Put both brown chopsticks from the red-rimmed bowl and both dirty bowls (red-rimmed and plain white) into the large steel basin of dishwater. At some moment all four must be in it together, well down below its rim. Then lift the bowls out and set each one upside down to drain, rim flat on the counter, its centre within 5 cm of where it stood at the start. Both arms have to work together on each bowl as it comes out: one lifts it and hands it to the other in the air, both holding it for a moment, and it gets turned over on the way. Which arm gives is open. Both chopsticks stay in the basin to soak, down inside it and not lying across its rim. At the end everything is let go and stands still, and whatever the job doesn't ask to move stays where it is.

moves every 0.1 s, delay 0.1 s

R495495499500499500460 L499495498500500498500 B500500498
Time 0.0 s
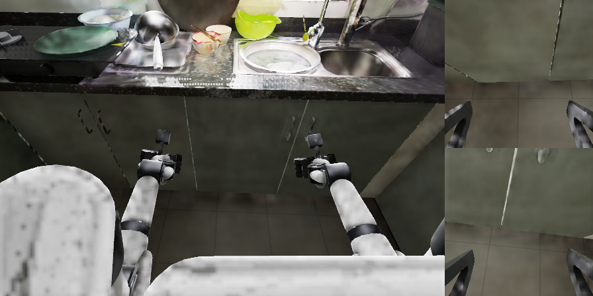C546 R584660384510567573598481503089e576605267 L448657385489565575598518499089e458605268

R488489498499497501460 L495489496500500497500
R478475496499495501464 L492474493500500494500
R468466493499493502484 L487466487499500491500
R460460491498492502500 L486457484500500489500
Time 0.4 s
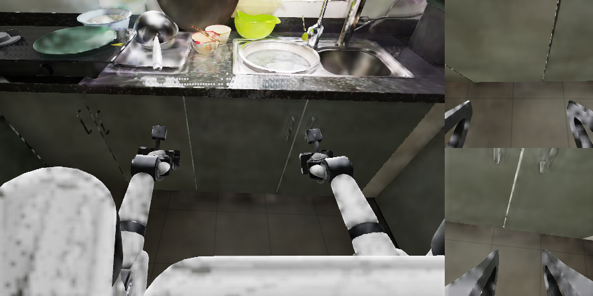C546 R580652383508568573598482506040e577605266 L447650384494566575599510499089e456605266

R461459489497492502500 L486454482499500487500
R459457490498492502500 L487452481499501486500
R460455491498492502500e496499506 L487451482499501487500
R459452492498492502500 L488451482500501487500
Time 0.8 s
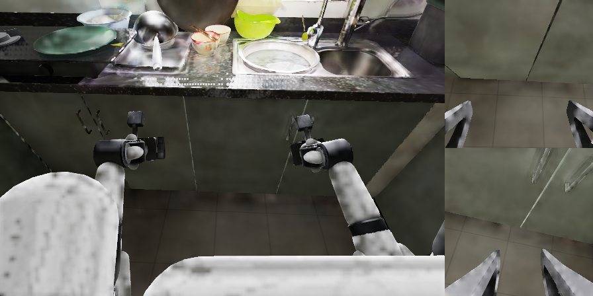C546 R565636379499571570598486517039e577605266 L442631377507567574600490500089e452605262

R458450493499491502500 L489451483500501486500
R457450494500491502500 L489449484500500486500
R458451493499492503500 L490446485500500486500
R457450493499492503500 L491445486500501486500
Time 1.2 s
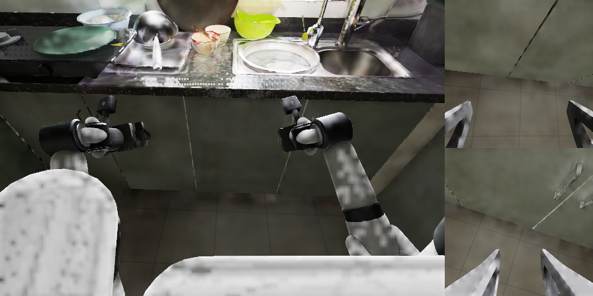C546 R550619375490574567595488527039e575603272 L437613369521566572595470500089e449602263

R457448493499492503500 L490446486501501487500
R458448493499491503500 L485448485500500488500
R460450493502489503500e501467518 L481449482498499487500
R477467496500495500500 L485466488498498492500
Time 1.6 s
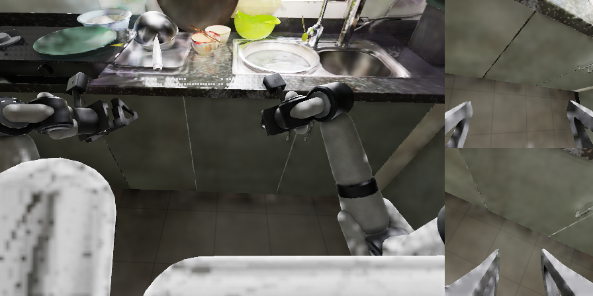C546 R532598372477573565591493540039e572596281 L434591362538558572585447498089e441595266

R490484496497500499500 L492483496
R483477495497497500500 L494475492499500495500
R482482492496496500500 L494479490498500496500e490467486
R473469492499494502500 L488461491500499493500e492465494
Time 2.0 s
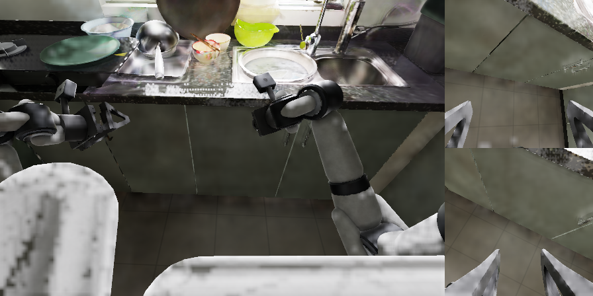C546 R526602366475574563590494543039e570597277 L431594355541556572581442499089e437595258

R482476494497497500500 L493475492499500495500
R474468493499494502500 L488467489499499492500
R484477495497497500500 L494475493499499495500
R473467493499494502500 L490465490499499492500e490464489
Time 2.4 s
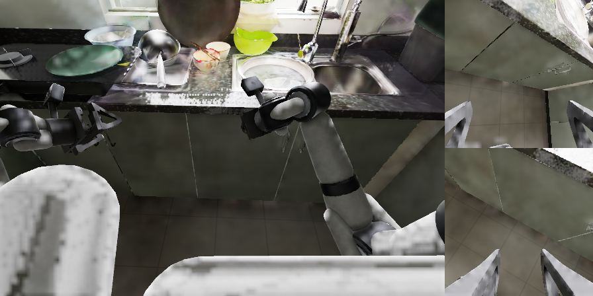C547 R515600369471574560588496547039e564594283 L425592357547552571575434499089e432592260

R482476494497497500500 L494473494500500494500e485463482
R476468494498496500500 L488472490498498495500
R473465494499494501500 L489467487498499492500
R477471493498496501500 L492473491499499494500e491465487
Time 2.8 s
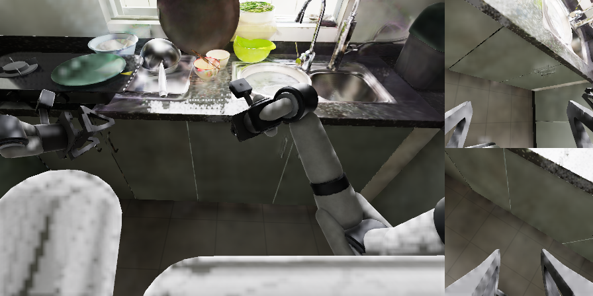C547 R505602371469575558587498549039e556596286 L421592359554547570568427497089e424592262

R486478496498498500500 L493482495499499498500e487465482
R489484495497498499500 L494485494499500499500
R490490495 L496488496
R495495497 L497493499
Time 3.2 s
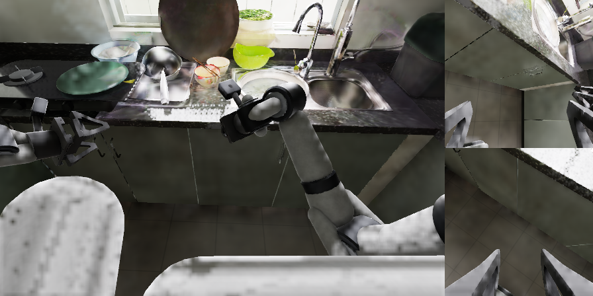C546 R505603366465576555584500554039e561596284 L425594350555544571564423499089e430592252

R498501497 L497499499
R498502497 L497501499e495498496
R498502498 L497501499
R498503497 L497500500
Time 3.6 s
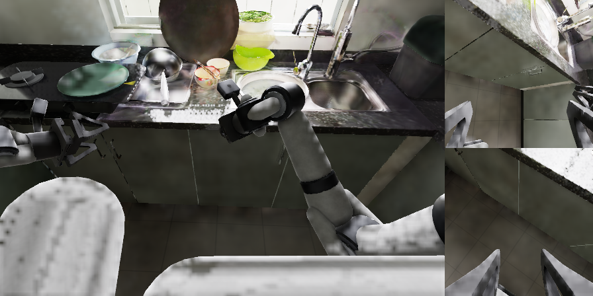C546 R506603369465576555584500554039e562596287 L426595354555545570564423499089e430591255

R499502498
hold
hold
hold
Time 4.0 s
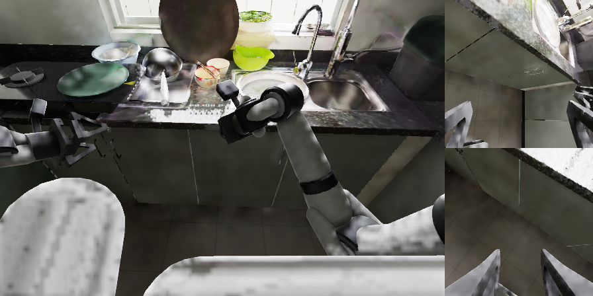C546 R506604369465576555584500554039e562596287 L426595354555545571564424499089e430591255

hold
B505501500
B510502500
B515502499
B518503499
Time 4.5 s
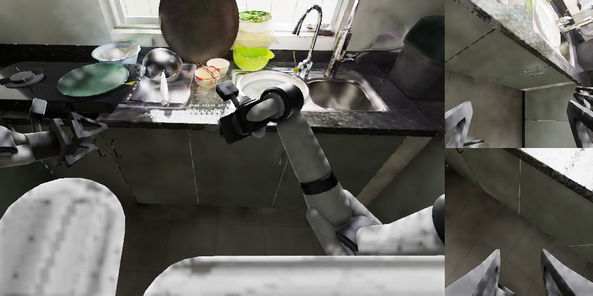C545 R506602367465576554584500555039e562594286 L426593352554545571564424500089e431589253

B519504499
B519504499
B519504499
B520504499
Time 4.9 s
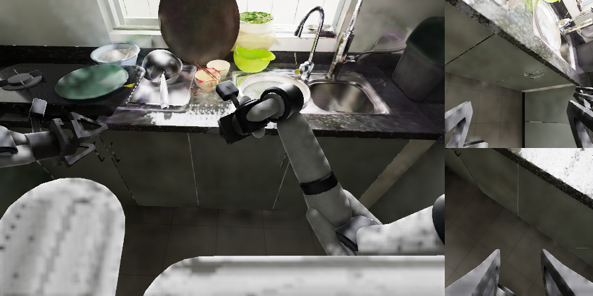C546 R503608367465576554584500555039e559599285 L423599352554545571564424500089e427594253

B520504499
B520504499
B520504499
B519504499
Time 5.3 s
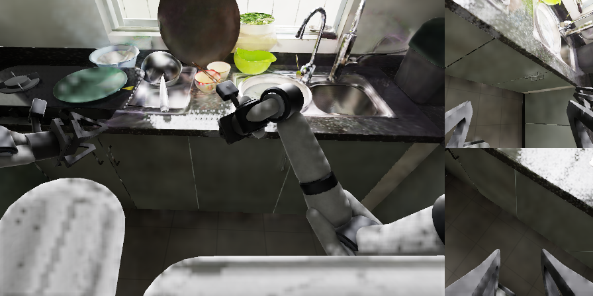C546 R504606368464576554583500555039e561597286 L424597353554545571564424500089e429592254

B519504499
B519504499
B520504499
B520504499
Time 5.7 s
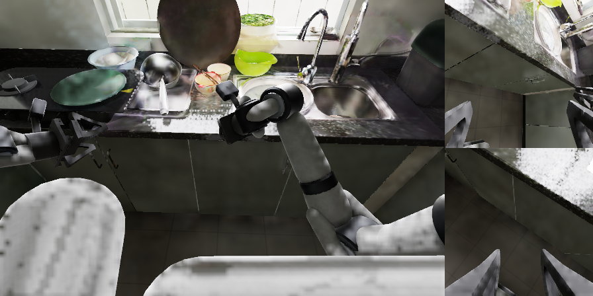C546 R504607365465576554584500554039e560599283 L424598351555545570564424499089e428594252

B520504499
B520504498
B519504498
B519504499
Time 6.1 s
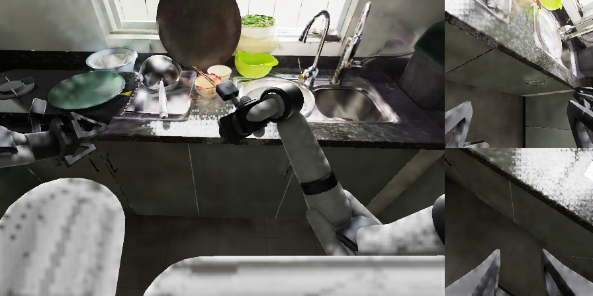C545 R502603369465576554584500554039e558595287 L422594355554545571564424499089e426590256

B519504499
B520504499
B520504499
B520504499
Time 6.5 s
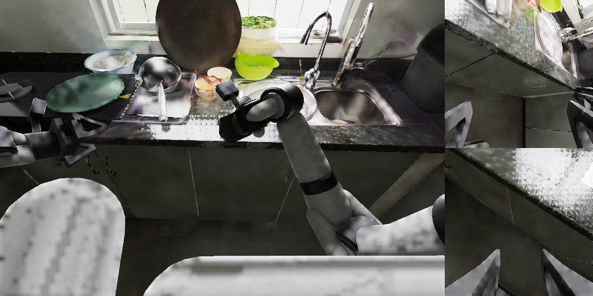C545 R506599368465576554584500554039e561591285 L426591354555545570564424499089e429586255

B520504499
B519504499
B519504499
B519504498
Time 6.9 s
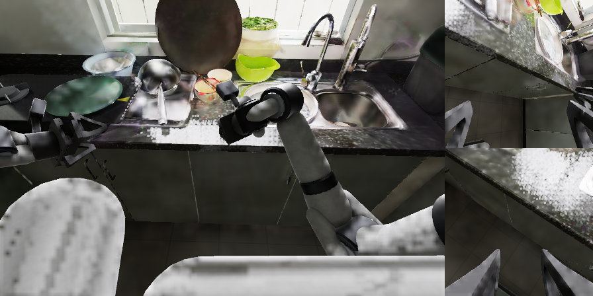C547 R505607364465576554584500554039e561598282 L425598350554545571564424499089e429593251

B520504498
B520504499
B520504499
B520504499
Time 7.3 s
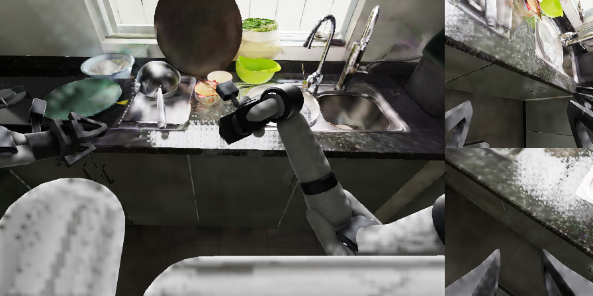C546 R504605367465576554584500554039e560597285 L424596353555545570564424499089e428592254

B519504499
B519504499
B519504499
B520504499
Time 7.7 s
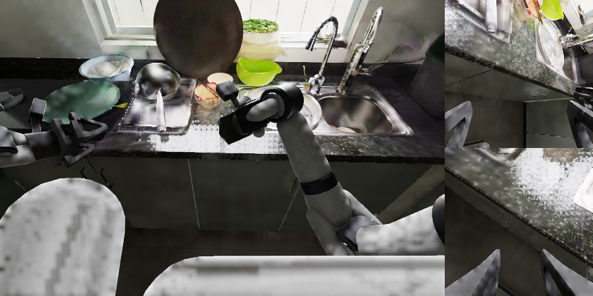C545 R506601372466576555585500553039e560593289 L425592359556545569564424498089e427588260

B520504499
B520504499
B520504498
B519504498
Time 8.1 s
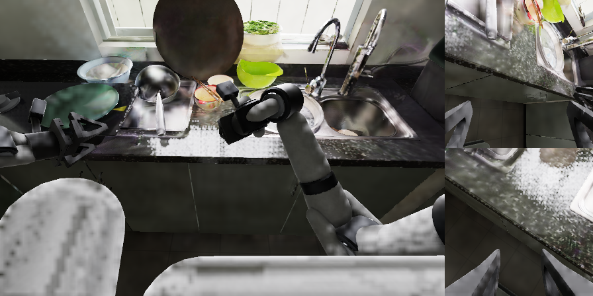C546 R502606369465576555584500553039e557597286 L422597355555545570564424499089e425592256

B519504499
B519504499
B519504499
B520504499
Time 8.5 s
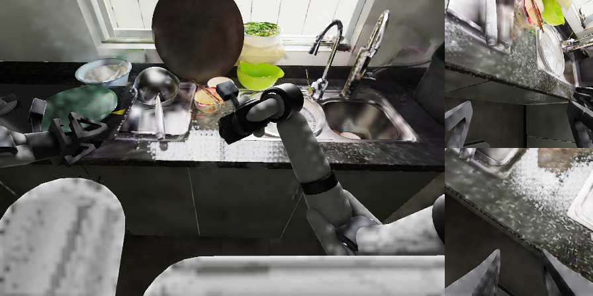C546 R501607368465576554584500555039e557598287 L421598354554545571564424500089e425593255

B520504499
B520505499
B520505499
B520504499
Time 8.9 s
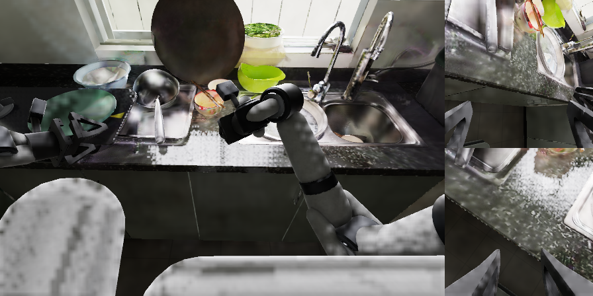C547 R504605364465576554584500555039e560597282 L423596349554545571564424500089e428592250

B519504498
B519504498
B519504499
B519504499
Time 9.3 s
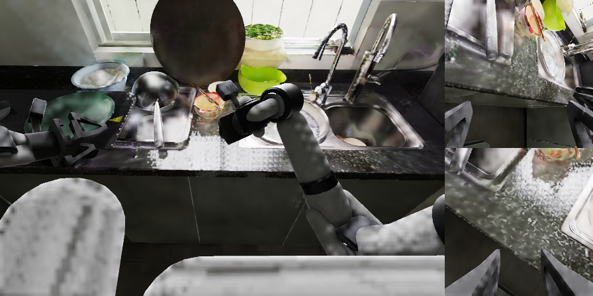C546 R503604367465576554584500555039e559595286 L423595353554545571564424500089e427590253

B520504499
B520504499
B520504499
B520504499
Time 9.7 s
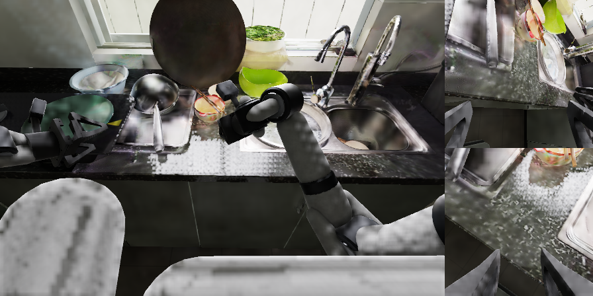C546 R506603367465576554584500555039e562595285 L426594352554545571564424500089e430590253

B519504499
B519504499
B519504499
B519504499
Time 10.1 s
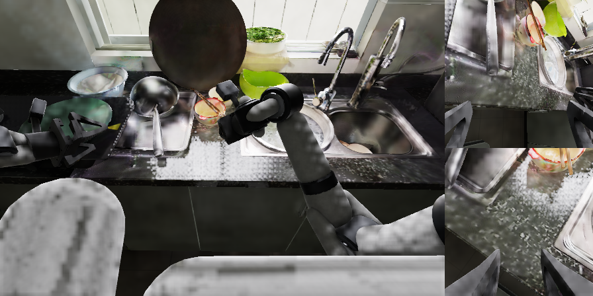C546 R504604366465576554584500555039e560596284 L424595351554545571564424500089e428591252

B520504498
B520504498
B520504499
B520504499
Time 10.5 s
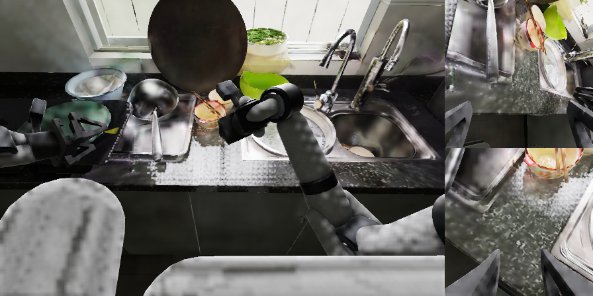C547 R501606364464576554583500556039e558597283 L422597348553545571564424500089e427592249

B519504499
B519504499
B519504499
B520504499
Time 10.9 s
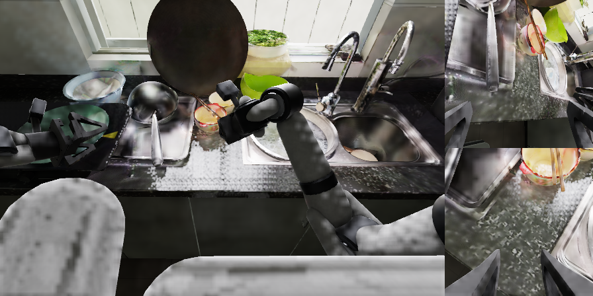C545 R504603368465576555584500554039e559595286 L424595354555545570564424499089e427590255

B520504499
B520504499
B520504499
B519504498
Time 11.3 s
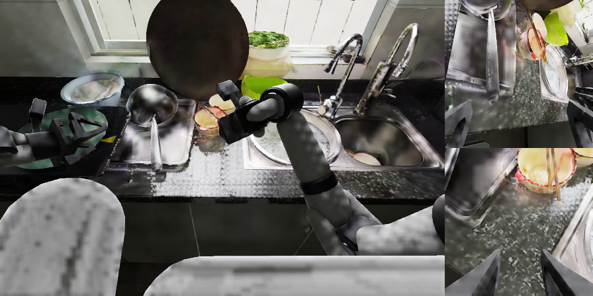C546 R504605368465576554584500555039e561597286 L424596353554545571564424500089e429592254

B519504498
B519504499
B519504499
B520504499
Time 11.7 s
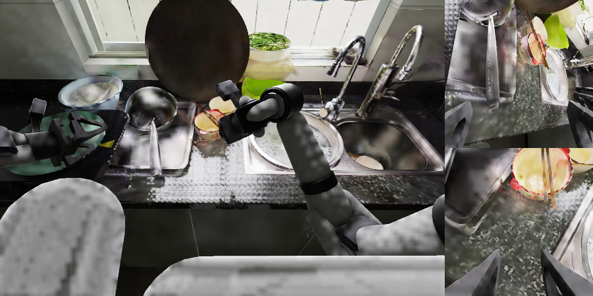C546 R501606366465576554584500554039e557597284 L421597352554545571564424500089e424592253

B520504499
B520505499
B520505499
B519505499
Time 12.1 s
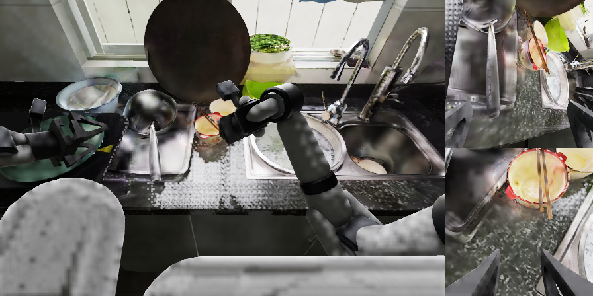C546 R502605367465576554584500555039e558597285 L422596352554545571564424500089e426592253

B519504499
B519504499
B520504498
B520504498
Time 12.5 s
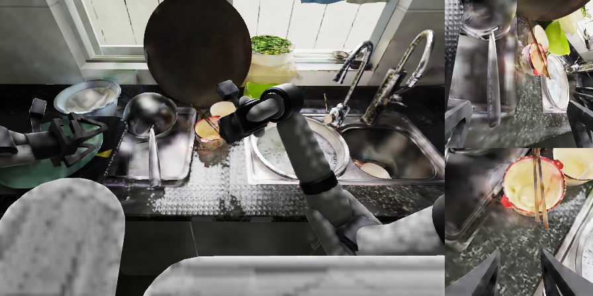C546 R501604365465576554584500554039e556595283 L421595351555545570564424499089e424590252

B520504499
B520504499
B519504499
B519504499
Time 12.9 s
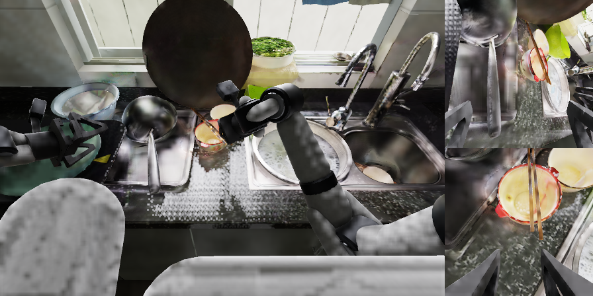C546 R503603369465576554584500555039e560594287 L423594354554545571564424500089e428589254

B519504499
B519504499
B520504499
B520504499
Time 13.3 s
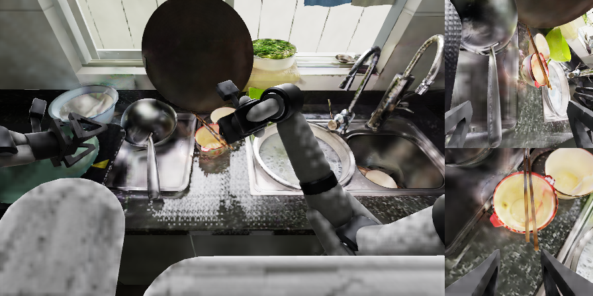C546 R504606367464576554583500555039e560597286 L424597352554545571564424500089e428592253

B520504499
B520504498
B519504498
B519504499
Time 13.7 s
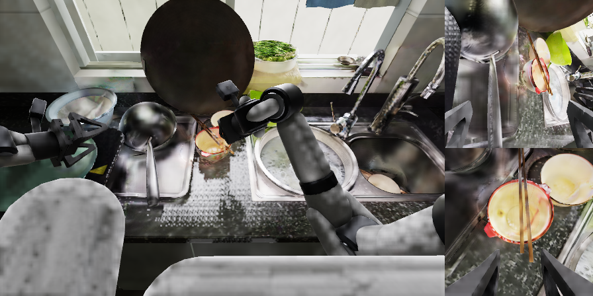C546 R505603366464576554583500555039e562595285 L425594351554545571564424500089e430590252

B519504499
B519504499
B520504499
B520504499
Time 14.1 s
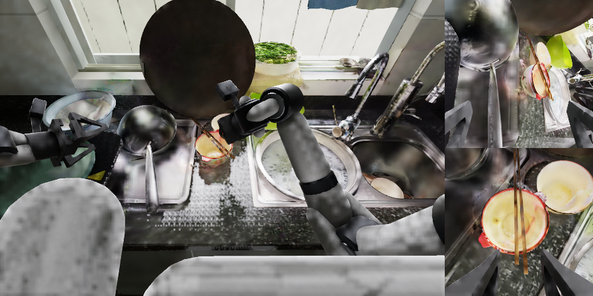C545 R504603370465576554584500554039e559595288 L424595356555545570564424499089e427590257

B520504499
B520504499
B514503499
B509503499
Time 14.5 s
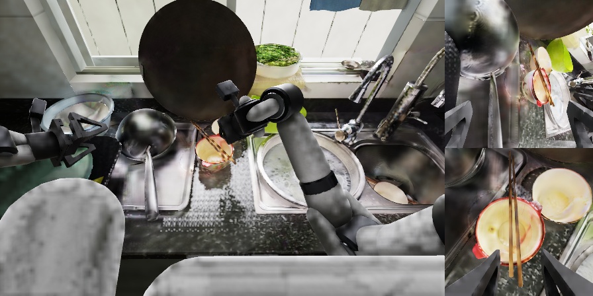C547 R504605368464576554583500555039e561596286 L424596352553545571564424500089e429591253

B505502499
hold
hold
hold
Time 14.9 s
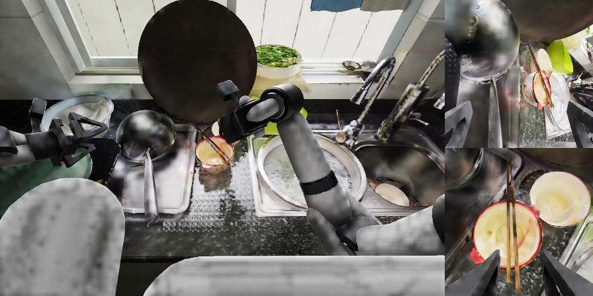C546 R499603367465576554584500555039e555594285 L419594352554545571564424500089e423589253

hold
R494513503501499500500
R489526507
R491530505499498499500
R493528507
R490525509501498500500e495501497
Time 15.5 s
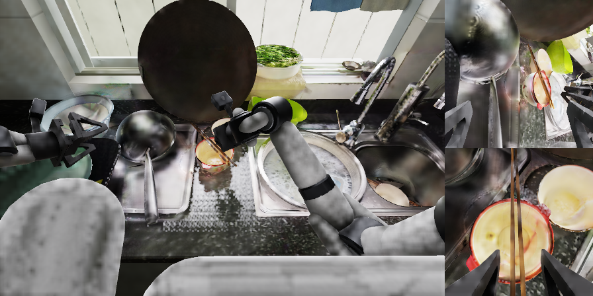C546 R494612369463576554583501556039e557594284 L419594352554545571564424500089e423589253

R489528506e491503496
R490523503499498500500
R488517503
R493512507e491500500
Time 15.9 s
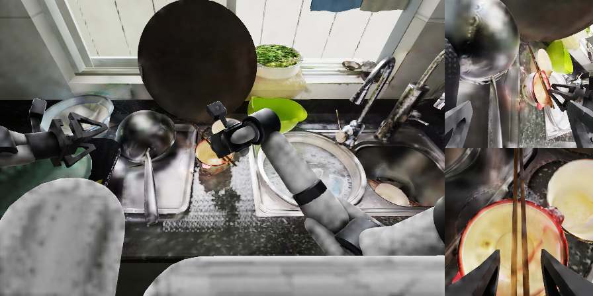C546 R492622371463576553581500558039e556595284 L419594352554545571564424500089e423589253

R494507508e490501500
R492504505
R495509502
R497508503
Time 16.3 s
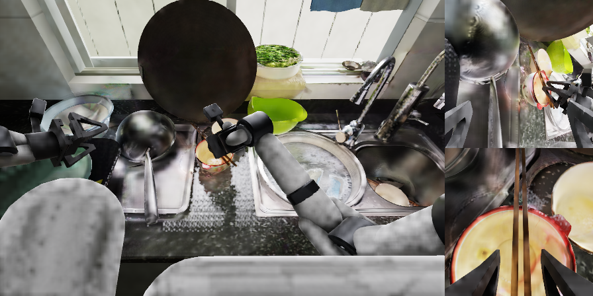C546 R490625374463576553581499558039e553594284 L419594352554545571564424500089e423589253

R496506504
R495505504
R496504503
R498501502e494501498
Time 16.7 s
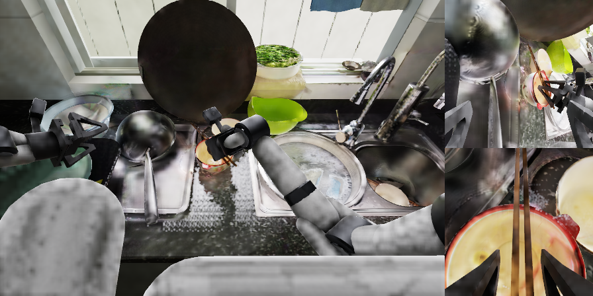C546 R489628375463577552581500558039e552594285 L419594352554545571564424500089e423589253

R498498502e495501498
R497498499
R498500498
hold
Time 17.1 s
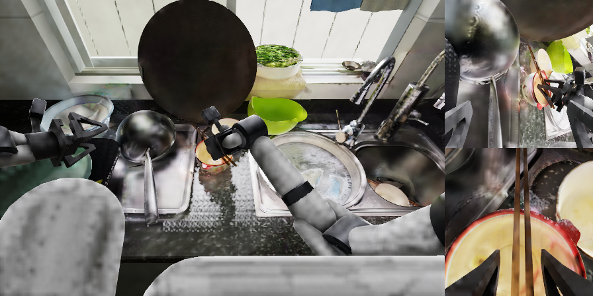C546 R488628375463576553581499559039e551595285 L419594352554545571564424500089e423589253

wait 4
R500499500500500500495
R501499500500500500495
R500499500500500500492
R500499500500500500492
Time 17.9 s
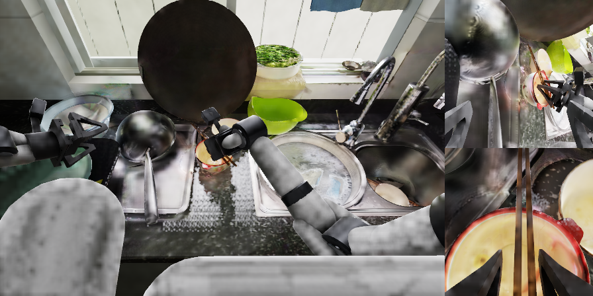C546 R488629375463576553581499559032e551595284 L419594352554545571564424500089e423589253

R500499500500500500492
R500499500500500500492
R500499500500500500492
R500499500500500500492
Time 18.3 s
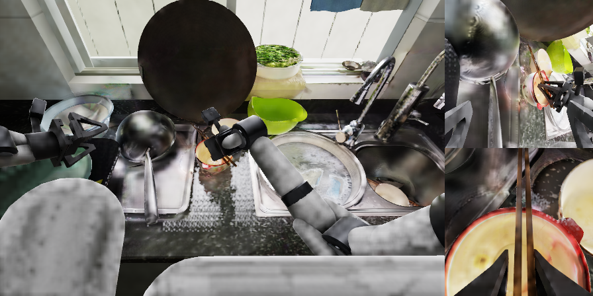C546 R488629375463576553581499559019e551595284 L419594352554545571564424500089e423589253

R500499500500500500492
R500499500500500500493
R500499500500500500495
hold
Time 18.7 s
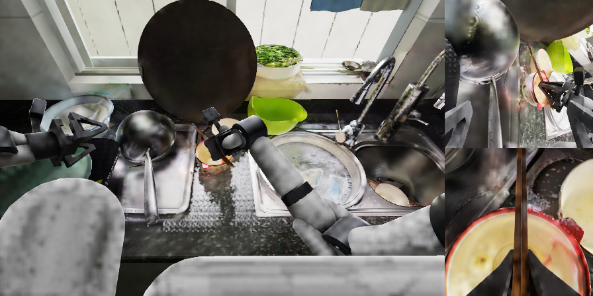C546 R488629375463576552581499559012e551595284 L419594352554545571564424500089e423589253

hold
hold
R500499501500500500506
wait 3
R500495500
R500492500
R500483501
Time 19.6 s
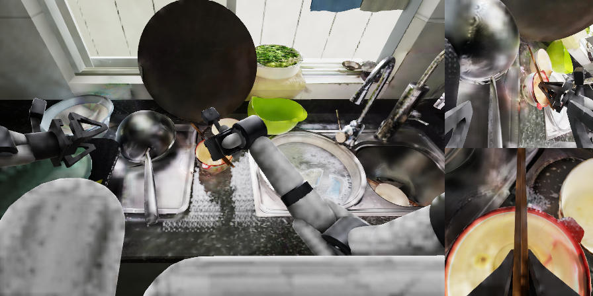C546 R488628374463577552581499559012e551594285 L419594352554545571564424500089e423589253

R500473502
R500477503
R500487504
R501498502
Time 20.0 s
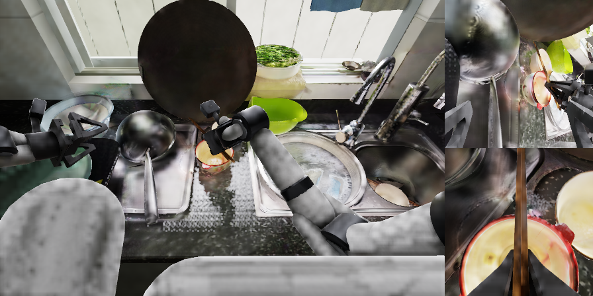C546 R487622374462577552581500559012e550594286 L419594352554545571564424500089e423589253

R502499501
R502499501
R502499501
R502499501
hold
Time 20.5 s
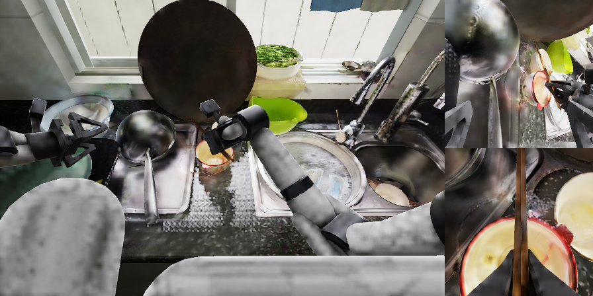C546 R487622375462577552581500559012e550594285 L419594352554545571564424500089e423589253

R508500496500502500500
R514500491500504500500
R523500484500506500500
R530504478499507500500
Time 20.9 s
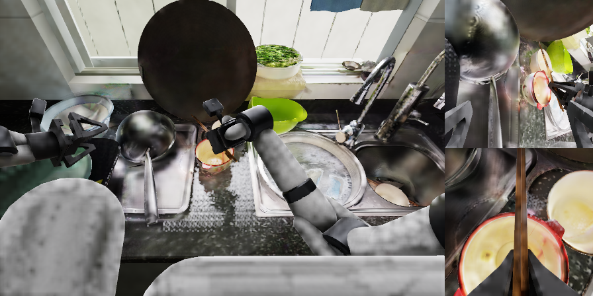C546 R492620372464576555583500555012e552596282 L419594352554545571564424500089e423589253

R531504478500507500500
R530505478499507500500
R530505476499508500500e501515468
R532503477499508500500e499514467
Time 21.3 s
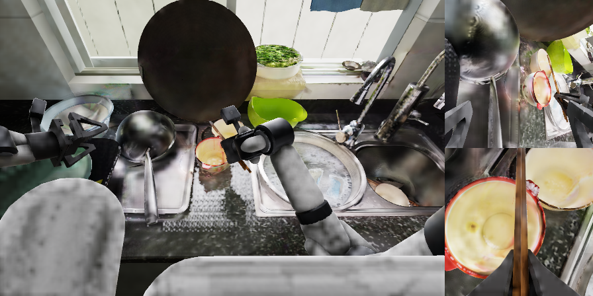C546 R505621365471576559589499545012e554602272 L419594352554545571564424500089e423589253

R519504483499505500500
R520504486499506500500
R527502484500507500500
R536503482500509499500
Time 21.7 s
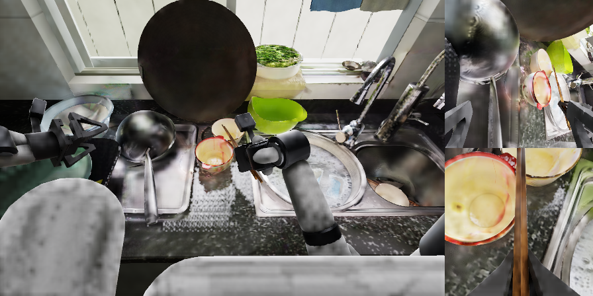C546 R512621359474576560592501539012e554606264 L419594352554545571564424500089e423589253

R537508486499510499500
R537508491499511500500
R538508493500512500500
R537507494500512500500
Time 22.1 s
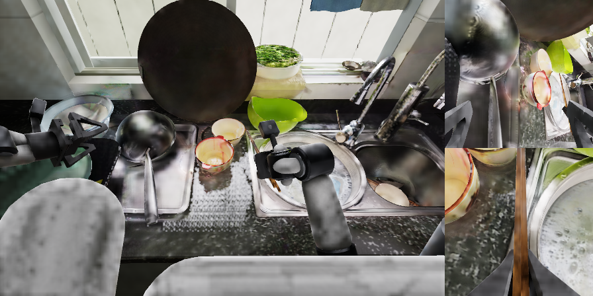C546 R529624355484576563597501523012e555609255 L419594352554545571564424500089e423589253

R537508496500512500500
R537506498501512499500
R521502499501507500500
R521503500501507500500
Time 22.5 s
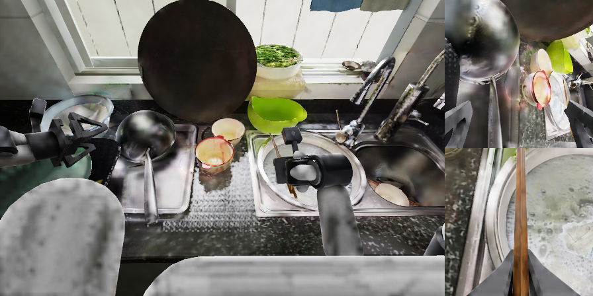C546 R542628353494577564600500509012e553610250 L419594352554545571564424500089e423589253

R529504502501509501500e490501495
R537506501501511501500
R518502500501506501500
R518503504501504501500
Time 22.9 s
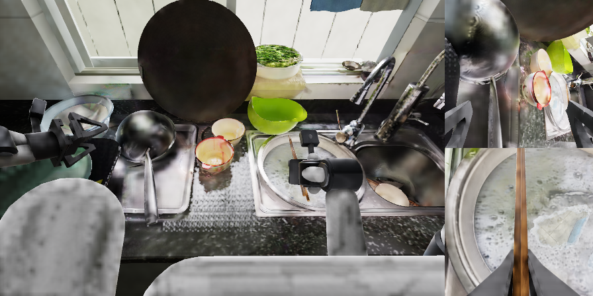C546 R555631354503577564600499496012e552610248 L419594352554545571564424500089e423589253

R525505508501504501500
R535508510501506500500
R517505508
R516505510501502501500
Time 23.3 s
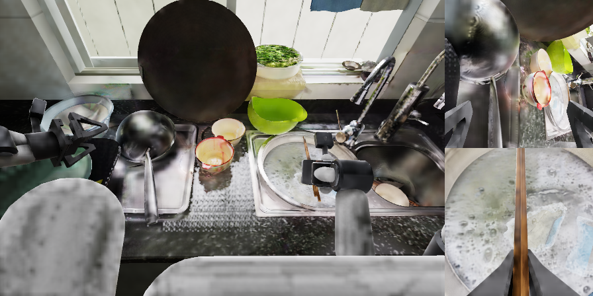C546 R564633355507577564599499490012e552610249 L419594352554545571564424500089e423589253

R524507513501503502500
R534510514500504501500
R525516513501503501500
R518523512
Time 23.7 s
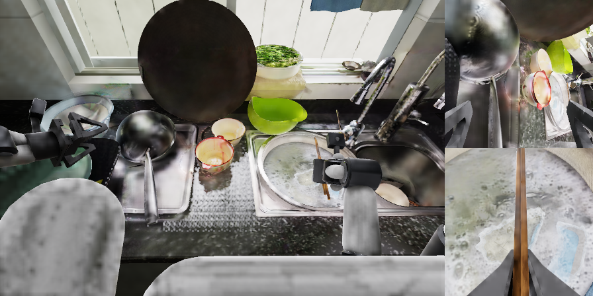C546 R576638360510576564599499485012e554610252 L419594352554545571564424500089e423589253

R512523507500501501500
R505523503
R500519505
R498520502
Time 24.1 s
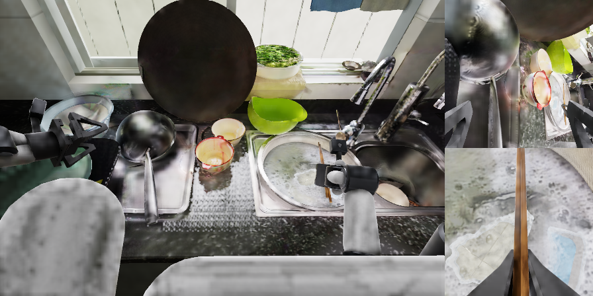C546 R580647362511576564599500483012e555610253 L419594352554545571564424500089e423589253

R499517501
R499514500
R499512499
R499510499
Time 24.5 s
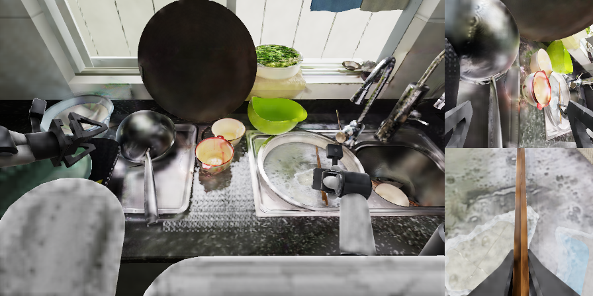C546 R579653362510576564599500484012e554610253 L419594352554545571564424500089e423589253

R499509499
R499509499
R499510499
R499510499
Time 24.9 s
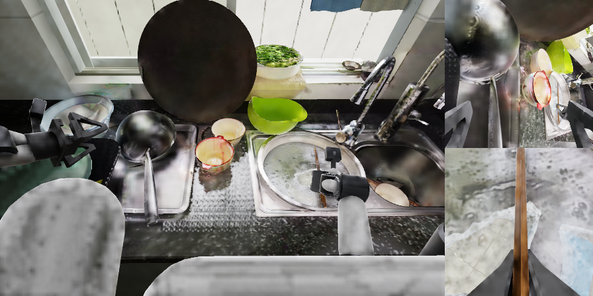C546 R580655363510576564599500484012e554610253 L419594352554545571564424500089e423589253

R499508499
R499505498
R499504498
R499504498
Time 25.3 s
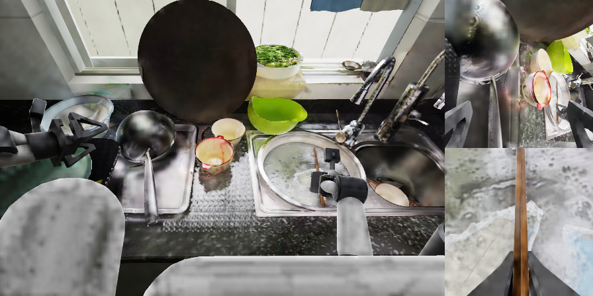C546 R579656363510575565599501484012e554610253 L419594352554545571564424500089e423589253

R500504498
R500504497
R500504498
R500503498
R500503498
R500502498
R500502498
R500502498
R500502498
R500502498
R500502498
R500502498
R500502498
R500502498
R500502498
R500502498499500500525
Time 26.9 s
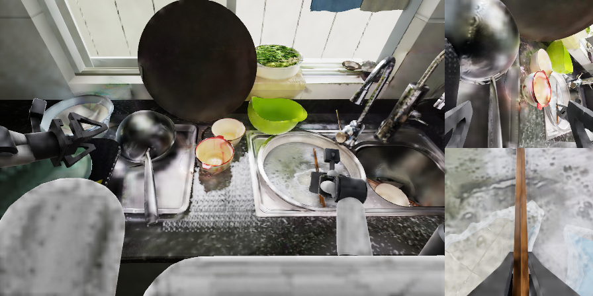C546 R579656363510575565599501484012e553610253 L419594352554545571564424500089e423589252

R500502498499500500525
R501502498499501499517
R503502496
R503502496
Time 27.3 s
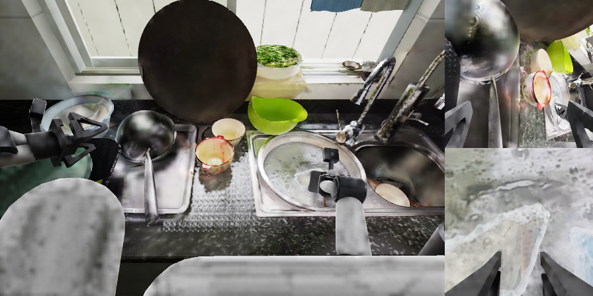C546 R578656364509575566599502484034e553610253 L419594352554545571564424500089e423589253

R503502496
R503502496
R503500496
R503499496
R502483496
R501468496
R494454500500499499500
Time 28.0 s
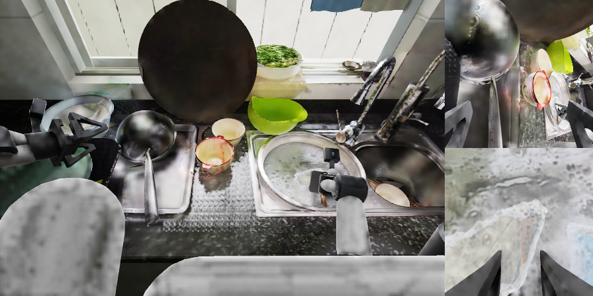C546 R579654361509578562599502483034e553610253 L419594352554545571564424500089e423589253

R487442506503498499500
R470446511504494500500
R457452515505491501500
R456464512504491501500
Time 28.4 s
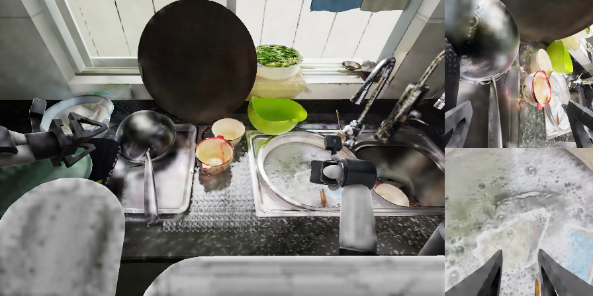C546 R568639361504578562599503489034e553609254 L419594352554545571564424500089e423589253

R464469510504493501500
R467471510504493501500
R478476509504495500500
R477475509504495501500
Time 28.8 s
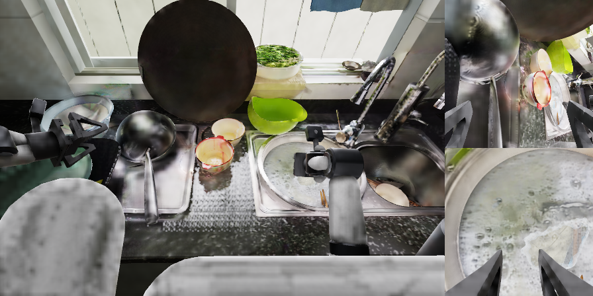C546 R556633363497578563600505499034e552609257 L419594352554545571564424500089e423589253

R471474508503494501500
R462469510504493502500
R478473510504496501500
R478477508504496501500
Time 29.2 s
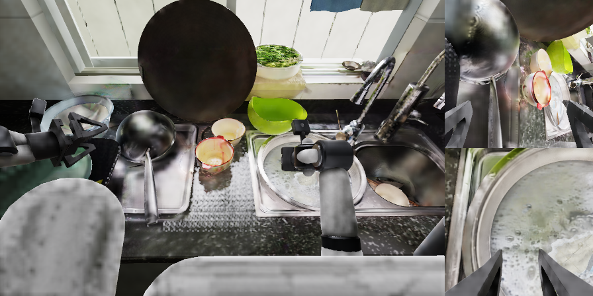C546 R546629364491578562600507505034e551608259 L419594352554545571564424500089e423589253

R469477507504494501500
R460476506504493502500
R477480506503496501500
R477484505503496501500
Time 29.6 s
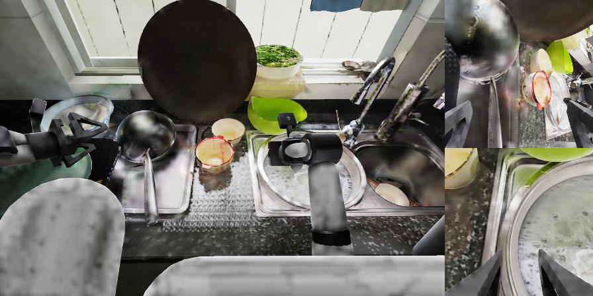C546 R534624365484576563599509513034e548607262 L419594352554545571564424500089e423589253

R469485504503495501500
R459483503503494502500
R475485504503496501500
R478485505503497501500
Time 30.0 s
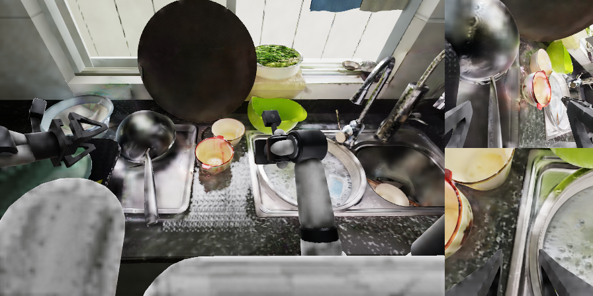C546 R523623365480576562598511519034e545607263 L419594352554545571564424500089e423589253

R476485504503496501500
R473485504503496501500
R479485504503497501500
R483486504503497500500
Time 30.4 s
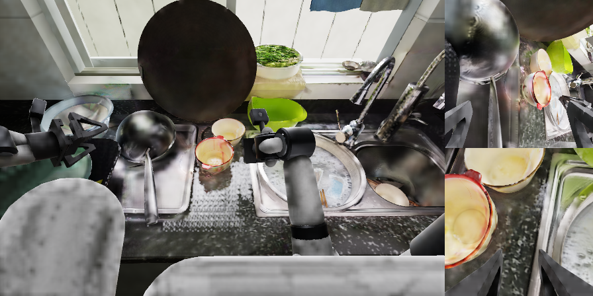C546 R514622365476576560596512523034e542606264 L419594352554545571564424500089e423589253

R488486505504498500500
R490486505504499500500
R491487504503499501500
R490488504503498501500
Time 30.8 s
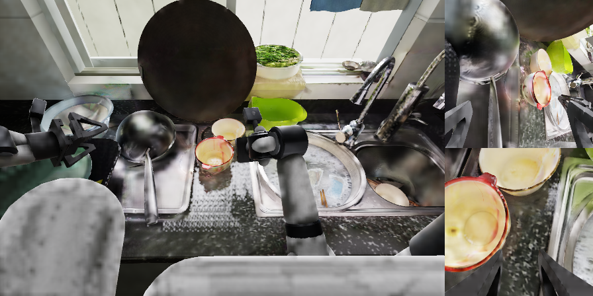C546 R510620365474575561596512526034e541605265 L419594352554545571564424500089e423589253

R490488504503498501500
R489487503503498501500
R489486504503498501500
R492487504503499500500
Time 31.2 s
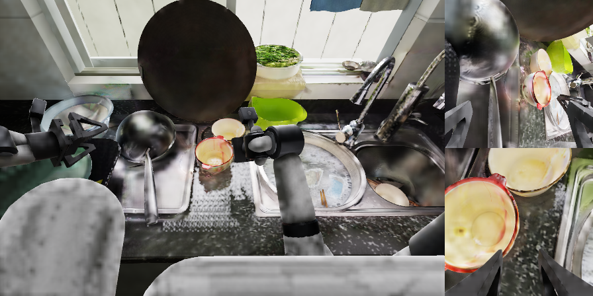C546 R508620365472575560595513527034e540605266 L419594352554545571564424500089e423589253

R496488504503500500500e494498501
R498488504503500500500
R496489502503499502500
R496490501
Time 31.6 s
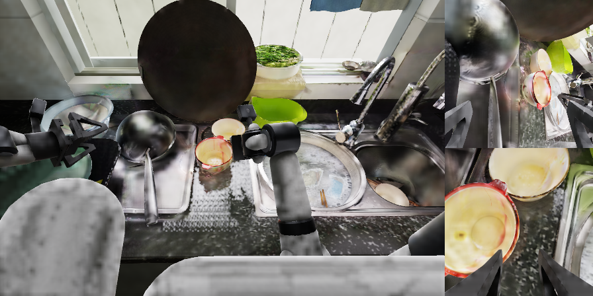C546 R508619366474575561596511527034e539605266 L419594352554545571564424500089e423589253

R496491501
R498491502
R500493502
R500495501
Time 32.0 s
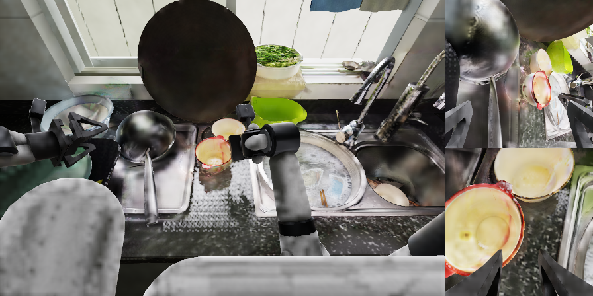C546 R507618366473574562595512528034e538605266 L419594352554545571564424500089e423589253

R500497501
hold
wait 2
R496506508
R492514516
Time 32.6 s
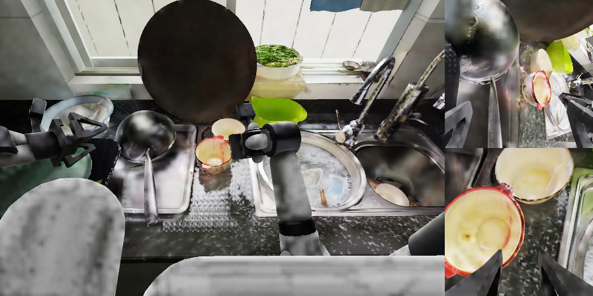C546 R506617367472572563595512528034e538604267 L419594352554545571564424500089e423589253

R490521519
R494519518
R496514516
R496511513
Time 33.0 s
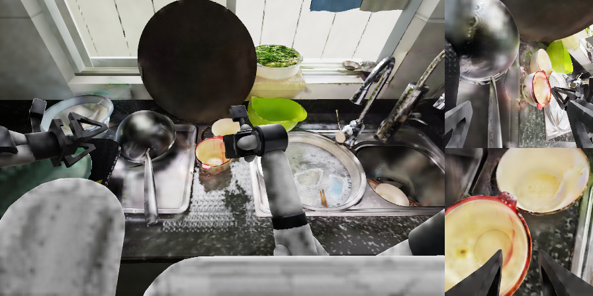C546 R502625373471573562595513529034e537603269 L419594352554545571564424500089e423589253

R498510510
R498508508
R499508507
R499507506
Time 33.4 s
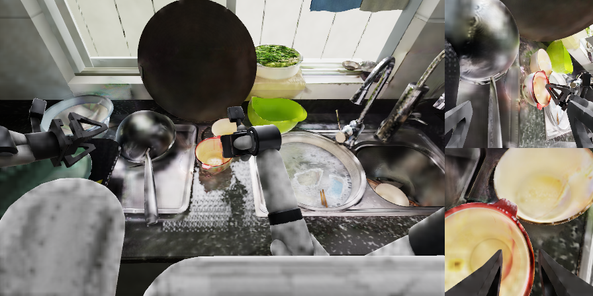C546 R500628377471573562595513529034e536602271 L419594352554545571564424500089e423589253

R500507506
R500506506
R500506506
R500504504
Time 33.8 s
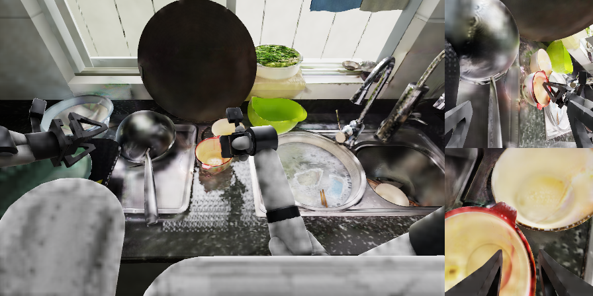C546 R500630378471573562595513529034e536602272 L419594352554545571564424500089e423589253

R501503502
R502502501
R502502501
R502502501
hold
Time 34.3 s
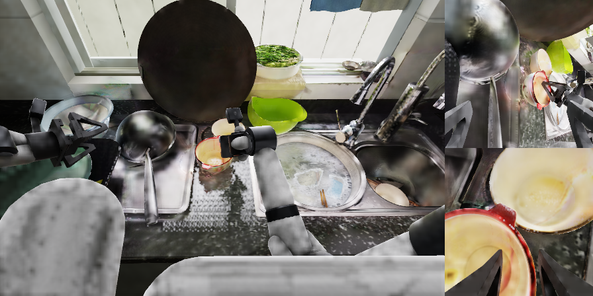C546 R500631379472573562595513529034e535601273 L419594352554545571564424500089e423589253

hold
hold
hold
R500500500500500500465
R500499500500500500465
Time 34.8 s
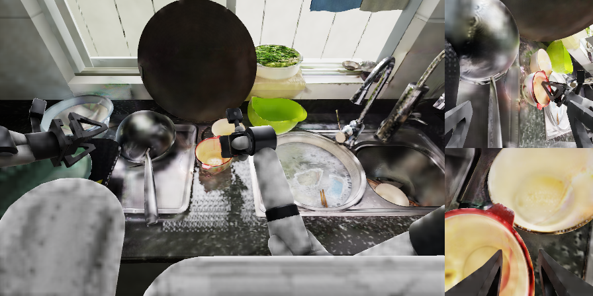C546 R500631379472573562595513529021e535601273 L419594352554545571564424500089e423589253

R499499500500500500479
R499499500500500500488
R499499500500500500488
R500499500500500500488
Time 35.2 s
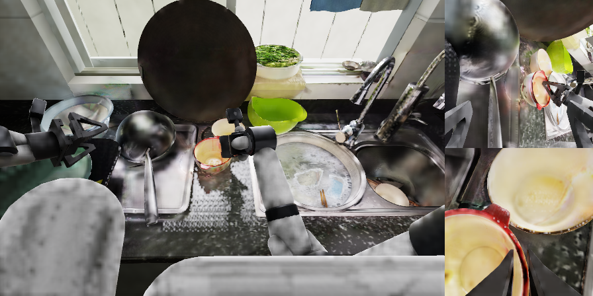C546 R500631379472573562595513528013e535601273 L419594352554545571564424500089e423589253

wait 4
R500481498
R500464495
R500468499
R496477505503500501490
R498492502
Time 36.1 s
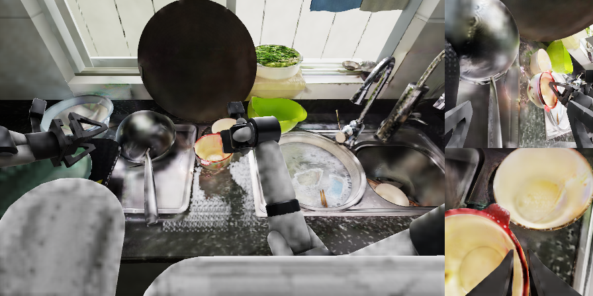C546 R501624378472574561595513528013e535601274 L419594352554545571564424500089e423589253

R500496501
R499495501
R499495501
R499495501
R499496501
R499496501
R500496501
R500497501
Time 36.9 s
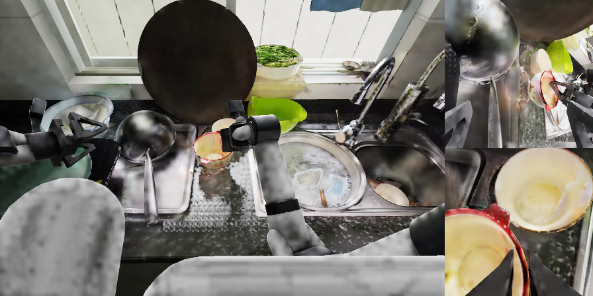C546 R501623378472574561595512528013e534600274 L419594352554545571564424500089e423589253

hold
hold
hold
R510499500
R520499500
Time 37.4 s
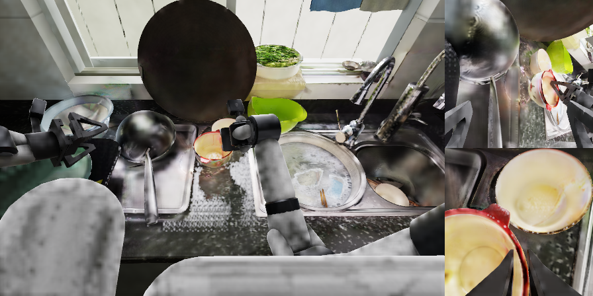C546 R501622378472574562595512528013e536601274 L419594352554545571564424500089e423589253

R531499500501500500490
R540504499
R541505498
R526503499
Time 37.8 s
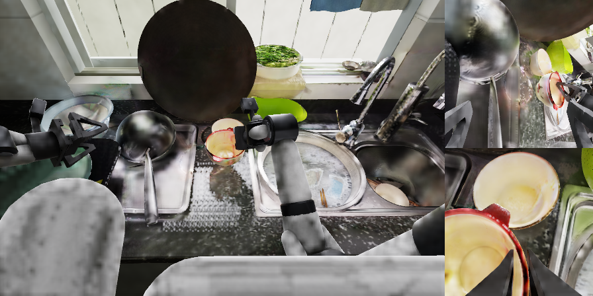C546 R512622378472573563595512528013e541602274 L419594352554545571564424500089e423589253

R526501501500501500490
R531500501
R541501502
R532503501
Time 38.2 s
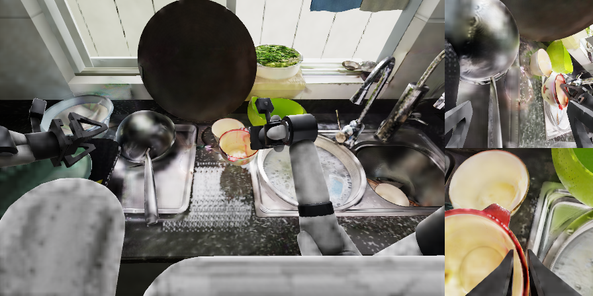C546 R525622379473572563595513527013e549603273 L419594352554545571564424500089e423589252

R527503501500500500490
R531501504
R541500506
R533501504
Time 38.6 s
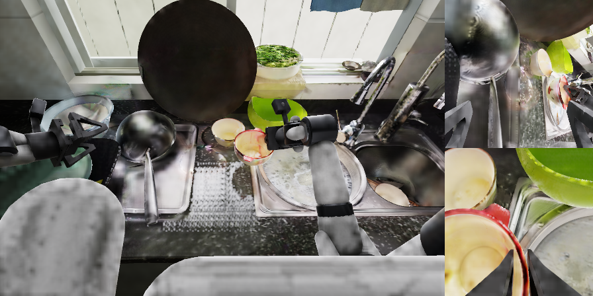C546 R535623380472572563595514527013e555603273 L419594352554545571564424500089e423589253

R527504503501500500490
R532506504
R540510505
R532510502
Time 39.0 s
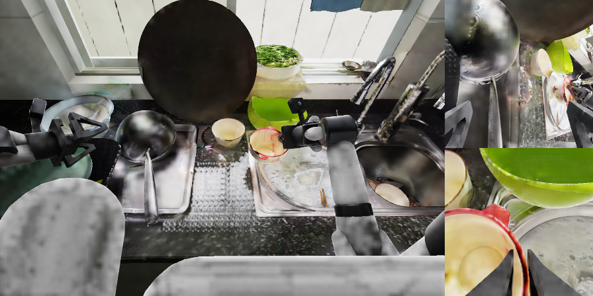C546 R546623382472571565595514527013e562602272 L419594352554545571564424500089e423589253

R524516502e518496496
R525521504
R535527504500501499490
R529519501
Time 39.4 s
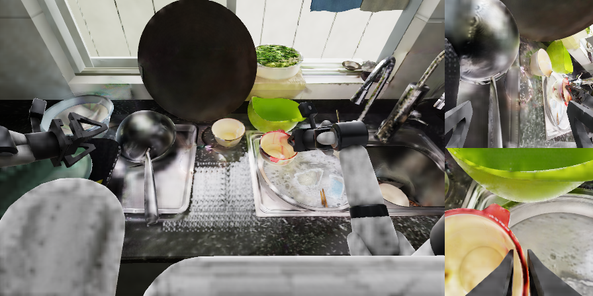C546 R555629384471570565595514527013e568601271 L419594352554545571564424500089e423589253

R515523504
R510530509
R512537510
R509534507
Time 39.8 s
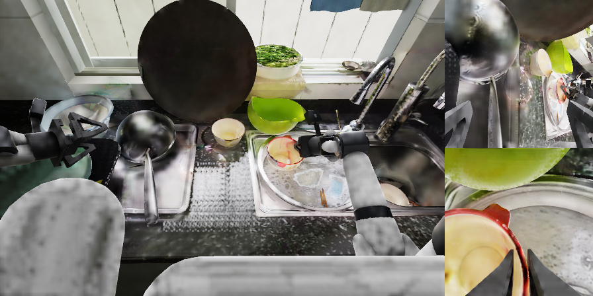C546 R562641386473571564596513526013e569600272 L419594352554545571564424500089e423589253

R505528506
R503522504
R504520502
R505520499
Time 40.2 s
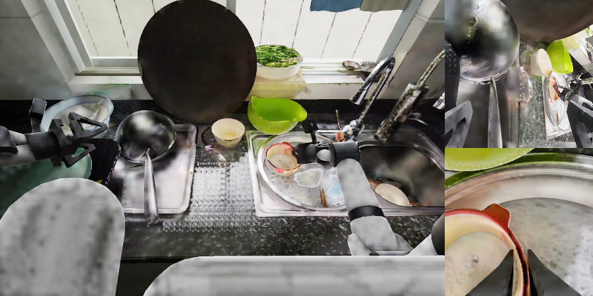C546 R562649389472570566596513527013e568600274 L419594352554545571564424500089e423589253

R504514499
R504511499
R504512498
R503513497
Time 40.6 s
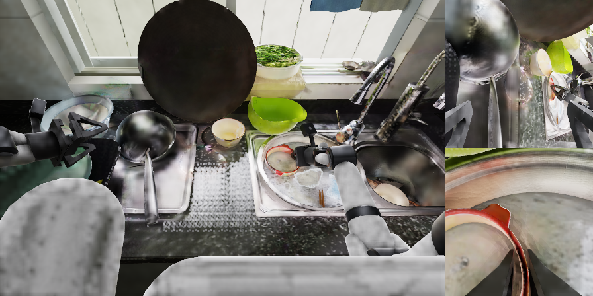C546 R563653390473570566596512527013e568599275 L419594352554545571564424500089e423589253

R503514497
R503515497
R502513497
R501509498
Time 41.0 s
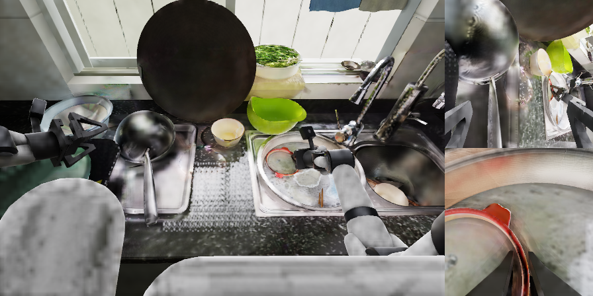C546 R563657389473571565596512526013e567599275 L419594352554545571564424500089e423589253

R502504499
R502502499
R501502499
R501502499
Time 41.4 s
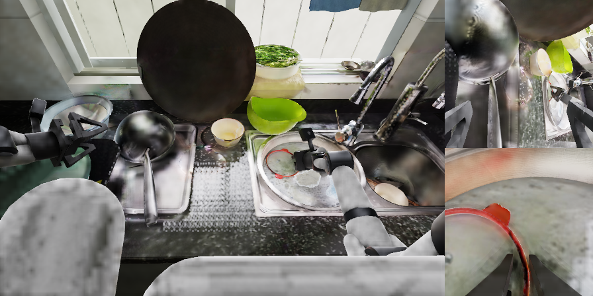C546 R563657389473571565596512526013e567599275 L419594352554545571564424500089e423589253

R502503499
R501502499
R500502499
hold
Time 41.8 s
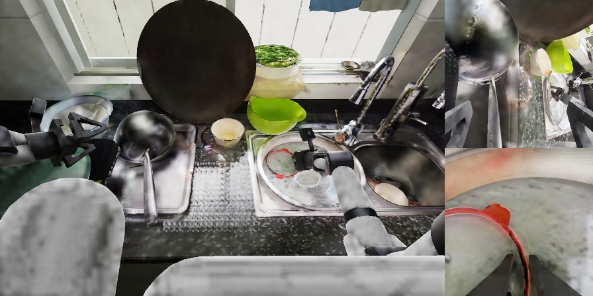C546 R564658389473571565596512526013e567599275 L419594352554545571564424500089e423589253

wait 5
R501501499499501500518
R501501499499501500518
R500500499499500500516
R503500498
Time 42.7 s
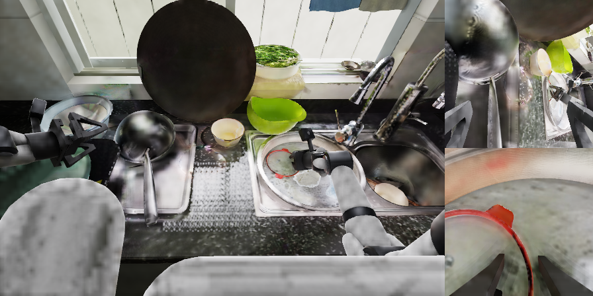C546 R563658390472571565596513526028e566599276 L419594352554545571564424500089e423589253

R503500499
R502500499
hold
R501498499
R501497499
R501484498
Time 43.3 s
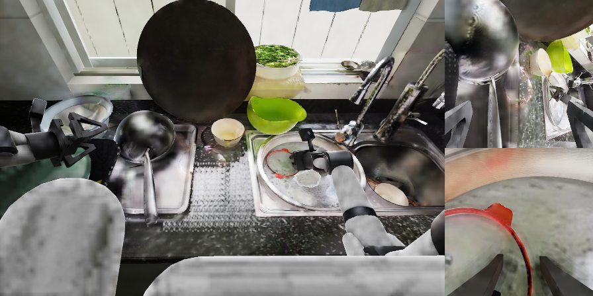C546 R563658389473572564596513526028e567599275 L419594352554545571564424500089e423589253

R500471497
R497460488
R494460476
R487467468500501501500
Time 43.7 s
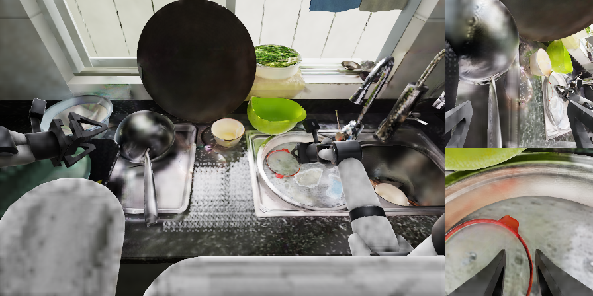C546 R562643385472571565596513526028e568601271 L419594352554545571564424500089e423589253

R480471469499502502500
R468470479499504504500
R458468488499504505500
R449467496499504507500
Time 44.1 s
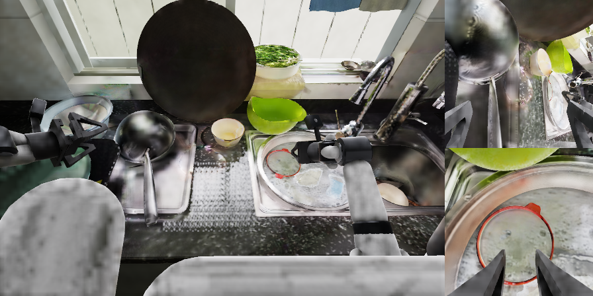C546 R552632376473572564596516521028e563604266 L419594352554545571564424500089e423589253

R452467500499505507500
R458476508499504505500
R463482516500503504500
R471488519500504503500
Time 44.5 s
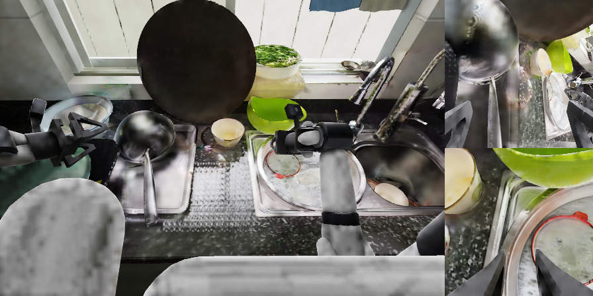C546 R536623378471571564596524516028e550604270 L419594352554545571564424500089e423589253

R472493518500503503500
R476493518500502503500
R480493517
R484493514501502501500
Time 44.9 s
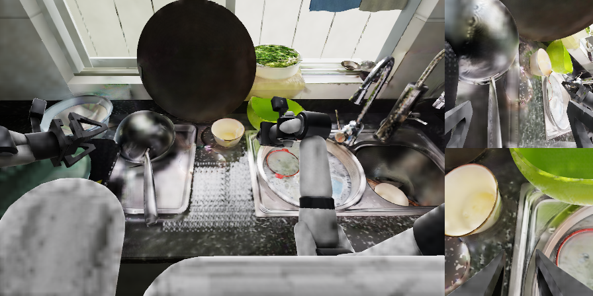C546 R526622384471572563595528513028e542601276 L419594352554545571564424500089e423589253

R486494511
R491496508e496495506
R492496507501501501500
R493496507
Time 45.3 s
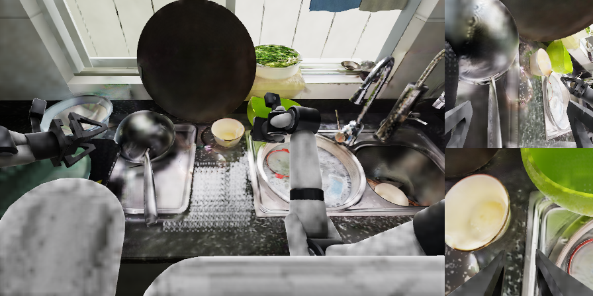C546 R522621387471571564595528512028e539599279 L419594352554545571564424500089e423589253

R493497507
R494496507
R493495507501501501500
R494496506
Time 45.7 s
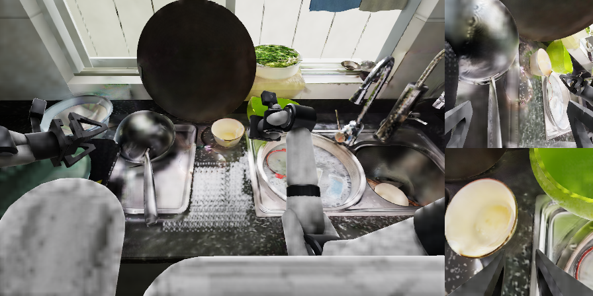C546 R520621388470571564595529512029e538598280 L419594352554545571564424500089e423589253

R496496505
R500496503
R500497502
R501497502
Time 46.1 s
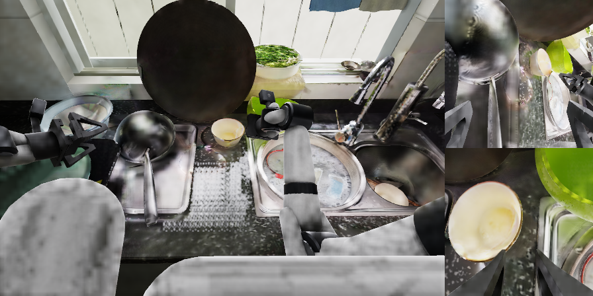C546 R519621389470571564595530512029e537598281 L419594352554545571564424500089e423589253

R501497502
R500498502
R500498501
hold
hold
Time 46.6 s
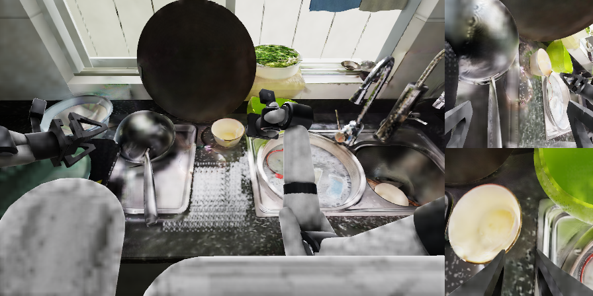C546 R519620389470570564595530511029e536597282 L419594352554545571564424500089e423589253

hold
R495506510500504500500
R490512519500507500500
R486516522499506501500
R492513520499505501500
R494510517500504501500
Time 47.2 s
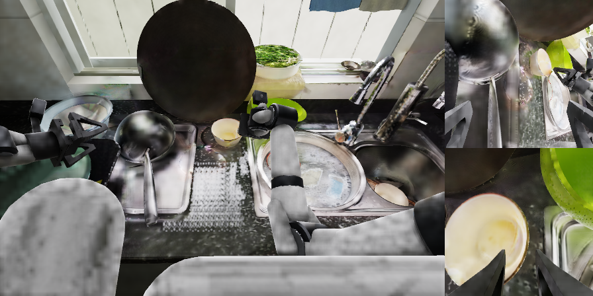C546 R514626397476571566596529504029e531593285 L419594352554545571564424500089e423589253

R494507513501503500500
R496507510
R499507508
R500506507
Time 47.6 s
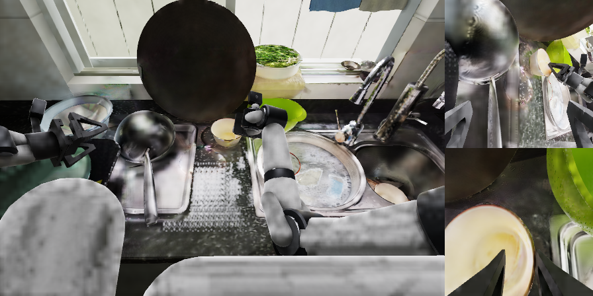C546 R512629401478571567596529502029e529590288 L419594352554545571564424500089e423589253

R499504506
R499504505
R499505505
R499505506
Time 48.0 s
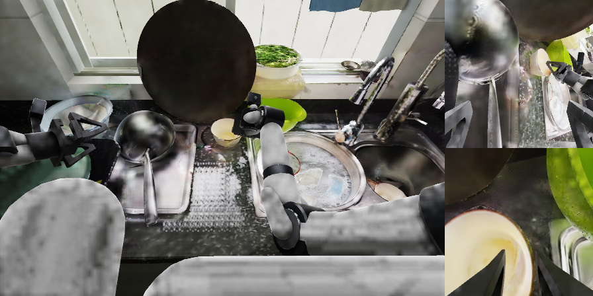C546 R512631403478571567596528501029e530589290 L419594352554545571564424500089e423589253

R499503503
hold
hold
hold
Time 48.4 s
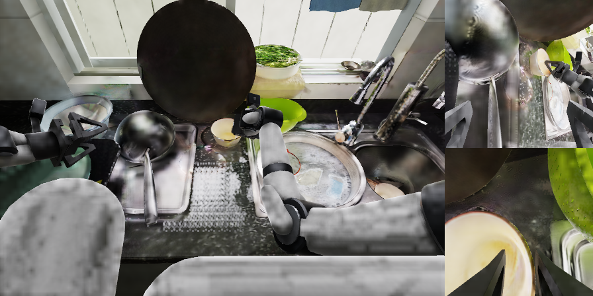C546 R511632404478571567596528501029e530588291 L419594352554545571564424500089e423589253

R500499501500500501471
R500499501500500501471
R500499501500500501484
R499499500500500500491
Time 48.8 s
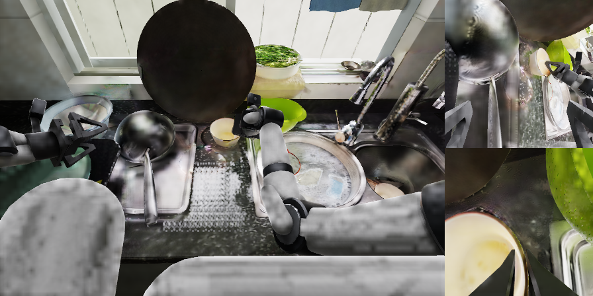C546 R512633404478571567596529501010e530588291 L419594352554545571564424500089e423589253

R499499500500500500491
R499499500500500500491
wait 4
R500489500
R500480499
R502467498
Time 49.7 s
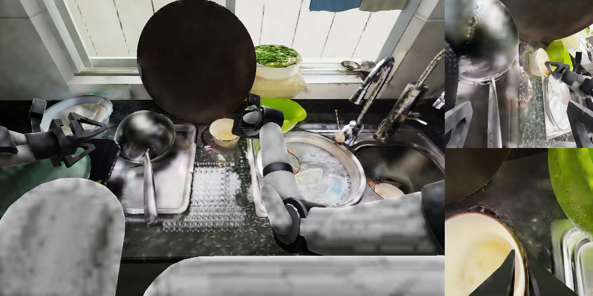C546 R512631403478572566596529501010e529587291 L419594352554545571564424500089e423589253

R500458499
R498473499
R499489500
hold
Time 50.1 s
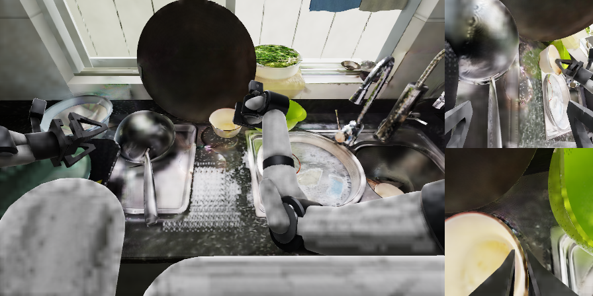C546 R512621403478571567596529501010e528587291 L419594352554545571564424500089e423589253

hold
R506499492
R512499485500499498491
R520500478500499496491
R526507472499499495491
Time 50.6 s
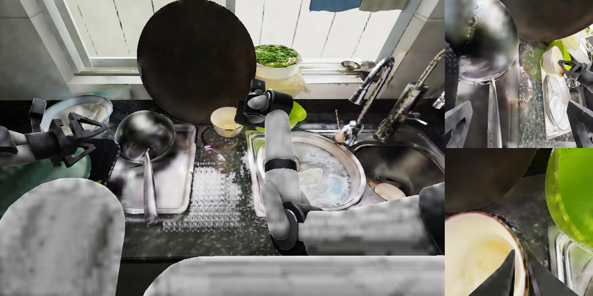C546 R515618399479571567596527502010e530590288 L419594352554545571564424500089e423589253

R527507471499499496491
R528505475499499496491
R530503478500498496491e515514483
R531501480500498497491
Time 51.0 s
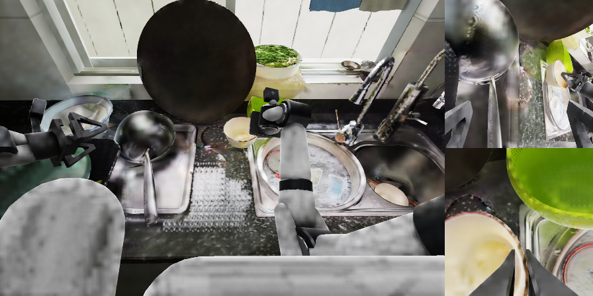C546 R527620390482572566598522503010e536597281 L419594352554545571564424500089e423589253

R533502481500499497491
R534504482499499497491
R538503483500499496491
R524503488500499497491
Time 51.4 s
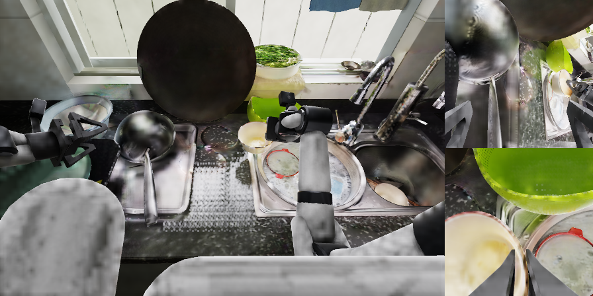C546 R539620384484573567598517505010e543601276 L419594352554545571564424500089e423589252

R524505490499499498491
R528507490499499498491
R536507489500500497491
R535514494500500497491
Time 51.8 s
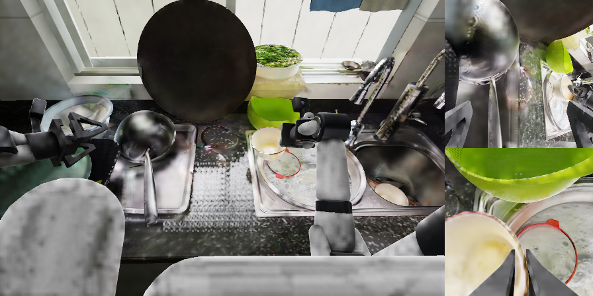C546 R550623380486574566599514505010e551603273 L419594352554545571564424500089e423589253

R530520499
R528522501500499498491
R521528505
R514531510
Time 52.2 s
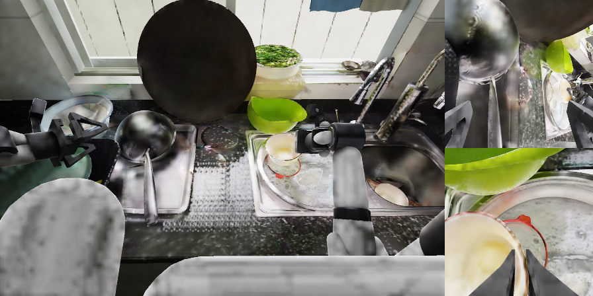C546 R560631381487573567599512506010e557604271 L419594352554545571564424500089e423589253

R511530511e510495505
R508524509e508496504
R507520508
R506519505
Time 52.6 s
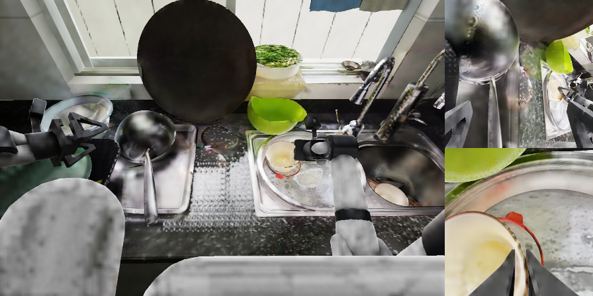C546 R562642385486574566599513507010e559603272 L419594352554545571564424500089e423589253

R505517504
R505512504
R503506503
R501505503
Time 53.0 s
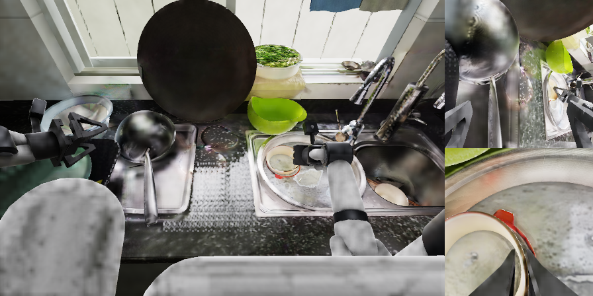C546 R563648386487574566599512506010e560603272 L419594352554545571564424500089e423589253

R501506502
R501508501
R501507500
R500508500
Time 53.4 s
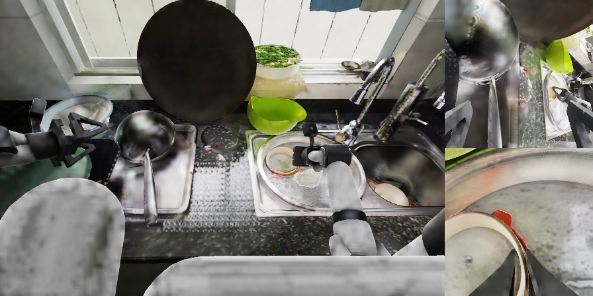C546 R564650387487573567599512506010e559603273 L419594352554545571564424500089e423589253

R500509499
R500508498
R499507497
R499507497
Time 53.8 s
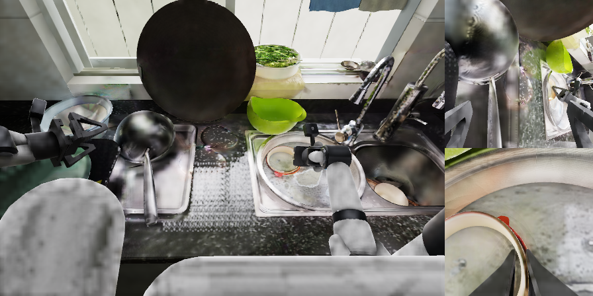C546 R564651387488573567599512506010e559602273 L419594352554545571564424500089e423589253

R499507497
R499507496
R499507496
R499507497
R499506497
R499505497
R498505497
R499505497
R499506497
R499505497
R499505497
R499505497
R498506496
R499503499498500500514
R500500501498500500511
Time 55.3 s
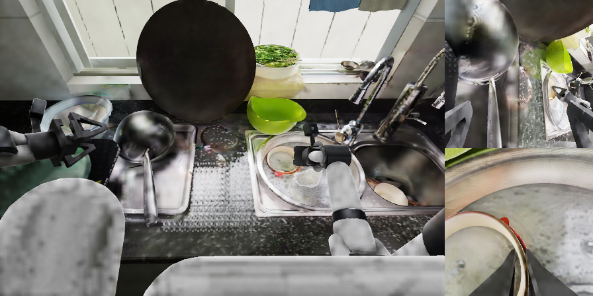C546 R565651388488573567599511505011e559602273 L419594352554545571564424500089e423589253

R500501500498500500509
hold
hold
hold
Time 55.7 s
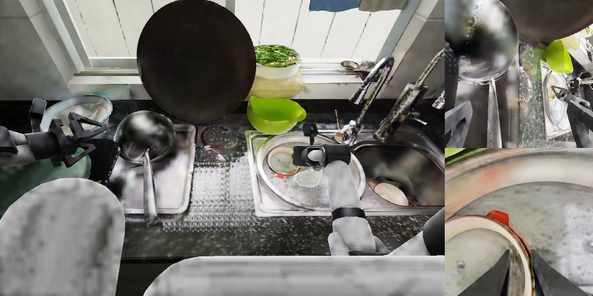C546 R564651388488574566599512505020e559602274 L419594352554545571564424500089e423589253

R500499499500500500480
R500499500500500500480
R498499500500499501489
R497500499500499501490
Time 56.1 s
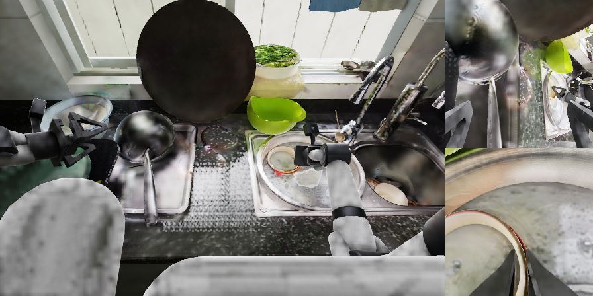C546 R565651388489574566599511505010e559602274 L419594352554545571564424500089e423589253

R497500500500499501490
R497500500
R497500499
R497500499
R498492499
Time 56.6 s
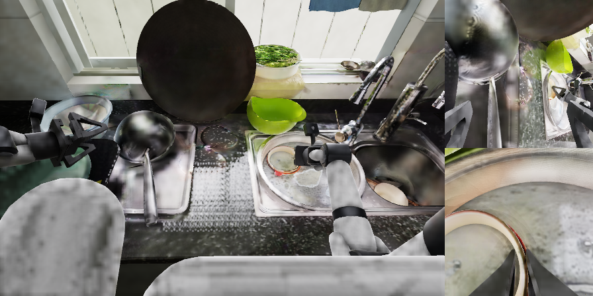C546 R565651388489574566599511505010e560602274 L419594352554545571564424500089e423589253

R498483498
R499472498
R502463499
R503473500
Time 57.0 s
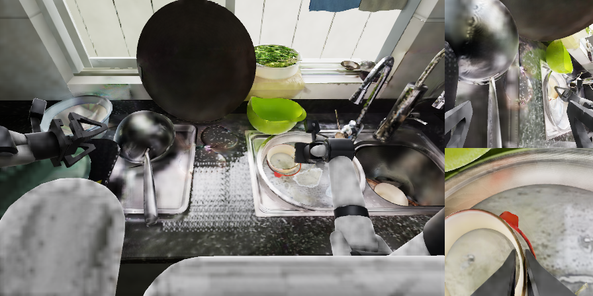C546 R564644386487575565599513505009e560602274 L419594352554545571564424500089e423589252

R504487502
R504496501
R504497501
R503496501
R503497501
R503497501
R502497501
R502497501
R502497501
R501497501
R500498501
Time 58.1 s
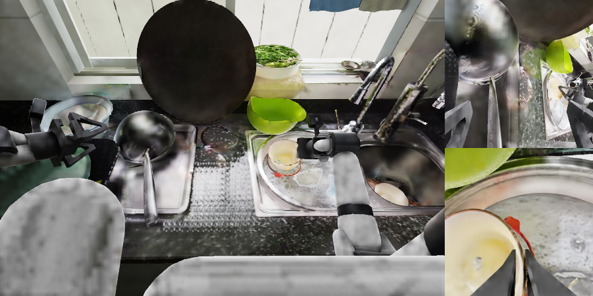C546 R565641386487574565599512506009e561602273 L419594352554545571564424500089e423589253

R500498501
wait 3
R499494495502500503492
R498489490502500506492
R494484483503499512492
R494485478503498515492 L501499500e486489486
R490487483504496518492 L513497502501502501500e485488483
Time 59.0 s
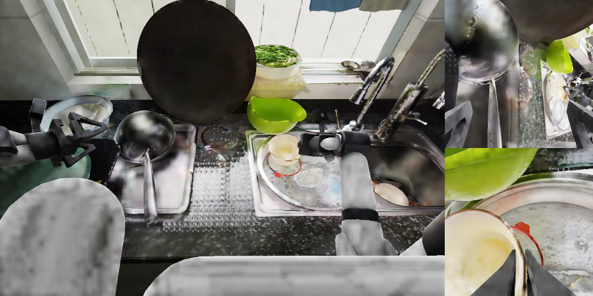C546 R563632383476567571596525509009e560604270 L418593352553544572564423500089e422589252

R486491489503495518492 L525497502502505503500
R487493494502495516492 L535494504504506503500
R488492497503496514492 L536492506504505503500e494494492
R489493498503496513492 L538493506504506503500e491491493
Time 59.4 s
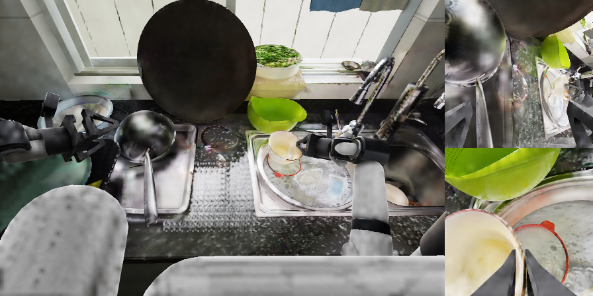C546 R559628381460558571589542516009e561605267 L428591353557544570567426493089e420587249

R492497498501498509492 L524497502502504503500
R493498498501498509492 L524494504503504502500
R491497497501497511492 L530495505503504503500
R489495497502496514492 L538492506504506504500e493492502
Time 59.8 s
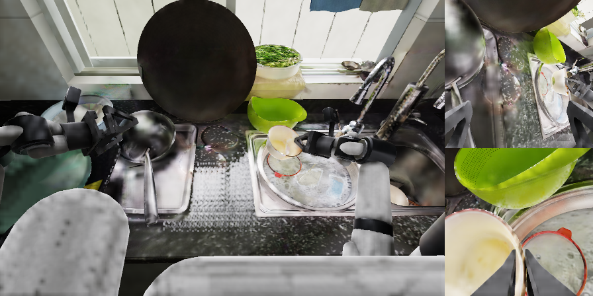C546 R555623381449548572582553522009e560605267 L441590354560545566569429485089e418585248

R492500498501498510492 L524491506504504502500e491489500
R493499498501498509492 L524493505504504503500
R490496498502497512492 L531492505504505503500
R490494499502497514492 L540490505505507503500
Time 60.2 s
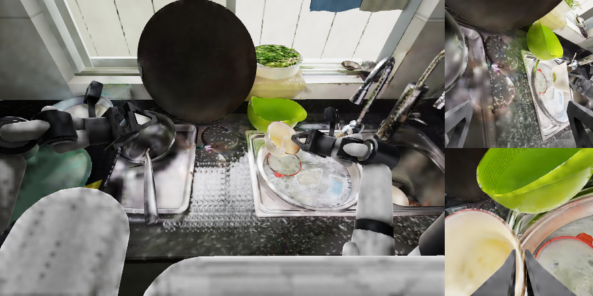C546 R552620381441538571573563528009e559605267 L453588356563544564570433477089e416583249

R493498499501498509492 L523491506504503503500e491487506
R493496500501499509492 L524492505504503503500e490485507
R491491502502500512492 L531493505503505504500
R490488504503500514492 L539491505504507504500
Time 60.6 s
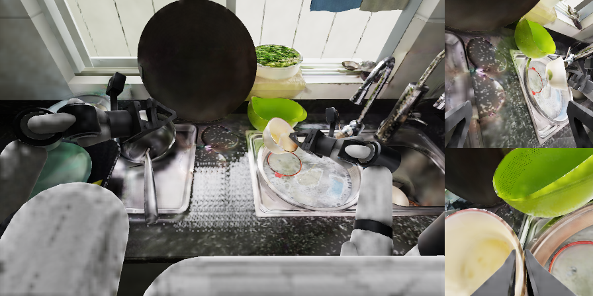C546 R550618381436528571564570530009e558605267 L465586358565544562572437469089e414580253

R492492503502500510492 L523490505504504502500
R493492503502500510492 L523489505504503502500
R492489504503501512492 L530491506504504503500e495484516
R490486505503501514492 L539489505505506503500e496482520
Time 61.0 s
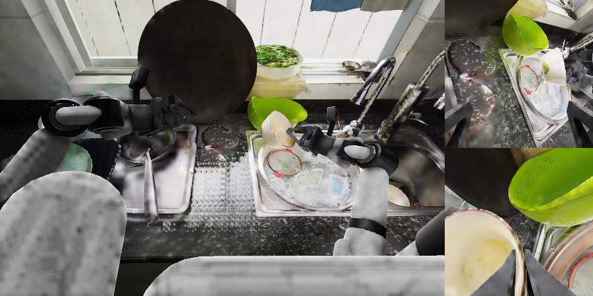C546 R547614383433517573555577533009e554605269 L476584360568544559571441462089e414577259

R492491503502501511492 L522489505505504503500
R493492503502501511492 L522490506504504503500
R492489504503501512492 L530491506504505503500
R490487505503501514492 L538488506505506502500
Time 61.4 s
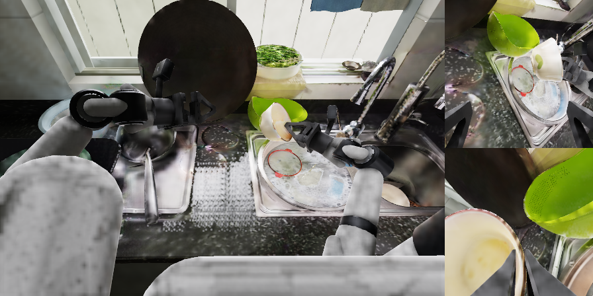C546 R545609385433505574545582535009e549605270 L488582361570545556571448453089e414573266

R492492503502500510492 L522489507504502501500e502487516
R493492503502500510492 L523491507503503502500e502485517
R492488504503501512492 L526494508504504504500
R490484505504501515492 L534490509505505503500
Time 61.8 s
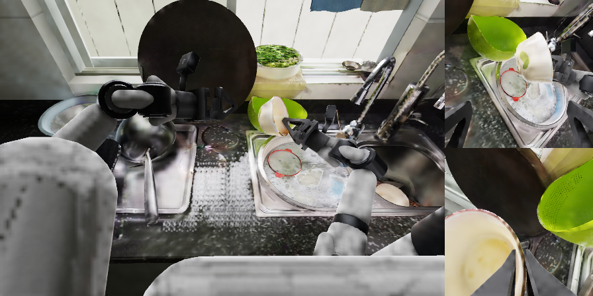C546 R543605386435494575534586537009e545604272 L499579364571545554570454445089e417570273

R493489503503500511492 L524491505503503501500
R494493503502500510492 L519496507502502501500e507491514
R495492503502501510492 L518502508e506489514
R492489504502501510492 L519501508501501501500
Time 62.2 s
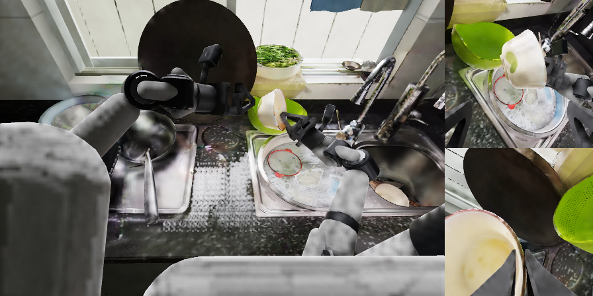C546 R541602387437484576525588540009e542603273 L508578366572545552569458441089e421569280

R494491503502500509492 L516497508502501500500
R496495502501500508492 L513498507
R497497501501500505492 L509501504
R496496501501500505492 L506502504500500499500
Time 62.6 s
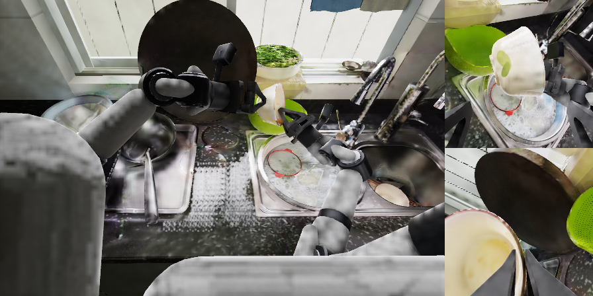C546 R539599389439477576518589541009e538602275 L514577368573545551568460439089e424568284

R496497500501500505492 L505503505e500492504
R495497500501500505492 L505504505e500491504
R496498500501500505492 L505502504
R496499500501499505492 L504502505
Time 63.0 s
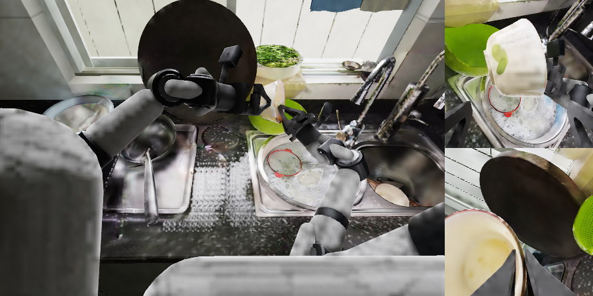C546 R539596389441473576515589543009e537601275 L516579370572546551569460439089e426567286

R496500500500499505492 L505502505
R497501499500499504492 L504500502
R498499499 Le498495501
R498501499 Le497494500
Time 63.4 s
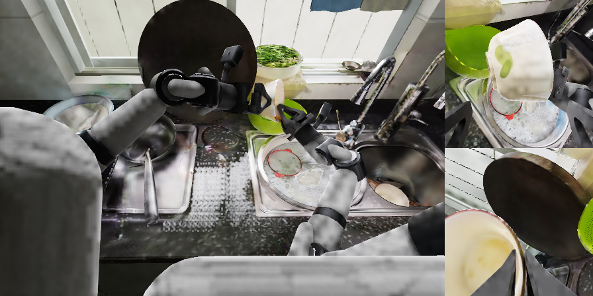C546 R538596389441471576512589544009e536601275 L518579371573545552568460439089e427567287

R498501499
R498501499 L498501501
hold
hold
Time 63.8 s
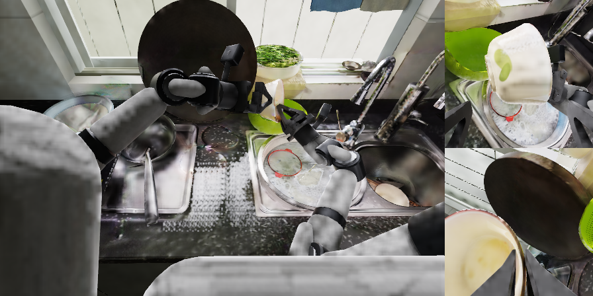C546 R538596389441470575511589544009e536601275 L518579371573545552568460439089e426566287

hold
hold
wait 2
L507502505499499499500
L512504509499497499500
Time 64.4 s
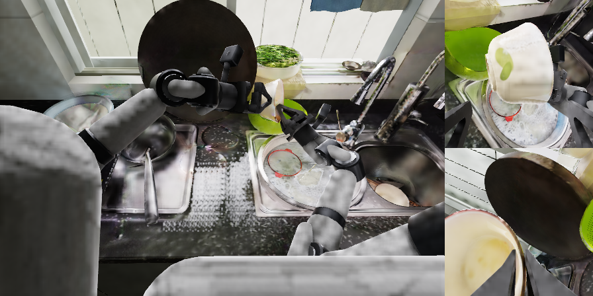C546 R538596389441470575510589544009e536601276 L518580372572545552569459440089e427567288

L515503509499497498500
L510497505
L505498506
L506500506e503492506
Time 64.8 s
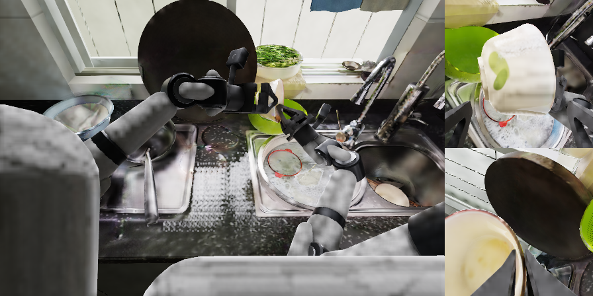C546 R538596389441470575510589544009e536601276 L522582373573544552568456442089e430568290

L507501507e503491507
L506499506
L505499506
L506499506
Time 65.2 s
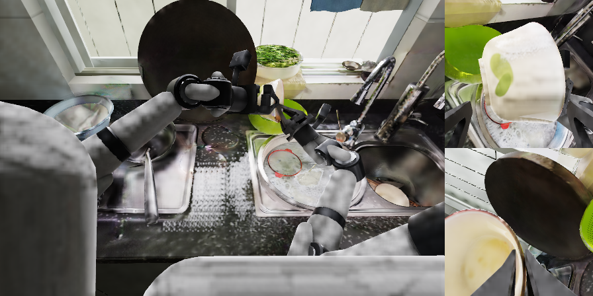C546 R538596389441470575510589544009e536601276 L524584375572545553569456442089e431566291

L506499505
L505498502
L503496501e500494502
L502496501e499494502
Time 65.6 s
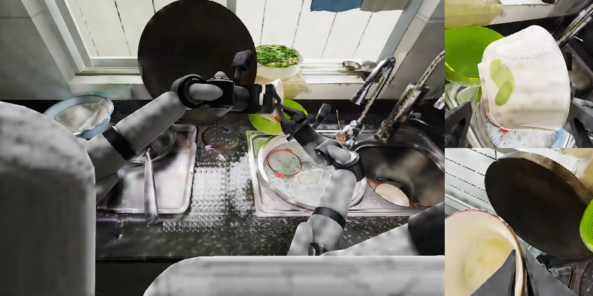C546 R538596389441470575510589544009e536601276 L526584377572545553569457442089e433566292

L501496501
L499498501
L499498501
hold
L500499500500499500492
L500499500500499500492
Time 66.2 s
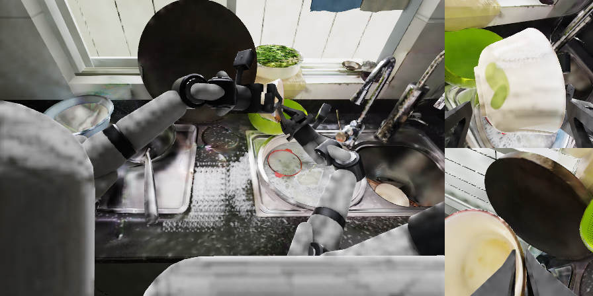C546 R538596389441470575510589544009e536601276 L526584377572544553569457442086e433566293

L500498500500500500485
L501498500500500500485
L501499500500500500485
L501499499500500500485
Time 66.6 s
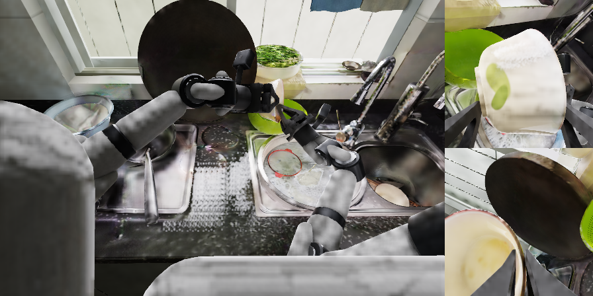C546 R538596389441470575510589544009e536601276 L526583377572544553569457442072e433566293

L500499499500500500492
L500499500500500500492
L500499500500500500492
hold
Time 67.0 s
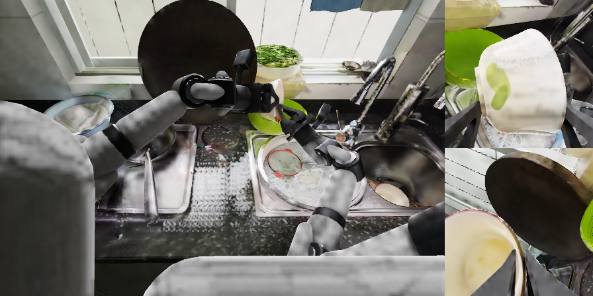C546 R538596389441470575510589544009e536601276 L526583377572544553569457442072e433566293

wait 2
R500500500500501500528
R500499500500500500528
R500500500499500499523
R500500500499500499505
hold
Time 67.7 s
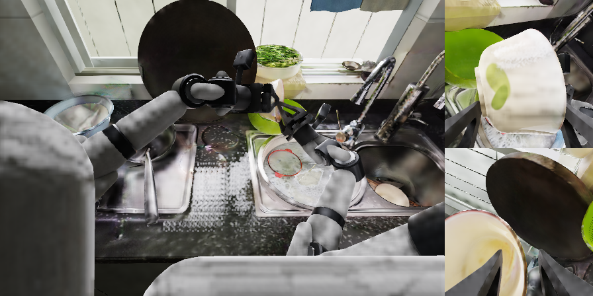C546 R537596389441469575509589544034e536601276 L526584377572544553569457442072e433566293

hold
hold
R502500499 L499500500
R503499498500500499500 L499500501
R514500492499501494500 L492503503503502505490
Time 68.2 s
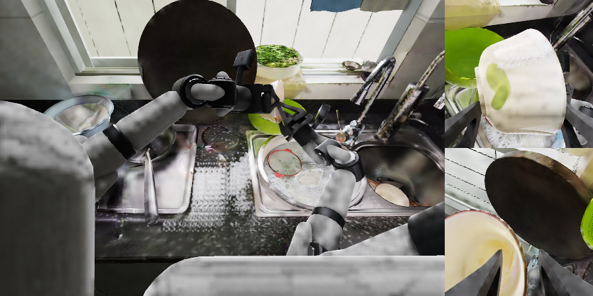C546 R537596389441470575509590543034e536601275 L526584376572545553569457442072e433565293

R524501486497501491500 L486504506507503510490
R527511485495502486500 L482506508510505514490
R521518486494502483500 L483508509511505515490
R516522489493502482500 L486510508510505515490
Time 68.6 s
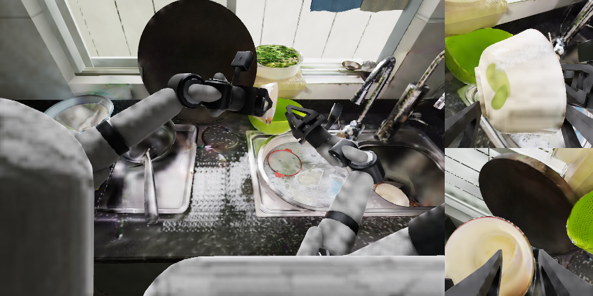C546 R546598384439483577525589539035e541603273 L520587379567550555572476435072e431561293

R514524490492501481500 L489512507510506515490
R511524492492501481500 L490512508511506515490
R510523492493501481500 L491510508511506516490
R510523491493501481500 L490509509511505515490
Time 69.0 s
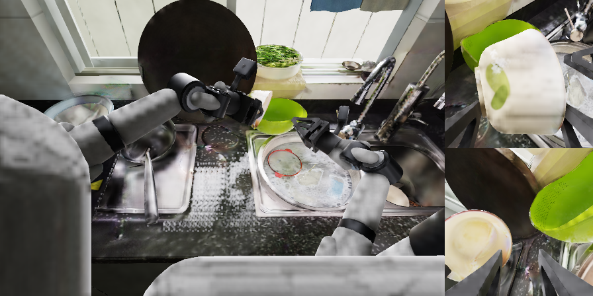C546 R551607382440507579548583529035e547605268 L516594381559557557569501427072e430557293

R512524491493501481500 L491508509511505515490
R512523492493501481500 L490508510512505515490
R512523492493501481500 L490508509512506515490
R511522491494501482500 L491508509511506515490
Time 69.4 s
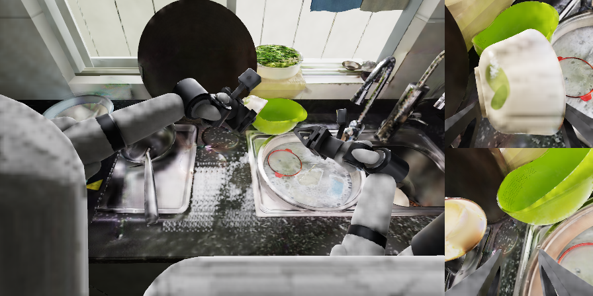C546 R556616379446530579569570521035e552607265 L513599383551560562560527425072e430554294

R512522491494501482500 L490508509511505515490
R512523491493501481500 L491508510512505515490e502498501
R513521492493501481500 L493507509512506514490e503499501
R512521492494501481500 L494510508511506514490
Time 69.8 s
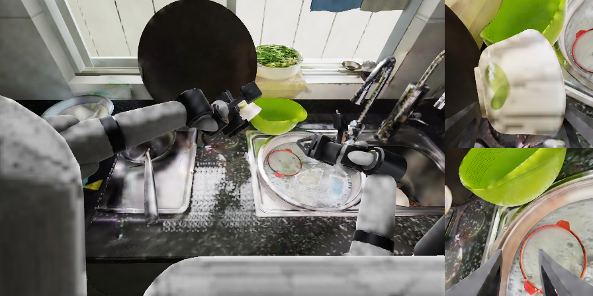C546 R560625376457550576584552514035e557607261 L508603387542560568547550427072e431552295

R512522491494501481500 L493511507510506515490
R512522491493501481500 L494509508510506515490
R513521492494501481500 L495507509511507515490
R512519493494501482500 L494509510512507515490
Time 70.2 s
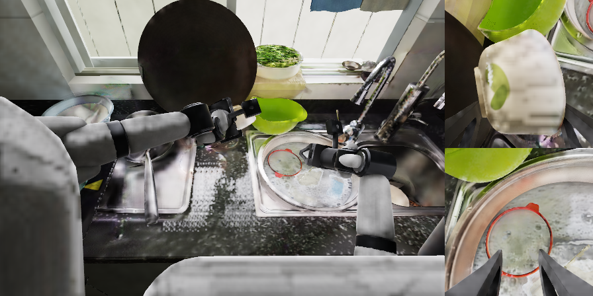C546 R565634373474566571595529508035e561607259 L504610388535559573528567432072e433552296

R511519492494501483500 L493513508511506515490
R508514494496501489500 L493516508511505515490
R505510496497500494500 L495516508512506514490e508511502
R503507497498500497500 L496516508512506514490e508513501
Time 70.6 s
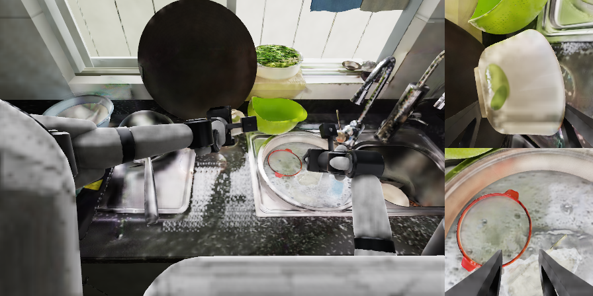C546 R568638371486572568599514506035e563607258 L500618391528555578506580441072e435553297

R501505498 L494518507511506514490
R500503499 L496520505508504511490
R500503499 L499518503505503506490
R500503499 L503514501503502503490
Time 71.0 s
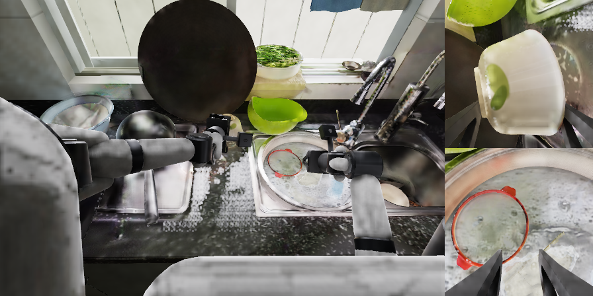C546 R568638371486572568599513506035e563607258 L497626393524551582490586449072e439558297

R500503499 L503510502503502502490
R501502499 L501505502503501502490e502512497
L502505501e500513496
L502506500
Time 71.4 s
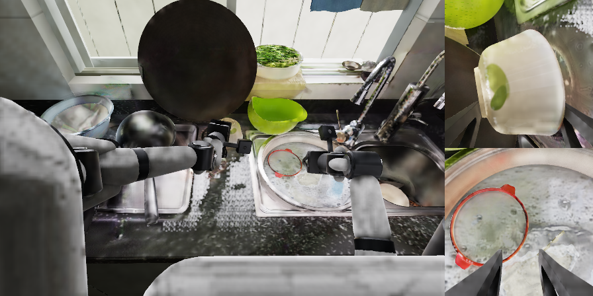C546 R568639371486573567599513506035e563607258 L498629393524549584487587453072e440562297

L501508500
L501505502
L501504503
L502504502
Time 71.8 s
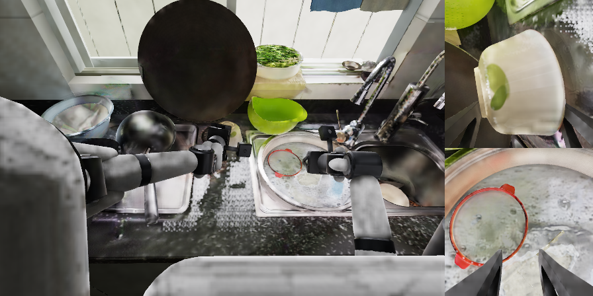C546 R568639371487573567599513506035e564607258 L497633393524550584487587452072e441564296

L502502501e500507497
Le498505497
hold
L502500499
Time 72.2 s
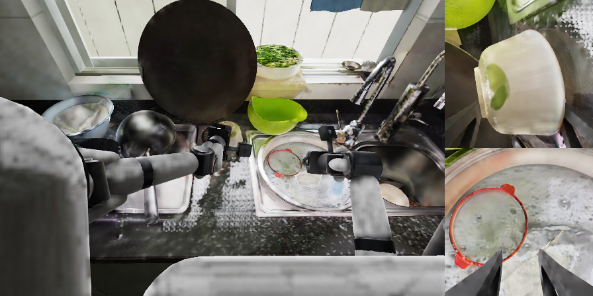C546 R568639371487573567599513506035e564607258 L498633394524548584488587453072e441566296

hold
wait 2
R499507508 L501499499500501500514
R498516515 L500499499500501500509
R497522522 L499499497500500500506
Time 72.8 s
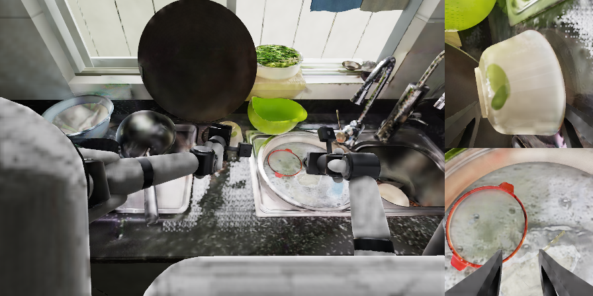C546 R569645372487574566599512506035e563607260 L498633393525548584488587453081e441566296

R496518529 L497500495
R496516529 L497500494
R495518528 L493495485
R494518530 L489489477e476496486
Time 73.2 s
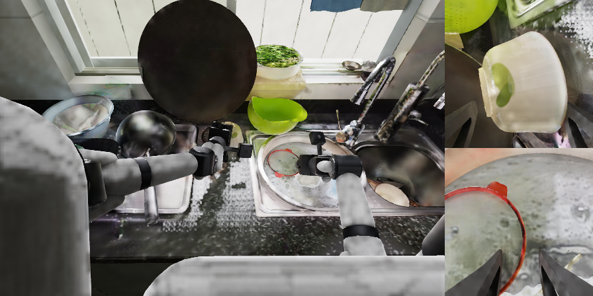C546 R568654381487574566599512506035e562604267 L498632390525549584487587453080e438565294

R493512520 L490491482e480498487
R495504509 L487485487499498499500
R497500504 L486480482496497497500
R497500503 L489475482496497495500
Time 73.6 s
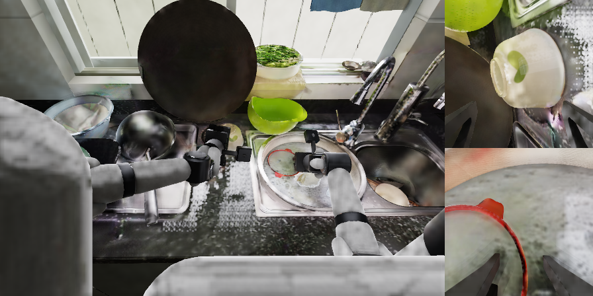C546 R567658387487573567599512506035e561602273 L496625382527549583491587452080e431563290

R497500502 L490476489495497495500
R498499502 L491479493494496494500
R498498502 L492480494495497494500e487492491
R498498501 L493482497497497495500e489495492
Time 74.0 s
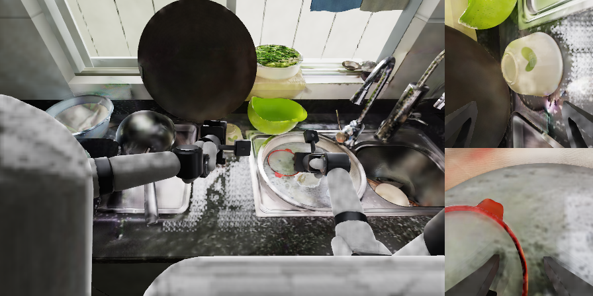C546 R567658387487573567599512506035e561602273 L495616378529552580499584446080e425557287

R498499501 L493489497497497497500
R498498501 L495497494496497498500
L496495496497498498500
L496494497498499497500
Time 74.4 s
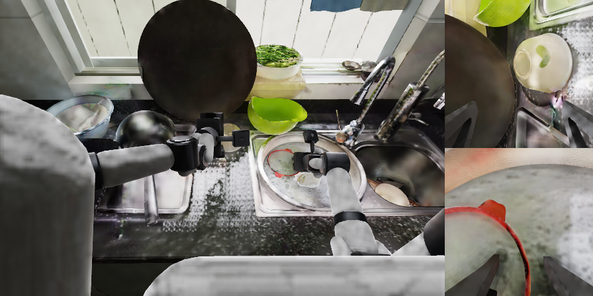C546 R566658387487573567599512506035e560602274 L494612377529553580504582443080e422555285

L495494498498498498500
L496493498498498498500
L498493497497499497500
L496496499
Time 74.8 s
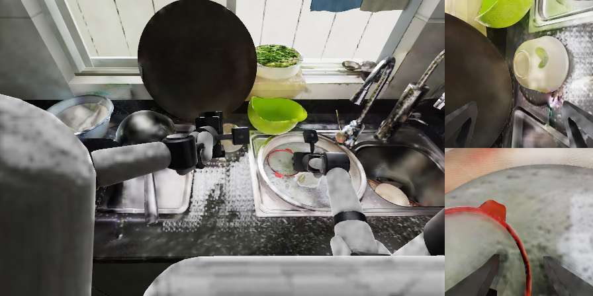C546 R566658387487573567599512506035e560602274 L494610375531554578508580441080e421554284

L495499501
hold
hold
hold
R500499501500500500465
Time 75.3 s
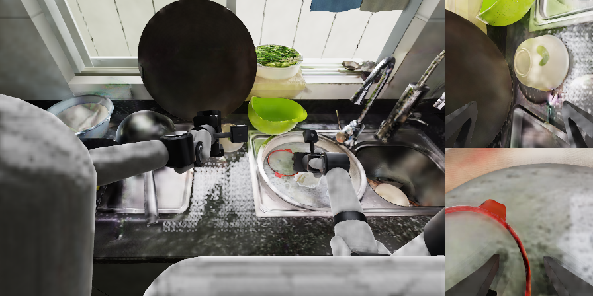C546 R566658387487573567599512506035e560602274 L493610375530555578509580441080e420554284

R500499500500500500465
R500500500500500500478
R500499500500500500489
R500499501500500500489
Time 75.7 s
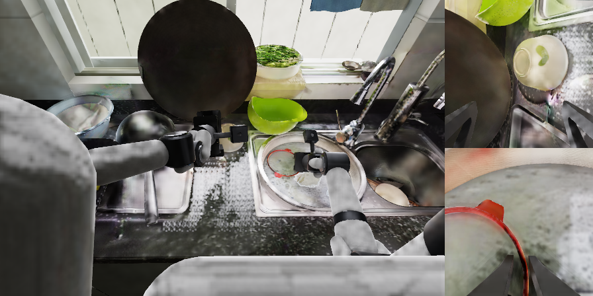C546 R566658387487573567599512506012e560602273 L493610375530555578509580440080e420554284

R500499500500500500489
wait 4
R501488499
R501476499
R502462501
R502454503503500500490
R502468503503500499490
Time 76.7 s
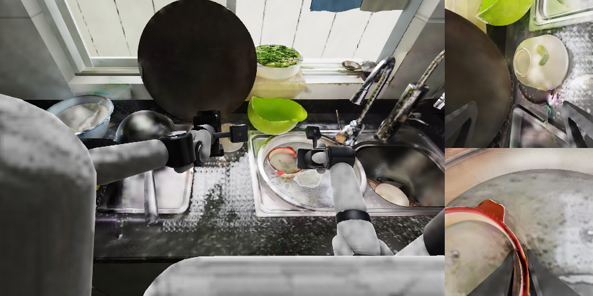C546 R566651385487575565599513505012e561602273 L493610375530555578509580440080e420554284

R501486503
R502498501
R501497501
R501497501
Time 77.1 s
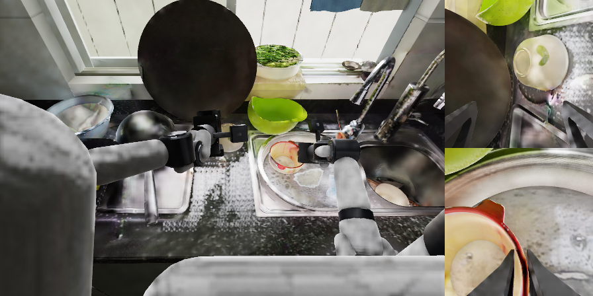C546 R566646385487574566599513505012e561602272 L493610375530555578509580440080e420554284

R501497501
R501496502
R500496502
R499496502
R499496502
R500497502
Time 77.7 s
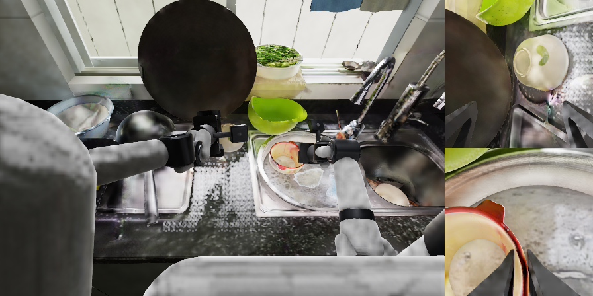C546 R567645385487574566599512505012e561602272 L493610375530555578509580440080e420554284

R500498501
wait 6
R499492496501500503490 L501498499499499498511
R497485493503500506490 L503495498497498495511
R492478487504499511490 L505489497493496490507
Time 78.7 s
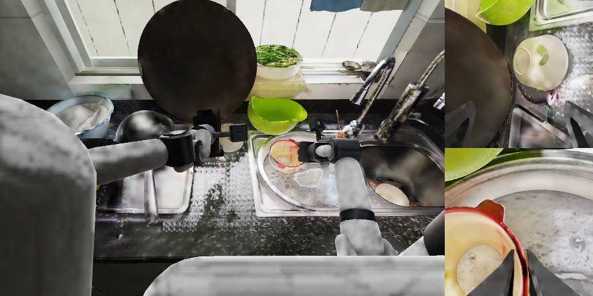C546 R565642386485572568599514506012e561603271 L493609376530555578511579440086e420554284

R492478482504498515490 L508486495491495487500
R488481486505497517490 L508487493490495486500
R485486492505496518490 L507489492489495485500
R483487497505495519490 L507489492488495485500
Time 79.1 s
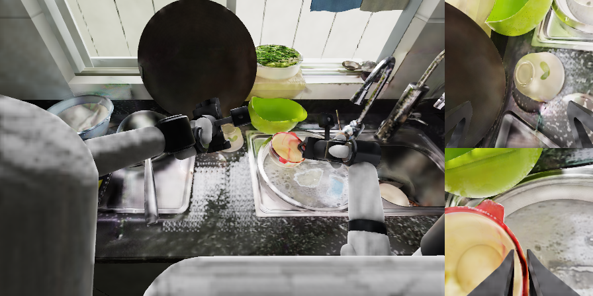C546 R561632381467561573593535512012e560605266 L497602374538558572532566431089e419554283

R481484500506495519490 L507488493488495486500
R482482500507495519490 L508488493489495486500
R482483499506495519490 L508488493489494485500
R484483500506496519490 L508488493489494485500
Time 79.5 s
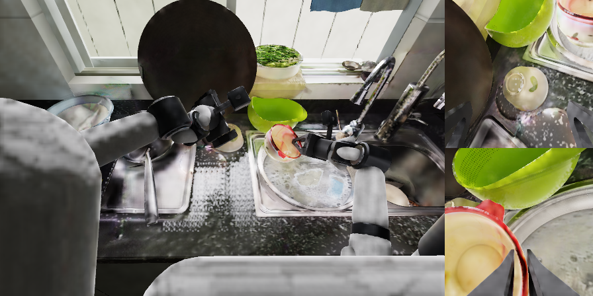C546 R554625381449543574580555523012e558606265 L500596372546560566549545425089e418556282

R483483502506498519490 L509488493489495485500
R485482505506501519490 L510486494489495485500
R485482506505502520490 L510486494489494485500
R486480507506503521490 L510486494490494485500
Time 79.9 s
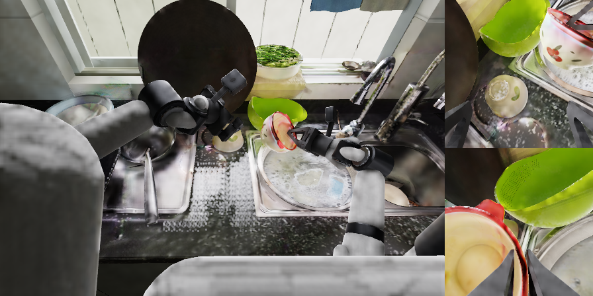C546 R549616383441525577567568529012e554606266 L502590371553559561560524424089e418558282

R485478508506503521490 L510487493489495485500
R485478508506503521490 L509488493489495485500
R485478508506503520490 L509487494489495486500
R486478507506503520490 L510487493489495486500
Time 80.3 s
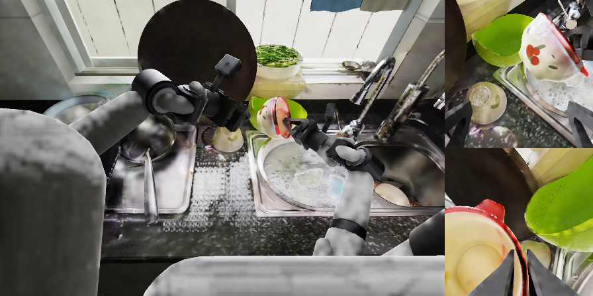C546 R544605387442499581547582534012e543605269 L506583368562555556569496428089e420563282

R486479507506503521490 L510486494489495485500
R489483506505503518490 L509487495489494485500
R490487505504502514490 L509489494489494485500
R493495502502501509490 L512495499492496489500
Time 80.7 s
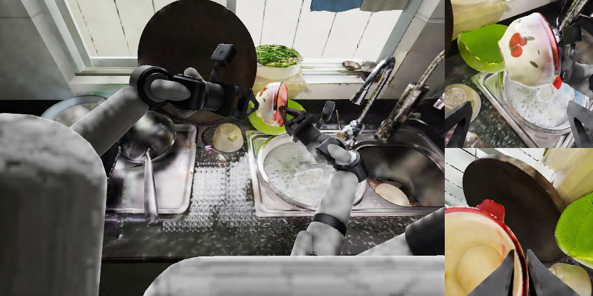C546 R540598390447483583532587538012e535603271 L509577366569549553570473434089e422567282

R496500500501500505490 L513501505495497493500
R497503499500499503490 L512502507496498495500
R497503499 L509502504497499497500e503495505
R497502499 L506503504e500491505
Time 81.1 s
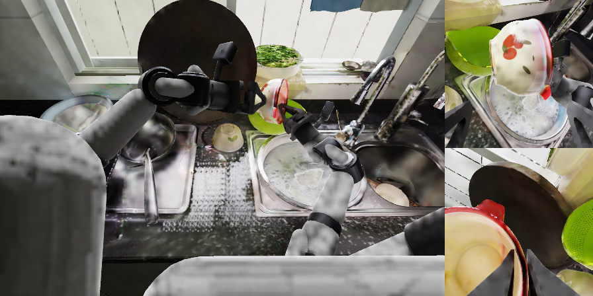C546 R540597391449479583528587539012e533602272 L515577367573545552568460439089e425570284

R497501499 L503504505
R498501499e504501498 L503505505
Re505501498 L505506504
R501503500 L506504505
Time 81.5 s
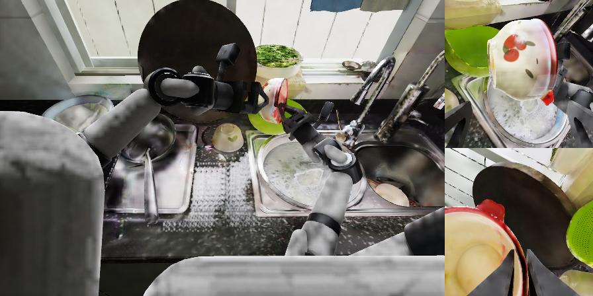C546 R539596390449477583526588540012e533602272 L516578369572546552569460439089e426568286

R499502500 L505503504e501493504
L503502502e499492503
hold
L498502501
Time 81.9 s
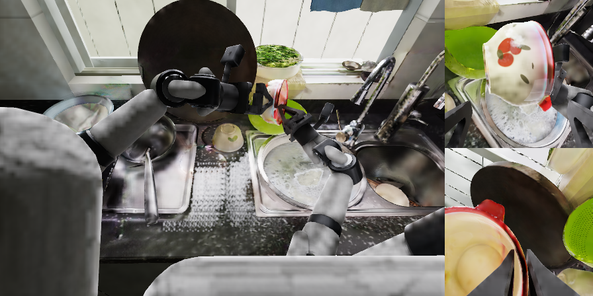C546 R539597390449478583526588539012e534603271 L518579370572545552569461439089e426567287

L499502501
L499502501
hold
hold
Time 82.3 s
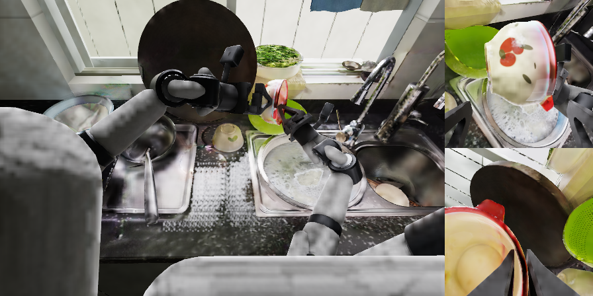C546 R539597390449478583526588539012e534603271 L517579370572546552569461439089e427567287

hold
L507502505499499499500
L513503509499499498500
L517501509499499497500
L512498505
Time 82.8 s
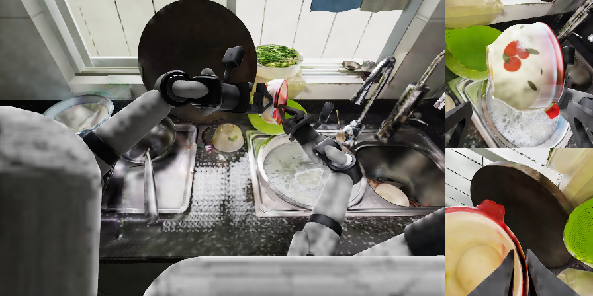C546 R539597390449478583526588539012e534603271 L521580373572545552569458441089e429568289

L509500505e504494506
L508502505e503492506
L506502505
L506500505
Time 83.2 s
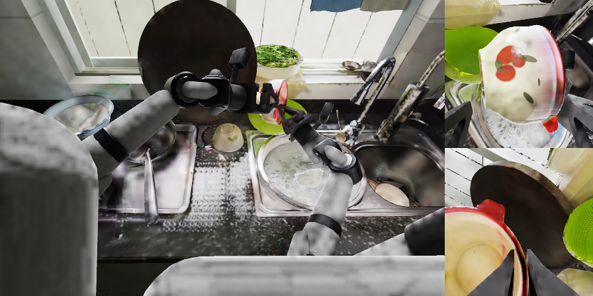C546 R539597390449478583526588539012e534603271 L523582375572545553569458442089e431567291

L508500504
L509502503
L508501502
L505499501e501494503
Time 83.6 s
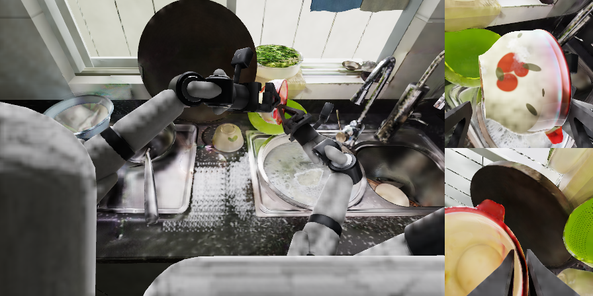C546 R539597390449478583526588539012e534603271 L525583376572545553569458442089e433567292

L503498500e499494502
L501497500
hold
hold
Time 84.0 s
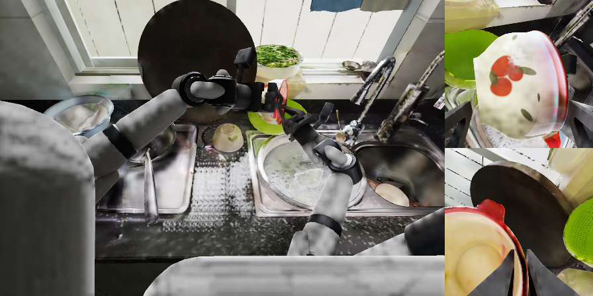C546 R539597390449478583526588539012e534603271 L526582376572545553569458441089e433566293

L501500499499500500492
L501500500499500500492
L500500500500500500485
L500499500500500500485
L500499500500500500485
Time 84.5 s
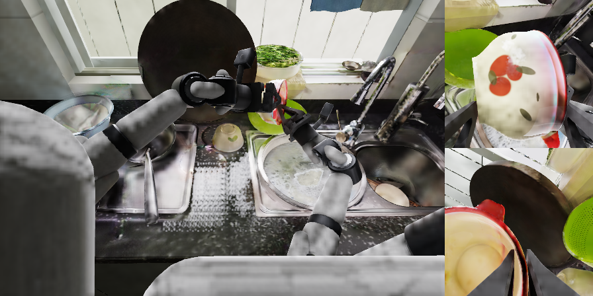C546 R539597390449478583526588539012e534603271 L526583376572545553569458441078e433566293

L500499500500500500492
L501499500500500500492
L501499500500500500492
hold
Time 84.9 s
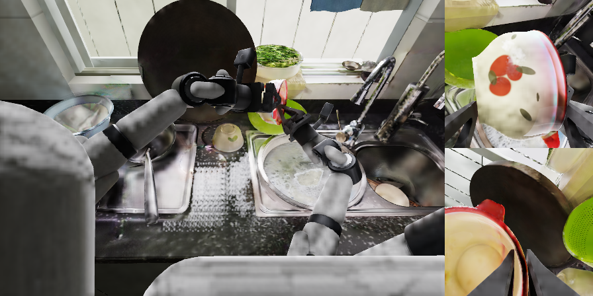C546 R539597390449478583526588539012e534603271 L526583376572545553569458441078e433566293

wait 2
R501499500500500500525
R500499500500500500525
R500500500500500500521
R501502500 L500497500
L500496500
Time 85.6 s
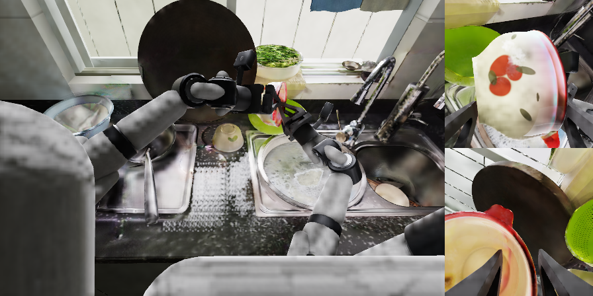C546 R539597390449477583525588540034e534603271 L526584376572546552569458442078e433566293

L500497500
L501496500
R502501499 L499497501501500500490
R504500497499500499500 L498497501502500501490
R514501490498500496500 L491501503505502506490
R524502483497501492500 L485504505508504511490
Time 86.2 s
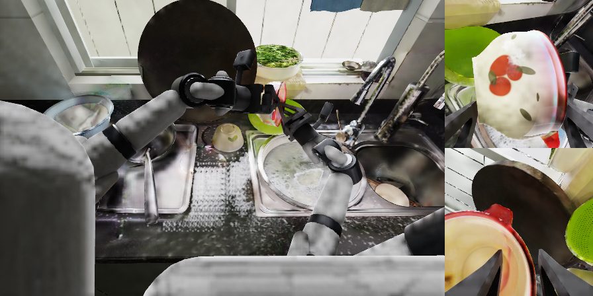C546 R540596389447478582526588540034e535603271 L525584377571546553570461440078e432565292

R525509485494502487500 L482508501510505515490
R515517489492502484500 L482511496511505516490
R511522492491502482500 L485513491511506516490
R510523493491502481500 L486514490511506517490
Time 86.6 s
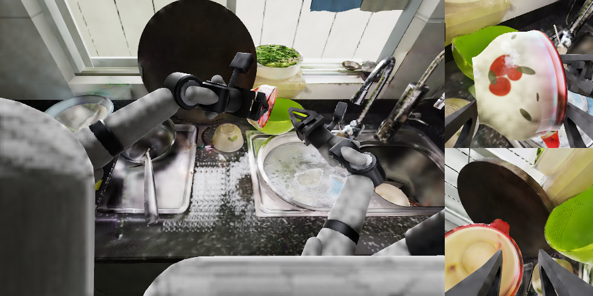C546 R548599385448493585542584533034e539605268 L518588376565552556572482433078e428561291

R506522494491501481500 L487513490511506517490
R507521495492501480500 L487511490512506516490
R508522494492502480500 L486512490512506516490
R508522494491502481500 L486513490512506516490
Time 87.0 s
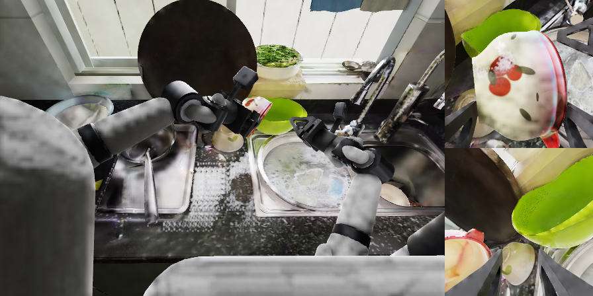C546 R551609384452519586567571522034e545607265 L513595371556558559566512426078e424557288

R508520494492502482500 L485512491512505516490
R507519494492501483500 L486510491512505516490e492498491
R505512496495501488500 L487510491512506516490e493500491
R503507497497501493500 L486514490511506516490
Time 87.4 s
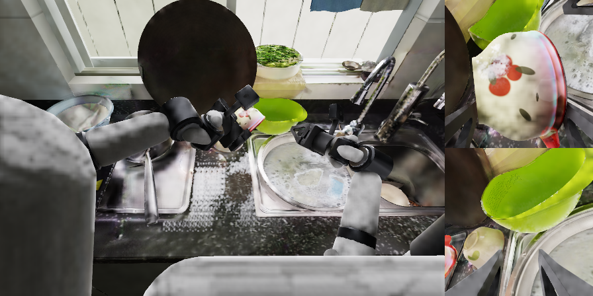C546 R554616382460537584581557514034e549607263 L507599368548559566554539426078e421554285

R501502499499500497500 L485516488511505517490
L484515489511505517490
L485510492512505516490
L484507495514504516490e495501492
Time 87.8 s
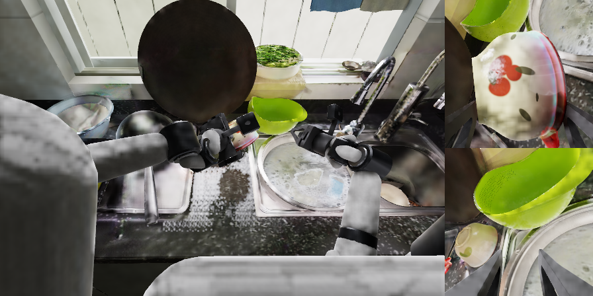C546 R554616382461538584582555513034e550608263 L502607363540560569536559428078e419553282

L485511494514505517490e496506491
L485518491511505517490
L485524491510505517490
L483524496511504517490
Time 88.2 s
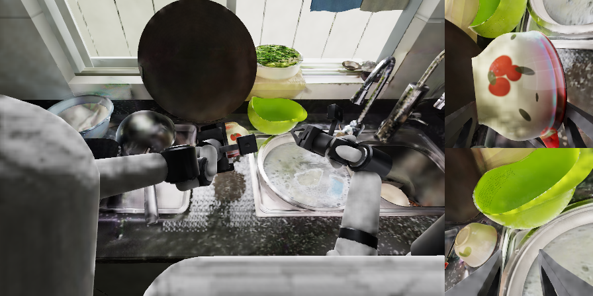C546 R554616382461538584582555513034e550608263 L498611360535556576519575436078e418554280

L481521500513503517490e501511495
L485517500514504517490e501514494
L491522496509504512490
L492525497505502508490
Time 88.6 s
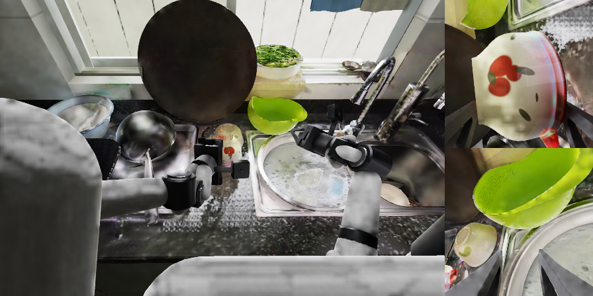C546 R554616382461538584582555513034e550608263 L492621358527550582495586450078e418558278

L495519498504501505490
L499510500505501504490e502515494
L501505500504501502490e500514492
L500507499
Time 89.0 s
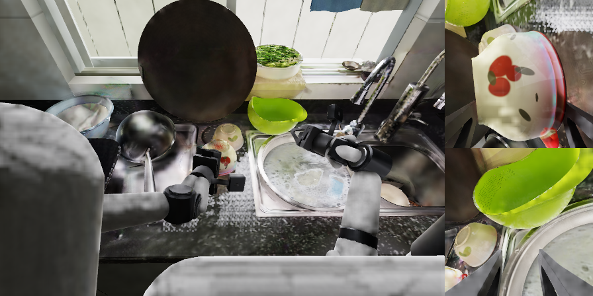C546 R554616382461538584582555513034e550608263 L490627358525548584489588453078e419562277

L501509497
L500506502
L500505502e501511493
L499506501e500513491
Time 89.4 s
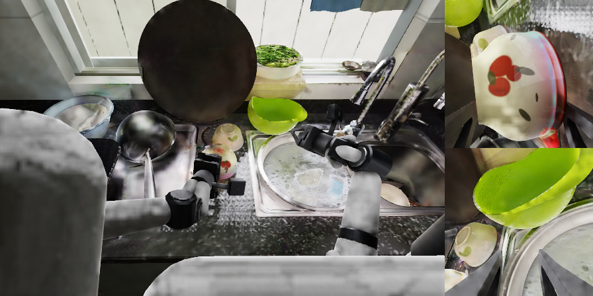C546 R554616382461538584582555513034e550608263 L490630358525548584489588453078e420565276

L500507498
L502506496
hold
hold
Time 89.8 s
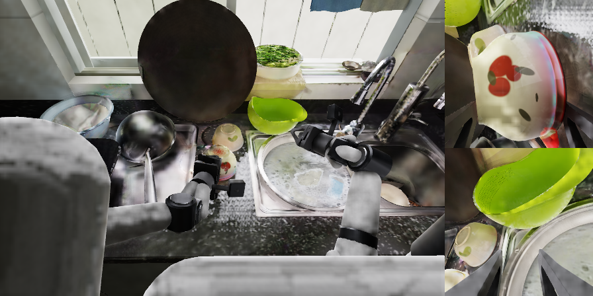C546 R554616382461538584582555513034e550608263 L490632358525548584490588453078e420568274

hold
L499500500500501501514
L500500500500501501510
L499500500500500501508
hold
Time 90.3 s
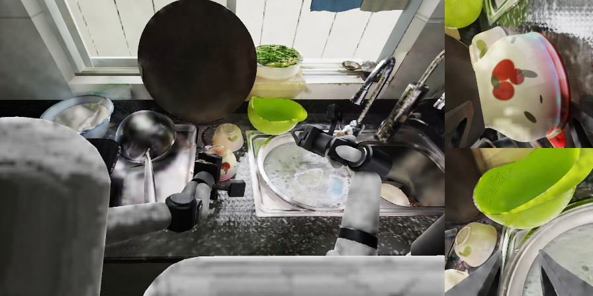C546 R554616382461538584582555513034e550608263 L491632358526547584489588454087e420568274

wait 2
L498500497
L497499493
L494495484
L493489476
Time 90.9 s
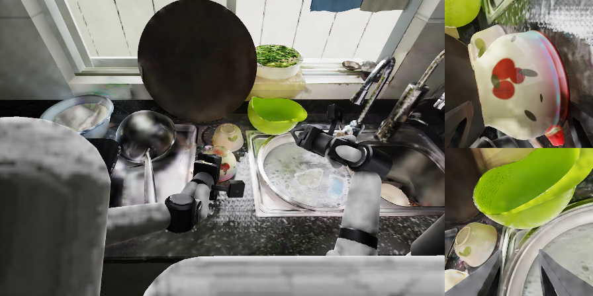C546 R554616382461538584582555513034e550608263 L489631356525548584489588453087e418566272

L490476468e481484478
L487467464e477475475
L487474467
L487484475
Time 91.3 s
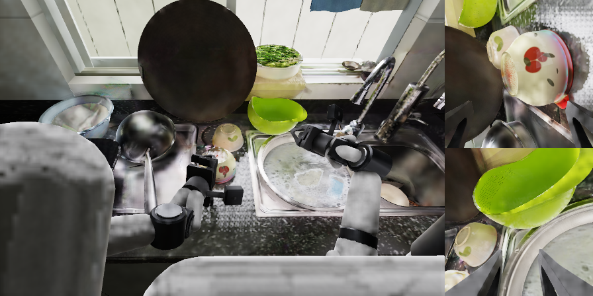C546 R554616382461538584582555513034e550608263 L487620343526546585489589455087e413560266

L493491488
L497494496
L499498499
hold
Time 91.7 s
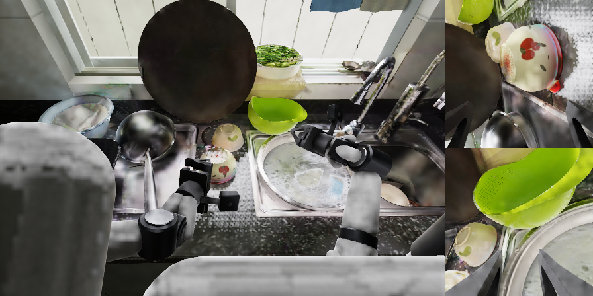C546 R554616382461538584582555513034e550608263 L485618341525548584489588454087e410556264

hold
hold
hold
hold
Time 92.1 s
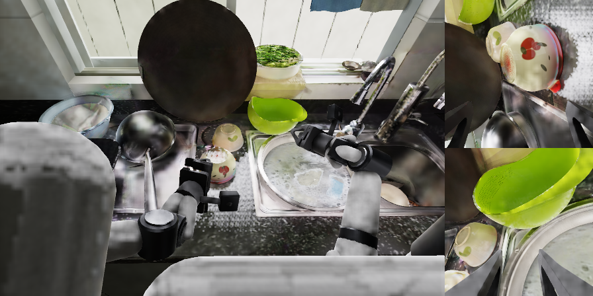C546 R554616382461538584582555513034e550608263 L485618341525547584489588454087e410556264

hold
hold
hold
hold
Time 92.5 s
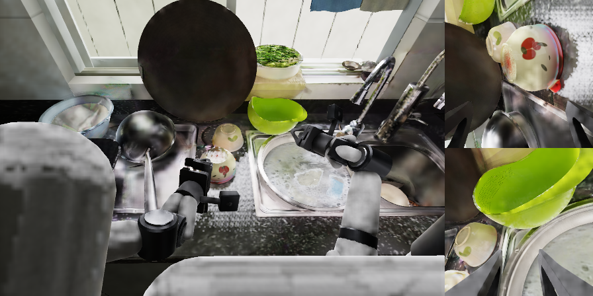C546 R554616382461538584582555513034e550608263 L485618340525547584489588454087e410556264

hold
hold
hold
hold
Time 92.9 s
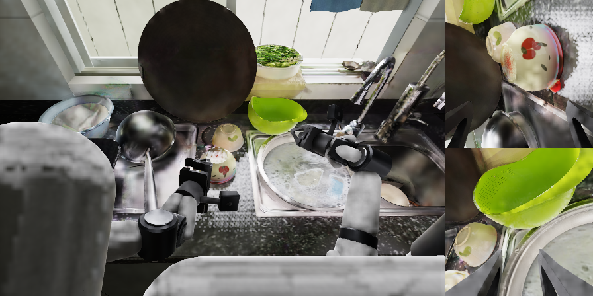C546 R554616382461538584582555513034e550608263 L485618340525547584489588454087e410556264

done
